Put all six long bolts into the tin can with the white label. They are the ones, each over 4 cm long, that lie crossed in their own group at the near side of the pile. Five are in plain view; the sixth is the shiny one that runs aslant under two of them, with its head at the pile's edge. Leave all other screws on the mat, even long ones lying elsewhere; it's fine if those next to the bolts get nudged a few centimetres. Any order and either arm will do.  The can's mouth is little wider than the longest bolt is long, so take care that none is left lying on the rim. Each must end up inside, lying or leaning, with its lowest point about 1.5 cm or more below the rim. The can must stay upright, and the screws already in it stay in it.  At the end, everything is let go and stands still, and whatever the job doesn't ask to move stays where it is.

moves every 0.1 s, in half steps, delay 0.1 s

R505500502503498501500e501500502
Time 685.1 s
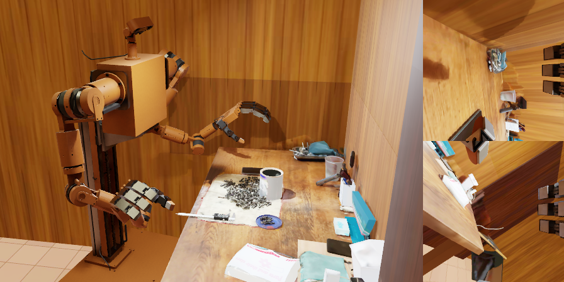C520 R459681580588536467535500594114e374681615 L550682777551584482578464552121e419670783

R526498512508494499500e505500507 L500498496
R548500520515490501500e511502513 L502498495
R570500532522484502500e513502519 L501498497
R589498544527478503500e515502522
R603492560530472501500e519502527
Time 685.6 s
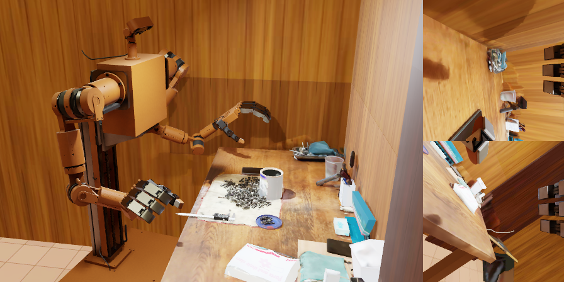C520 R472683585588543482525488596114e375681618 L550682777551584482578464552121e419670783

R613482575533468503500e520500531
R618468588534464500500e521500533
R618452603533458496500e522498535
R612436616530456495500e522498535
R602418624528454494500e522496535
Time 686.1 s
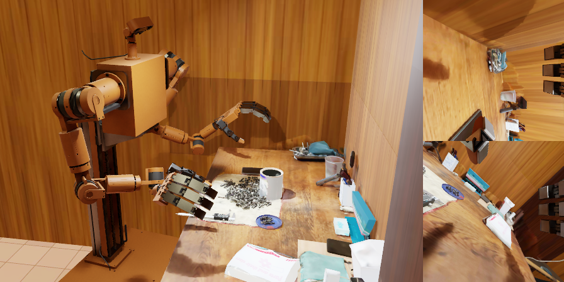C520 R502675609586544525494461592114e380681625 L550682777551584482578464552121e419670783

R588400627526452488500e522496535
R570388625522454485500e521494533
R553382619518456485500e520494531
R536380608513460484500e517494528
R520388593511466483500e516494526
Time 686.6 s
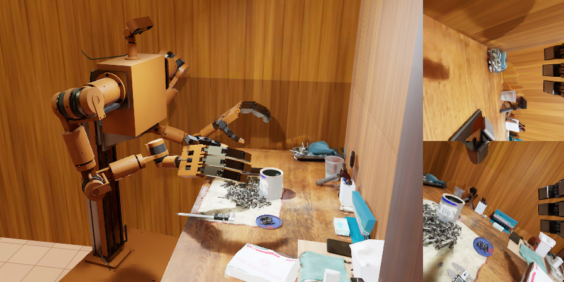C520 R519648640571529564455449574114e385680633 L550682777551584482578464552121e419670783

R509402576509472484500e512494521
R501424555506480487500e510496515
R499450530504488492500e506498511
R498476511503496497500e504498505
R500488504
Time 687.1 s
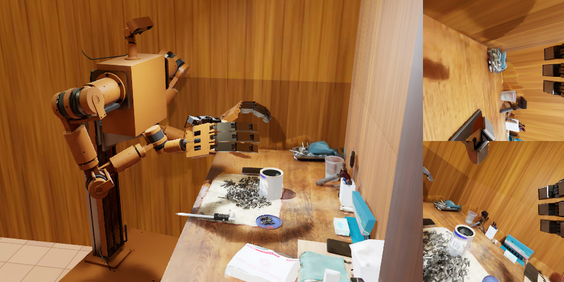C520 R521634651563522575441451564114e387679637 L550682777551584482578464552121e419670783

R499490503
R499490503
R499490503
R497490503
R498494501
hold
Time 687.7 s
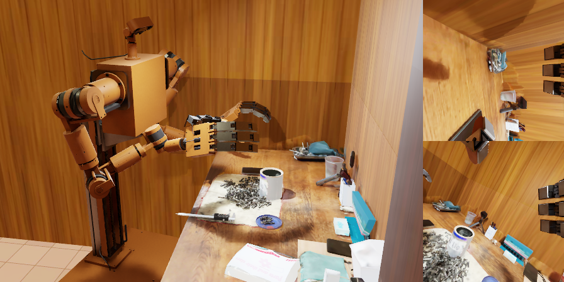C520 R521633651563521575441450564114e388679637 L550682777551584482578464552121e419670783

R502502506498498501500e503500497
R512512521493494505500e506502493
R524526540486486507500e512502491
R531540561481480511500e516502485
R538554578474476516500e523502483
R538564590468472518500e529502481
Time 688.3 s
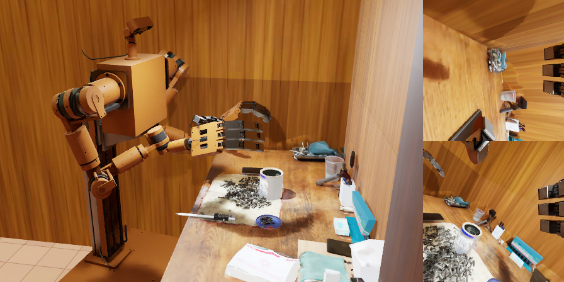C520 R527641663550537578437454562114e391679634 L550682777551584482578464552121e419670783

R535576598462468518500e532500477
R530586602458464518500e535500474
R521594601455460517500e538498471
R510598596454458515500e541496467
R501600587453456511500e543494467
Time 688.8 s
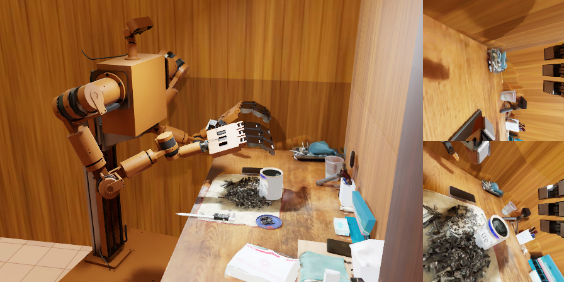C520 R534664690516573567424466555114e400679627 L550682777551584482578464552121e419670783

R492600576452456507500e543492467
R486596561452456503500e544490469
R480588550457454499500e543488467
R477580534458456496500e543486467
R477572519460458491500e541486467
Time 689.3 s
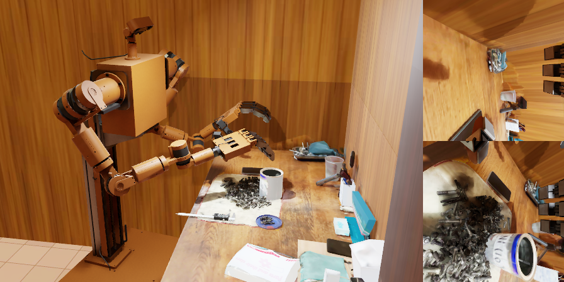C520 R530689705494595531406484531114e412676619 L550682777551584482578464552121e419670783

R478558510466460489500e540484470
R475542507475462490500e541482466
R481534494476464488500e537482469
R484526491480468486500e531484475
R488516490484472487500e526484479
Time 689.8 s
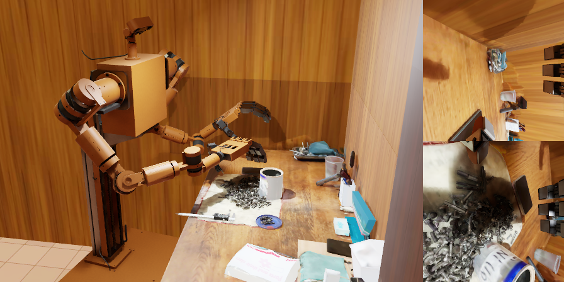C520 R525701705500600503400500500114e421672612 L550682777551584482578464552121e419670783

R488510492489476489500e523486483
R492506490492482490500e518488485
R495502491495488491500e513492489
R498500494498492494500e506496493
Re504498499
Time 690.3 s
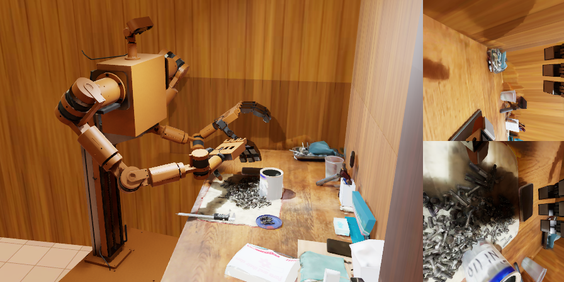C520 R523703703508600497401507485114e425669608 L550682777551584482578464552121e419670783

hold
hold
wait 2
R508502504
R514504508500502500500
R515502507
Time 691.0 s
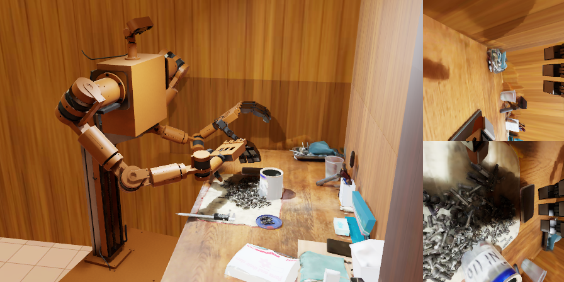C520 R524704703508600497401507485114e426669609 L550682777551584482578464552121e419670783

R514502508
R513502506500502500500
R510500505
R510502505
R508504505
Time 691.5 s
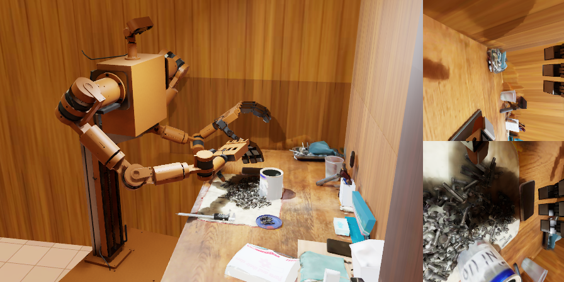C520 R527705705508600496401507486114e428668612 L550682777551584482578464552121e419670783

R506504504
R505504502
R507504502500502500500
R506504504
R505504502
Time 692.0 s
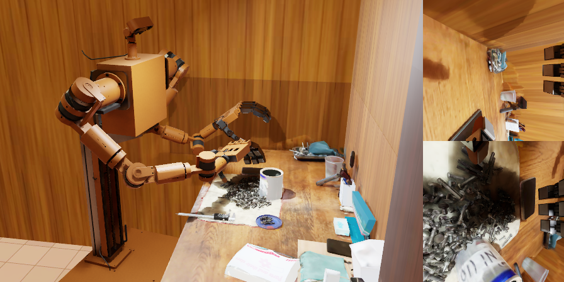C520 R529706706508600496401507486114e429667614 L550682777551584482578464552121e419670783

R505502502
R503502503
R503502503
R503502501
R503502501
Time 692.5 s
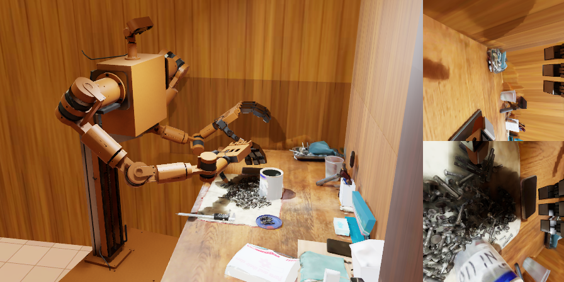C520 R530707706508600496401507487114e430667615 L550682777551584482578464552121e419670783

R503502503
R505502502
R505502502
R503502501500502500500
R503502503
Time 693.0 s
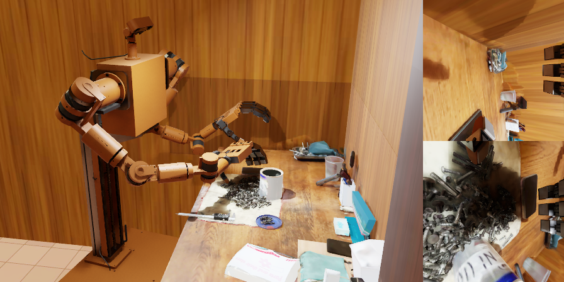C520 R531708706508600496401507487114e431666616 L550682777551584482578464552121e419670783

R503502503
Re506496493
Re505498492
hold
hold
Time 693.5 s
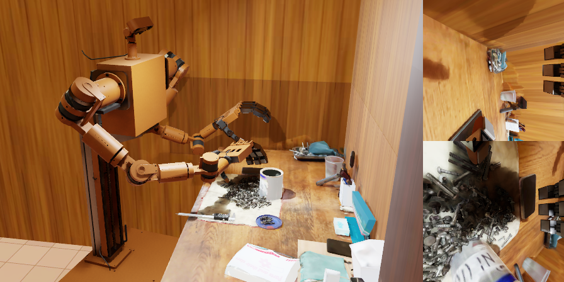C520 R531707707508600497401507488114e432666616 L550682777551584482578464552121e419670783

hold
R500502500
R499506498
R499506498
R499506498
R499506498
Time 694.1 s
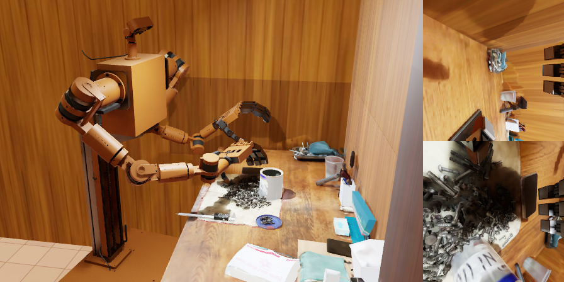C520 R531708707508600496401508488114e432666616 L550682777551584482578464552121e419670783

R500506500
R500506500
R499506498
R497504499
R499506498
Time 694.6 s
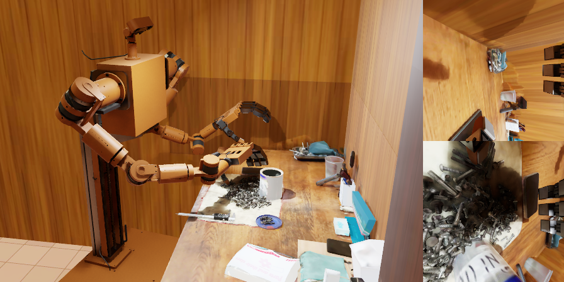C520 R531709706508600497401507488114e431666617 L550682777551584482578464552121e419670783

R499506498
R500506500
R500506500
R499506498
R499506498
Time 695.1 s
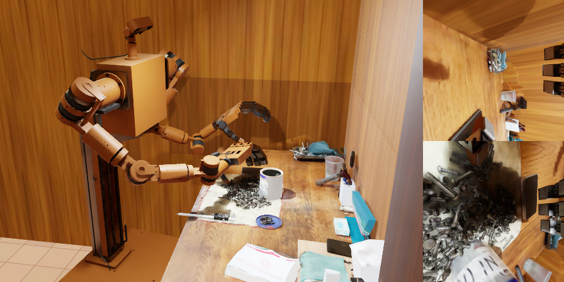C520 R531709707508600498401507487114e431666617 L550682777551584482578464552121e419670783

R501504497
hold
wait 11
R490504495499508498500
R478504493499516498500
R476506494498514501500
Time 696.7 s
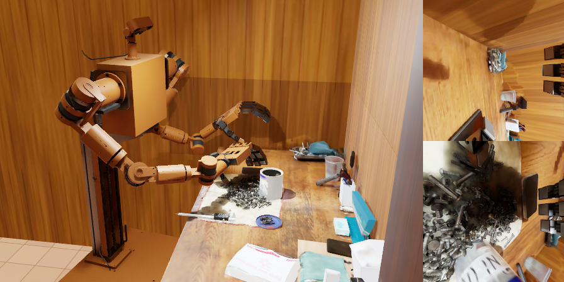C520 R529709706509600497401509493114e427669616 L550682777551584482578464552121e419670783

R476508494499514503500
R474504493500518500500
R469504492500518500500
R470504494500518500500
R483504496498510501500
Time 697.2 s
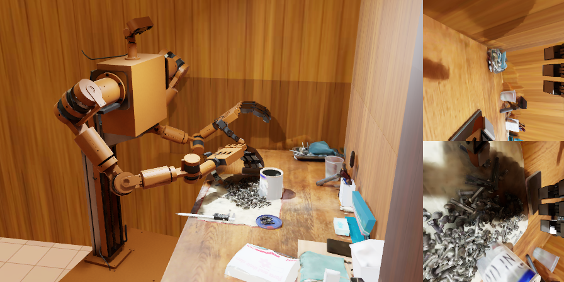C520 R523710705508600496401508508114e415675614 L550682777551584482578464552121e419670783

R484504497498510501500
R481504494500514500500
R480504497500510500500
R482504496500510500500
R483504496500510500500
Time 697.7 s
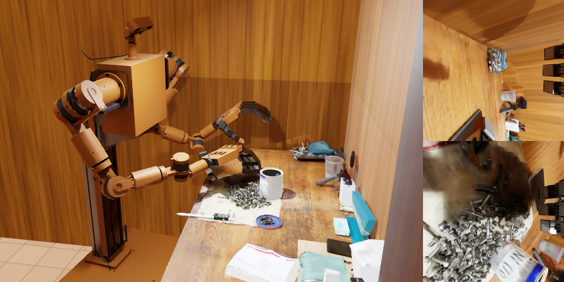C520 R518710704507600495402508518114e407678614 L550682777551584482578464552121e419670783

R482504496500510500500
R486502497498508501500
R487502499498506501500e488504496
R490502495498506501500
R489504498500508500500
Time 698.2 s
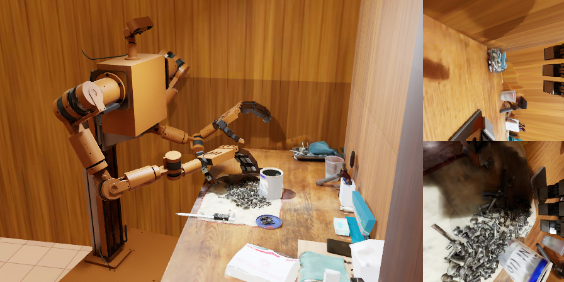C520 R515710704506600495403507525114e402679614 L550682777551584482578464552121e419670783

R490504497500506500500e476506515
R489504500500506500500e485504506
R492502496
R492502501
R493504498501504502500
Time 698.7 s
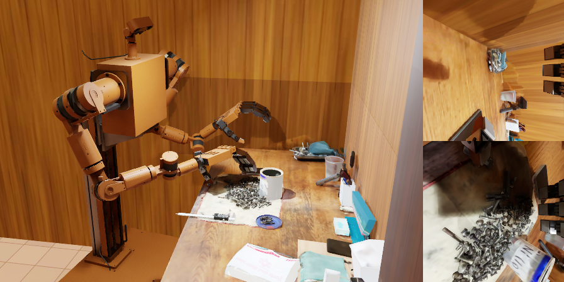C520 R513710703506600494404508529114e398680616 L550682777551584482578464552121e419670783

R493502498
R493502498500504500500
R495504498e484502515
R496504500
R494502500500504500500
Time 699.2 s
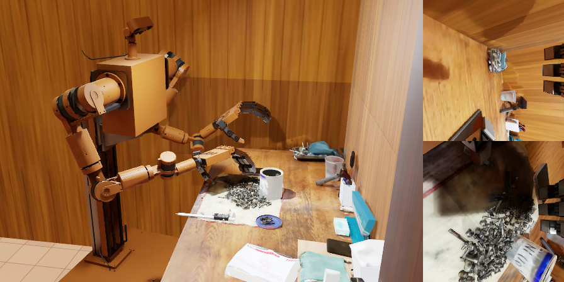C520 R512710703506600495405508531114e395680618 L550682777551584482578464552121e419670783

R493502498
R494504500e493502505
R496502500498502501500
R494502500499504503500
R495504498e484502515
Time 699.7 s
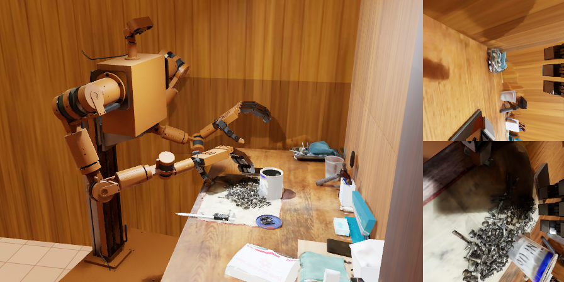C520 R510710703506600494406508534114e392681619 L550682777551584482578464552121e419670783

R495504498500502500500e479502523
R497502497e477502524
R499502496
hold
hold
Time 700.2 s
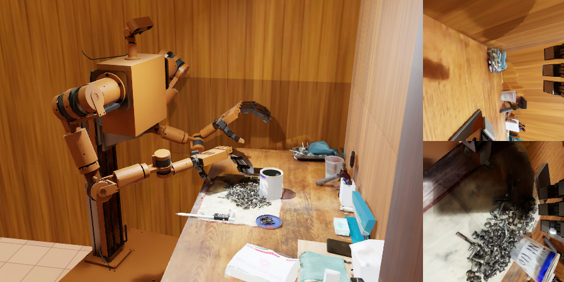C520 R509710703505600495407507535114e391681621 L550682777551584482578464552121e419670783

hold
Re494500507
Re495500508
Re493500509
Re493500509
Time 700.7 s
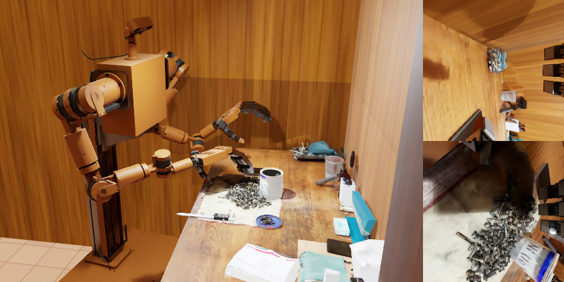C520 R509710703505600494407507535114e391681620 L550682777551584482578464552121e419670783

Re493500509
Re493500509
Re493500509
R491502499e484500508
R482502498e477502507
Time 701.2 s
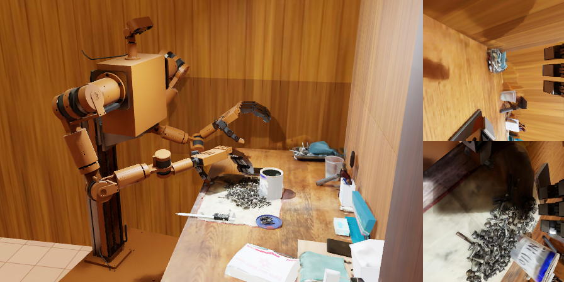C520 R509710702506600494407508535114e391681619 L550682777551584482578464552121e419670783

R478502498e474502505
R480502497e474502505
R487490499e516500464
R496480500e543496443
R501482497
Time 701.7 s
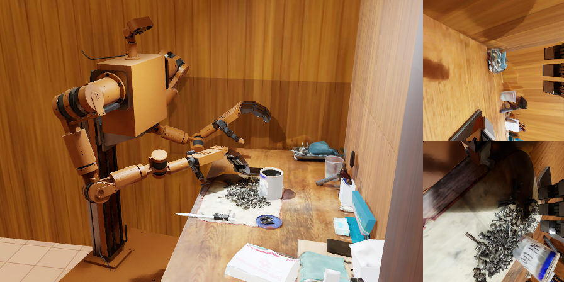C520 R505709701505600493407507535114e389681615 L550682777551584482578464552121e419670783

R492492501502496499500
R484500502504490499500
R483504500503488497500
R485502499501490497500
R484504502502492499500e480502503
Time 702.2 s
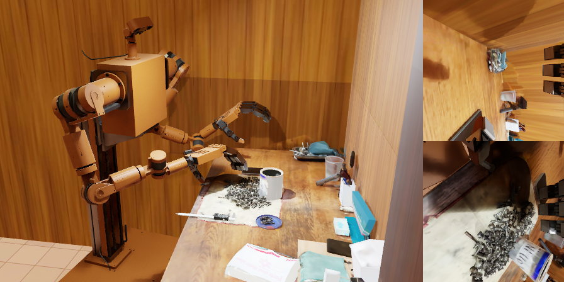C520 R502708701508600495405509529114e388681612 L550682777551584482578464552121e419670783

R487502500502492499500e479502508
R489502500502494499500
R493502498501494497500
R490502502502494499500e494500496
R490502502502494499500e501500487
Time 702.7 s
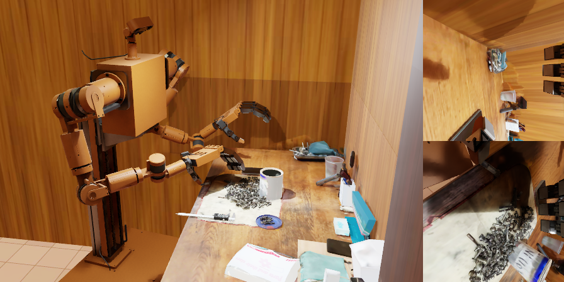C520 R499709702509600497403509523114e384681614 L550682777551584482578464552121e419670783

R492500501
R493498503502496499500
R494500502502496499500
R494500502502496499500
R494500500502496499500
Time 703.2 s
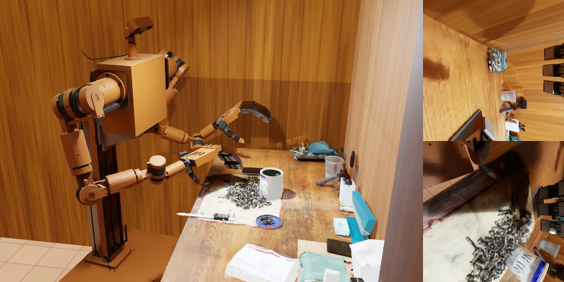C520 R497709702510599499402510519114e384681612 L550682777551584482578464552121e419670783

R494500500
R496500500502496499500
R496500501
R496500500500496500500
R496500500
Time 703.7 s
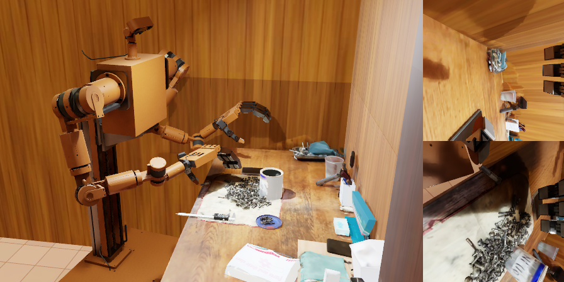C520 R496709702510599500402510516114e383681612 L550682777551584482578464552121e419670783

R497500499501498497500
R494500502
R493500503503496501500
R496500500
hold
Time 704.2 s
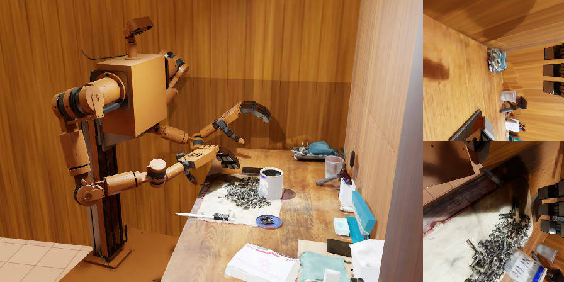C520 R495709702511599501402511514114e383681612 L550682777551584482578464552121e419670783

hold
hold
hold
R499504503499498498460
R501506502499496498460
R498508501502496499494
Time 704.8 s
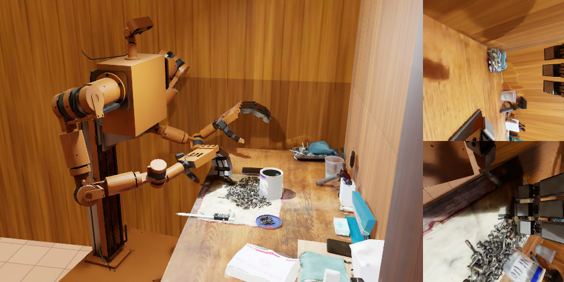C520 R494711702511599500401511512076e383681612 L550682777551584482578464552121e419670783

R500504500502498499484
R499504503501498502505
R501504502
R502504499
R500506500500498500500
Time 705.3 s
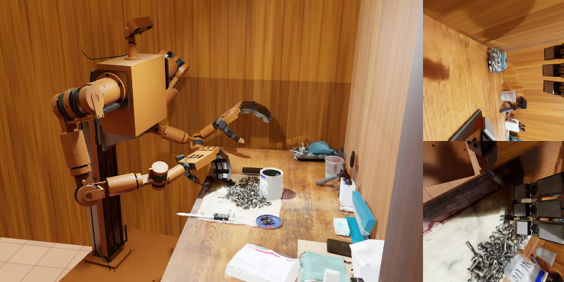C520 R495711702511599501401511511059e383681612 L550682777551584482578464552121e419670783

R498504501
R499504503502498499500
R501504502
R501504502500498500500
R499504503
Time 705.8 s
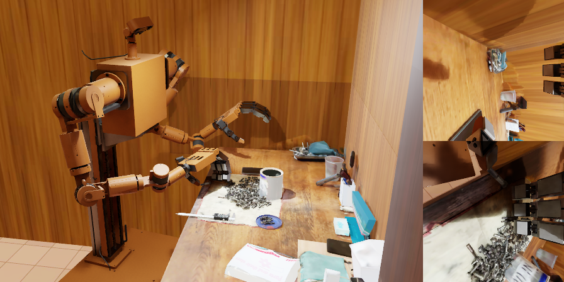C520 R494713702511599502401511509060e384681612 L550682777551584482578464552121e419670783

R500504500500498500500
R498504501
hold
hold
hold
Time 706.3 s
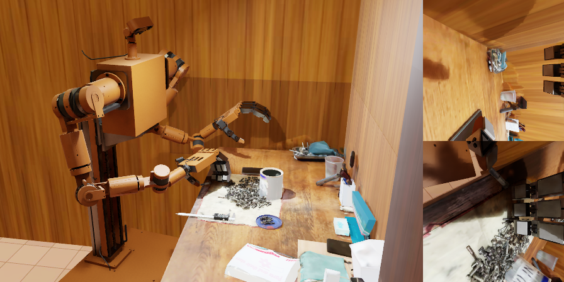C520 R494713703511599502401511508060e384681613 L550682777551584482578464552121e419670783

hold
R500502500
R500506500499502498500
R501506502
R501506502503502501500
R502506499
R500506500500502500500
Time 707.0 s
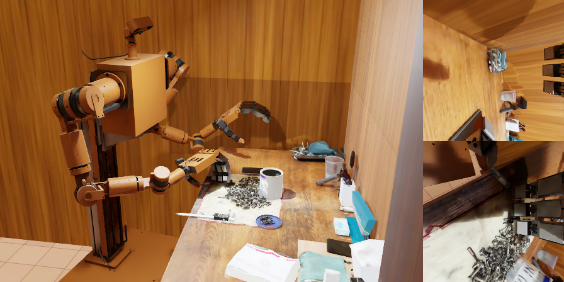C520 R494715703512599502401511510060e383681614 L550682777551584482578464552121e419670783

R501504502
R501504502500502500500
R500504500
R500506500500504500500
R500506500
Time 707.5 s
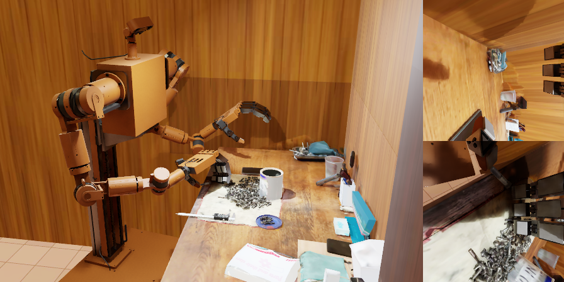C520 R494716703512599502401512511060e382681616 L550682777551584482578464552121e419670783

R501506502
R501506502502502499500
R500506500
hold
hold
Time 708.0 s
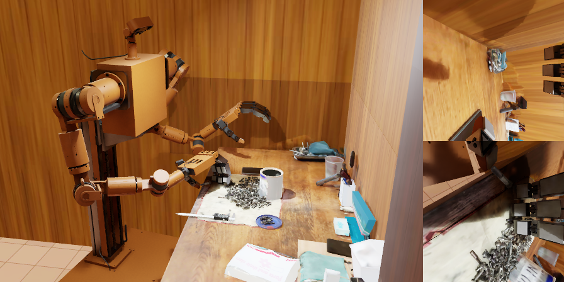C520 R495717703513599502402513513060e381681619 L550682777551584482578464552121e419670783

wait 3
R500500500500500500495
R500500500500500500495
R500500500500500500493
R500500500500500500493
R500500500500500500496
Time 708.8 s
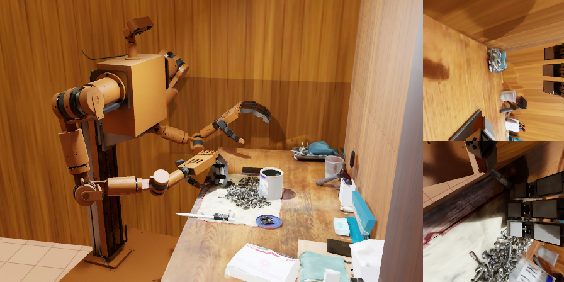C520 R495716704513599503402513513048e381681619 L550682777551584482578464552121e419670783

R500500500500500500493
hold
hold
hold
hold
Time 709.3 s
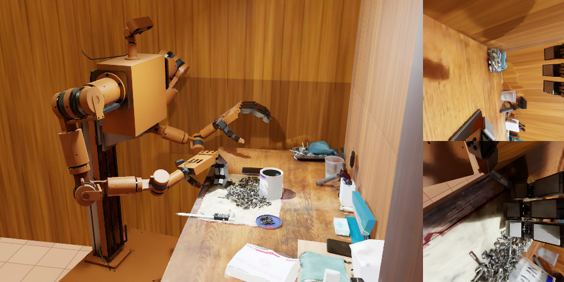C520 R495716704513599503402513513040e381681619 L550682777551584482578464552121e419670783

hold
R500488500
R500476500
R500480500
R507482497
R515480494
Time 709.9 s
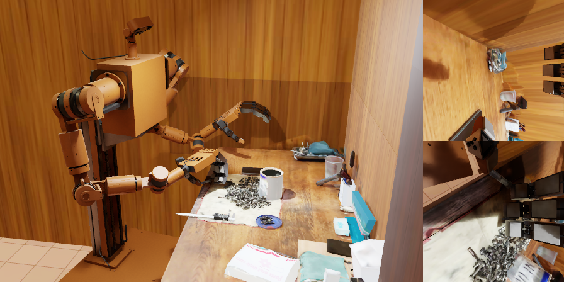C520 R495713703512599503402512513040e381681617 L550682777551584482578464552121e419670783

R516478492
R513484495
R507494497
hold
hold
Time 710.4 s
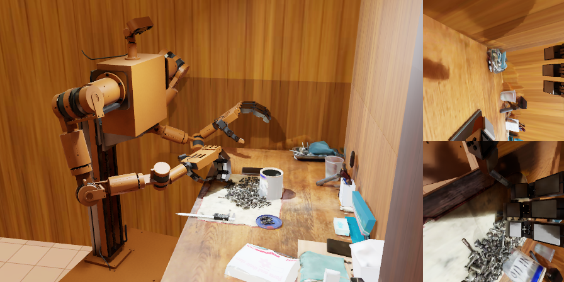C520 R498710702512599503402512513040e386681614 L550682777551584482578464552121e419670783

hold
R513492495e506500500
R547476482499502496500e530498501
R588452467495504491500e559496504
R620426455496506491500e583490505
R635408445496508489500e596484507
R631398445496508491500e596478507
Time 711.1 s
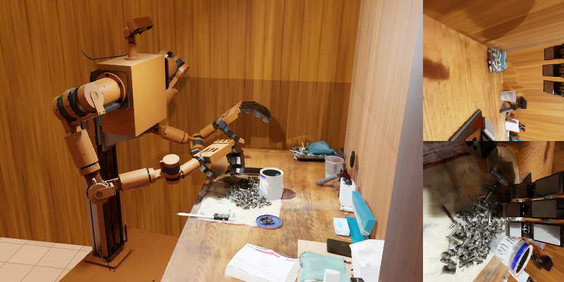C520 R521696693517598500403517517040e399679615 L550682777551584482578464552121e419670783

R614400451497508493500e588474508
R589414463497508493500e569476508
R554446478499504496500e543484505
R522478490e518492502
R506494498
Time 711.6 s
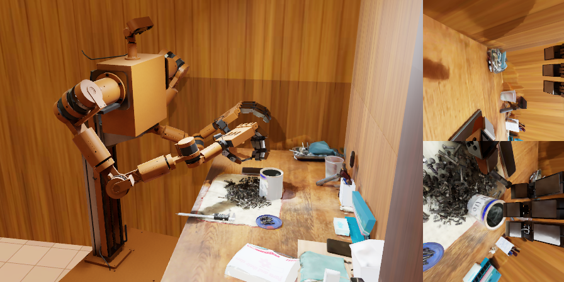C520 R540678684521598499405521522040e415675616 L550682777551584482578464552121e419670783

hold
hold
hold
R509504496501502502500e506498504
R537510484498506507500e527488509
R569516472494510513500e555472516
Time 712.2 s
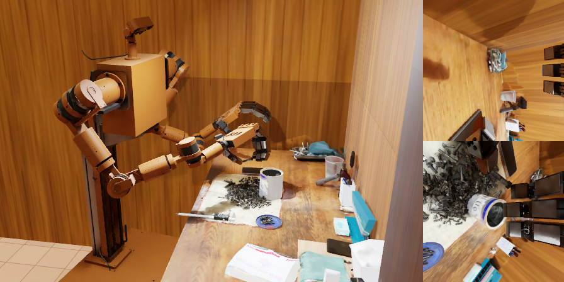C520 R542680684518598499404518522040e419672618 L550682777551584482578464552121e419670783

R594514465491514516500e577458523
R596510466492514520500e583448529
R589504471492514520500e580442532
R573500479492512518500e571442529
R553498487493510515500e554452525
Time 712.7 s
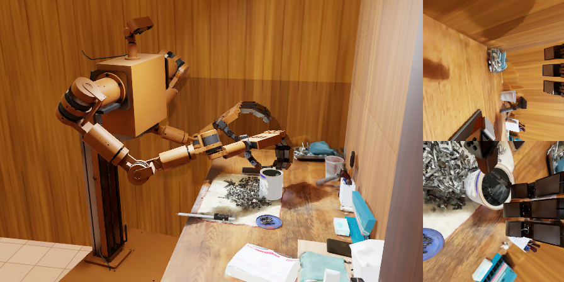C520 R565683676499600491406502533040e435662623 L550682777551584482578464552121e419670783

R531498493495506508500e532468516
R514496497e513488506
hold
hold
hold
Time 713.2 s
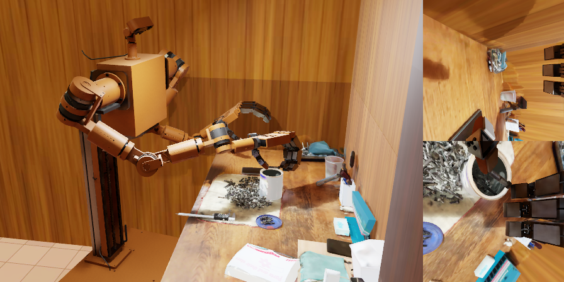C520 R569682675495599489407500536040e441657626 L550682777551584482578464552121e419670783

hold
R498500501
R496500500
R496500500
R496502500
R496500501
R494500502e498504484
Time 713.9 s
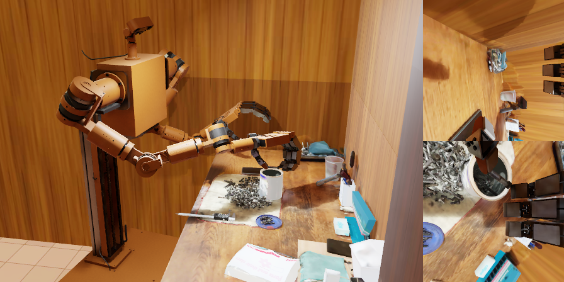C520 R568683675495599489407500536040e441657626 L550682777551584482578464552121e419670783

Re499504481
hold
hold
hold
hold
R500498500500500500540
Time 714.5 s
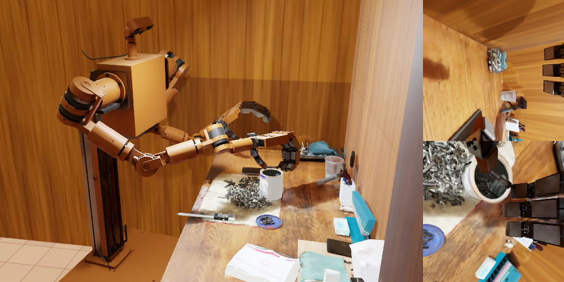C520 R567683676495599489407499536040e440658624 L550682777551584482578464552121e419670783

R500492500500500500540
R500482500500500500540
R499474498500500500535
R500484500500500500517
R500496500
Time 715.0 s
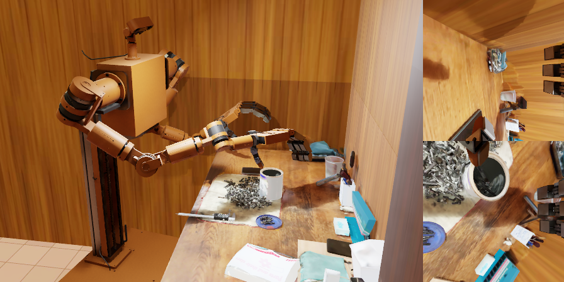C520 R567678675495599489407500536114e441657624 L550682777551584482578464552121e419670783

Re501500491
Re503500490
hold
hold
hold
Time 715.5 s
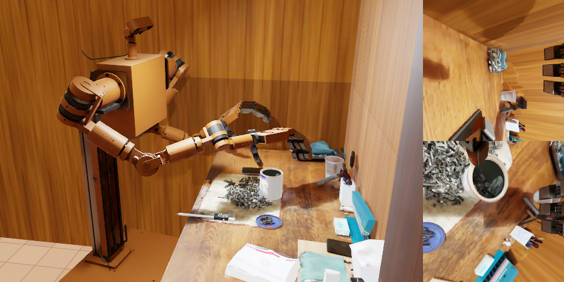C520 R567679676495599490407499536114e441658624 L550682777551584482578464552121e419670783

hold
R495502504500498500500e499502496
R476506515501488502500e493506492
R451506529503478501500e487512488
R430502541504468500500e481518484
R420494549503462497500e480518480
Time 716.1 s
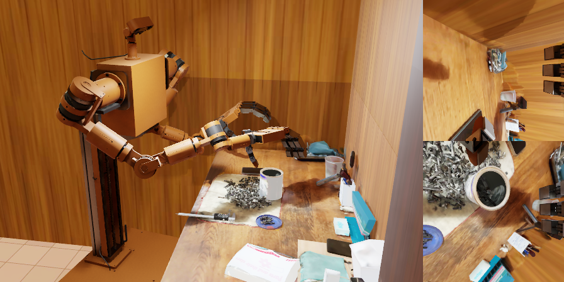C520 R558679681497599489402499522114e438660622 L550682777551584482578464552121e419670783

R416480549505460492500e480518480
R418474543506462487500e478518482
R434474533506468487500e482514485
R458482520505480492500e490508491
R484492508503494497500e496504495
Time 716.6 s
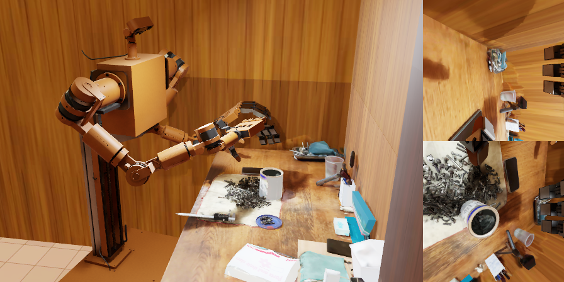C520 R541673691509599494401509492114e434663618 L550682777551584482578464552121e419670783

R496498501
hold
hold
hold
R493518505499496503500e498502501
R477558517499490503500e489508504
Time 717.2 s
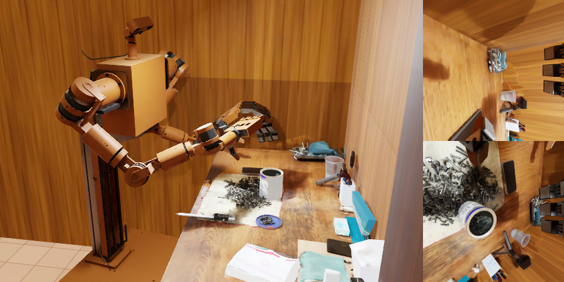C520 R540673691510599495401509492114e433664618 L550682777551584482578464552121e419670783

R454600532500486504500e478518508
R436624541500484506500e470522511
R432620540503484503500e469520514
R439596536505486502500e474516512
R460556524505492502500e484510508
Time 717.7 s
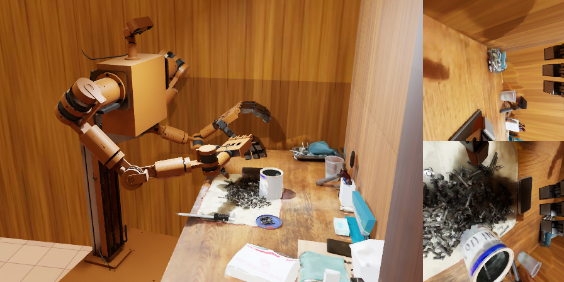C520 R526702699508600496402507479114e428668620 L550682777551584482578464552121e419670783

R485520510e493504505
R497502503
hold
hold
hold
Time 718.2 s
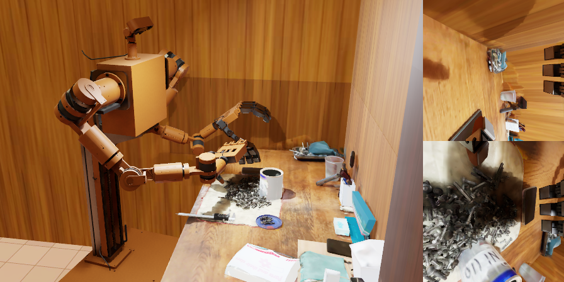C520 R524705701508600497403507477114e427668621 L550682777551584482578464552121e419670783

R510504505499500498500
R519506512499500496500
R523504515498500494500
R523502517498500494500
R523504515498500494500
R523502515498500494500
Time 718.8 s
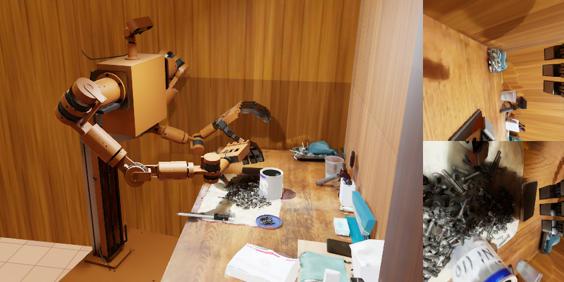C520 R530707704513599494403511478114e431666624 L550682777551584482578464552121e419670783

R514510508
R503518503
R499514503e507496491
R499512503e505500490
R499516503
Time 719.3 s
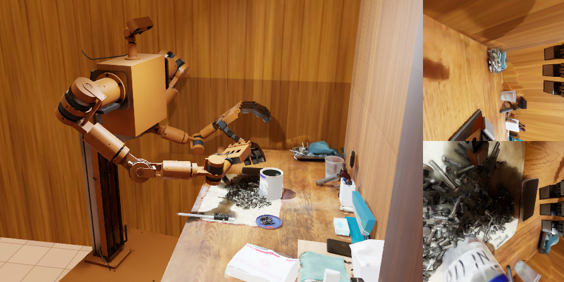C520 R531709706514599495404513477114e433664625 L550682777551584482578464552121e419670783

R499518503
R496510506498504501500
R492504507497506499500
R490506508499506498500
R492506507
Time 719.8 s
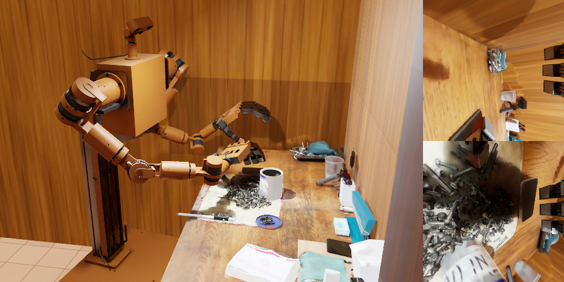C520 R530710708515599495403514480114e431665626 L550682777551584482578464552121e419670783

R491504505498504501500
R493502505e489510489
R494504507500502500500e491508488
R493504505500502500500
R493504505500504500500
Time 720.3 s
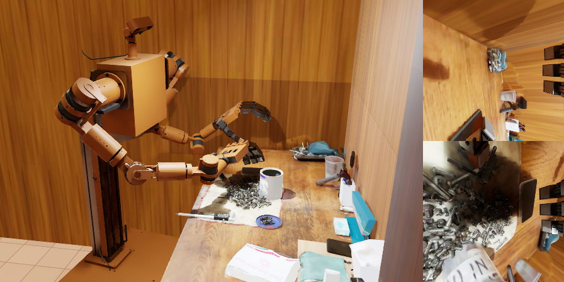C520 R529710710515599495403514483114e428667625 L550682777551584482578464552121e419670783

R493504505
R495504504
R496504500
R496502500499502503500
R494504500
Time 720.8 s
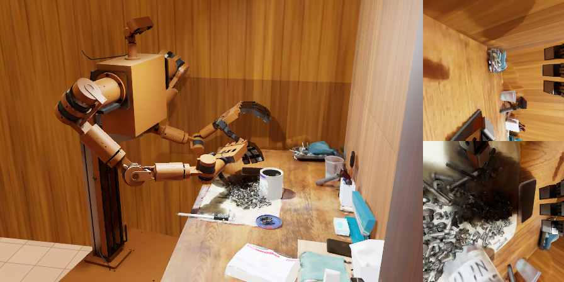C520 R528710711515599494402514485114e426669625 L550682777551584482578464552121e419670783

R494504500
R494502500e496504484
R494504500500502500500e496506482
R493504498
R493502498
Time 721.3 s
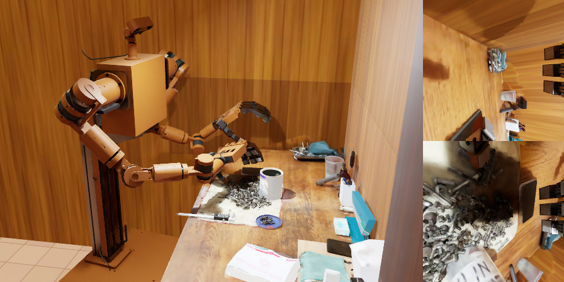C520 R527710711515599494402514487114e425670623 L550682777551584482578464552121e419670783

R494502500498502501500
R496504500
R496504500
R496502500
hold
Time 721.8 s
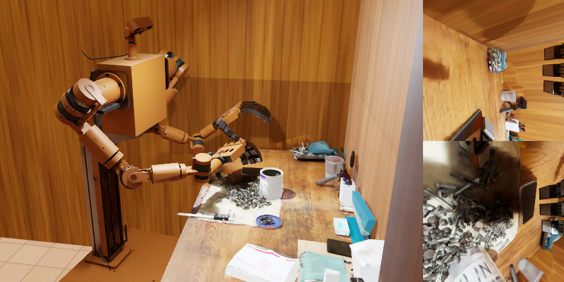C520 R526710711514599493402514487114e423671623 L550682777551584482578464552121e419670783

hold
hold
hold
R492506490505510509500
R485508482513518517500
R487508483509514514500
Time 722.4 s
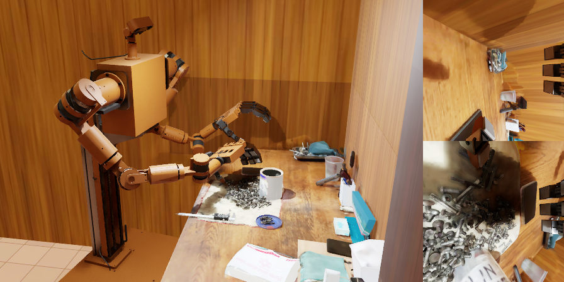C520 R524710709508600498401508494114e420672622 L550682777551584482578464552121e419670783

R484506487502514506500
R481504488500518500500
R476504492500518500500
R474504495500516500500
R483504496498510501500
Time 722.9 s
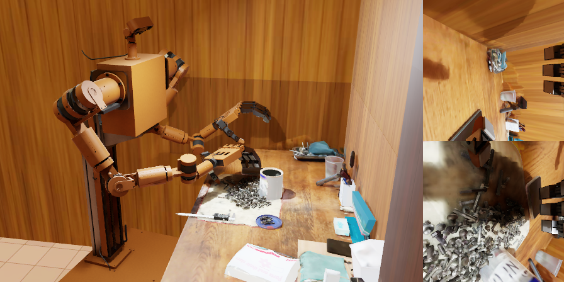C520 R519710707505600499400505508114e409677622 L550682777551584482578464552121e419670783

R486504497498510501500
R485504495498512501500
R484504497500510500500
R484502497500510500500
R484502497500510500500
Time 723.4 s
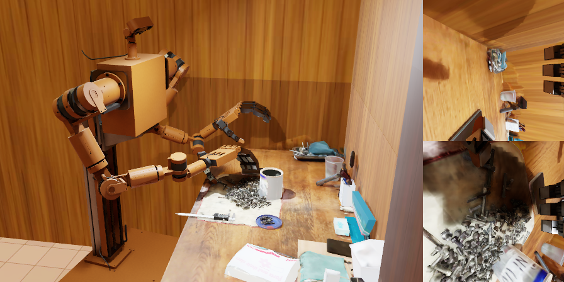C520 R516711706505600498402505518114e401679623 L550682777551584482578464552121e419670783

R486504497498510501500
R489504498500508500500
R490502497499508498500
R489502498500508500500e485502499
R489504498498506501500e488502496
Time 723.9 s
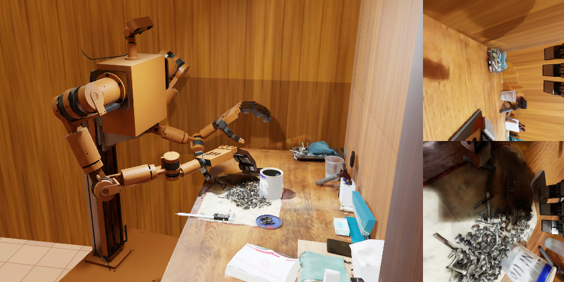C520 R513711706505600498403505525114e395680625 L550682777551584482578464552121e419670783

R490502497500504500500
R493502498500504500500
R493502498501506502500
R493502498
R494502500
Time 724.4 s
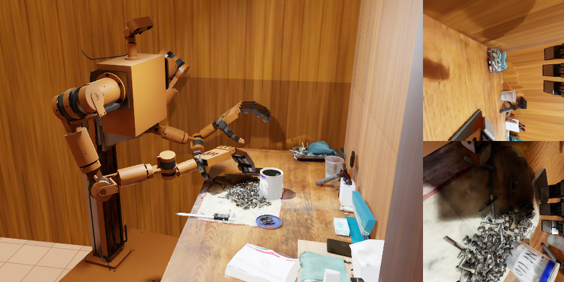C520 R511711705504600498405504529114e391680626 L550682777551584482578464552121e419670783

R496502500500504500500
R495502498
R494502500500504500500
R496502500
R494502500500504500500
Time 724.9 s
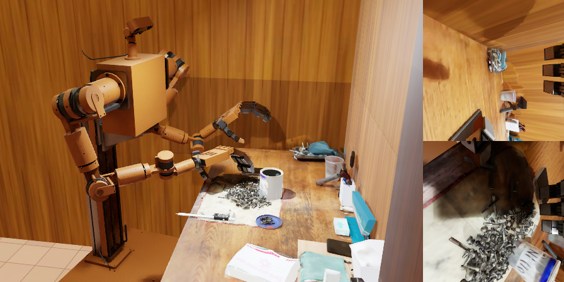C520 R510711705504600497405505532114e389680628 L550682777551584482578464552121e419670783

R495502498
R493502498501504502500e493500498
R495502498
R495502498498504501500
R496502500
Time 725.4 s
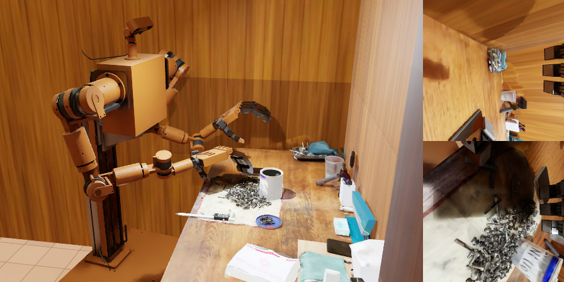C520 R509711705503600497407504535114e387680629 L550682777551584482578464552121e419670783

hold
Re492498512
Re492498512
hold
hold
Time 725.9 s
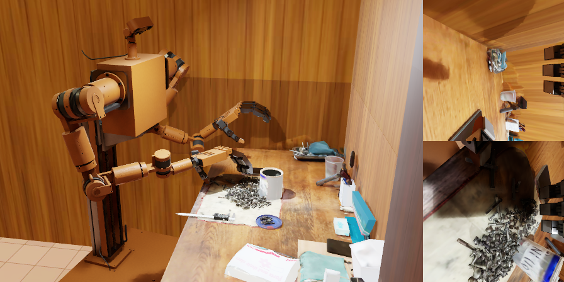C520 R509711705503600497407504536114e385680630 L550682777551584482578464552121e419670783

hold
R493502494e488500502
R486502490e480500499
R483502489
R483504489
R483502489
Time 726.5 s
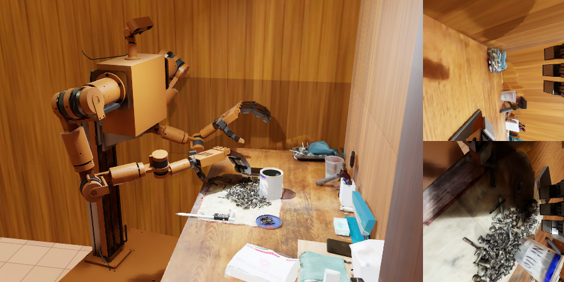C520 R505711703503600497407504536114e382680630 L550682777551584482578464552121e419670783

R483502489
R491492493
R497478497
R501480497e485494529
R493492498499494496500e505504473
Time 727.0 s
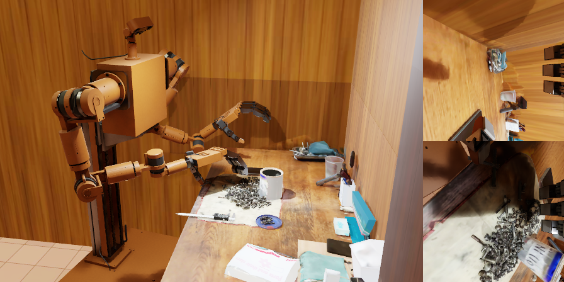C520 R503709701502600497407503536114e378680629 L550682777551584482578464552121e419670783

R487500499500488496500
R484502497503486497500
R488500496503488497500
R487500499504488499500
R489500500501488497500
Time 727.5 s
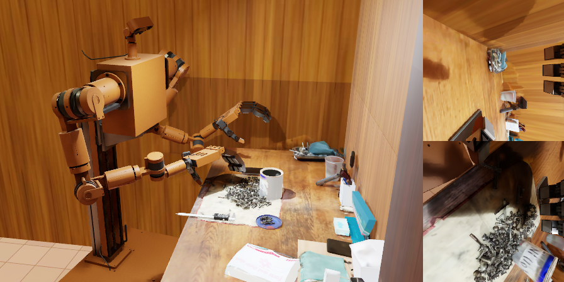C520 R499709701506600498403507525114e380681621 L550682777551584482578464552121e419670783

R491500499501490497500
R491500499501492497500
R491502499502494499500
R493500498502494499500
R495500498
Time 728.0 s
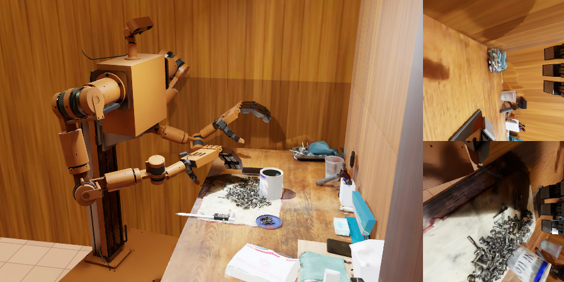C520 R497709701509600500402509518114e380681618 L550682777551584482578464552121e419670783

R496500500499494498500
R496500500499494498500
R496500500502496499500
R494502500502496499500
R496500500500496500500
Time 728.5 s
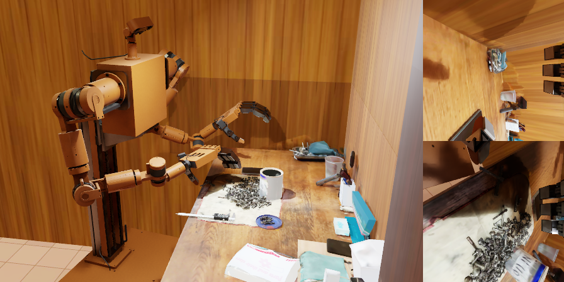C520 R496709701510599501401510514114e381681617 L550682777551584482578464552121e419670783

R496500500500494500500
R495500498
R495500498501496497500
R496500500501496497500
R496500500502496499500
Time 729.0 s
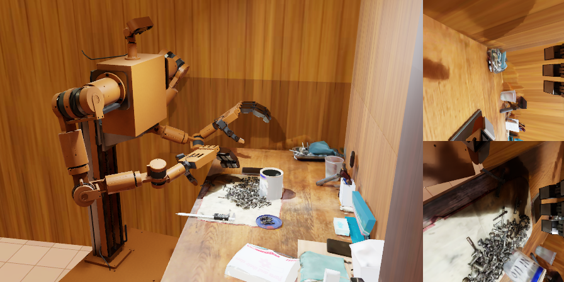C520 R494709701511599502401511509114e381681615 L550682777551584482578464552121e419670783

R496500500500496500500
R496502500500496500500
hold
hold
hold
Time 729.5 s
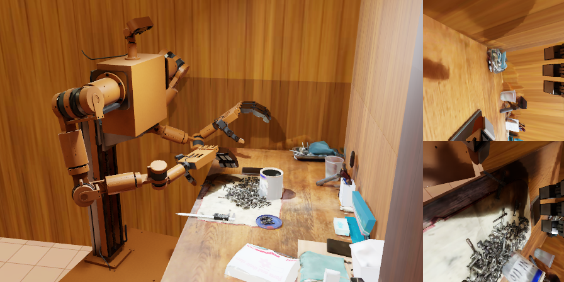C520 R494709701511599502401511508114e381681615 L550682777551584482578464552121e419670783

hold
R500502500499498498460
R501506502499498498460
R503508501500498500496
R501504502502496499487
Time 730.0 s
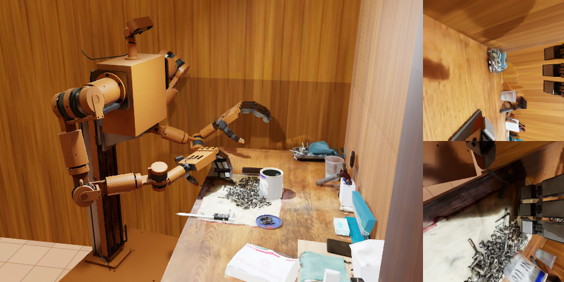C520 R494711700512599501401511507058e381681615 L550682777551584482578464552121e419670783

R501502502502498499505
R501504502
R501504502500498500500
R502504499
R502504499
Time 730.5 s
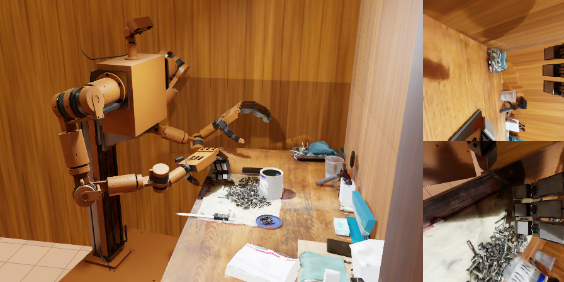C520 R494712701511599502401511505062e382681615 L550682777551584482578464552121e419670783

R501504502500498500500
R501504502
R501504502499498498500
R501504502
R501502502502498499500
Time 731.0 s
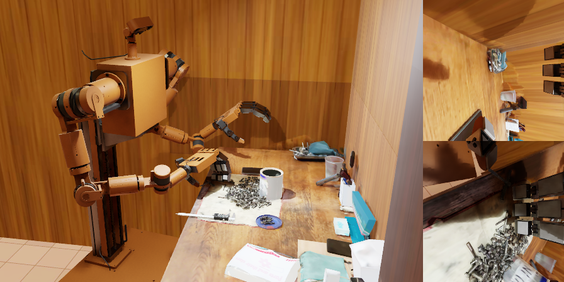C520 R494713701511599502401511504062e383681615 L550682777551584482578464552121e419670783

hold
hold
hold
hold
R501504502
R501506502
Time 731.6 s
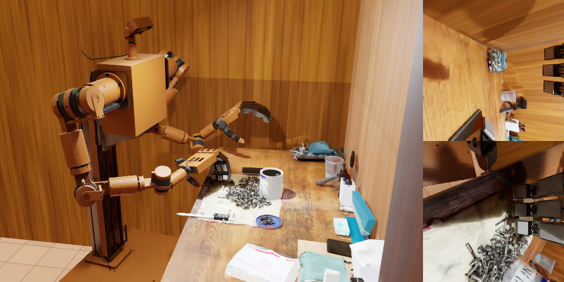C520 R494714701512599503401512503062e383681616 L550682777551584482578464552121e419670783

R501506502
R501506502
R501506502
R501504502
R500504500
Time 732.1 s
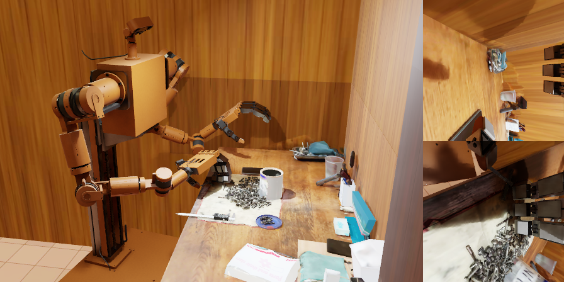C520 R495715701512599503401512503062e384681617 L550682777551584482578464552121e419670783

R500504500
R501504502
R501504502
R501504502
R501506502
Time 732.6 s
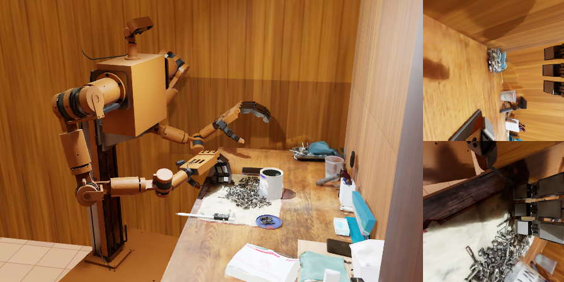C520 R495716702512599503401512504062e384681617 L550682777551584482578464552121e419670783

R499506503
R499504503
R500504500
hold
hold
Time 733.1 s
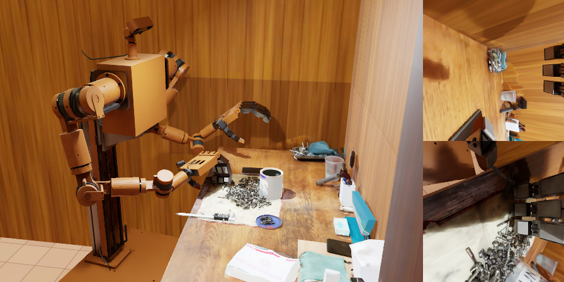C520 R495717702512599504401512504062e384681618 L550682777551584482578464552121e419670783

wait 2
R499496503
R495492504
R498496501
R498502501
R500504500
hold
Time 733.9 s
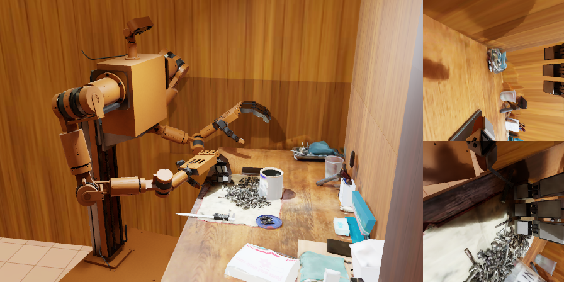C520 R495716702512599504401512504062e384681618 L550682777551584482578464552121e419670783

hold
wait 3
R501500502500500500495
R501502502500500500495
R500502500500500500493
R500500500500500500493
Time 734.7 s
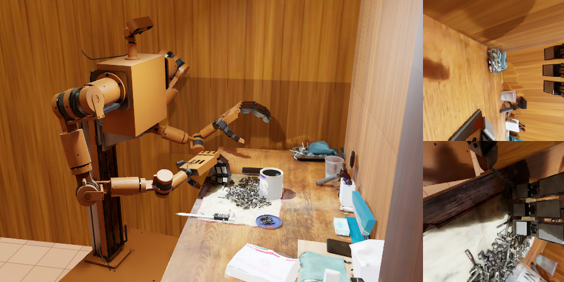C520 R495716703512599504401512504046e384681618 L550682777551584482578464552121e419670783

R500500500500500500496
R500500500500500500493
R500500500500500500506
hold
hold
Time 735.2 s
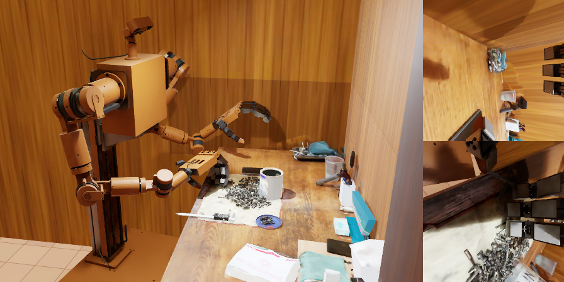C520 R495716703512599504401512504044e384681618 L550682777551584482578464552121e419670783

hold
hold
R500488500
R500476500
R500480500
R507482497
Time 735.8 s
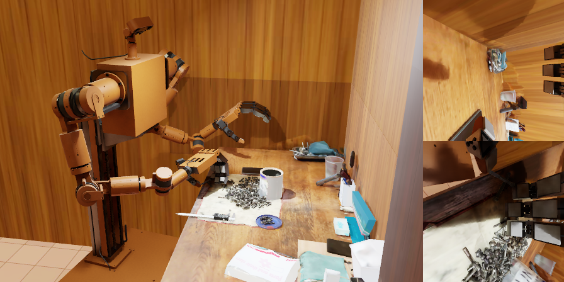C520 R495713703512599504401512503044e384681617 L550682777551584482578464552121e419670783

R513480495
R517476494
R512484493
R507494495
hold
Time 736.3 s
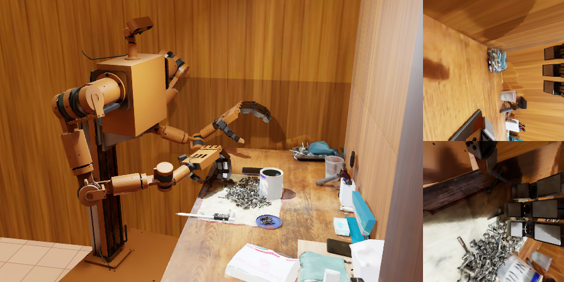C520 R497709701512599504401512504044e387681615 L550682777551584482578464552121e419670783

hold
hold
R511494496e508500499
R543476484497502497500e530498501
R582450469496506495500e556494502
R614426455495510493500e579488505
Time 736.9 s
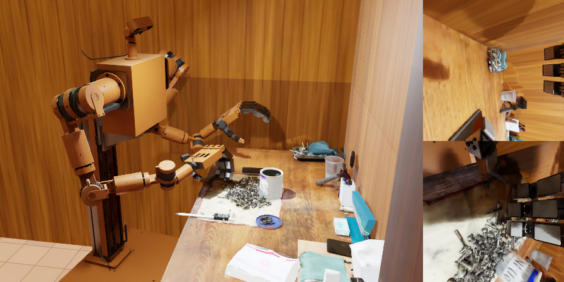C520 R505705698512599502401512505044e393680615 L550682777551584482578464552121e419670783

R626406449495512493500e589482505
R626396449497512493500e590478507
R610396452499512492500e582476508
R584410462500510494500e564478506
R551442477499506496500e539484502
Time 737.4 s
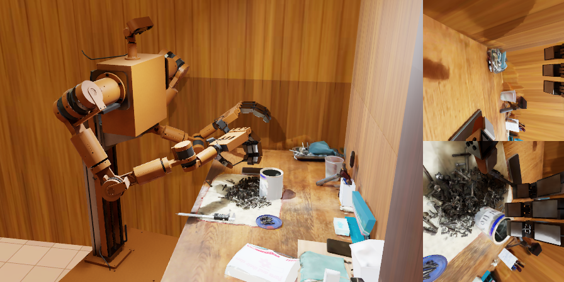C520 R534680686518598500403518515044e411676616 L550682777551584482578464552121e419670783

R520476490e515494501
R504494499
hold
hold
hold
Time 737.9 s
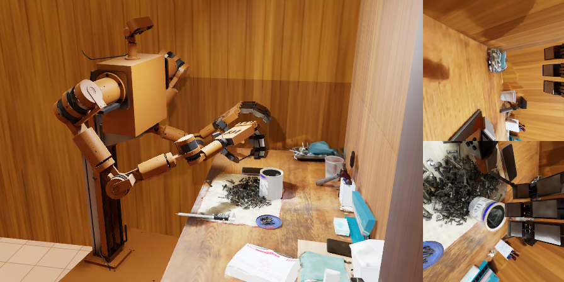C520 R537676684519598499403519516043e418673617 L550682777551584482578464552121e419670783

R517506494499504503500e510496505
R560518478497512510500e542480514
R602526464494520519500e576460525
R621522459491524522500e595442533
R614512464489524521500e595434537
R591504475490520519500e578438533
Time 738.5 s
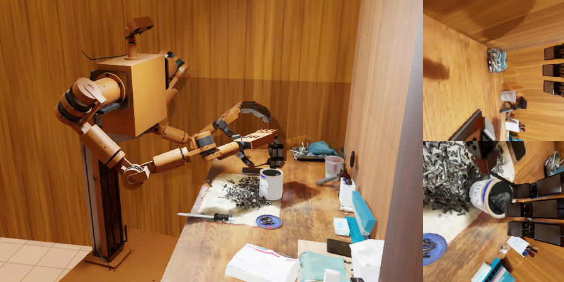C520 R560683677500600492405502531044e431665622 L550682777551584482578464552121e419670783

R556498485493512509500e549456522
R522496496e519482510
R504494499
R500500500
hold
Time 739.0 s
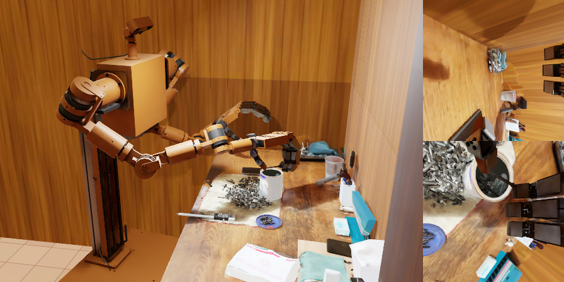C520 R567683675495599490407500537044e439659626 L550682777551584482578464552121e419670783

hold
R500494500500500500540
R500492500500500500540
R500484500500500500540
R500476500500500500532
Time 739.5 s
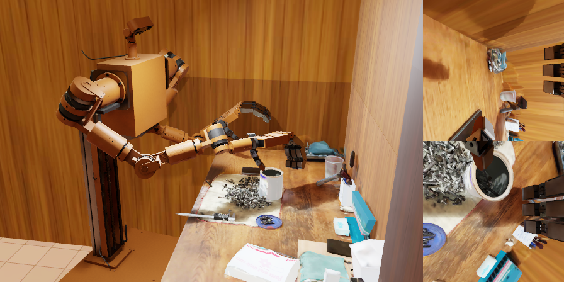C520 R567682675495599490407499537102e439658626 L550682777551584482578464552121e419670783

R502482499500500500514e507496489
R502496499e506498487
hold
hold
hold
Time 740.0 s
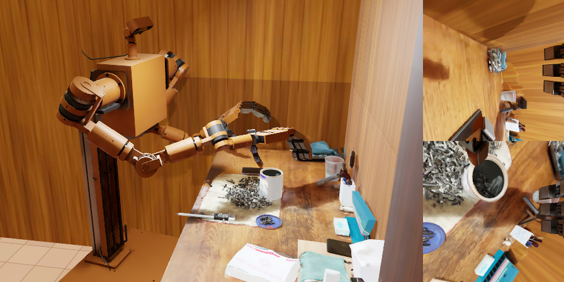C520 R567678676495599490407499536114e439658625 L550682777551584482578464552121e419670783

R496498495e497502497
R487490481503500501500e489510493
R474480459e478520487
R461476429504502500500e465530481
R448476402504506500500e455536476
R437480378501510504500e448538475
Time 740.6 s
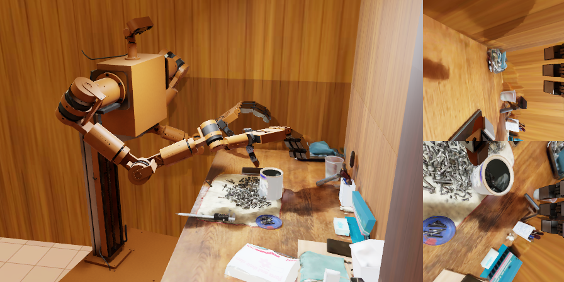C520 R559673662495600494407498538114e433663621 L550682777551584482578464552121e419670783

R427486363498514505500e443536474
R420492355493518505500e441536475
R418498360491520505500e442530477
R421502376492518507500e449524478
R436502402494514507500e461516482
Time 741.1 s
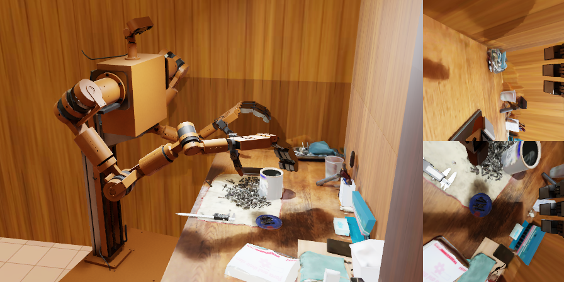C520 R539670627489599490414495551114e420671616 L550682777551584482578464552121e419670783

R459502443495510504500e477510489
R483502478e490504497
R498502494
hold
hold
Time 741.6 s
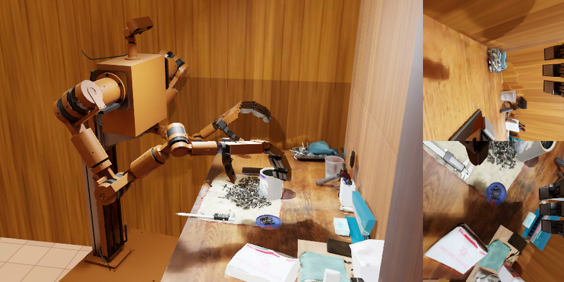C520 R534671618486598488417495556114e416673614 L550682777551584482578464552121e419671784

hold
L500498489500504500500e503502501
L497496458504514499500e506504504
L491492418508528499500e509506507
L481492381510540498500e512508510
L466498357515548499500e517510511
L447504342518556502500e519510512
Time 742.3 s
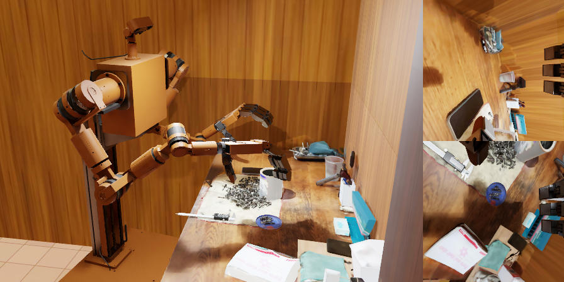C520 R534671618486598488417495556114e416673614 L545681752544586474589462526121e422672785

L428516341523562504500e523512515
L412528349527564505500e526512518
L400540369532562505500e526512518
L394552392534558506500e526510518
L394562418537552508500e523510517
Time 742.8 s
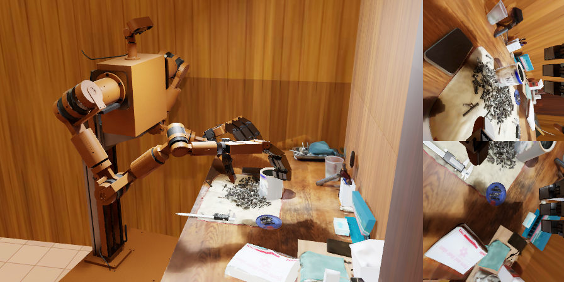C520 R534671618486598488417495556114e416673614 L521689715522594476589470465121e428675789

L402566443537546508500e523508517
L415562466534540506500e523508515
L432554485529532504500e519506512
L453542494522522502500e514504510
L474526499513512501500e507502506
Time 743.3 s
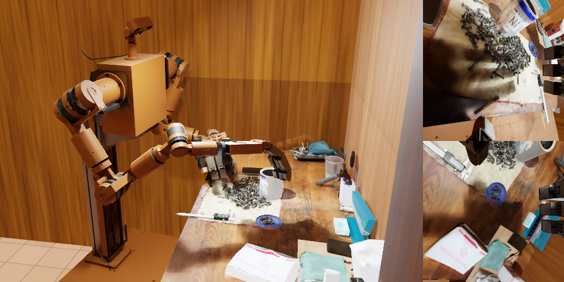C520 R534671618486598488417495556114e416673614 L500704706512599497572490431121e432677792

L491510499506504500500e503500501
hold
hold
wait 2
L507502491500500500493
L515504482501500502493
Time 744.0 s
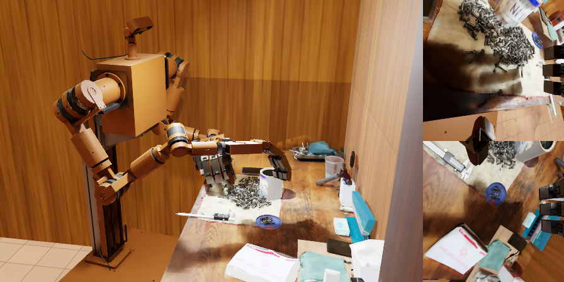C520 R534671618486598488417495556114e416673614 L500705706512599500570491430113e434677793

L518504478
L515502482e519504506
L515502482e521504509
L516504479
L518504478
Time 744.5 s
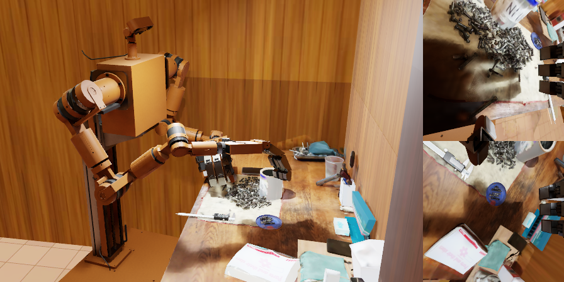C520 R534671619486598488417495556114e416673614 L504706701511599500571492430115e439678792

L515502482
L515502482
L516504479499500503500e525504504
L518504478e527504505
L515502484
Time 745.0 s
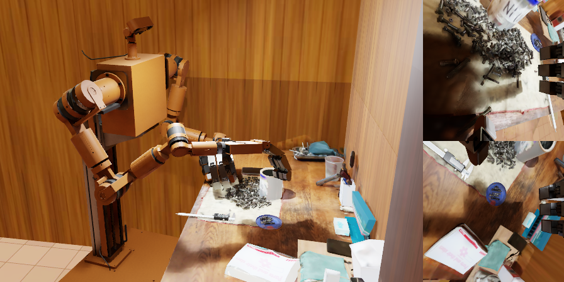C520 R534671619486598488417495556114e416673614 L507707695510599499570493429115e444678790

L507510491
L501520497
L499522503500494500500
L498520507500490500500
L495512510501484502500e462498518
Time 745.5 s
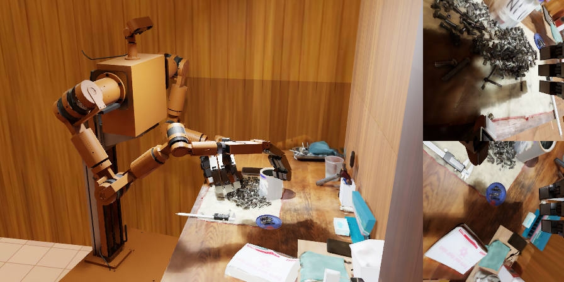C520 R534671619486598488417495556114e416673614 L509711695511599500573492432115e442678790

L496504512500480500500e450496521
L493504515500478500500
L491502516501478502500
L491502516501480502500
L492502514500480500500e448486515
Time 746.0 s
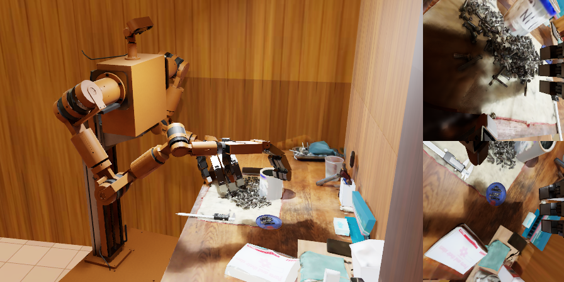C520 R534671619486598488417495556114e416673614 L508711698511599502584492447115e431676792

L495490508500488500500e473494525
L497478503
L500480500
L493492509
L485500518497502499500e495502532
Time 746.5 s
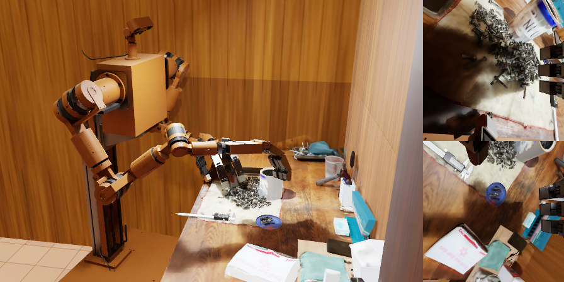C520 R534671619486598488417495556114e416673614 L507708700510599503587492452115e425674795

L484502519e494502536
L487502516
L487502516498502501500
L488502513
L491500510
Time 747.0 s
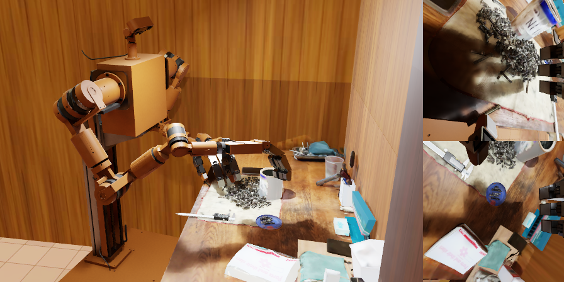C520 R534671619486598488417495556114e416673614 L503709704510599501586492450115e423674801

L493500509
L491502510497500499500
L491502510
L493500509
L495500508
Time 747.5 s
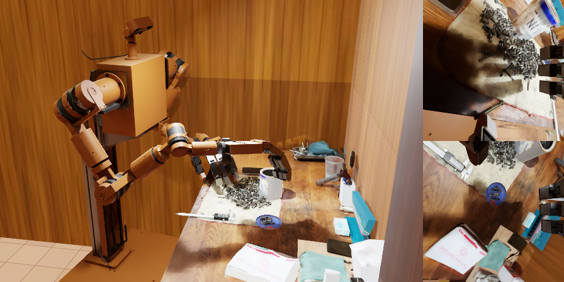C520 R534671619486598488417495556114e416673614 L501709706511599499586491451115e421673802

L494500507498502501500
L494502507
L496502506
L495500504
L495500504
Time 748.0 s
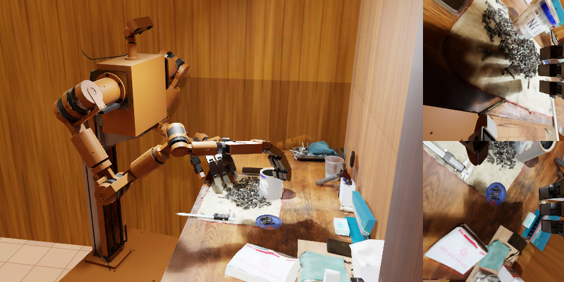C520 R534671619486598488417495556114e416673614 L500709708510599498586490450115e420673804

L497500503
L497500503
L498500505
L498500505499502498500
L497502503
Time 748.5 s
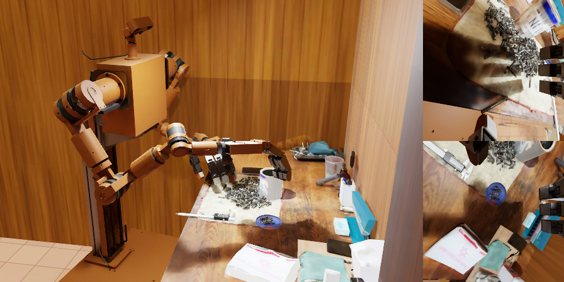C520 R534671619486598488417495556114e416673614 L499709709511599498586490450115e420673805

L497500503
L497500503
L497500503
L495500504
L495500504
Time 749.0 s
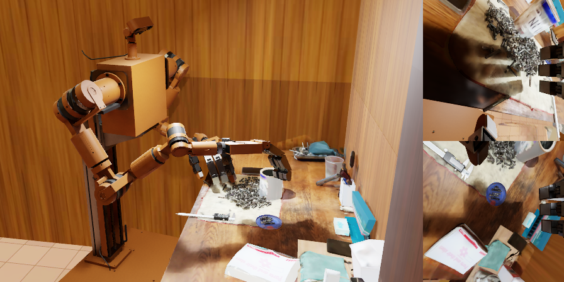C520 R534671619486598488417495556114e416673614 L498709710511599498586490449115e419673805

hold
hold
hold
hold
L501504502498500501464
L501508504498502501464
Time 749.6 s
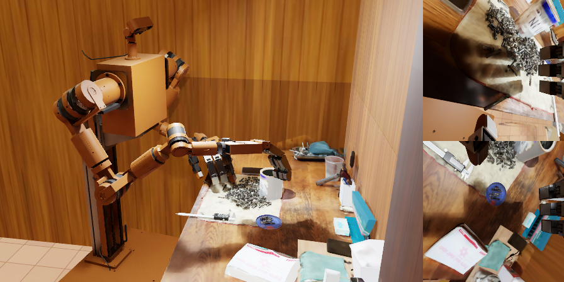C520 R534671619486598488417495556114e416673614 L498708710512599497585489449072e419673806

L502508506500502500507
L501504504
L500504504
L500504504
L499504503500502500500
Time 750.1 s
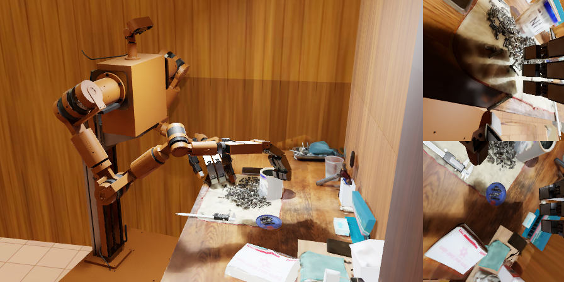C520 R534671619486598488417495556114e416673614 L498710711511599497585489449079e420673806

L501504502
L501504504
L501504504
L501504502
L501504502500502500500
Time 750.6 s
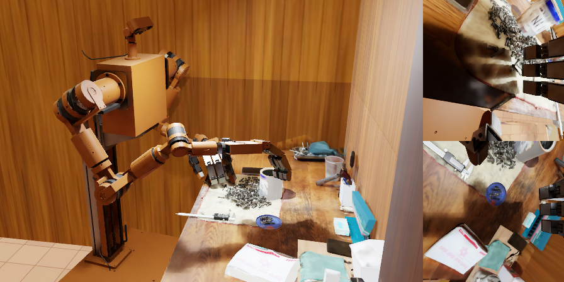C520 R534671619486598488417495556114e416673614 L498711712511599497585489448079e420673807

L501504502
L501504502
L499504503
L500504504500502500500
hold
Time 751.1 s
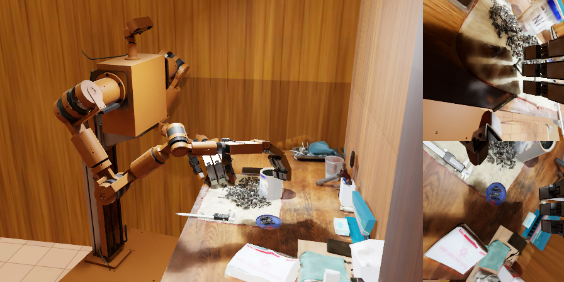C520 R534671619486598488417495556114e416673614 L498713713511599497584489447079e421673807

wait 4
L500502500
L502506499
L500506500502502499500
L500506500
L500506500
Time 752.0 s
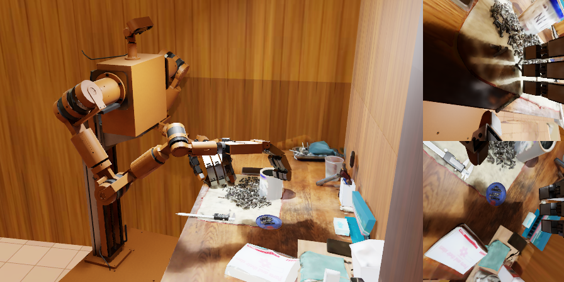C520 R534671619486598488417495556114e416673614 L498714713511599498583489446079e422674808

L500506500
L501504502
L501504502
L502504499500502500500
L500506500
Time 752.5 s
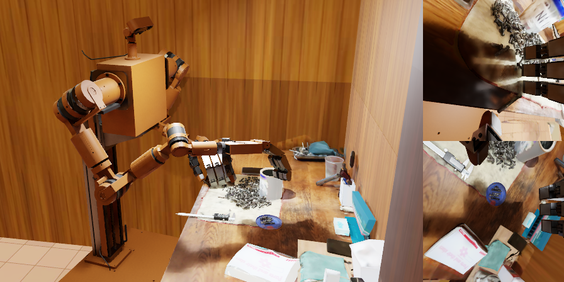C520 R534671619486598488417495556114e416673614 L498715713511599498583490445079e423674808

L500506500
L500506500
L502504499
L500504500
hold
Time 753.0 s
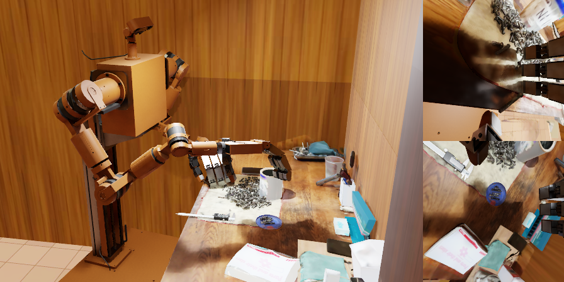C520 R534671619486598488417495556114e416673614 L498716713511599497582489445079e424674808

hold
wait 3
L502502499501502502495
L502502499500502500495
L501502502500500500493
L501500502500500500493
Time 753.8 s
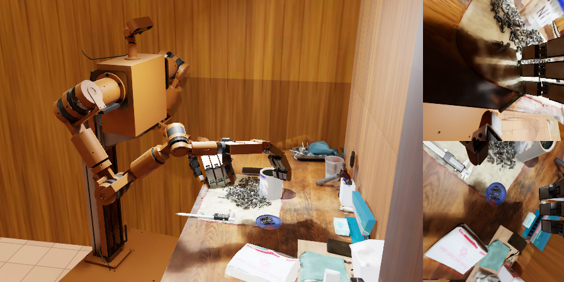C520 R534671619486598488417495556114e416673614 L497716713510599497582490444063e424675808

L503500501500500500493
L500500500500500500493
hold
L500500500500500500495
hold
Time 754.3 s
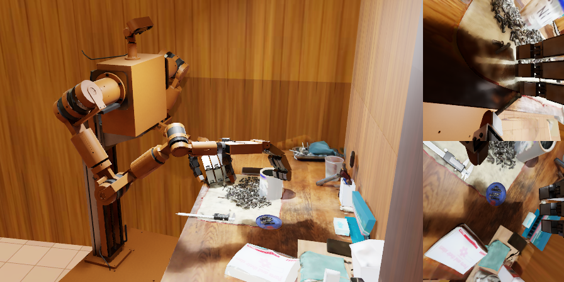C520 R534671619486598488417495556114e416673614 L497716713510599497582490444056e424675808

hold
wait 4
L500488500
L500476500
L500480500
L506482498
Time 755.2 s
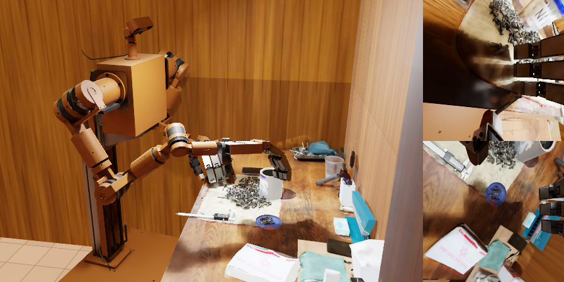C520 R534671619486598488417495556114e416673614 L498713713511599497582489444055e424675809

L511480496
L515478494
L511482494
L505492496
hold
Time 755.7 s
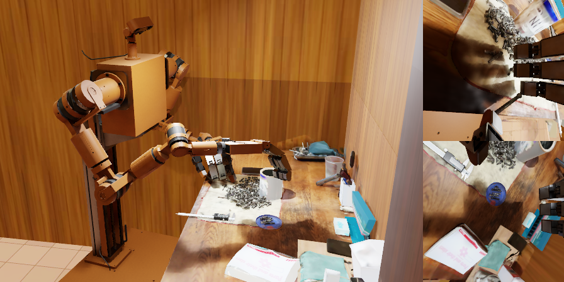C520 R534671619486598488417495556114e416673614 L501710712511599498582490444055e426675808

hold
hold
hold
L511494494e509504495
L542478476503502497500e540512476
L582456457507502495500e579520453
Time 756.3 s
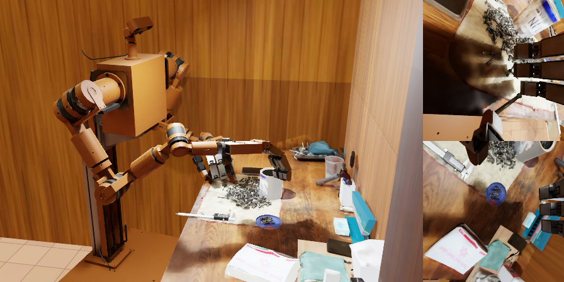C520 R534671619486598488417495556114e416673614 L504708710510599499582491443055e432676805

L615430442508500493500e612520435
L634406437509498490500e630510426
L636388441510496492500e636498424
L623384447508492493500e625484430
L598398459504490492500e597478445
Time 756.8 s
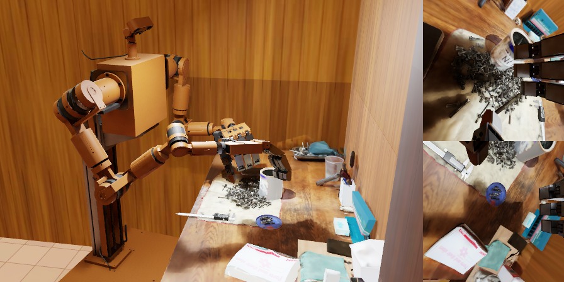C520 R534671619486598488417495556114e416673614 L536684696515599507583491445055e458678791

L559432476500494496500e558484466
L522472492e524492485
L504494499
hold
hold
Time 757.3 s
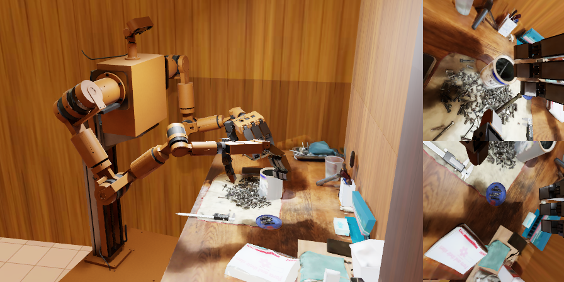C520 R534671619486598488417495556114e416673614 L544675693517598508584489447055e471675783

hold
L513506495503498503500e511496494
L548516480509492507500e540484476
L584522462518488513500e571466456
L602520453523484515500e590450443
L600510452523484511500e588442444
L581502459520488508500e574444453
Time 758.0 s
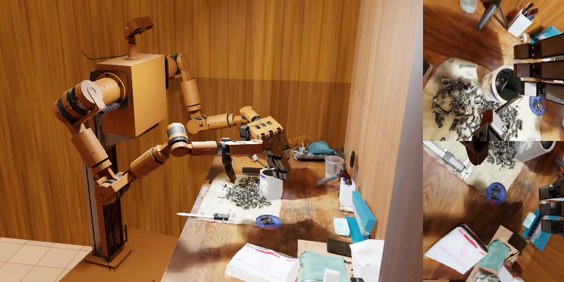C520 R534671619486598488417495556114e416673614 L563681684504597524590507457055e483668775

L550496473512492504500e548460469
L522494490504496500500e519482487
L504498499
hold
hold
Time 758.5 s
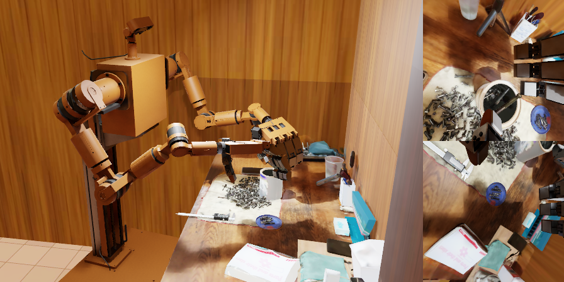C520 R534671619486598488417495556114e416673614 L569681681501596529591511461055e491662770

hold
L500496500501500502540
L500492500500500500540
L502480499500500500533
L500474500500500500520e519494512
L502482499501502497507e516498515
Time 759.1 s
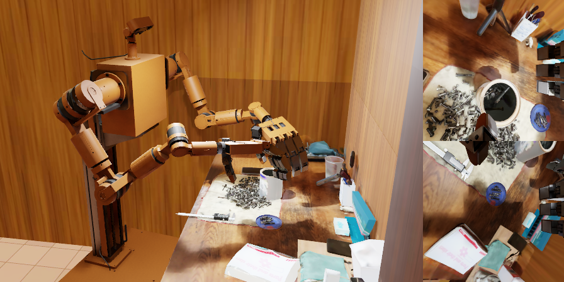C520 R534671619486598488417495556114e416673614 L568677680499596529591513460116e492661770

hold
hold
hold
hold
L489504504499502503500e494506502
L463510516495510504500e479516508
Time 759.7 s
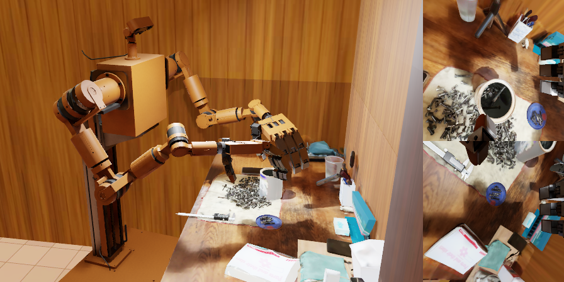C520 R534671619486598488417495556114e416673614 L568676680501596529591512459115e492662772

L434514529489522504500e463530514
L409514543484530504500e449538519
L399510555480532499500e439542525
L399506561478532493500e435540526
L407500560479530491500e439534525
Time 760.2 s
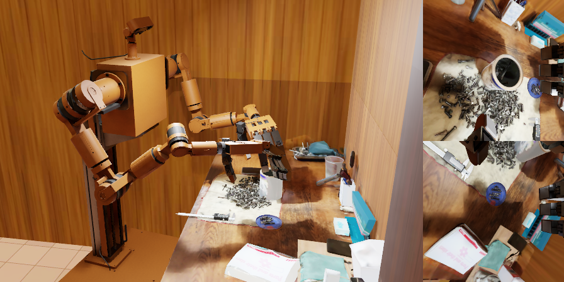C520 R534671619486598488417495556114e416673614 L546679692508599514577503437115e482669776

L425498551483522489500e450524521
L452498533489512493500e466516513
L481500513495506498500e487506505
L496500501
hold
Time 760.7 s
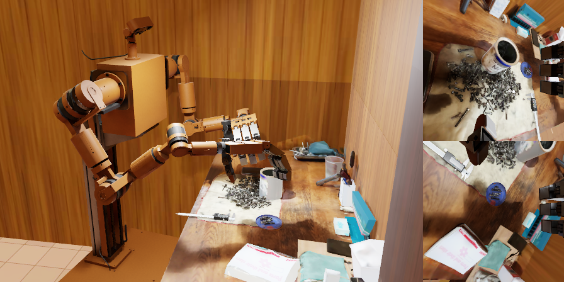C520 R534671619486598488417495556114e416673614 L536678699514599504569493428115e473674779

hold
hold
L494518507e493504505
L479560518499504503500e473510514
L456600531498508505500e455518523
L443618541496508506500e445520529
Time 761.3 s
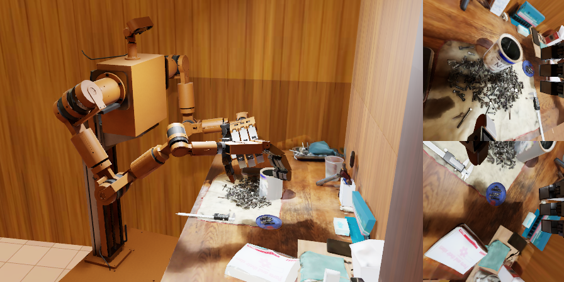C520 R534671619486598488417495556114e416673614 L532689703515599503568492427115e469675781

L442606539493506505500e447516529
L457568529495504504500e462510518
L479526512e486504507
L494506502
hold
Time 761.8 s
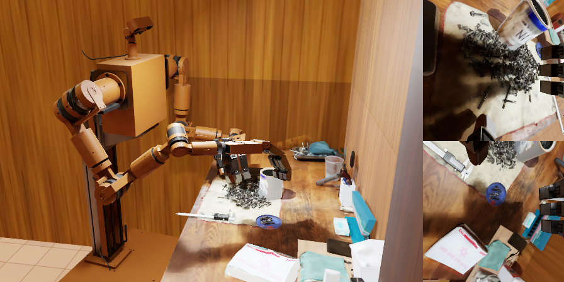C520 R534671619486598488417495556114e416673614 L523705709511599499565492425115e462678786

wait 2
L507502491498504501500
L517504483499510503500
L523504481501512502500
L522504479501512502500
L517502483501508502500
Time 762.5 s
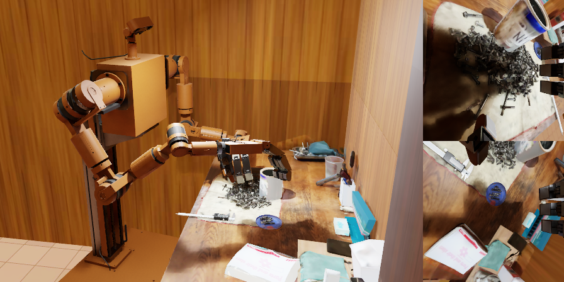C520 R534671619486598488417495556114e416673614 L527706705510599498560492420115e470676784

L517502483501508502500
L519504482501510502500
L521504482501512502500
L520504480501512502500
L519502482501510502500
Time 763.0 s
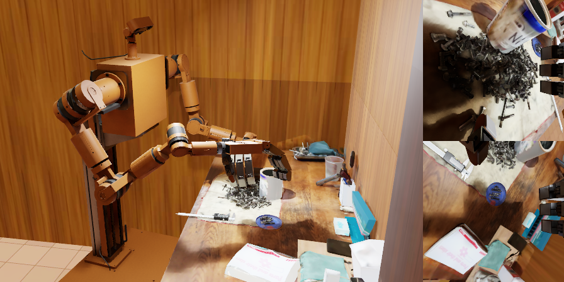C520 R534671619486598488417495556114e416673614 L532707700508600498553494415115e482672782

L510510492
L504518499
L500512500
L496512500
L495516498
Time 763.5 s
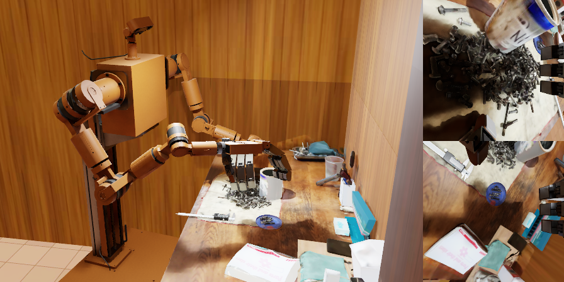C520 R534671619486598488417495556114e416673614 L533710699508600498551494414115e487669781

L496512500
L491506499
L489502498
L486502497
L489502498
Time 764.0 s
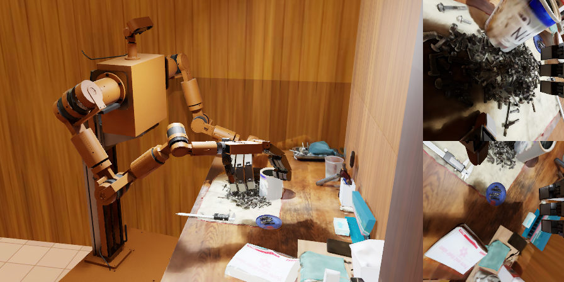C520 R534671619486598488417495556114e416673614 L532711699508600497551494414115e485670781

L489502498
L489502500
L489502500
L491502499
L493502498
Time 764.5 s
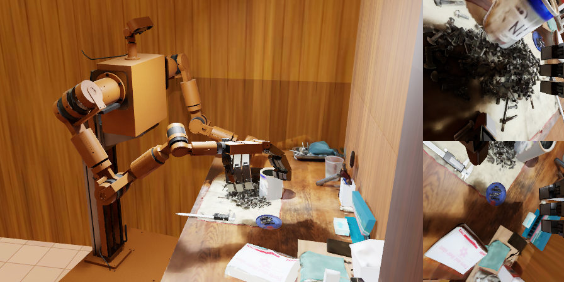C520 R534671619486598488417495556114e416673614 L529711698508600497551494414115e483671781

L493502498
L494502500
L494502500
L494502502
L494500500
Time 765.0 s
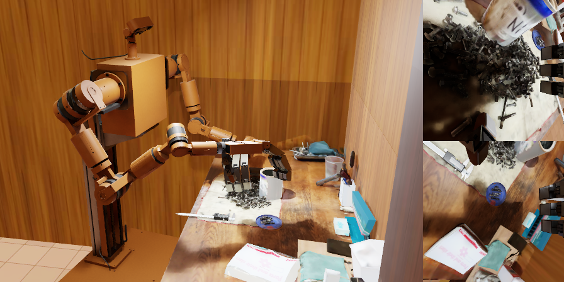C520 R534671619486598488417495556114e416673614 L528711698508600497551494414115e481672781

L494502500
L494502502
L494502502
L494502500
L494500500
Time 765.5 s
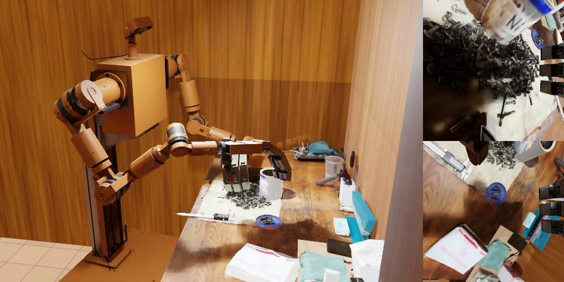C520 R534671619486598488417495556114e416673614 L527711698508600497551494414115e480672781

L494500500
L494502502
L496502501
hold
hold
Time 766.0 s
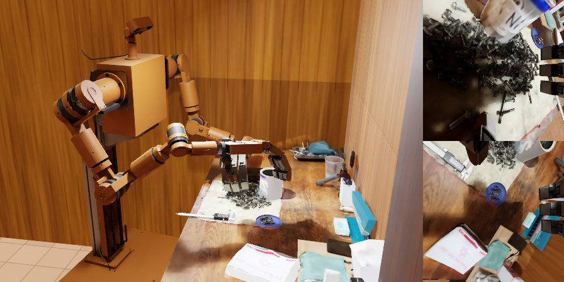C520 R534671619486598488417495556114e416673614 L526711698508600497551494414115e478673782

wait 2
L489502504
L478502508
L476502509
L476502509
L476502509
L476502509
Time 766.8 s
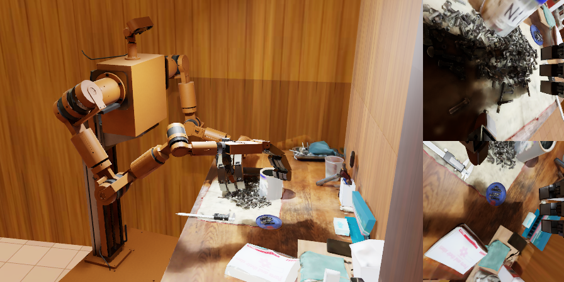C520 R534671619486598488417495556114e416673614 L520711700508600497551494414115e473675783

L476500509
L485500506
L486502503
L482500504
L483502506
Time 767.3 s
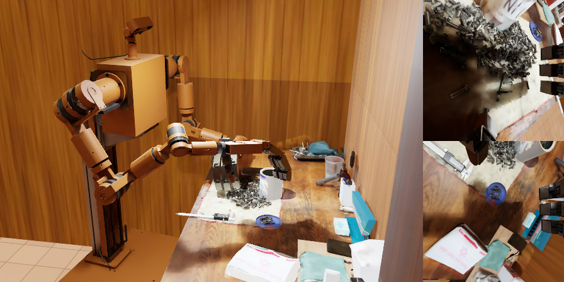C520 R534671619486598488417495556114e416673614 L515711702508600497551494414115e468676784

L485502506
L485500506
L487500505
L489500504
L489500504
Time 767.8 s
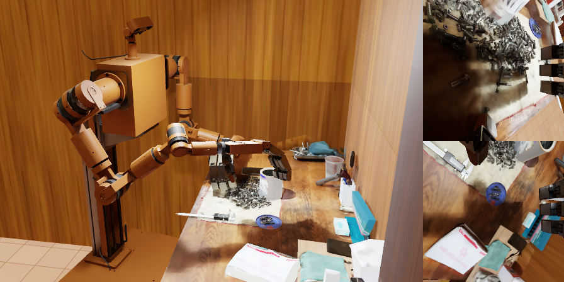C520 R534671619486598488417495556114e416673614 L512711703508600497551494414115e464677785

L491502504
L491502504
L493500503
L492500501e494504513
L492500501e494504513
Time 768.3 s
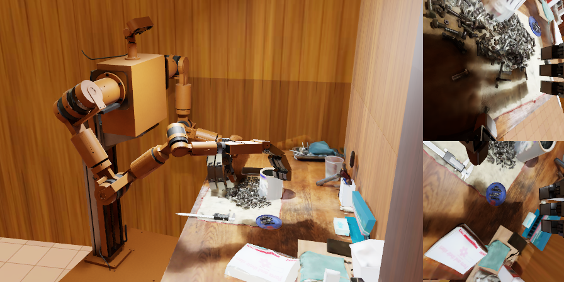C520 R534671619486598488417495556114e416673614 L509711703508600497550494414115e462677786

L494500502
L497500503
L496500501
L494500502
L494500502
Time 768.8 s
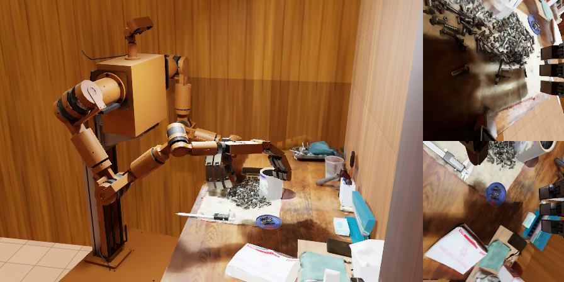C520 R534671619486598488417495556114e416673614 L508711704508600497550494414115e461678787

L496500501
L496500501
L494500502
L494500502
L496500501
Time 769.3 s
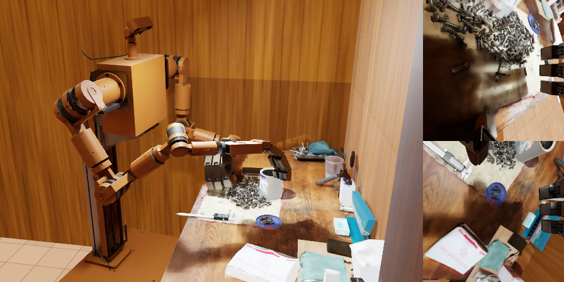C520 R534671619486598488417495556114e416673614 L507711705508600497551494414115e460678788

L496500501
L496500501
hold
hold
hold
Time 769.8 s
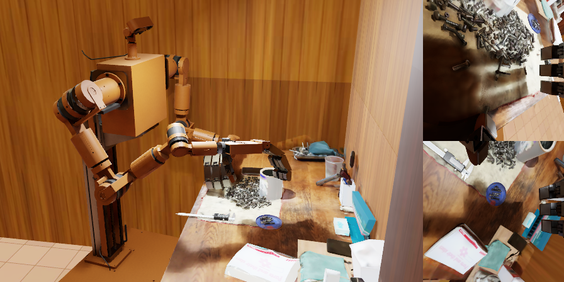C520 R534671619486598488417495556114e416673614 L506711705508600497551494414115e459678788

hold
L493500503
L487500505
L486502507
L486502507
L491488504
L498476501
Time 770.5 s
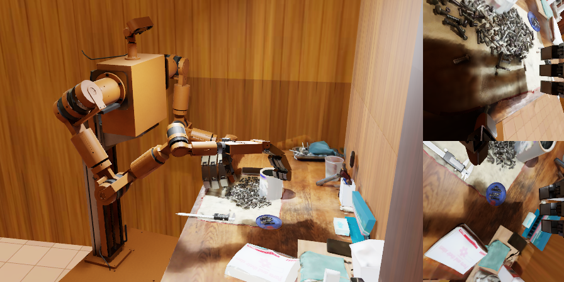C520 R534671619486598488417495556114e416673614 L503711706507600498551495414115e455679789

L500480500
L497492510497486499500
L494500517496472500500
L489502521496466500500
L491502521496468500500
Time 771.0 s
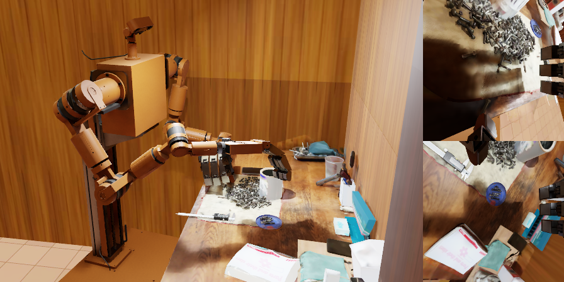C520 R534671619486598488417495556114e416673614 L502709709509600497563492423115e444678791

L492502514498480501500e446494520
L493500511498482501500e451492523
L495500515497478499500
L492502514497480499500
L494502513497480499500
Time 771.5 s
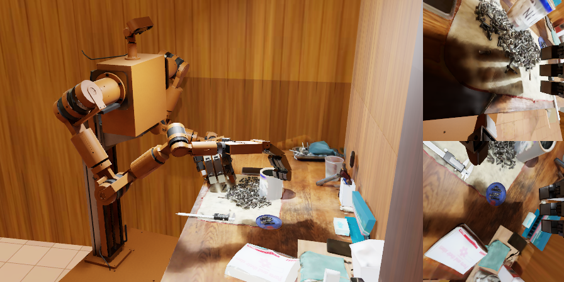C520 R534671619486598488417495556114e416673614 L500709713511599497577490437115e428675794

L494500513496480501500e451484518
L493500511496482501500e457486527
L493502511498486501500
L495500508498486501500
L496500508497486499500
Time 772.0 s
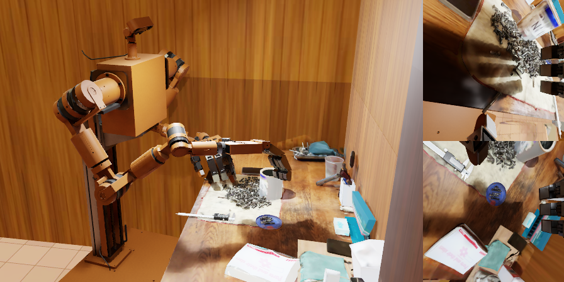C520 R534671619486598488417495556114e416673614 L499709716512599497586488450115e417671796

L496500508498488501500e474488522
L496500506498490501500e480492533
L496500506500492500500
L496500506500492500500
L500500504500492500500
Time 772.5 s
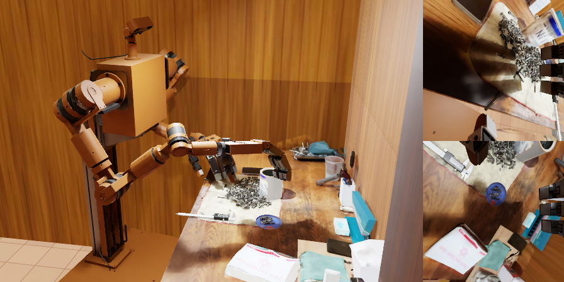C520 R534671619486598488417495556114e416673614 L498709718512599497590487458115e411668799

L497500503498494501500e489494521
L498500505497494499500e490496529
L498502505498492501500
L500500504498492501500
L498500505500494500500e488492513
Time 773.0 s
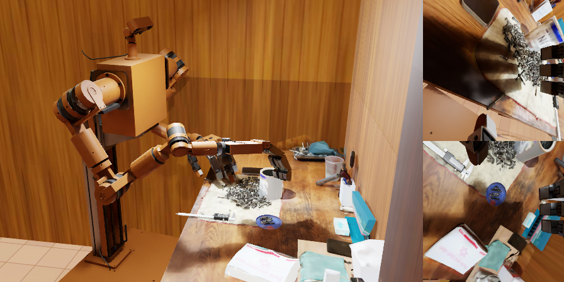C520 R534671619486598488417495556114e416673614 L498710719513599497592487464115e407666801

L498500505500494500500e488492519
L498500505498492501500
L497500503498492501500
L497500503500492500500
L499500503e494494517
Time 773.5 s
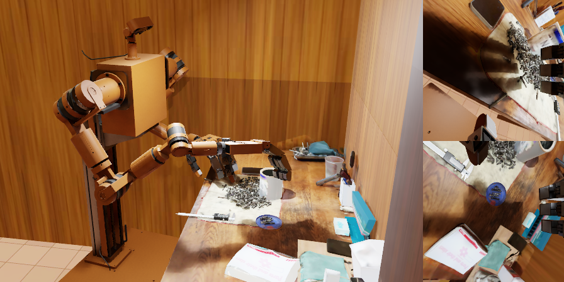C520 R534671619486598488417495556114e416673614 L498710720513599497595486470115e404664802

Le500500523
hold
hold
hold
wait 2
L502502499497502499460
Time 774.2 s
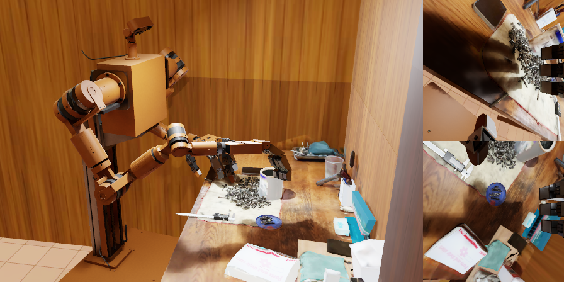C520 R534671619486598488417495556114e416673614 L497710720513599497595487471115e403663803

L504504499497502499460
L504506500500502500494
L502504499500504500485e514510520
L502506499e515510522
L501504497
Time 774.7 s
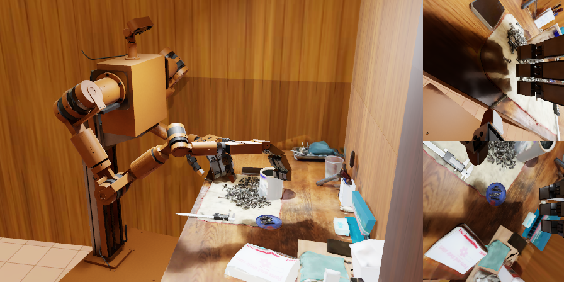C520 R534671619486598488417495556114e416673614 L498710720514599496594486469061e405665805

L501504497500504500500
L502504499
L504506499
L502506499500502500500
L502504499500504500500
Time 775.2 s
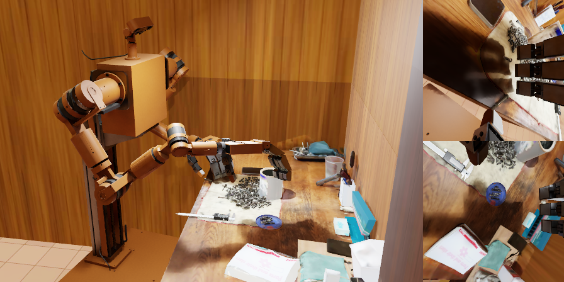C520 R534671619486598488417495556114e416673614 L499711719514599496594486468061e407666807

L502504499
L504504499500504500500
L501504497
L502504499
hold
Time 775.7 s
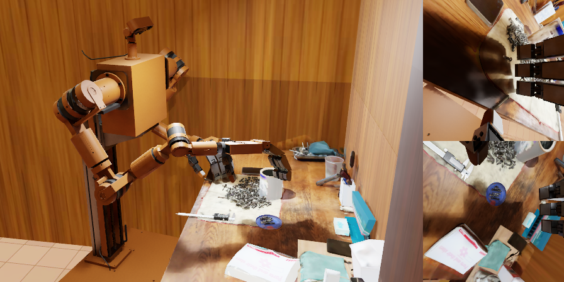C520 R534671619486598488417495556114e416673614 L499712719513599496593486466061e409668808

hold
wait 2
L500504500
L499506503
L499506503
L499506503
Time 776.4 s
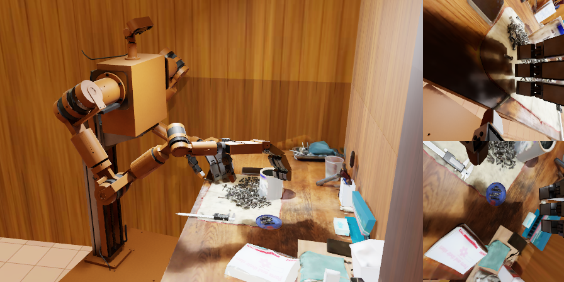C520 R534671619486598488417495556114e416673614 L499713719513599496593486465061e410668808

L499504503
L498504501
L498504501
L499504503
L499504503
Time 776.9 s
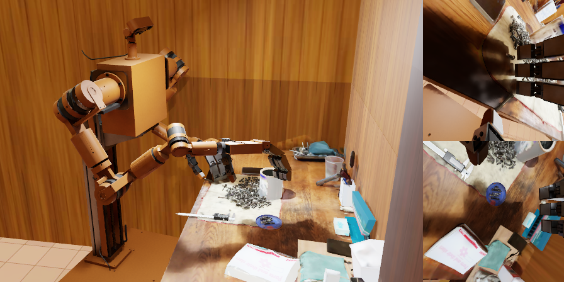C520 R534671619486598488417495556114e416673614 L499714720513599496593486465061e410668808

L499504503
L499504503
L499504503
L499506503
L498504501
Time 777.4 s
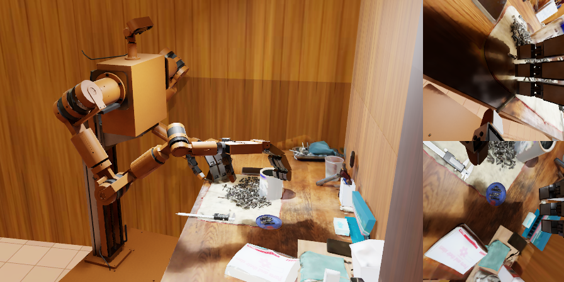C520 R534671619486598488417495556114e416673614 L498715720513599496593486465061e410668808

L498504501
hold
hold
hold
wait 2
L500502500500500500495
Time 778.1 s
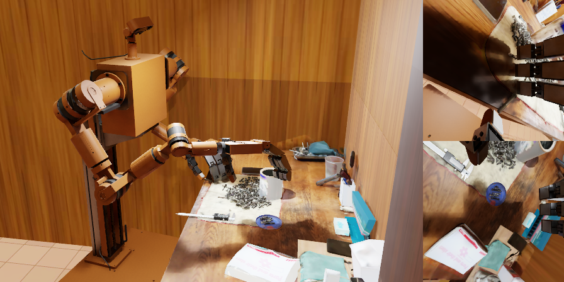C520 R534671619486598488417495556114e416673614 L498716720514599495593485465061e410668808

L500502500500500500495
L500500500500500500493
L501500502500500500493
hold
L500500500500500500494
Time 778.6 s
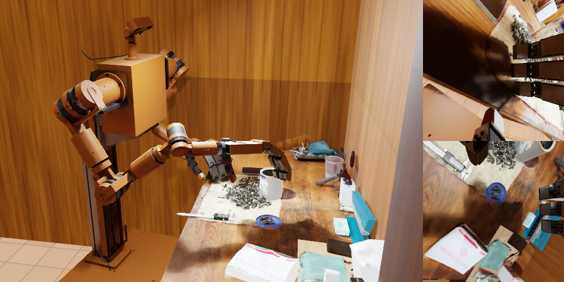C520 R534671619486598488417495556114e416673614 L498716720514599495593486465049e410668808

hold
hold
hold
hold
hold
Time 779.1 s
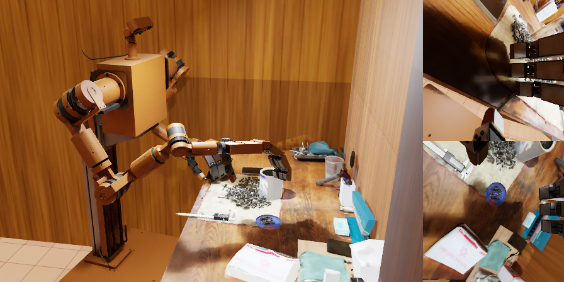C520 R534671619486598488417495556114e416673614 L498716720514599495593486465044e410668808

L500488500
L500476500
L500480500
L506484498
L513480495
L517478494
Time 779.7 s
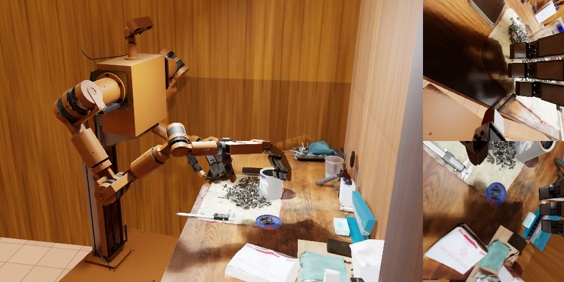C520 R534671619486598488417495556114e416673614 L499712720512599496593487465044e409667809

L513484495
L506492498
hold
hold
hold
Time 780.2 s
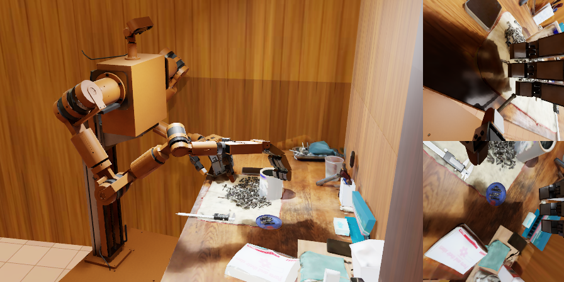C520 R534671619486598488417495556114e416673614 L501710720513599496593487465044e412669808

L507498495500502500500e510506498
L522488479502506499500e530516489
L544472458501510497500e555530475
L566458443500512496500e580538464
L582444433502512495500e600538454
L592430431504512494500e614532446
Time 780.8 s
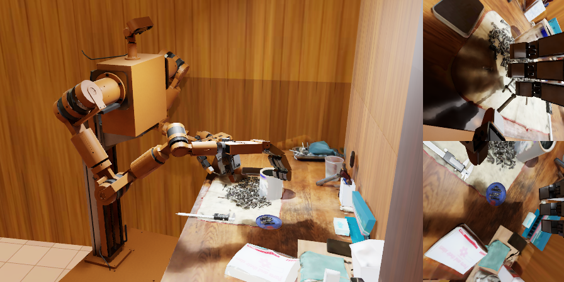C520 R534671619486598488417495556114e416673614 L513701709513599496589486457044e427675802

L595420435506510493500e621524442
L595414439508506493500e622512444
L589412447508504493500e613502447
L576418459506502493500e598494455
L559434469504500494500e573490466
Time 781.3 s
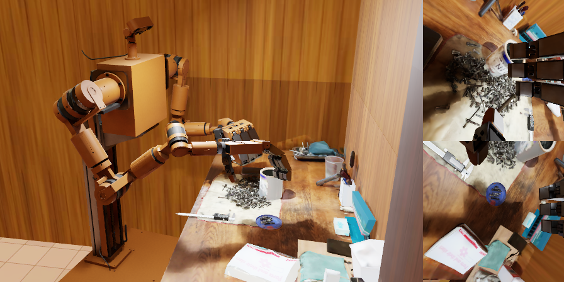C520 R534671619486598488417495556114e416673614 L536680694517599501586486451044e453678790

L534460483e544492479
L514484493e516496492
L504496499
hold
hold
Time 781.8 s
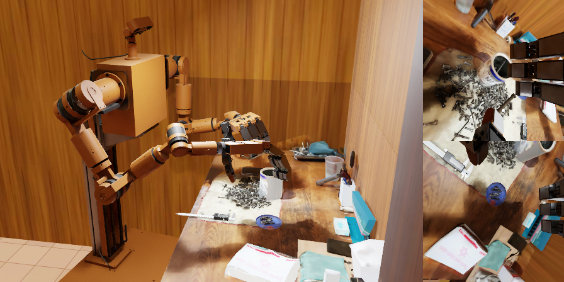C520 R534671619486598488417495556114e416673614 L540675692519598501586485451044e465676784

hold
L512508493503498503500e512496493
L548522475512496510500e550486475
L589530458523492515500e595468456
L612526452529490515500e620448444
L615514455531488514500e620434444
L598498465527488509500e602434453
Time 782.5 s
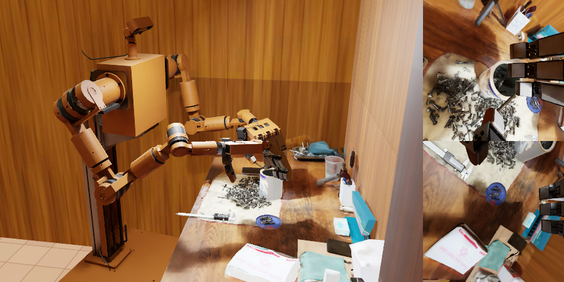C520 R534671619486598488417495556114e416673614 L561683682503597522590507456044e481669777

L563492479518492504500e563452470
L527492492506498500500e526478488
L507496497
hold
hold
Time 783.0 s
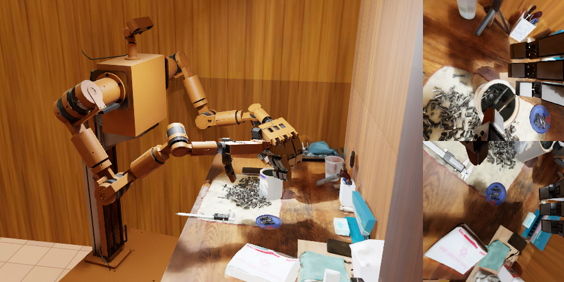C520 R534671619486598488417495556114e416673614 L569681679501596529591511460044e493662771

hold
hold
L500496500500500500540
L500492500500500500540
L500482500500500500540
L500474500500500500531
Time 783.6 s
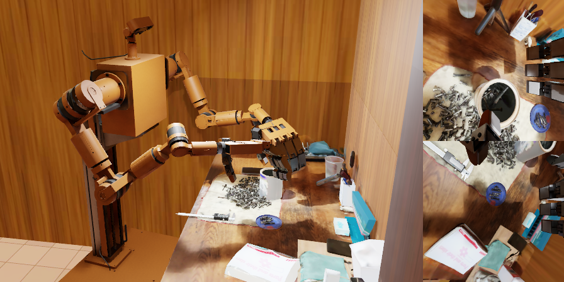C520 R534671619486598488417495556114e416673614 L569681680500595530591512460102e493661771

L500482500500500500513
L503494501e511500511
L500500500e509500512
hold
hold
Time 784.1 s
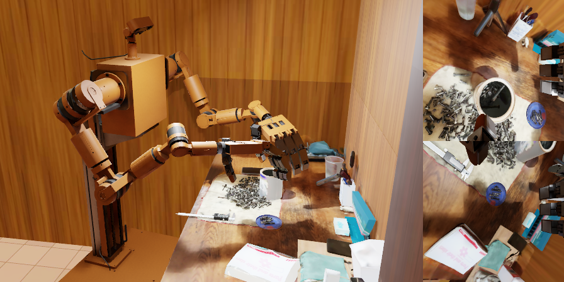C520 R534671619486598488417495556114e416673614 L568677679500596529591512460115e494661772

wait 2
L503496507500498500500e498502501
L505486526494494502500e487510505
L510474554488490502500e475522507
L512470583486484503500e462530512
L512474613487480500500e452534516
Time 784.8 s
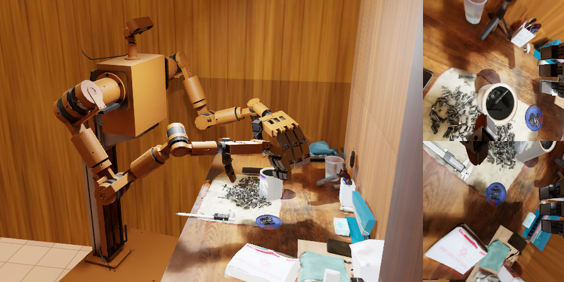C520 R534671619486598488417495556114e416673614 L571672690497597522593510466115e489665774

L509482638489476500500e448538520
L497492653494474500500e443536524
L487500654501474497500e443534524
L477506645507476497500e446528522
L470510626510478498500e452524520
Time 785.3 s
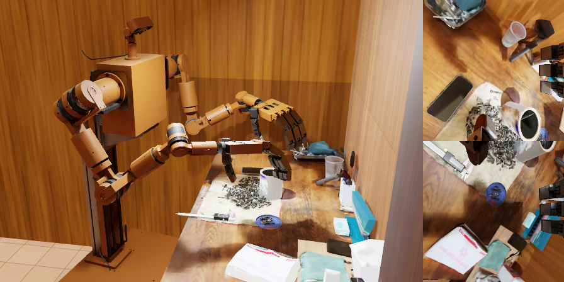C520 R534671619486598488417495556114e416673614 L570669728495598519599507488115e477673779

L472510596508484499500e461518517
L481508556506490500500e476510511
L492504520e489504504
L499502503
L500500500
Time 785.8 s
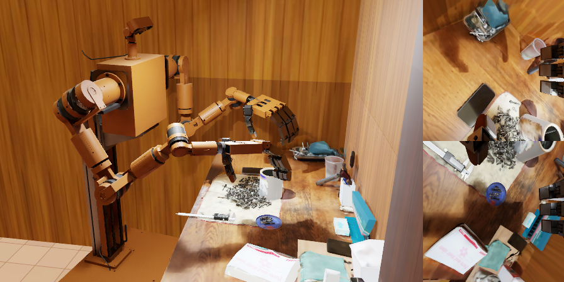C520 R534671619486598488417495556114e416673614 L566670742494597523600507497115e471676782

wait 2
R500504513500494500500e502500499
R503518548499482503500e509496501
R503532593500466504500e518492504
R499538629500450504500e526488505
R491532647500442500500e533486507
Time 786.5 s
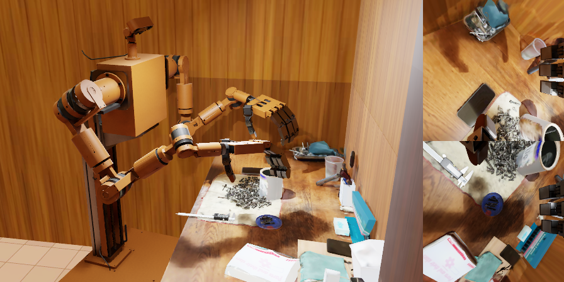C520 R534677635487598484407494535114e419672614 L566671742494597523600507497115e471676782

R482522652504440494500e531484508
R476512641508444493500e530484506
R475502621507452491500e527484505
R477496592507462491500e523488504
R484494555506478493500e514492503
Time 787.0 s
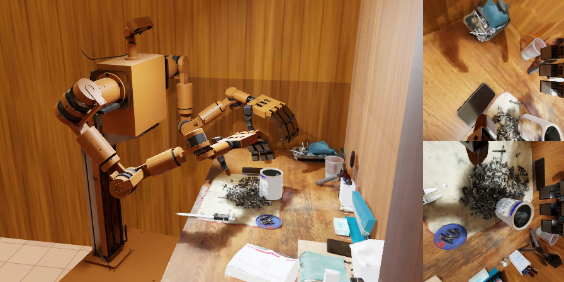C520 R529680669502599485401501489114e426668616 L566671742494597523600507497115e471676782

R495496521503492497500e505496502
R500500504
hold
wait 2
R499508509500496500500e503498501
R494528530503490501500e506496504
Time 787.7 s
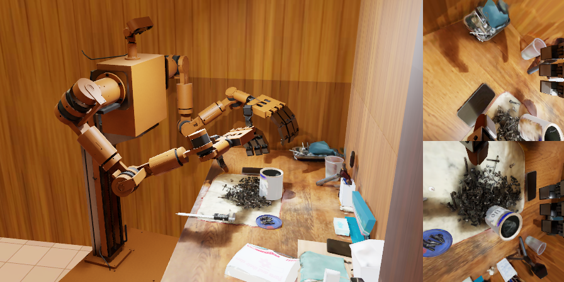C520 R529680672505599487401503484114e428667617 L566671742494597523600507497115e471676782

R488550554504482500500e509496507
R481568573506478500500e512494508
R476574577511478500500e512492510
R475572571511482500500e515492511
R479564557511486500500e514492510
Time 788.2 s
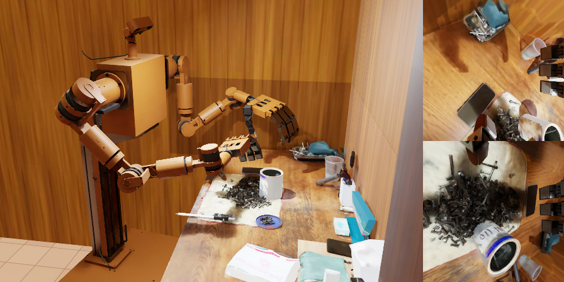C520 R524698688508600494405505468114e430666618 L566671742494597523600507497115e471676782

R485550540508492499500e512492508
R491528522506496500500e507496506
R495510510e503498501
hold
hold
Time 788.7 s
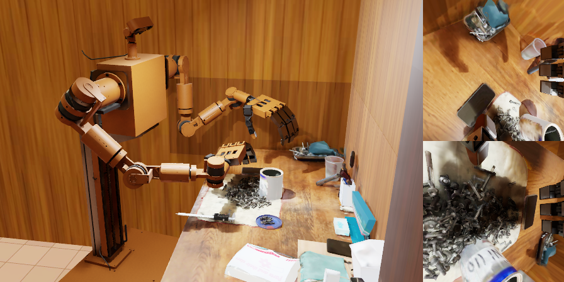C520 R522705694508600499407507464114e433664620 L566671742494597523600507497115e471676782

hold
hold
R508502510
R517506517500496500500
R518506521
R517502522500494500500
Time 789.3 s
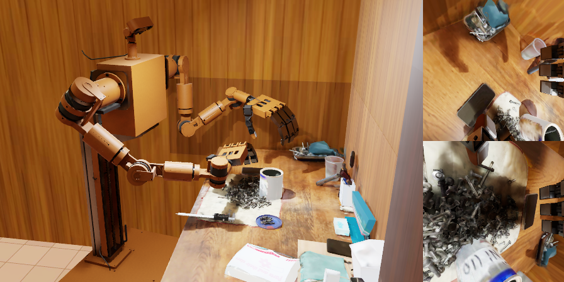C520 R525706697508600499407507463114e437661622 L566671742494597523600507497115e471676782

R516504520
R516502520500496500500
R509502514
R502506506
R501514502
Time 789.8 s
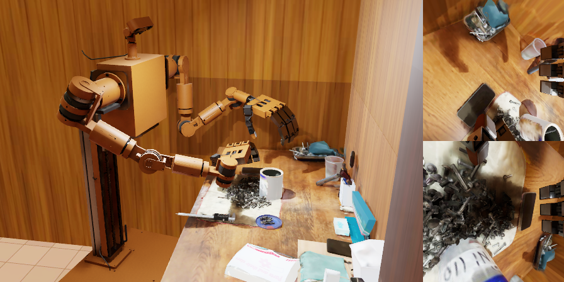C520 R528707701508600499408507460114e445653625 L566671742494597523600507497115e471676782

R500514500
R498512501
R499512503
R499514503500502500500
R498514501e490514497
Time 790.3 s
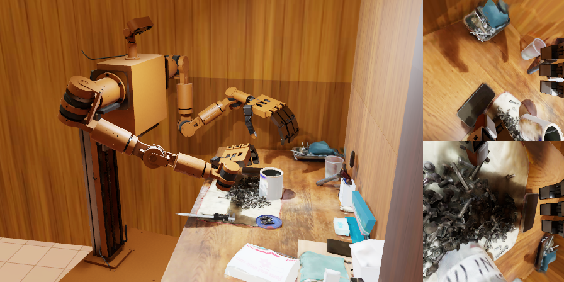C520 R527710701508600500409508460114e446651626 L566671742494597523600507497115e471676782

R498510501e490514495
R496506501500506500500
R494504502499512498500
R490508502498512501500e441556496
R490508502498510501500e459536505
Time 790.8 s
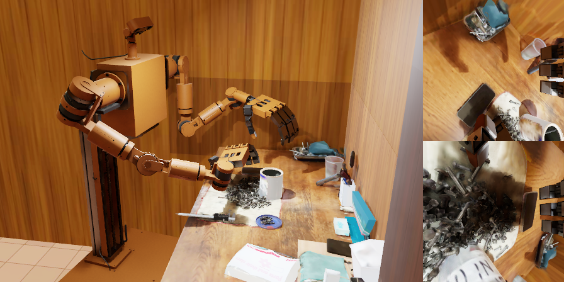C520 R526710703509600500406508466114e439659624 L566671742494597523600507497115e471676782

R494506502500508500500
R494506502500508500500
R494504500498508501500
R494504500498506501500
R494504502499506498500
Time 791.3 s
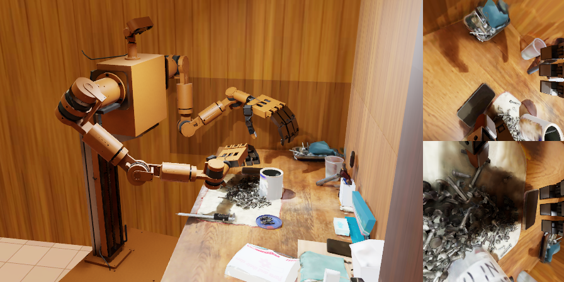C520 R525710703508600499404508473114e432665625 L566671742494597523600507497115e471676782

R494504502500506500500
R496504501
R496504501498504501500
R496504501499504498500e484512487
R494504500499506498500e484512485
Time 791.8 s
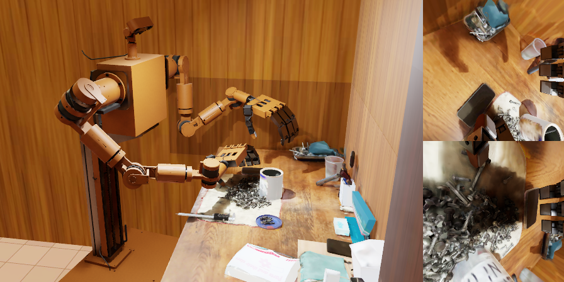C520 R524710704509600499403508477114e427668625 L566671742494597523600507497115e471676782

R494502500498506501500
R494504502498506501500
R496504501
R494504502500504500500
R496504500
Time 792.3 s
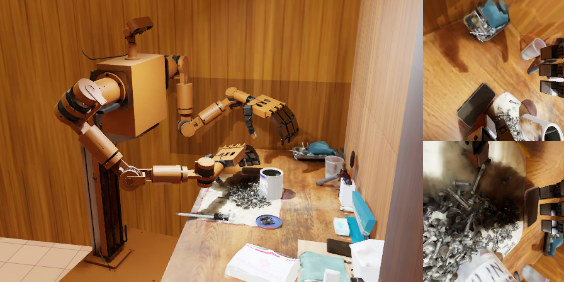C520 R523710705508600498402508481114e424670623 L566671742494597523600507497115e471676782

R496504500
hold
hold
hold
R490502502500516500500
R477504502500530500500
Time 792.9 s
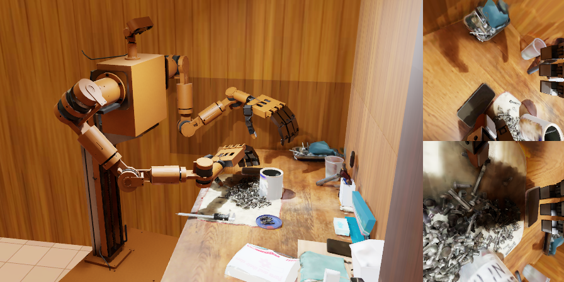C520 R523710704509600497401508487114e418672624 L566671742494597523600507497115e471676782

R472508500500532500500
R473504497500528500500
R475504496501526502500
R475504496501526502500
R485504499498516501500
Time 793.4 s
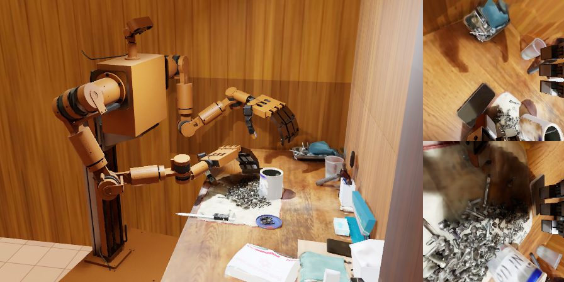C520 R517711703507600496401508514114e400678629 L566671742494597523600507497115e471676782

R485504501498514501500e469506503
R482502498500518500500e460504507
R482502498500516500500
R485502499501514502500
R485502499500514500500
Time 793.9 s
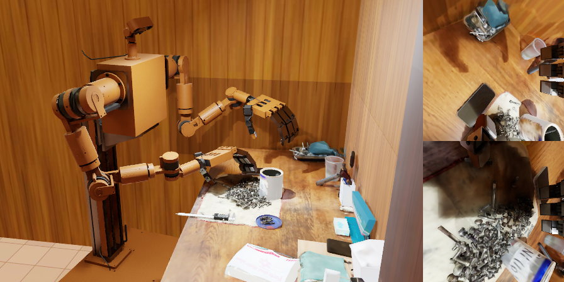C520 R513711703506600494404507527114e390679633 L566671742494597523600507497115e471676782

R485502499500514500500
R485502501501512502500
R489502500501510502500e482500503
R489500500500510500500e485500499
R489502500500510500500
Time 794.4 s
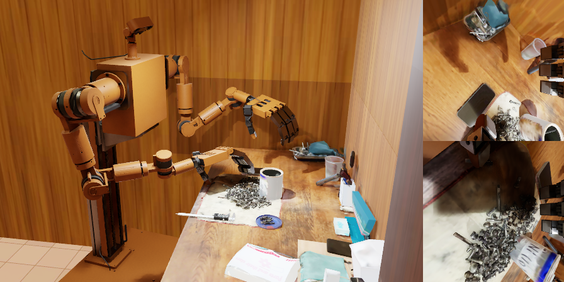C520 R510711703506600493407508537114e383679637 L566671742494597523600507497115e471676782

R490502502503508501500
R492500501503506501500
R492500501500506500500
R494502500500506500500
R494502500
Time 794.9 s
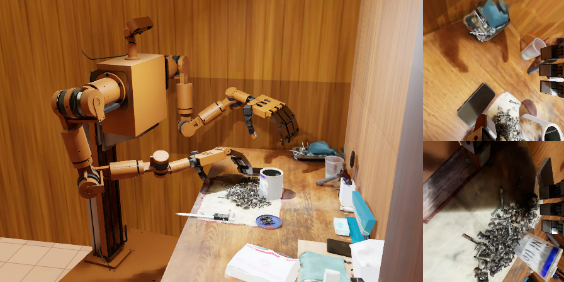C520 R508711703506600493410508542114e379677641 L566671742494597523600507497115e471676782

R494500502501504502500e493498503
R494502500500506500500
R494502500500506500500
R493500503503506503500e490496508
R494500500e491498505
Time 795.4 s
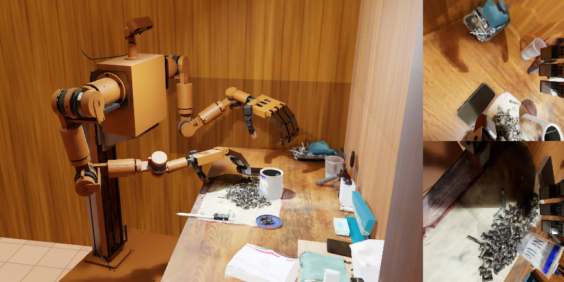C520 R507711703505600493412507547114e375675646 L566671742494597523600507497115e471676782

R495502498500504500500
R494502500500506500500
R494500502
R494500502500504500500e491496505
R496502500500506500500
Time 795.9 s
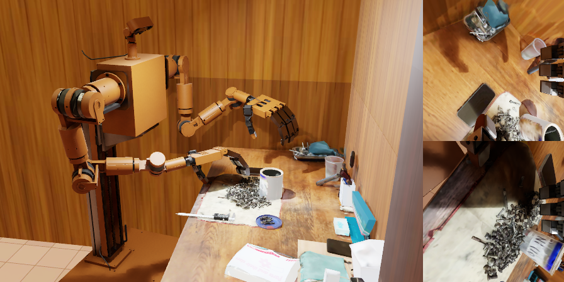C520 R506711703505600492414508550114e373674650 L566671742494597523600507497115e471676782

R496502500
Re499502496
hold
hold
hold
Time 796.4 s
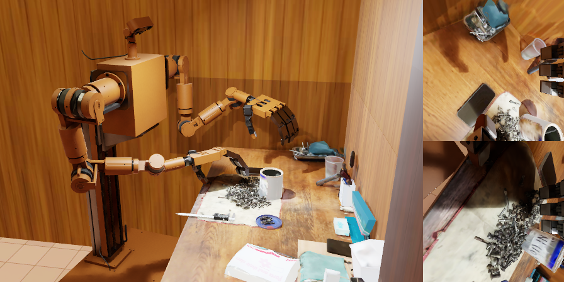C520 R505711703504600494414507551114e371673650 L566671742494597523600507497115e471676782

hold
R493502494
R488502490
R491490493
R497478497
R499480498e510516464
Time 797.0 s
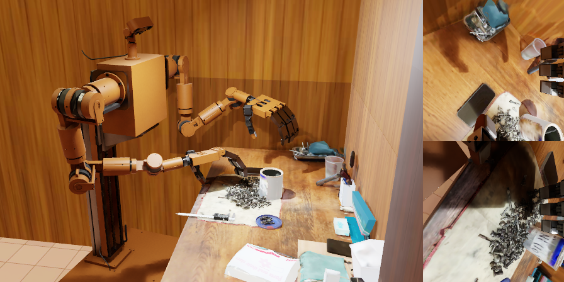C520 R503710701503600493415506552114e371675645 L566671742494597523600507497115e471676782

R494490500501486497500e526530416
R485500501505474496500
R493504492498484494500
R494502496499486496500
R490500502503480497500e533512422
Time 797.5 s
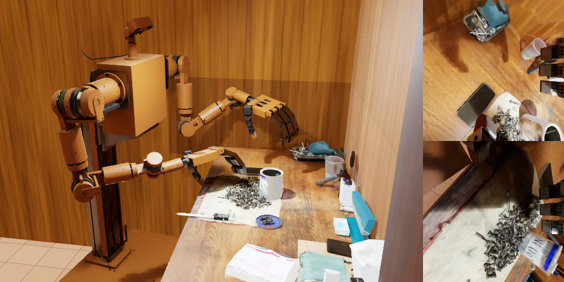C520 R501709701507600495408508540114e376680628 L566671742494597523600507497115e471676782

R490502497501480497500e530508431
R489500500504482499500
R492502496500484496500
R492500501503484497500e518500463
R494500500501486497500e519500465
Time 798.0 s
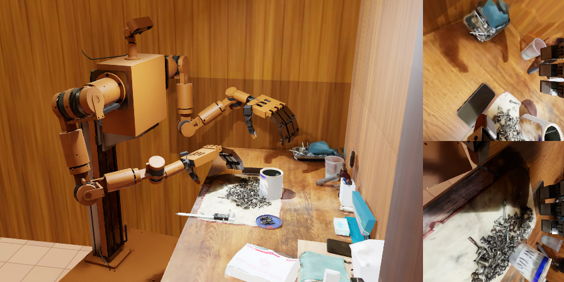C520 R498709702510599499403510523114e381681617 L566671742494597523600507497115e471676782

R494500500501488497500
R494500500501490497500
R494500500502490499500
R494500500502490499500
R496500500501492497500
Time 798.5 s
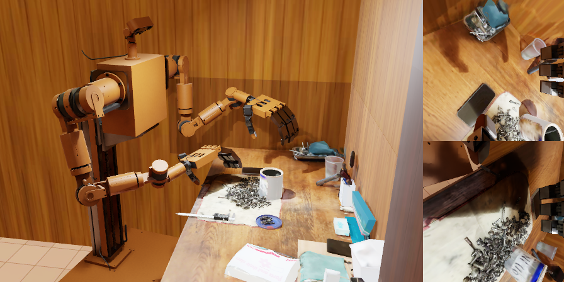C520 R497709702512599501402512515114e384681611 L566671742494597523600507497115e471676782

R494500502502492499500
R496500501502494499500e510498488
R497500499501494497500
R496500501502492499500
R494500502502492499500
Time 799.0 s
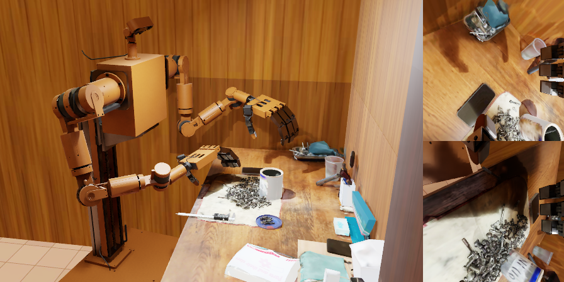C520 R496709702513599503401513508114e387681609 L566671742494597523600507497115e471676782

R496500500502492499500
R494500502502492499500
R496498501499492498500
R496498501501492497500
R497500499502494499500
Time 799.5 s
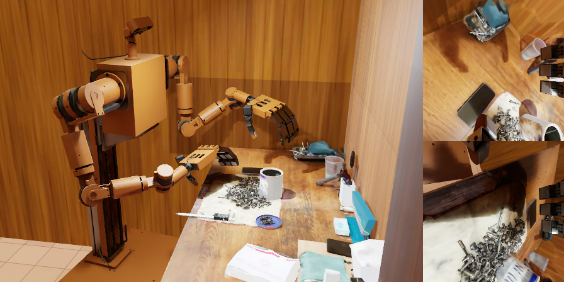C520 R495709702514599505401514501114e389680607 L566671742494597523600507497115e471676782

hold
hold
hold
hold
R501502502500498500460
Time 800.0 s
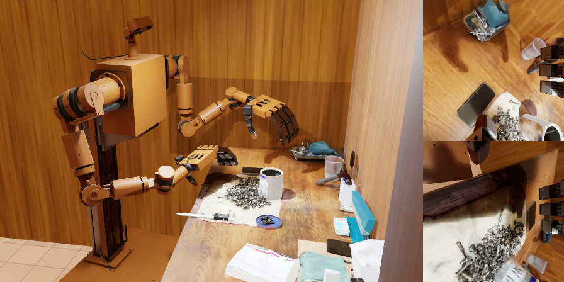C520 R494709703514599506401514499114e390680606 L566671742494597523600507497115e471676782

R501506502500498500460
R500508500500498500490
R500506500500498500481
R501504502500498500506
hold
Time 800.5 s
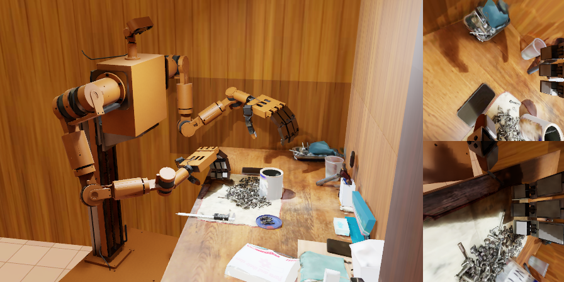C520 R494711702513599506401513498055e390680606 L566671742494597523600507497115e471676782

R501504502
R501504502
R500504500
R500504500500498500500
R501504502
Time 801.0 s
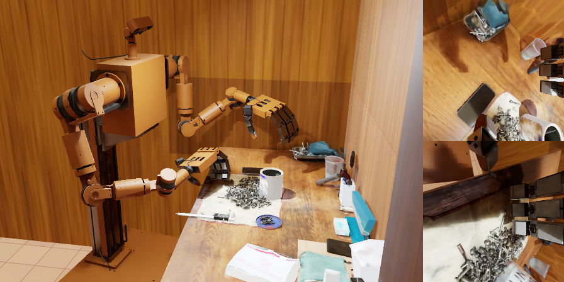C520 R494713702513599506401513497056e391680607 L566671742494597523600507497115e471676782

R501504502
R501506502500498500500
R500506500
hold
hold
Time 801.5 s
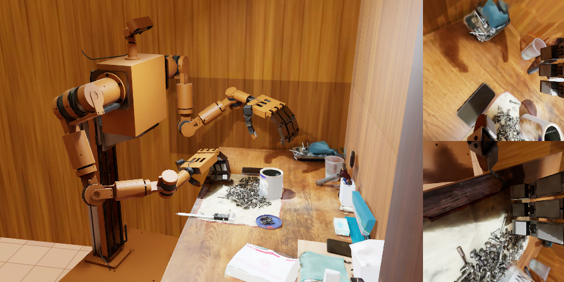C520 R494714703513599506401513496056e392680607 L566671742494597523600507497115e471676782

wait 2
R501502502
R501506502
R501506502502498499500
R501506502
R501506502
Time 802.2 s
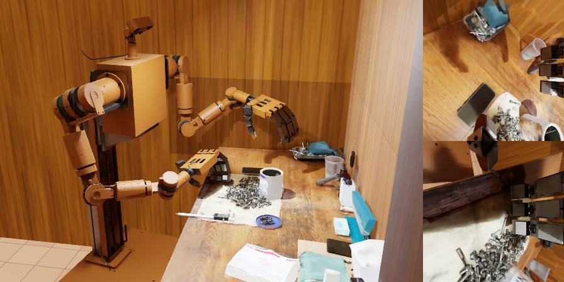C520 R495715703513599507401513495056e392680608 L566671742494597523600507497115e471676782

R501506502
R501504502
R501504502
R501506502
R501506502
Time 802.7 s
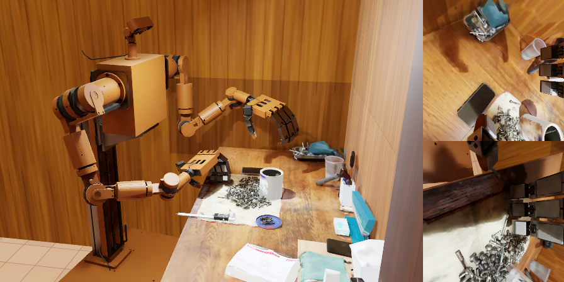C520 R495716703513599507401514495056e392680609 L566671742494597523600507497115e471676782

R501506502500498500500
R501504502
R502504499
R500506500
R501506502
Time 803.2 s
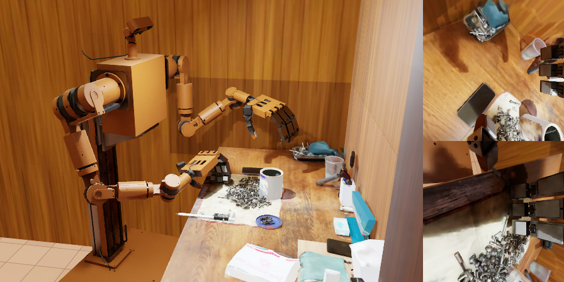C520 R495716704513599508401514494056e393680609 L566671742494597523600507497115e471676782

hold
hold
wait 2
R498496501
R496494501
hold
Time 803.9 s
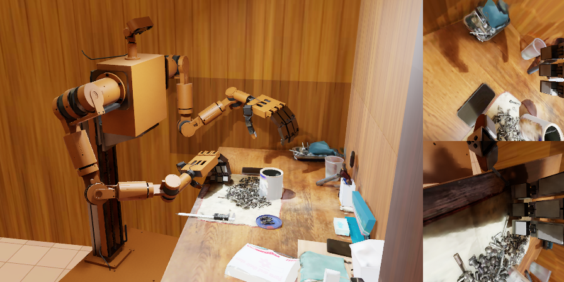C520 R495716704513599508401514494056e393680610 L566671742494597523600507497115e471676782

R501502502
R500506500
R498504501
hold
hold
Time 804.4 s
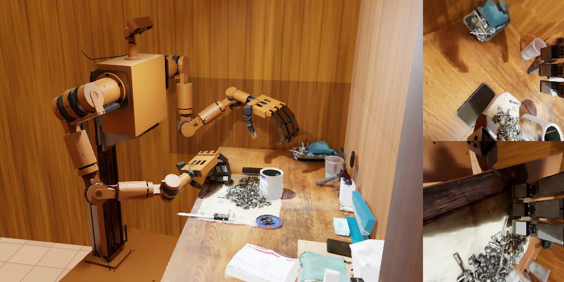C520 R495717704514599508401514495056e393680610 L566671742494597523600507497115e471676782

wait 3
R500502500500500500495
R500502500500500500495
R500500500500500500493
R500500500500500500493
R502500499499500498496
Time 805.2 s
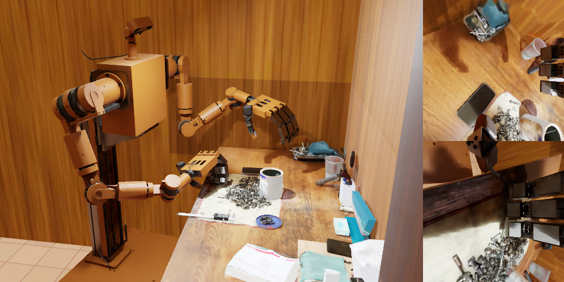C520 R495717704513599508401514494045e393680610 L566671742494597523600507497115e471676782

R502500499500500500493
R500500500500500500505
hold
hold
hold
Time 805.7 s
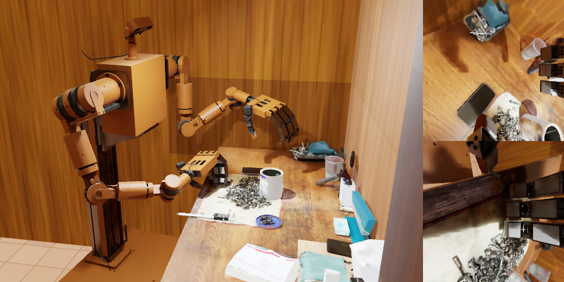C520 R495717704513599508401514494037e393680610 L566671742494597523600507497115e471676782

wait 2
R500488500
R500476500
R500480500
R507482497
R513480495
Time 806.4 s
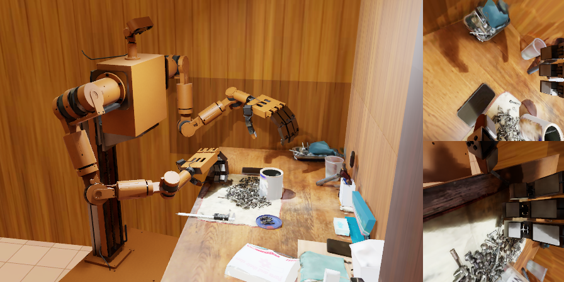C520 R496713704514599507401514494037e394680608 L566671742494597523600507497115e471676782

R515478494
R511484496
R504494499
hold
hold
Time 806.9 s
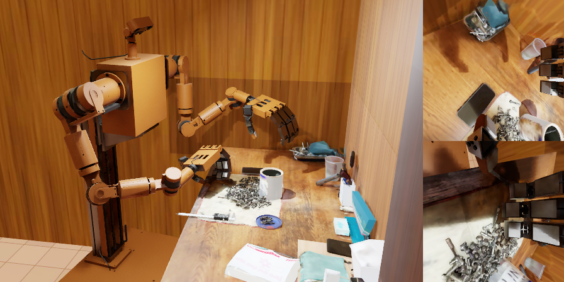C520 R498710703514599508401514495037e397679607 L566671742494597523600507497115e471676782

hold
R507496497e507498497
R529486491496500500500e522496500
R555472482493502498500e536494506
R581460472493506498500e550490507
R598444465493508498500e561484509
R608430457490510497500e568480511
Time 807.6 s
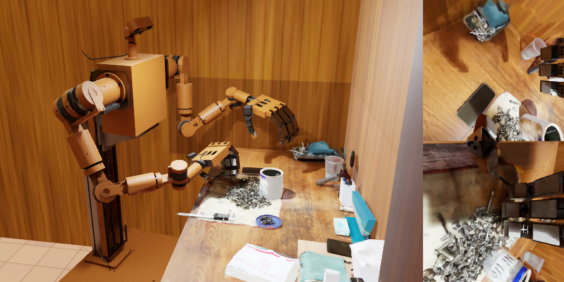C520 R513702698513599502401514496037e406677607 L566671742494597523600507497115e471676782

R611418454492514496500e569476513
R608412453494516496500e566474512
R597412457496516495500e562474511
R581418461499514496500e551476511
R560434471499510498500e540480509
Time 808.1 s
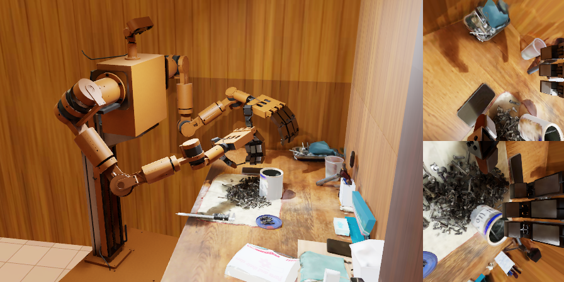C520 R538680687515599497402515509037e421672610 L566671742494597523600507497115e471676782

R536458482499506498500e523488504
R514484493e507496502
hold
hold
hold
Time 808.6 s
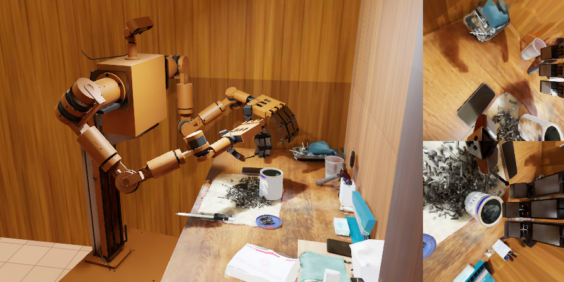C520 R544674684516599496402517512037e426669612 L566671742494597523600507497115e471676782

hold
R507502497501502502500e503498503
R530512489498508507500e515492511
R555520477496516512500e532482522
R572522471495522515500e541474530
R577520471495524515500e547468536
R573516473494522513500e547464536
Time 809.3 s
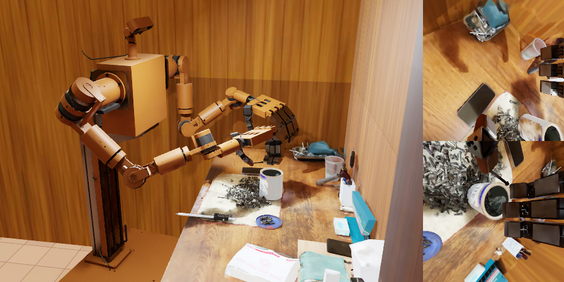C520 R557681679503600493403505525037e433664617 L566671742494597523600507497115e471676782

R562512477494518513500e542464533
R546508485495514510500e532470529
R529504491495510504500e520482518
R512500498e507494506
hold
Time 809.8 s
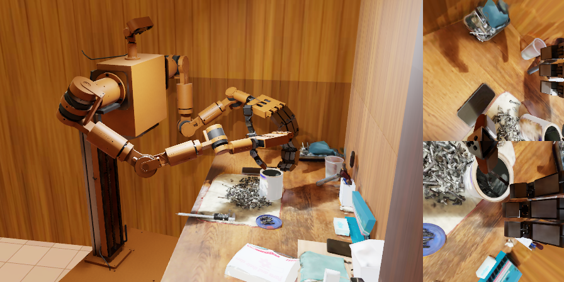C520 R567682674495599490407500537037e440658623 L566671742494597523600507497115e471676782

hold
hold
hold
R500496500500500500540
R500492500500500500540
R500482500500500500540
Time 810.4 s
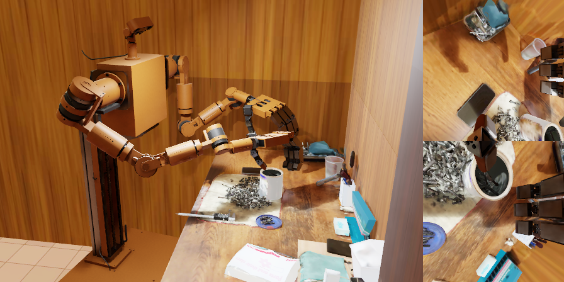C520 R567682675495599489407499537077e440658623 L566671742494597523600507497115e471676782

R500474500500500500538
R500484500500500500520
Re503498490
Re502500489
hold
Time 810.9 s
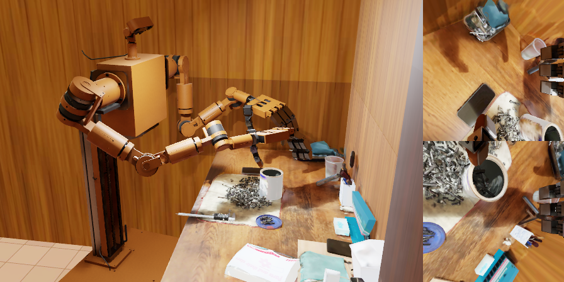C520 R567679676494599490407498536114e441658623 L566671742494597523600507497115e471676782

hold
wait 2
R497496497e499502496
R485488484504498500500e489510493
R472478466e476522492
R459474441505502502500e463530488
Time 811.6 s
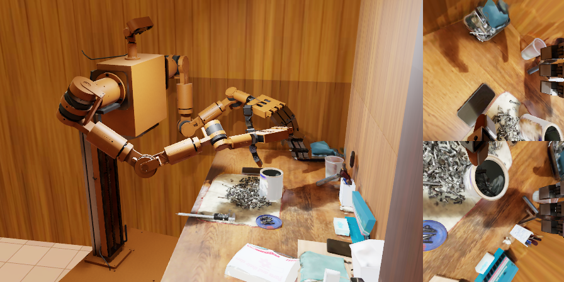C520 R564676672495600491406499535114e438660621 L566671742494597523600507497115e471676782

R448472413505506502500e454536485
R439478384501510502500e445538484
R430486364497514503500e441538486
R421492352495518504500e441534484
R419500351492520507500e443530485
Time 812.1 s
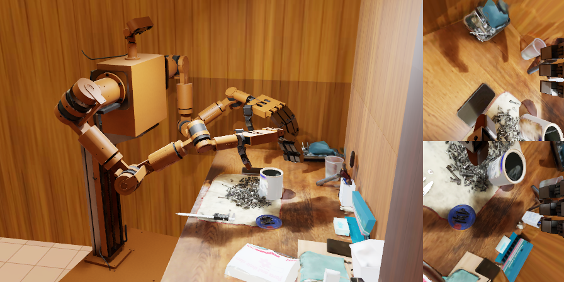C520 R547669642493599492410497544114e426668618 L566671742494597523600507497115e471676782

R422506367492520507500e450524487
R435508394494516507500e460518489
R457506437496510506500e476510494
R483502477e490504497
R496502495
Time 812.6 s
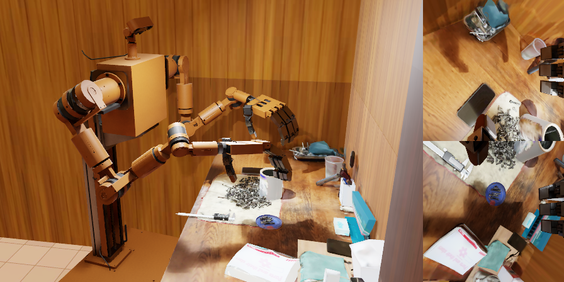C520 R534671618486598488417495556114e417673615 L566671742494597523600507497115e471676782

hold
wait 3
L489510483500510500500e496500501
L460532438499534498500e489502500
L420552389497560497500e482502498
L387558365492574495500e478502498
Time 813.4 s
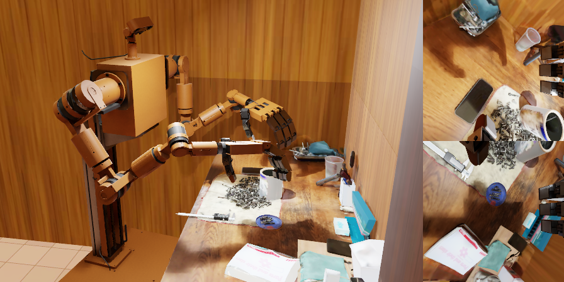C520 R534671618486598489417495556114e417673615 L558676730502597524596505473115e469676781

L376550367484574491500e477502496
L387534391482560492500e480502497
L423518433485538495500e487500499
L467506476493514498500e494500500
L492500496
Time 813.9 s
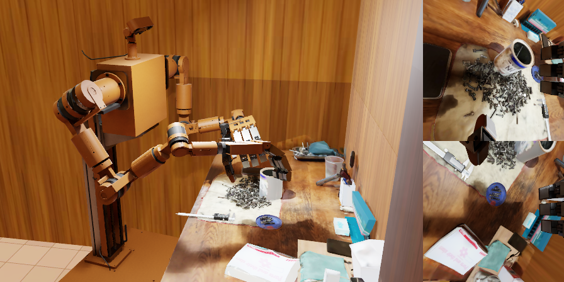C520 R534671618486598489417495555114e417673615 L535684706515599508575494434115e465676781

hold
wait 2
L493512492498504501500e500500500
L471542473496514501500e495502504
L442574453495524504500e489502506
L421588448492528507500e488502507
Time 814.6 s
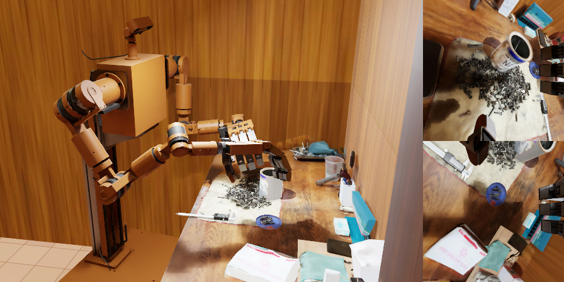C520 R534671618486598489417495555114e417673615 L530693701515599504569492428115e464676781

L422580457490524508500e488502507
L445552472493514505500e491502505
L476520488497506503500e497500503
L495504498
hold
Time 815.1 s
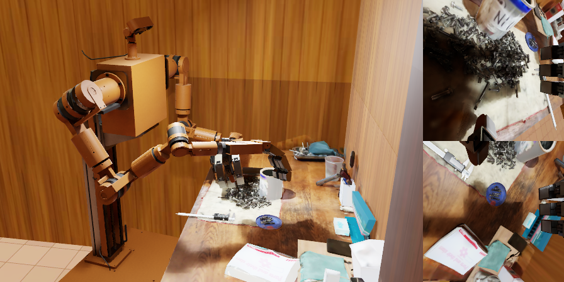C520 R534671618486598489417495555114e417673615 L517705695511599498560492420115e462676782

hold
hold
L511502494
L521504488
L525506486501502502500
L525506486
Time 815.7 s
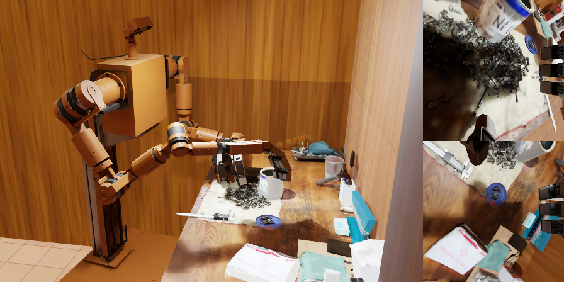C520 R534671618486598489417495555114e417673615 L521705693511599498560492420115e466676781

L516502492
L516502492500502500500e528496507
L521504488501504502500e537492503
L527504486
L527504486
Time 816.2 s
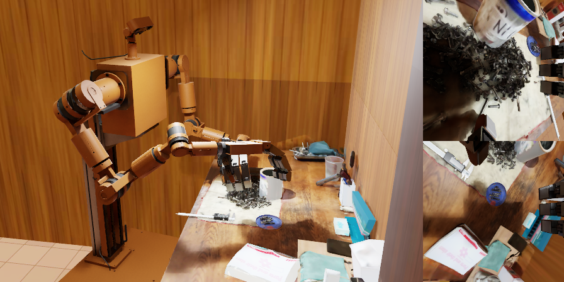C520 R534671618486598489417495555114e417673615 L526706690510600498558493419115e473674781

L515502490
L505510496
L500520500
L497524503
L495522504
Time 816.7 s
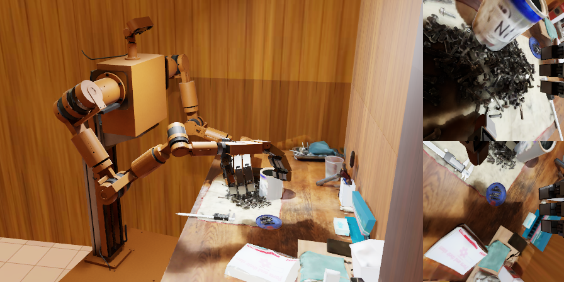C520 R534671618486598489417495555114e417673615 L528710689510599498558493419115e476673780

L486512509
L480502514
L477502517e482512522
L477502519e482510522
L476502515
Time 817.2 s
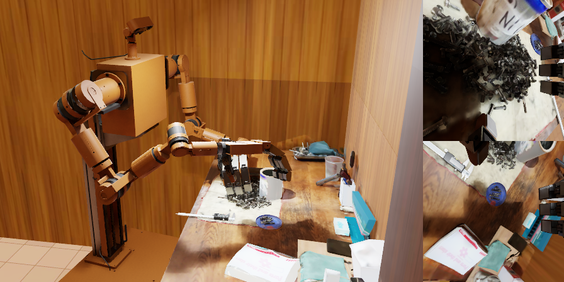C520 R534671618486598489417495555114e417673615 L524711692510599498558492419115e472675783

L474502510
L471502509
L471502509
L471502509
L474502510
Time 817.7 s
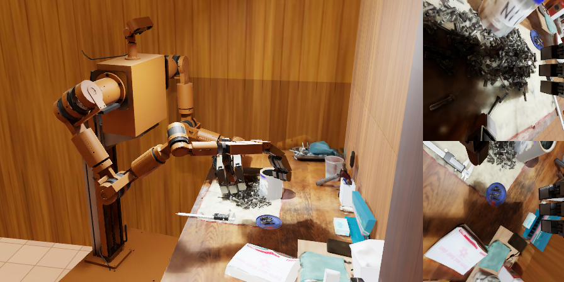C520 R534671618486598489417495555114e417673615 L518711695511599498558492419115e466677786

L483502506
L485502506
L481502505
L481500505
L483500506
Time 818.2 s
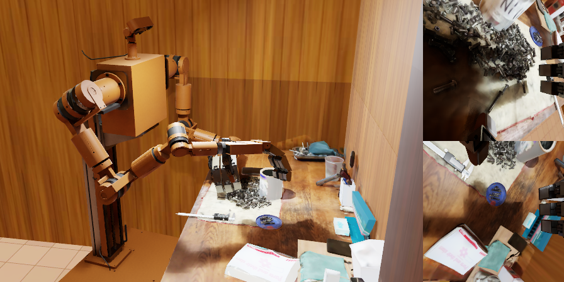C520 R534671618486598489417495555114e417673615 L513711696511599498559492419115e461678787

L485502506
L484502504
L486502503
L489502504
L489500504
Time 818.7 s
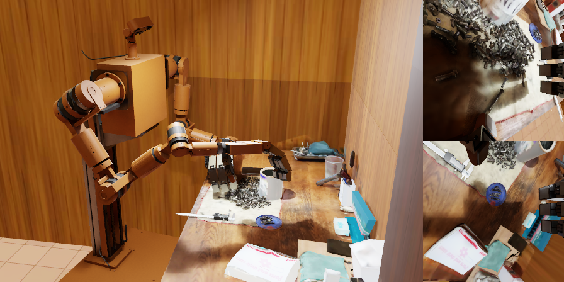C520 R534671618486598489417495555114e417673615 L510711697511599498558492419115e457678788

L489500504
L491502504
L492502501
L492500501
L494500502e502502510
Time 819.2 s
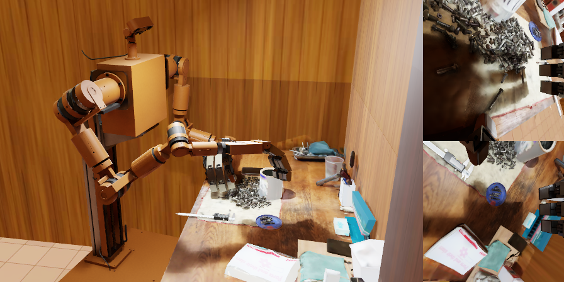C520 R534671618486598489417495555114e417673615 L508711698511599498558492419115e455678789

L494502502e504502509
L494502502
L494500502
L496500501
L496500501
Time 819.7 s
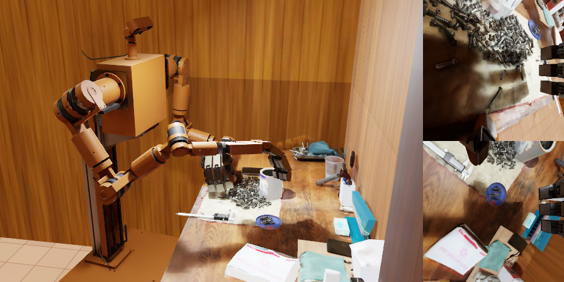C520 R534671618486598489417495555114e417673615 L506711698510599498558492419115e454679790

L494500502
L494502502
L494502502
L494500502
L494500502
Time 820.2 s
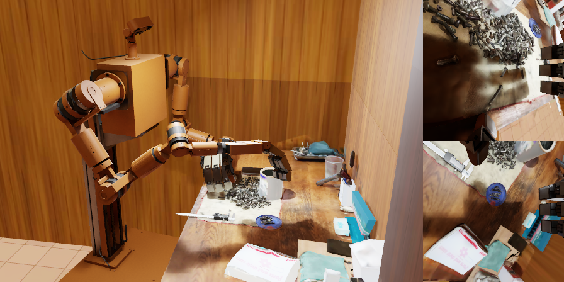C520 R534671618486598489417495555114e417673615 L505712699510600498558493419115e453679791

L496500501
L496500501
hold
hold
hold
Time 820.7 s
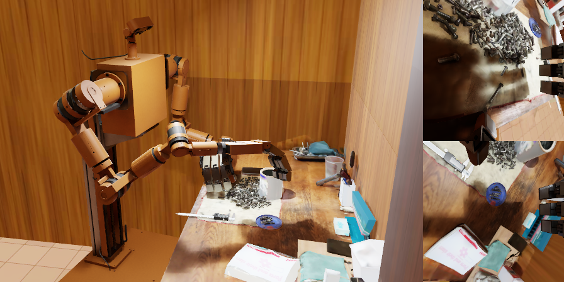C520 R534671618486598489417495555114e417673615 L504712699510600498558493419115e452679791

hold
L500488500
L500476500
L500474500
L510486492
L520496484500498500500
L523500481
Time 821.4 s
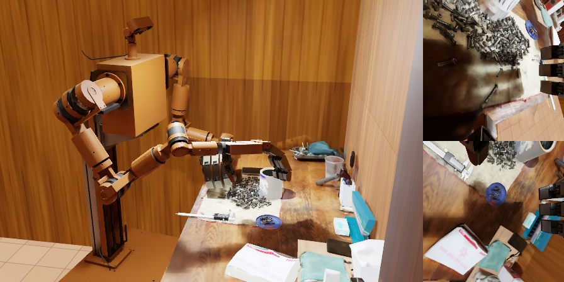C520 R534671618486598489417495555114e417673615 L506708698510600499558493419115e453679790

L523500481500496500500
L519498487
L518498485500496500500
L521500482
L523500481500496500500
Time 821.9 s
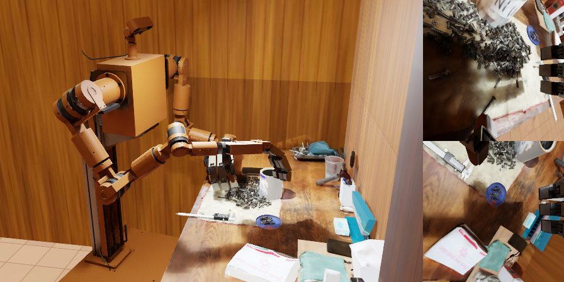C520 R534671618486598489417495555114e417673615 L511708694509600499561493421115e457678787

L523498483500494500500
L519498487
L508508493e512500508
L503518497e509502512
L498522501
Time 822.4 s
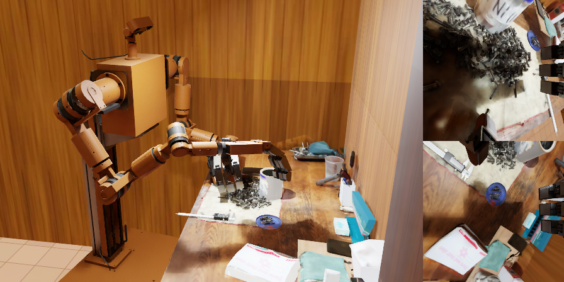C520 R534671618486598489417495555114e417673615 L514709690509600499563493423115e459677786

L494522502500498500500
L496514501
L490506502500494500500
L485502501500492500500
L484502502501494502500
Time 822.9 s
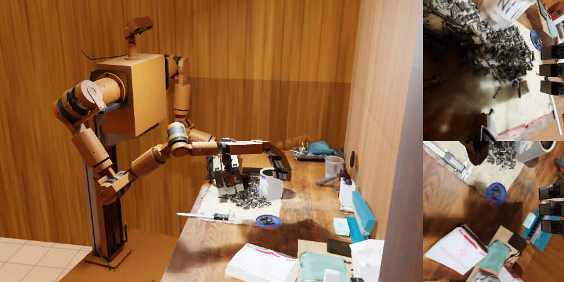C520 R534671618486598489417495555114e417673615 L513711690510599499566492425115e456678787

L484502504500494500500
L486502503500494500500e475504518
L485502501500494500500e479502518
L490500502
L490502502500496500500
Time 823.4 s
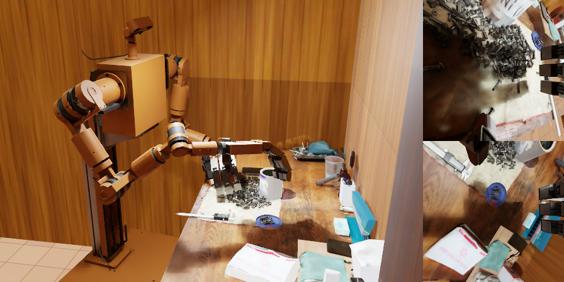C520 R534671618486598489417495555114e417673615 L510711691510599499570492429115e449678789

L490502502500494500500
L490502502
L492502501501496502500
L494500502
L493500503e494502517
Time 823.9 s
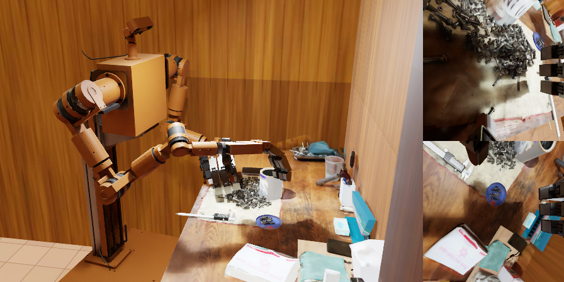C520 R534671618486598489417495555114e417673615 L508711691510600499572492431115e445678790

L494502500500498500500e496502518
L496502501
L496500501500498500500
L494500502
L494502500500498500500
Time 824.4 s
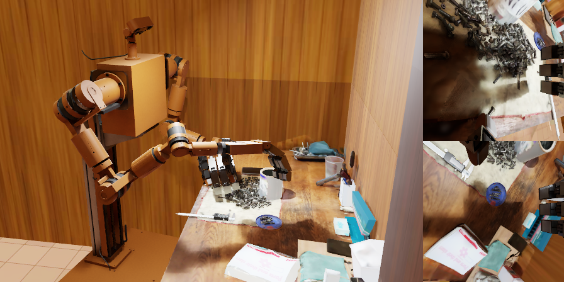C520 R534671618486598489417495555114e417673615 L506711691510600499573493432115e443678792

L494502500500496500500
L494502502
L494500502e494500513
L496500500502498499500e497500514
L496502500
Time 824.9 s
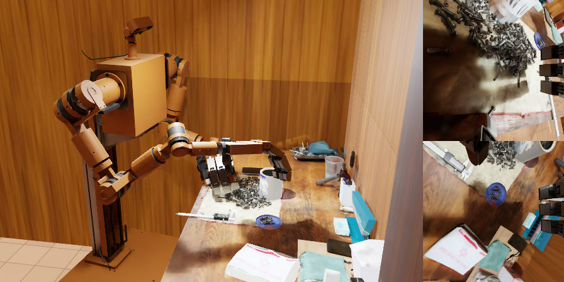C520 R534671618486598489417495555114e417673615 L505711691510600500575493434115e441678793

L494502502500498500500
hold
hold
hold
hold
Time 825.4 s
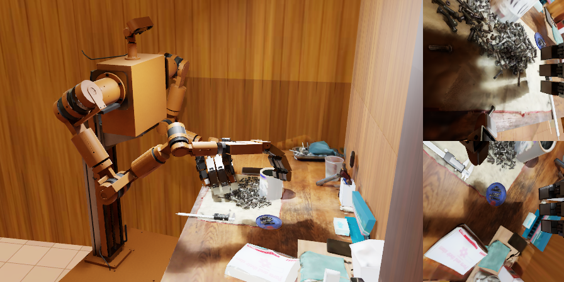C520 R534671618486598489417495555114e417673615 L504711692510600500575493435115e439678794

L500488500
L500476500
L500480500
L495492508499490498500
L487500518497482499500
L482504522498482501500
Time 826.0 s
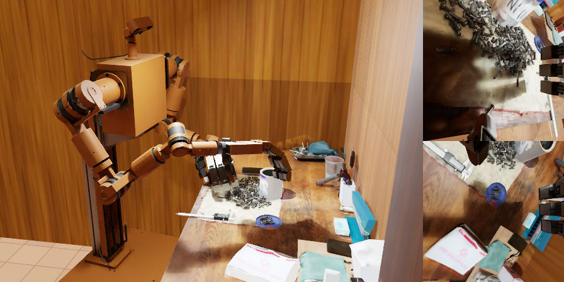C520 R534671618486598489417495555114e417673615 L503709694510599501579492439115e435677795

L485500518498486501500e453488518
L487500516498486501500e458488520
L489500515498486501500
L488502513498488501500
L490500512497490499500
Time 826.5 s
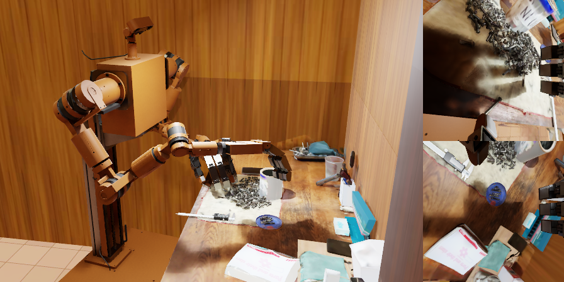C520 R534671618486598489417495555114e417673615 L500709698511599501586491450115e422673798

L489500511498490501500
L491500510498492501500e478492517
L495500508498494501500e489496521
L494500507498494501500
L494500507498494501500
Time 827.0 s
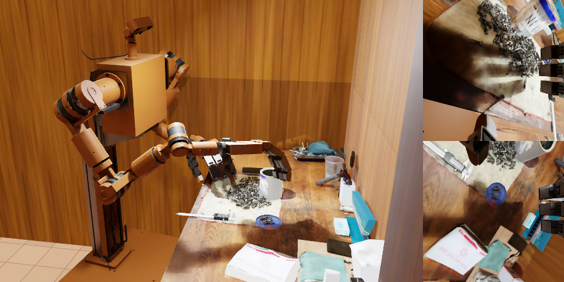C520 R534671618486598489417495555114e417673615 L498709701511599500590490457115e416671799

L494500507500494500500
L496500506500494500500
L496500506e492496518
L496500506498496501500e496498523
L498500505498496501500
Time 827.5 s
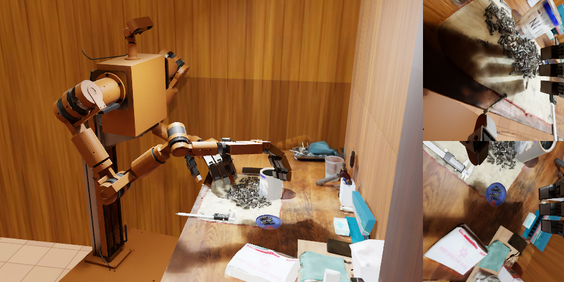C520 R534671618486598489417495555114e417673615 L497709702512599500591489461115e412669800

L497500503500496500500
L497500503500496500500
L495498504
L497498503498496501500e495496515
L497500503e495498515
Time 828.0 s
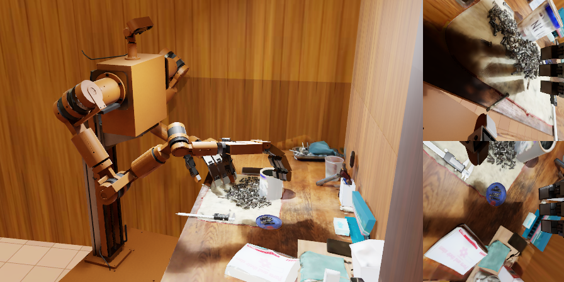C520 R534671618486598489417495555114e417673615 L497709703512599500593489465115e410667802

L497500503500496500500
L497500503
L495500504500496500500
L497500503
L497500503498498501500e499500515
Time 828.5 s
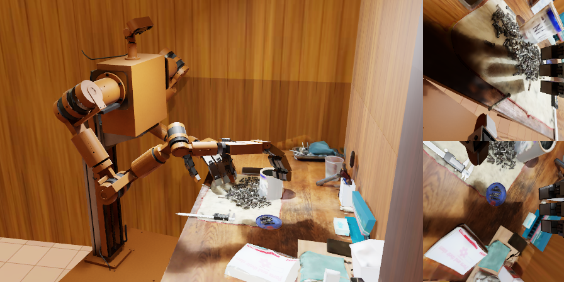C520 R534671618486598489417495555114e417673615 L495710704512599501594489467115e408666803

Le502502516
hold
hold
hold
L500502500500500500460
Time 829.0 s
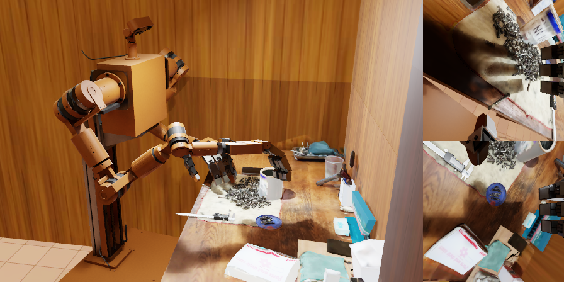C520 R534671618486598489417495555114e417673615 L495709704512599500594489468115e408666804

L502506499500500500460
L502506499
L500504500500500500494
L500506500
L502506499e509506512
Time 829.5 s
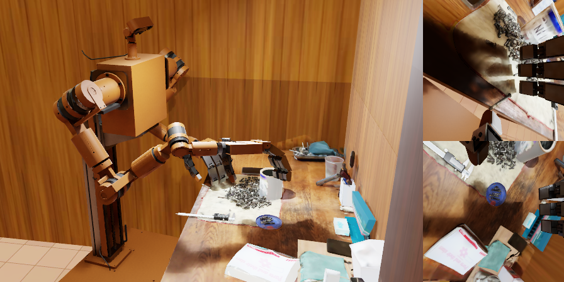C520 R534671618486598489417495555114e417673615 L495710704512599500594489468071e408666804

L501504497e509506514
L500504500
L500504500
L500504500
L500504500
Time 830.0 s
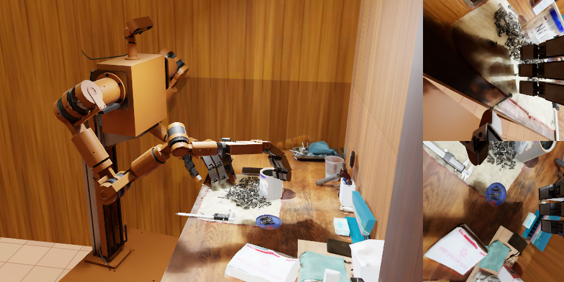C520 R534671618486598489417495555114e417673615 L496711704511599500594489468070e409667805

L501506497499502498500
L501506497
hold
hold
hold
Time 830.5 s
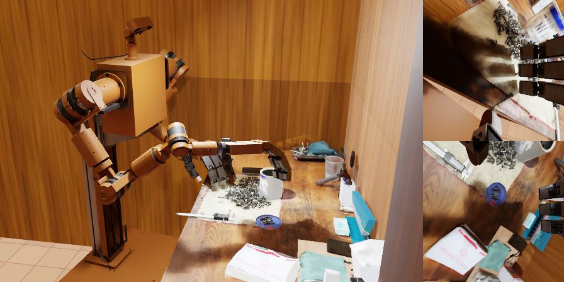C520 R534671618486598489417495555114e417673615 L496712704512599499594488467070e410667805

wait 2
L501504502
L501506502
L498508501
L498506501
L501504502
L501504502
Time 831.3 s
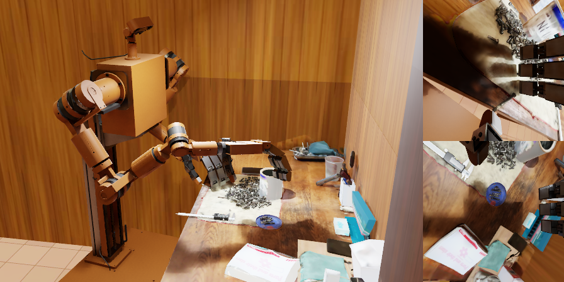C520 R534671618486598489417495555114e417673615 L496714704512599499594488467070e410668805

L500506500
L500506500e507504508
L500504500500502500500e508506510
L498504501
L501504502
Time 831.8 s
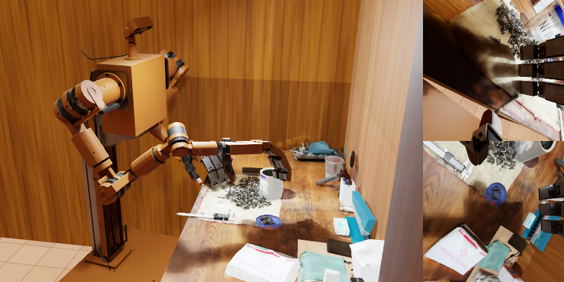C520 R534671618486598489417495555114e417673615 L496715704512599499594488467070e411668806

L501506502
L500506500
L500504500
L500502500
hold
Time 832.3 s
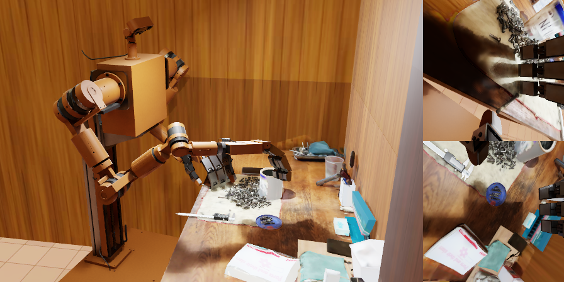C520 R534671618486598489417495555114e417673615 L496716704513599499593487466070e412668806

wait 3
L498502501500500500495
L498502501498500501495
L500502500500500500493
L500500500500500500493
L501500502500500500496
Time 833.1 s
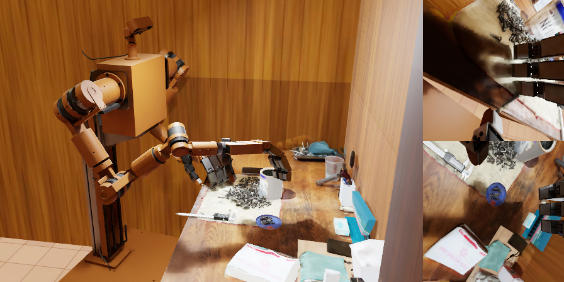C520 R534671618486598489417495555114e417673615 L496716704512599499593488466059e412668806

L500500500500500500493
hold
hold
hold
hold
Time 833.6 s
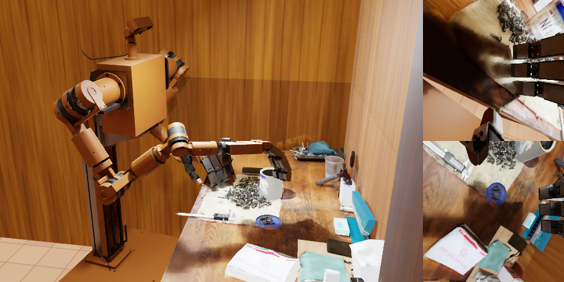C520 R534671618486598489417495555114e417673615 L496716704512599499593488466052e412668806

hold
L500488500
L500476500
L501480502
L506482498
L513480495
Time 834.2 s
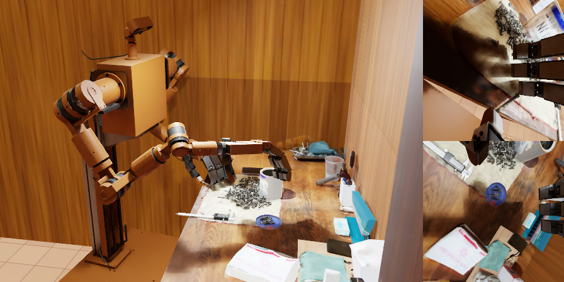C520 R534671618486598489417495555114e417673615 L496713705512599499594489467052e412668807

L517476494
L513484495
L506494498
hold
hold
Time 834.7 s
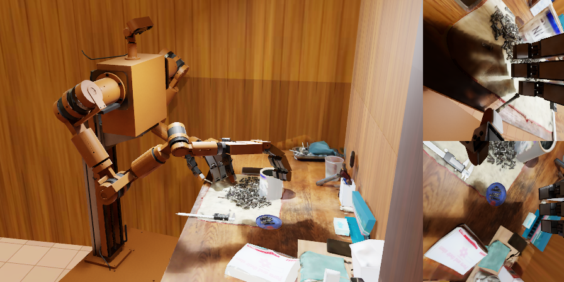C520 R534671618486598489417495555114e417673615 L499710704512599499594488467052e415670806

hold
L507496495e510506498
L526486484499506498500e530516489
L548472469500510494500e556528473
L573458460502512489500e580534462
L589446454502514489500e600534452
L603436451505514490500e616530444
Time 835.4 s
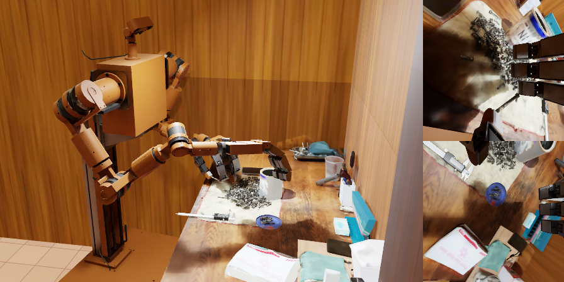C520 R534671618486598489417495555114e417673615 L512701695516599498589484458052e430675800

L608428453509512490500e625520440
L611422459510508492500e628508442
L607418466511504494500e622496444
L599418474511500494500e611486448
L583426482509498495500e593480457
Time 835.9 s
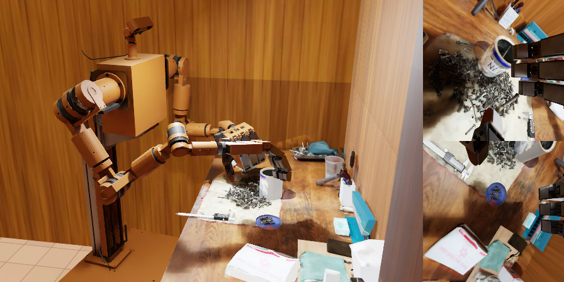C520 R534671618486598489417495555114e417673615 L539682685520598505586485451052e458677787

L562440490506498498500e569480468
L538462494e542486480
L516484496e516494492
L504496499
hold
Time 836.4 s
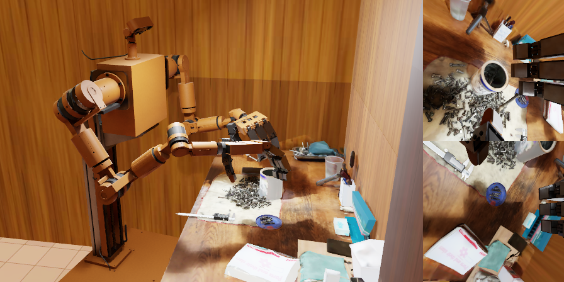C520 R534671618486598489417495555114e417673615 L548673684521597508586485452051e472674780

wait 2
L514508497505498502500e512496493
L548524491515494511500e545480477
L582534486522490519500e580462462
L597528485525488521500e594446454
L586516489524488519500e585444458
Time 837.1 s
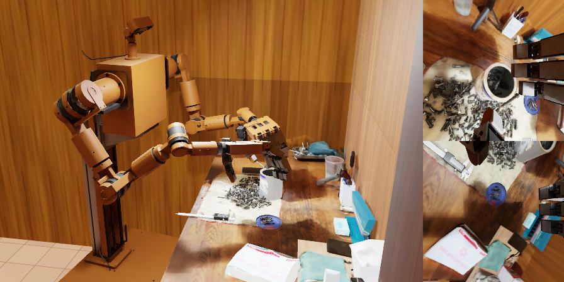C520 R534671618486598489417495555114e417673615 L561681682507597523590504456052e482669775

L557504493517492511500e558458472
L525498497508496504500e524482489
L504498499
hold
hold
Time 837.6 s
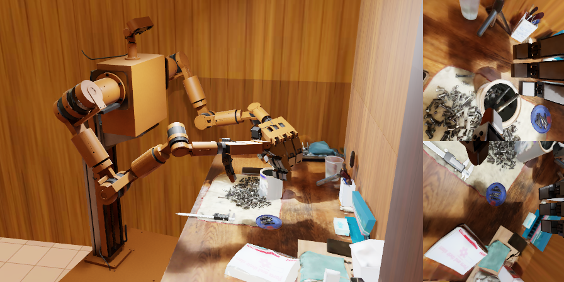C520 R534671618486598489417495555114e417673615 L569680681501595530591512461052e492662770

hold
L500496500500500500540
L500492500500500500540
L500482500500500500537
L500474500500500500523
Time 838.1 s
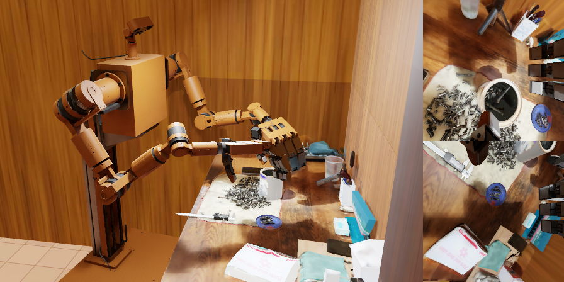C520 R534671618486598489417495555114e417673615 L568680681500595531591513461108e492662771

L502482499499500498507e516498515
L503496501e511502517
hold
hold
hold
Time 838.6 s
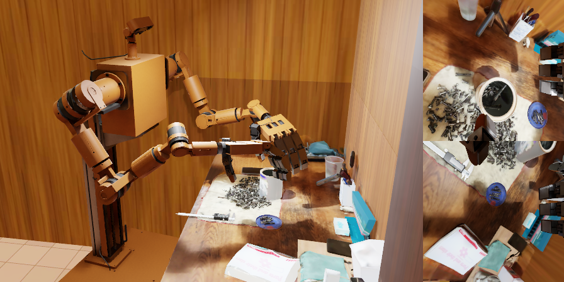C520 R534671618486598489417495555114e417673615 L568677680501596530591512460114e493662772

hold
L500496506498498501500e498502501
L502488523494496502500e488510502
L507480547492490501500e477518507
L508478572490484502500e462528512
L506480596489480500500e452534516
L503486616491476499500e445536518
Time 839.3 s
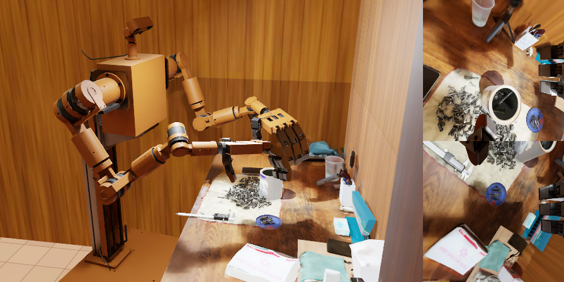C520 R534671618486598489417495555114e417673615 L570671695498597522595509470114e486667774

L496492627496474500500e443534519
L490498632499474498500e444530521
L482504624504476499500e446526520
L479506608506478500500e453522518
L480506582506484498500e463516514
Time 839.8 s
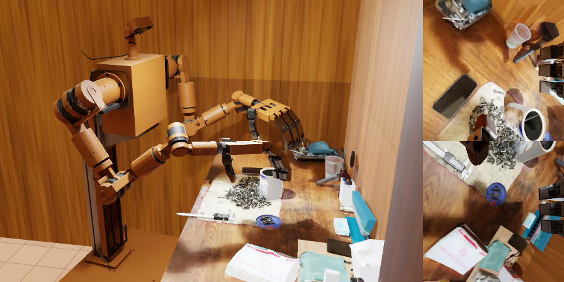C520 R534671618486598489417495555114e417673615 L568670728494598521599507493114e474674779

L487506550504492499500e476510509
L492504518e491504504
hold
hold
hold
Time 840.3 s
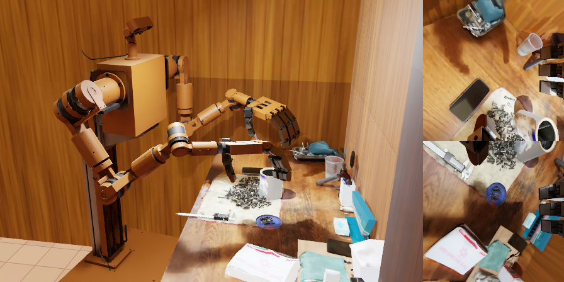C520 R534671618486598489417495555114e417673615 L566671734494597523600507496114e470675781

hold
hold
hold
hold
hold
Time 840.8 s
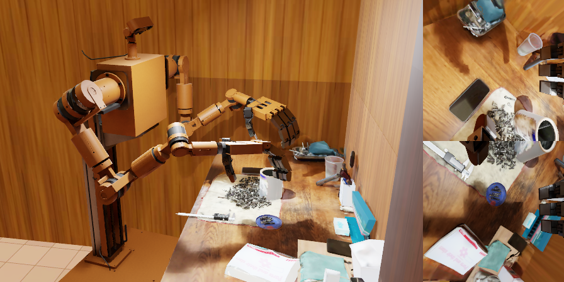C520 R534671618486598489417495555114e417673615 L566671734494597523600507496114e470675781

hold
hold
hold
hold
hold
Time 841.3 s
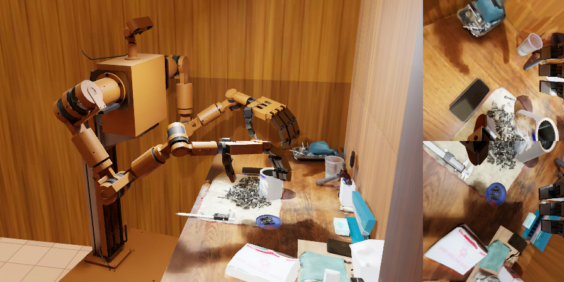C520 R534671618486598489417495555114e417673615 L566671734494597523600507496114e470675781

done
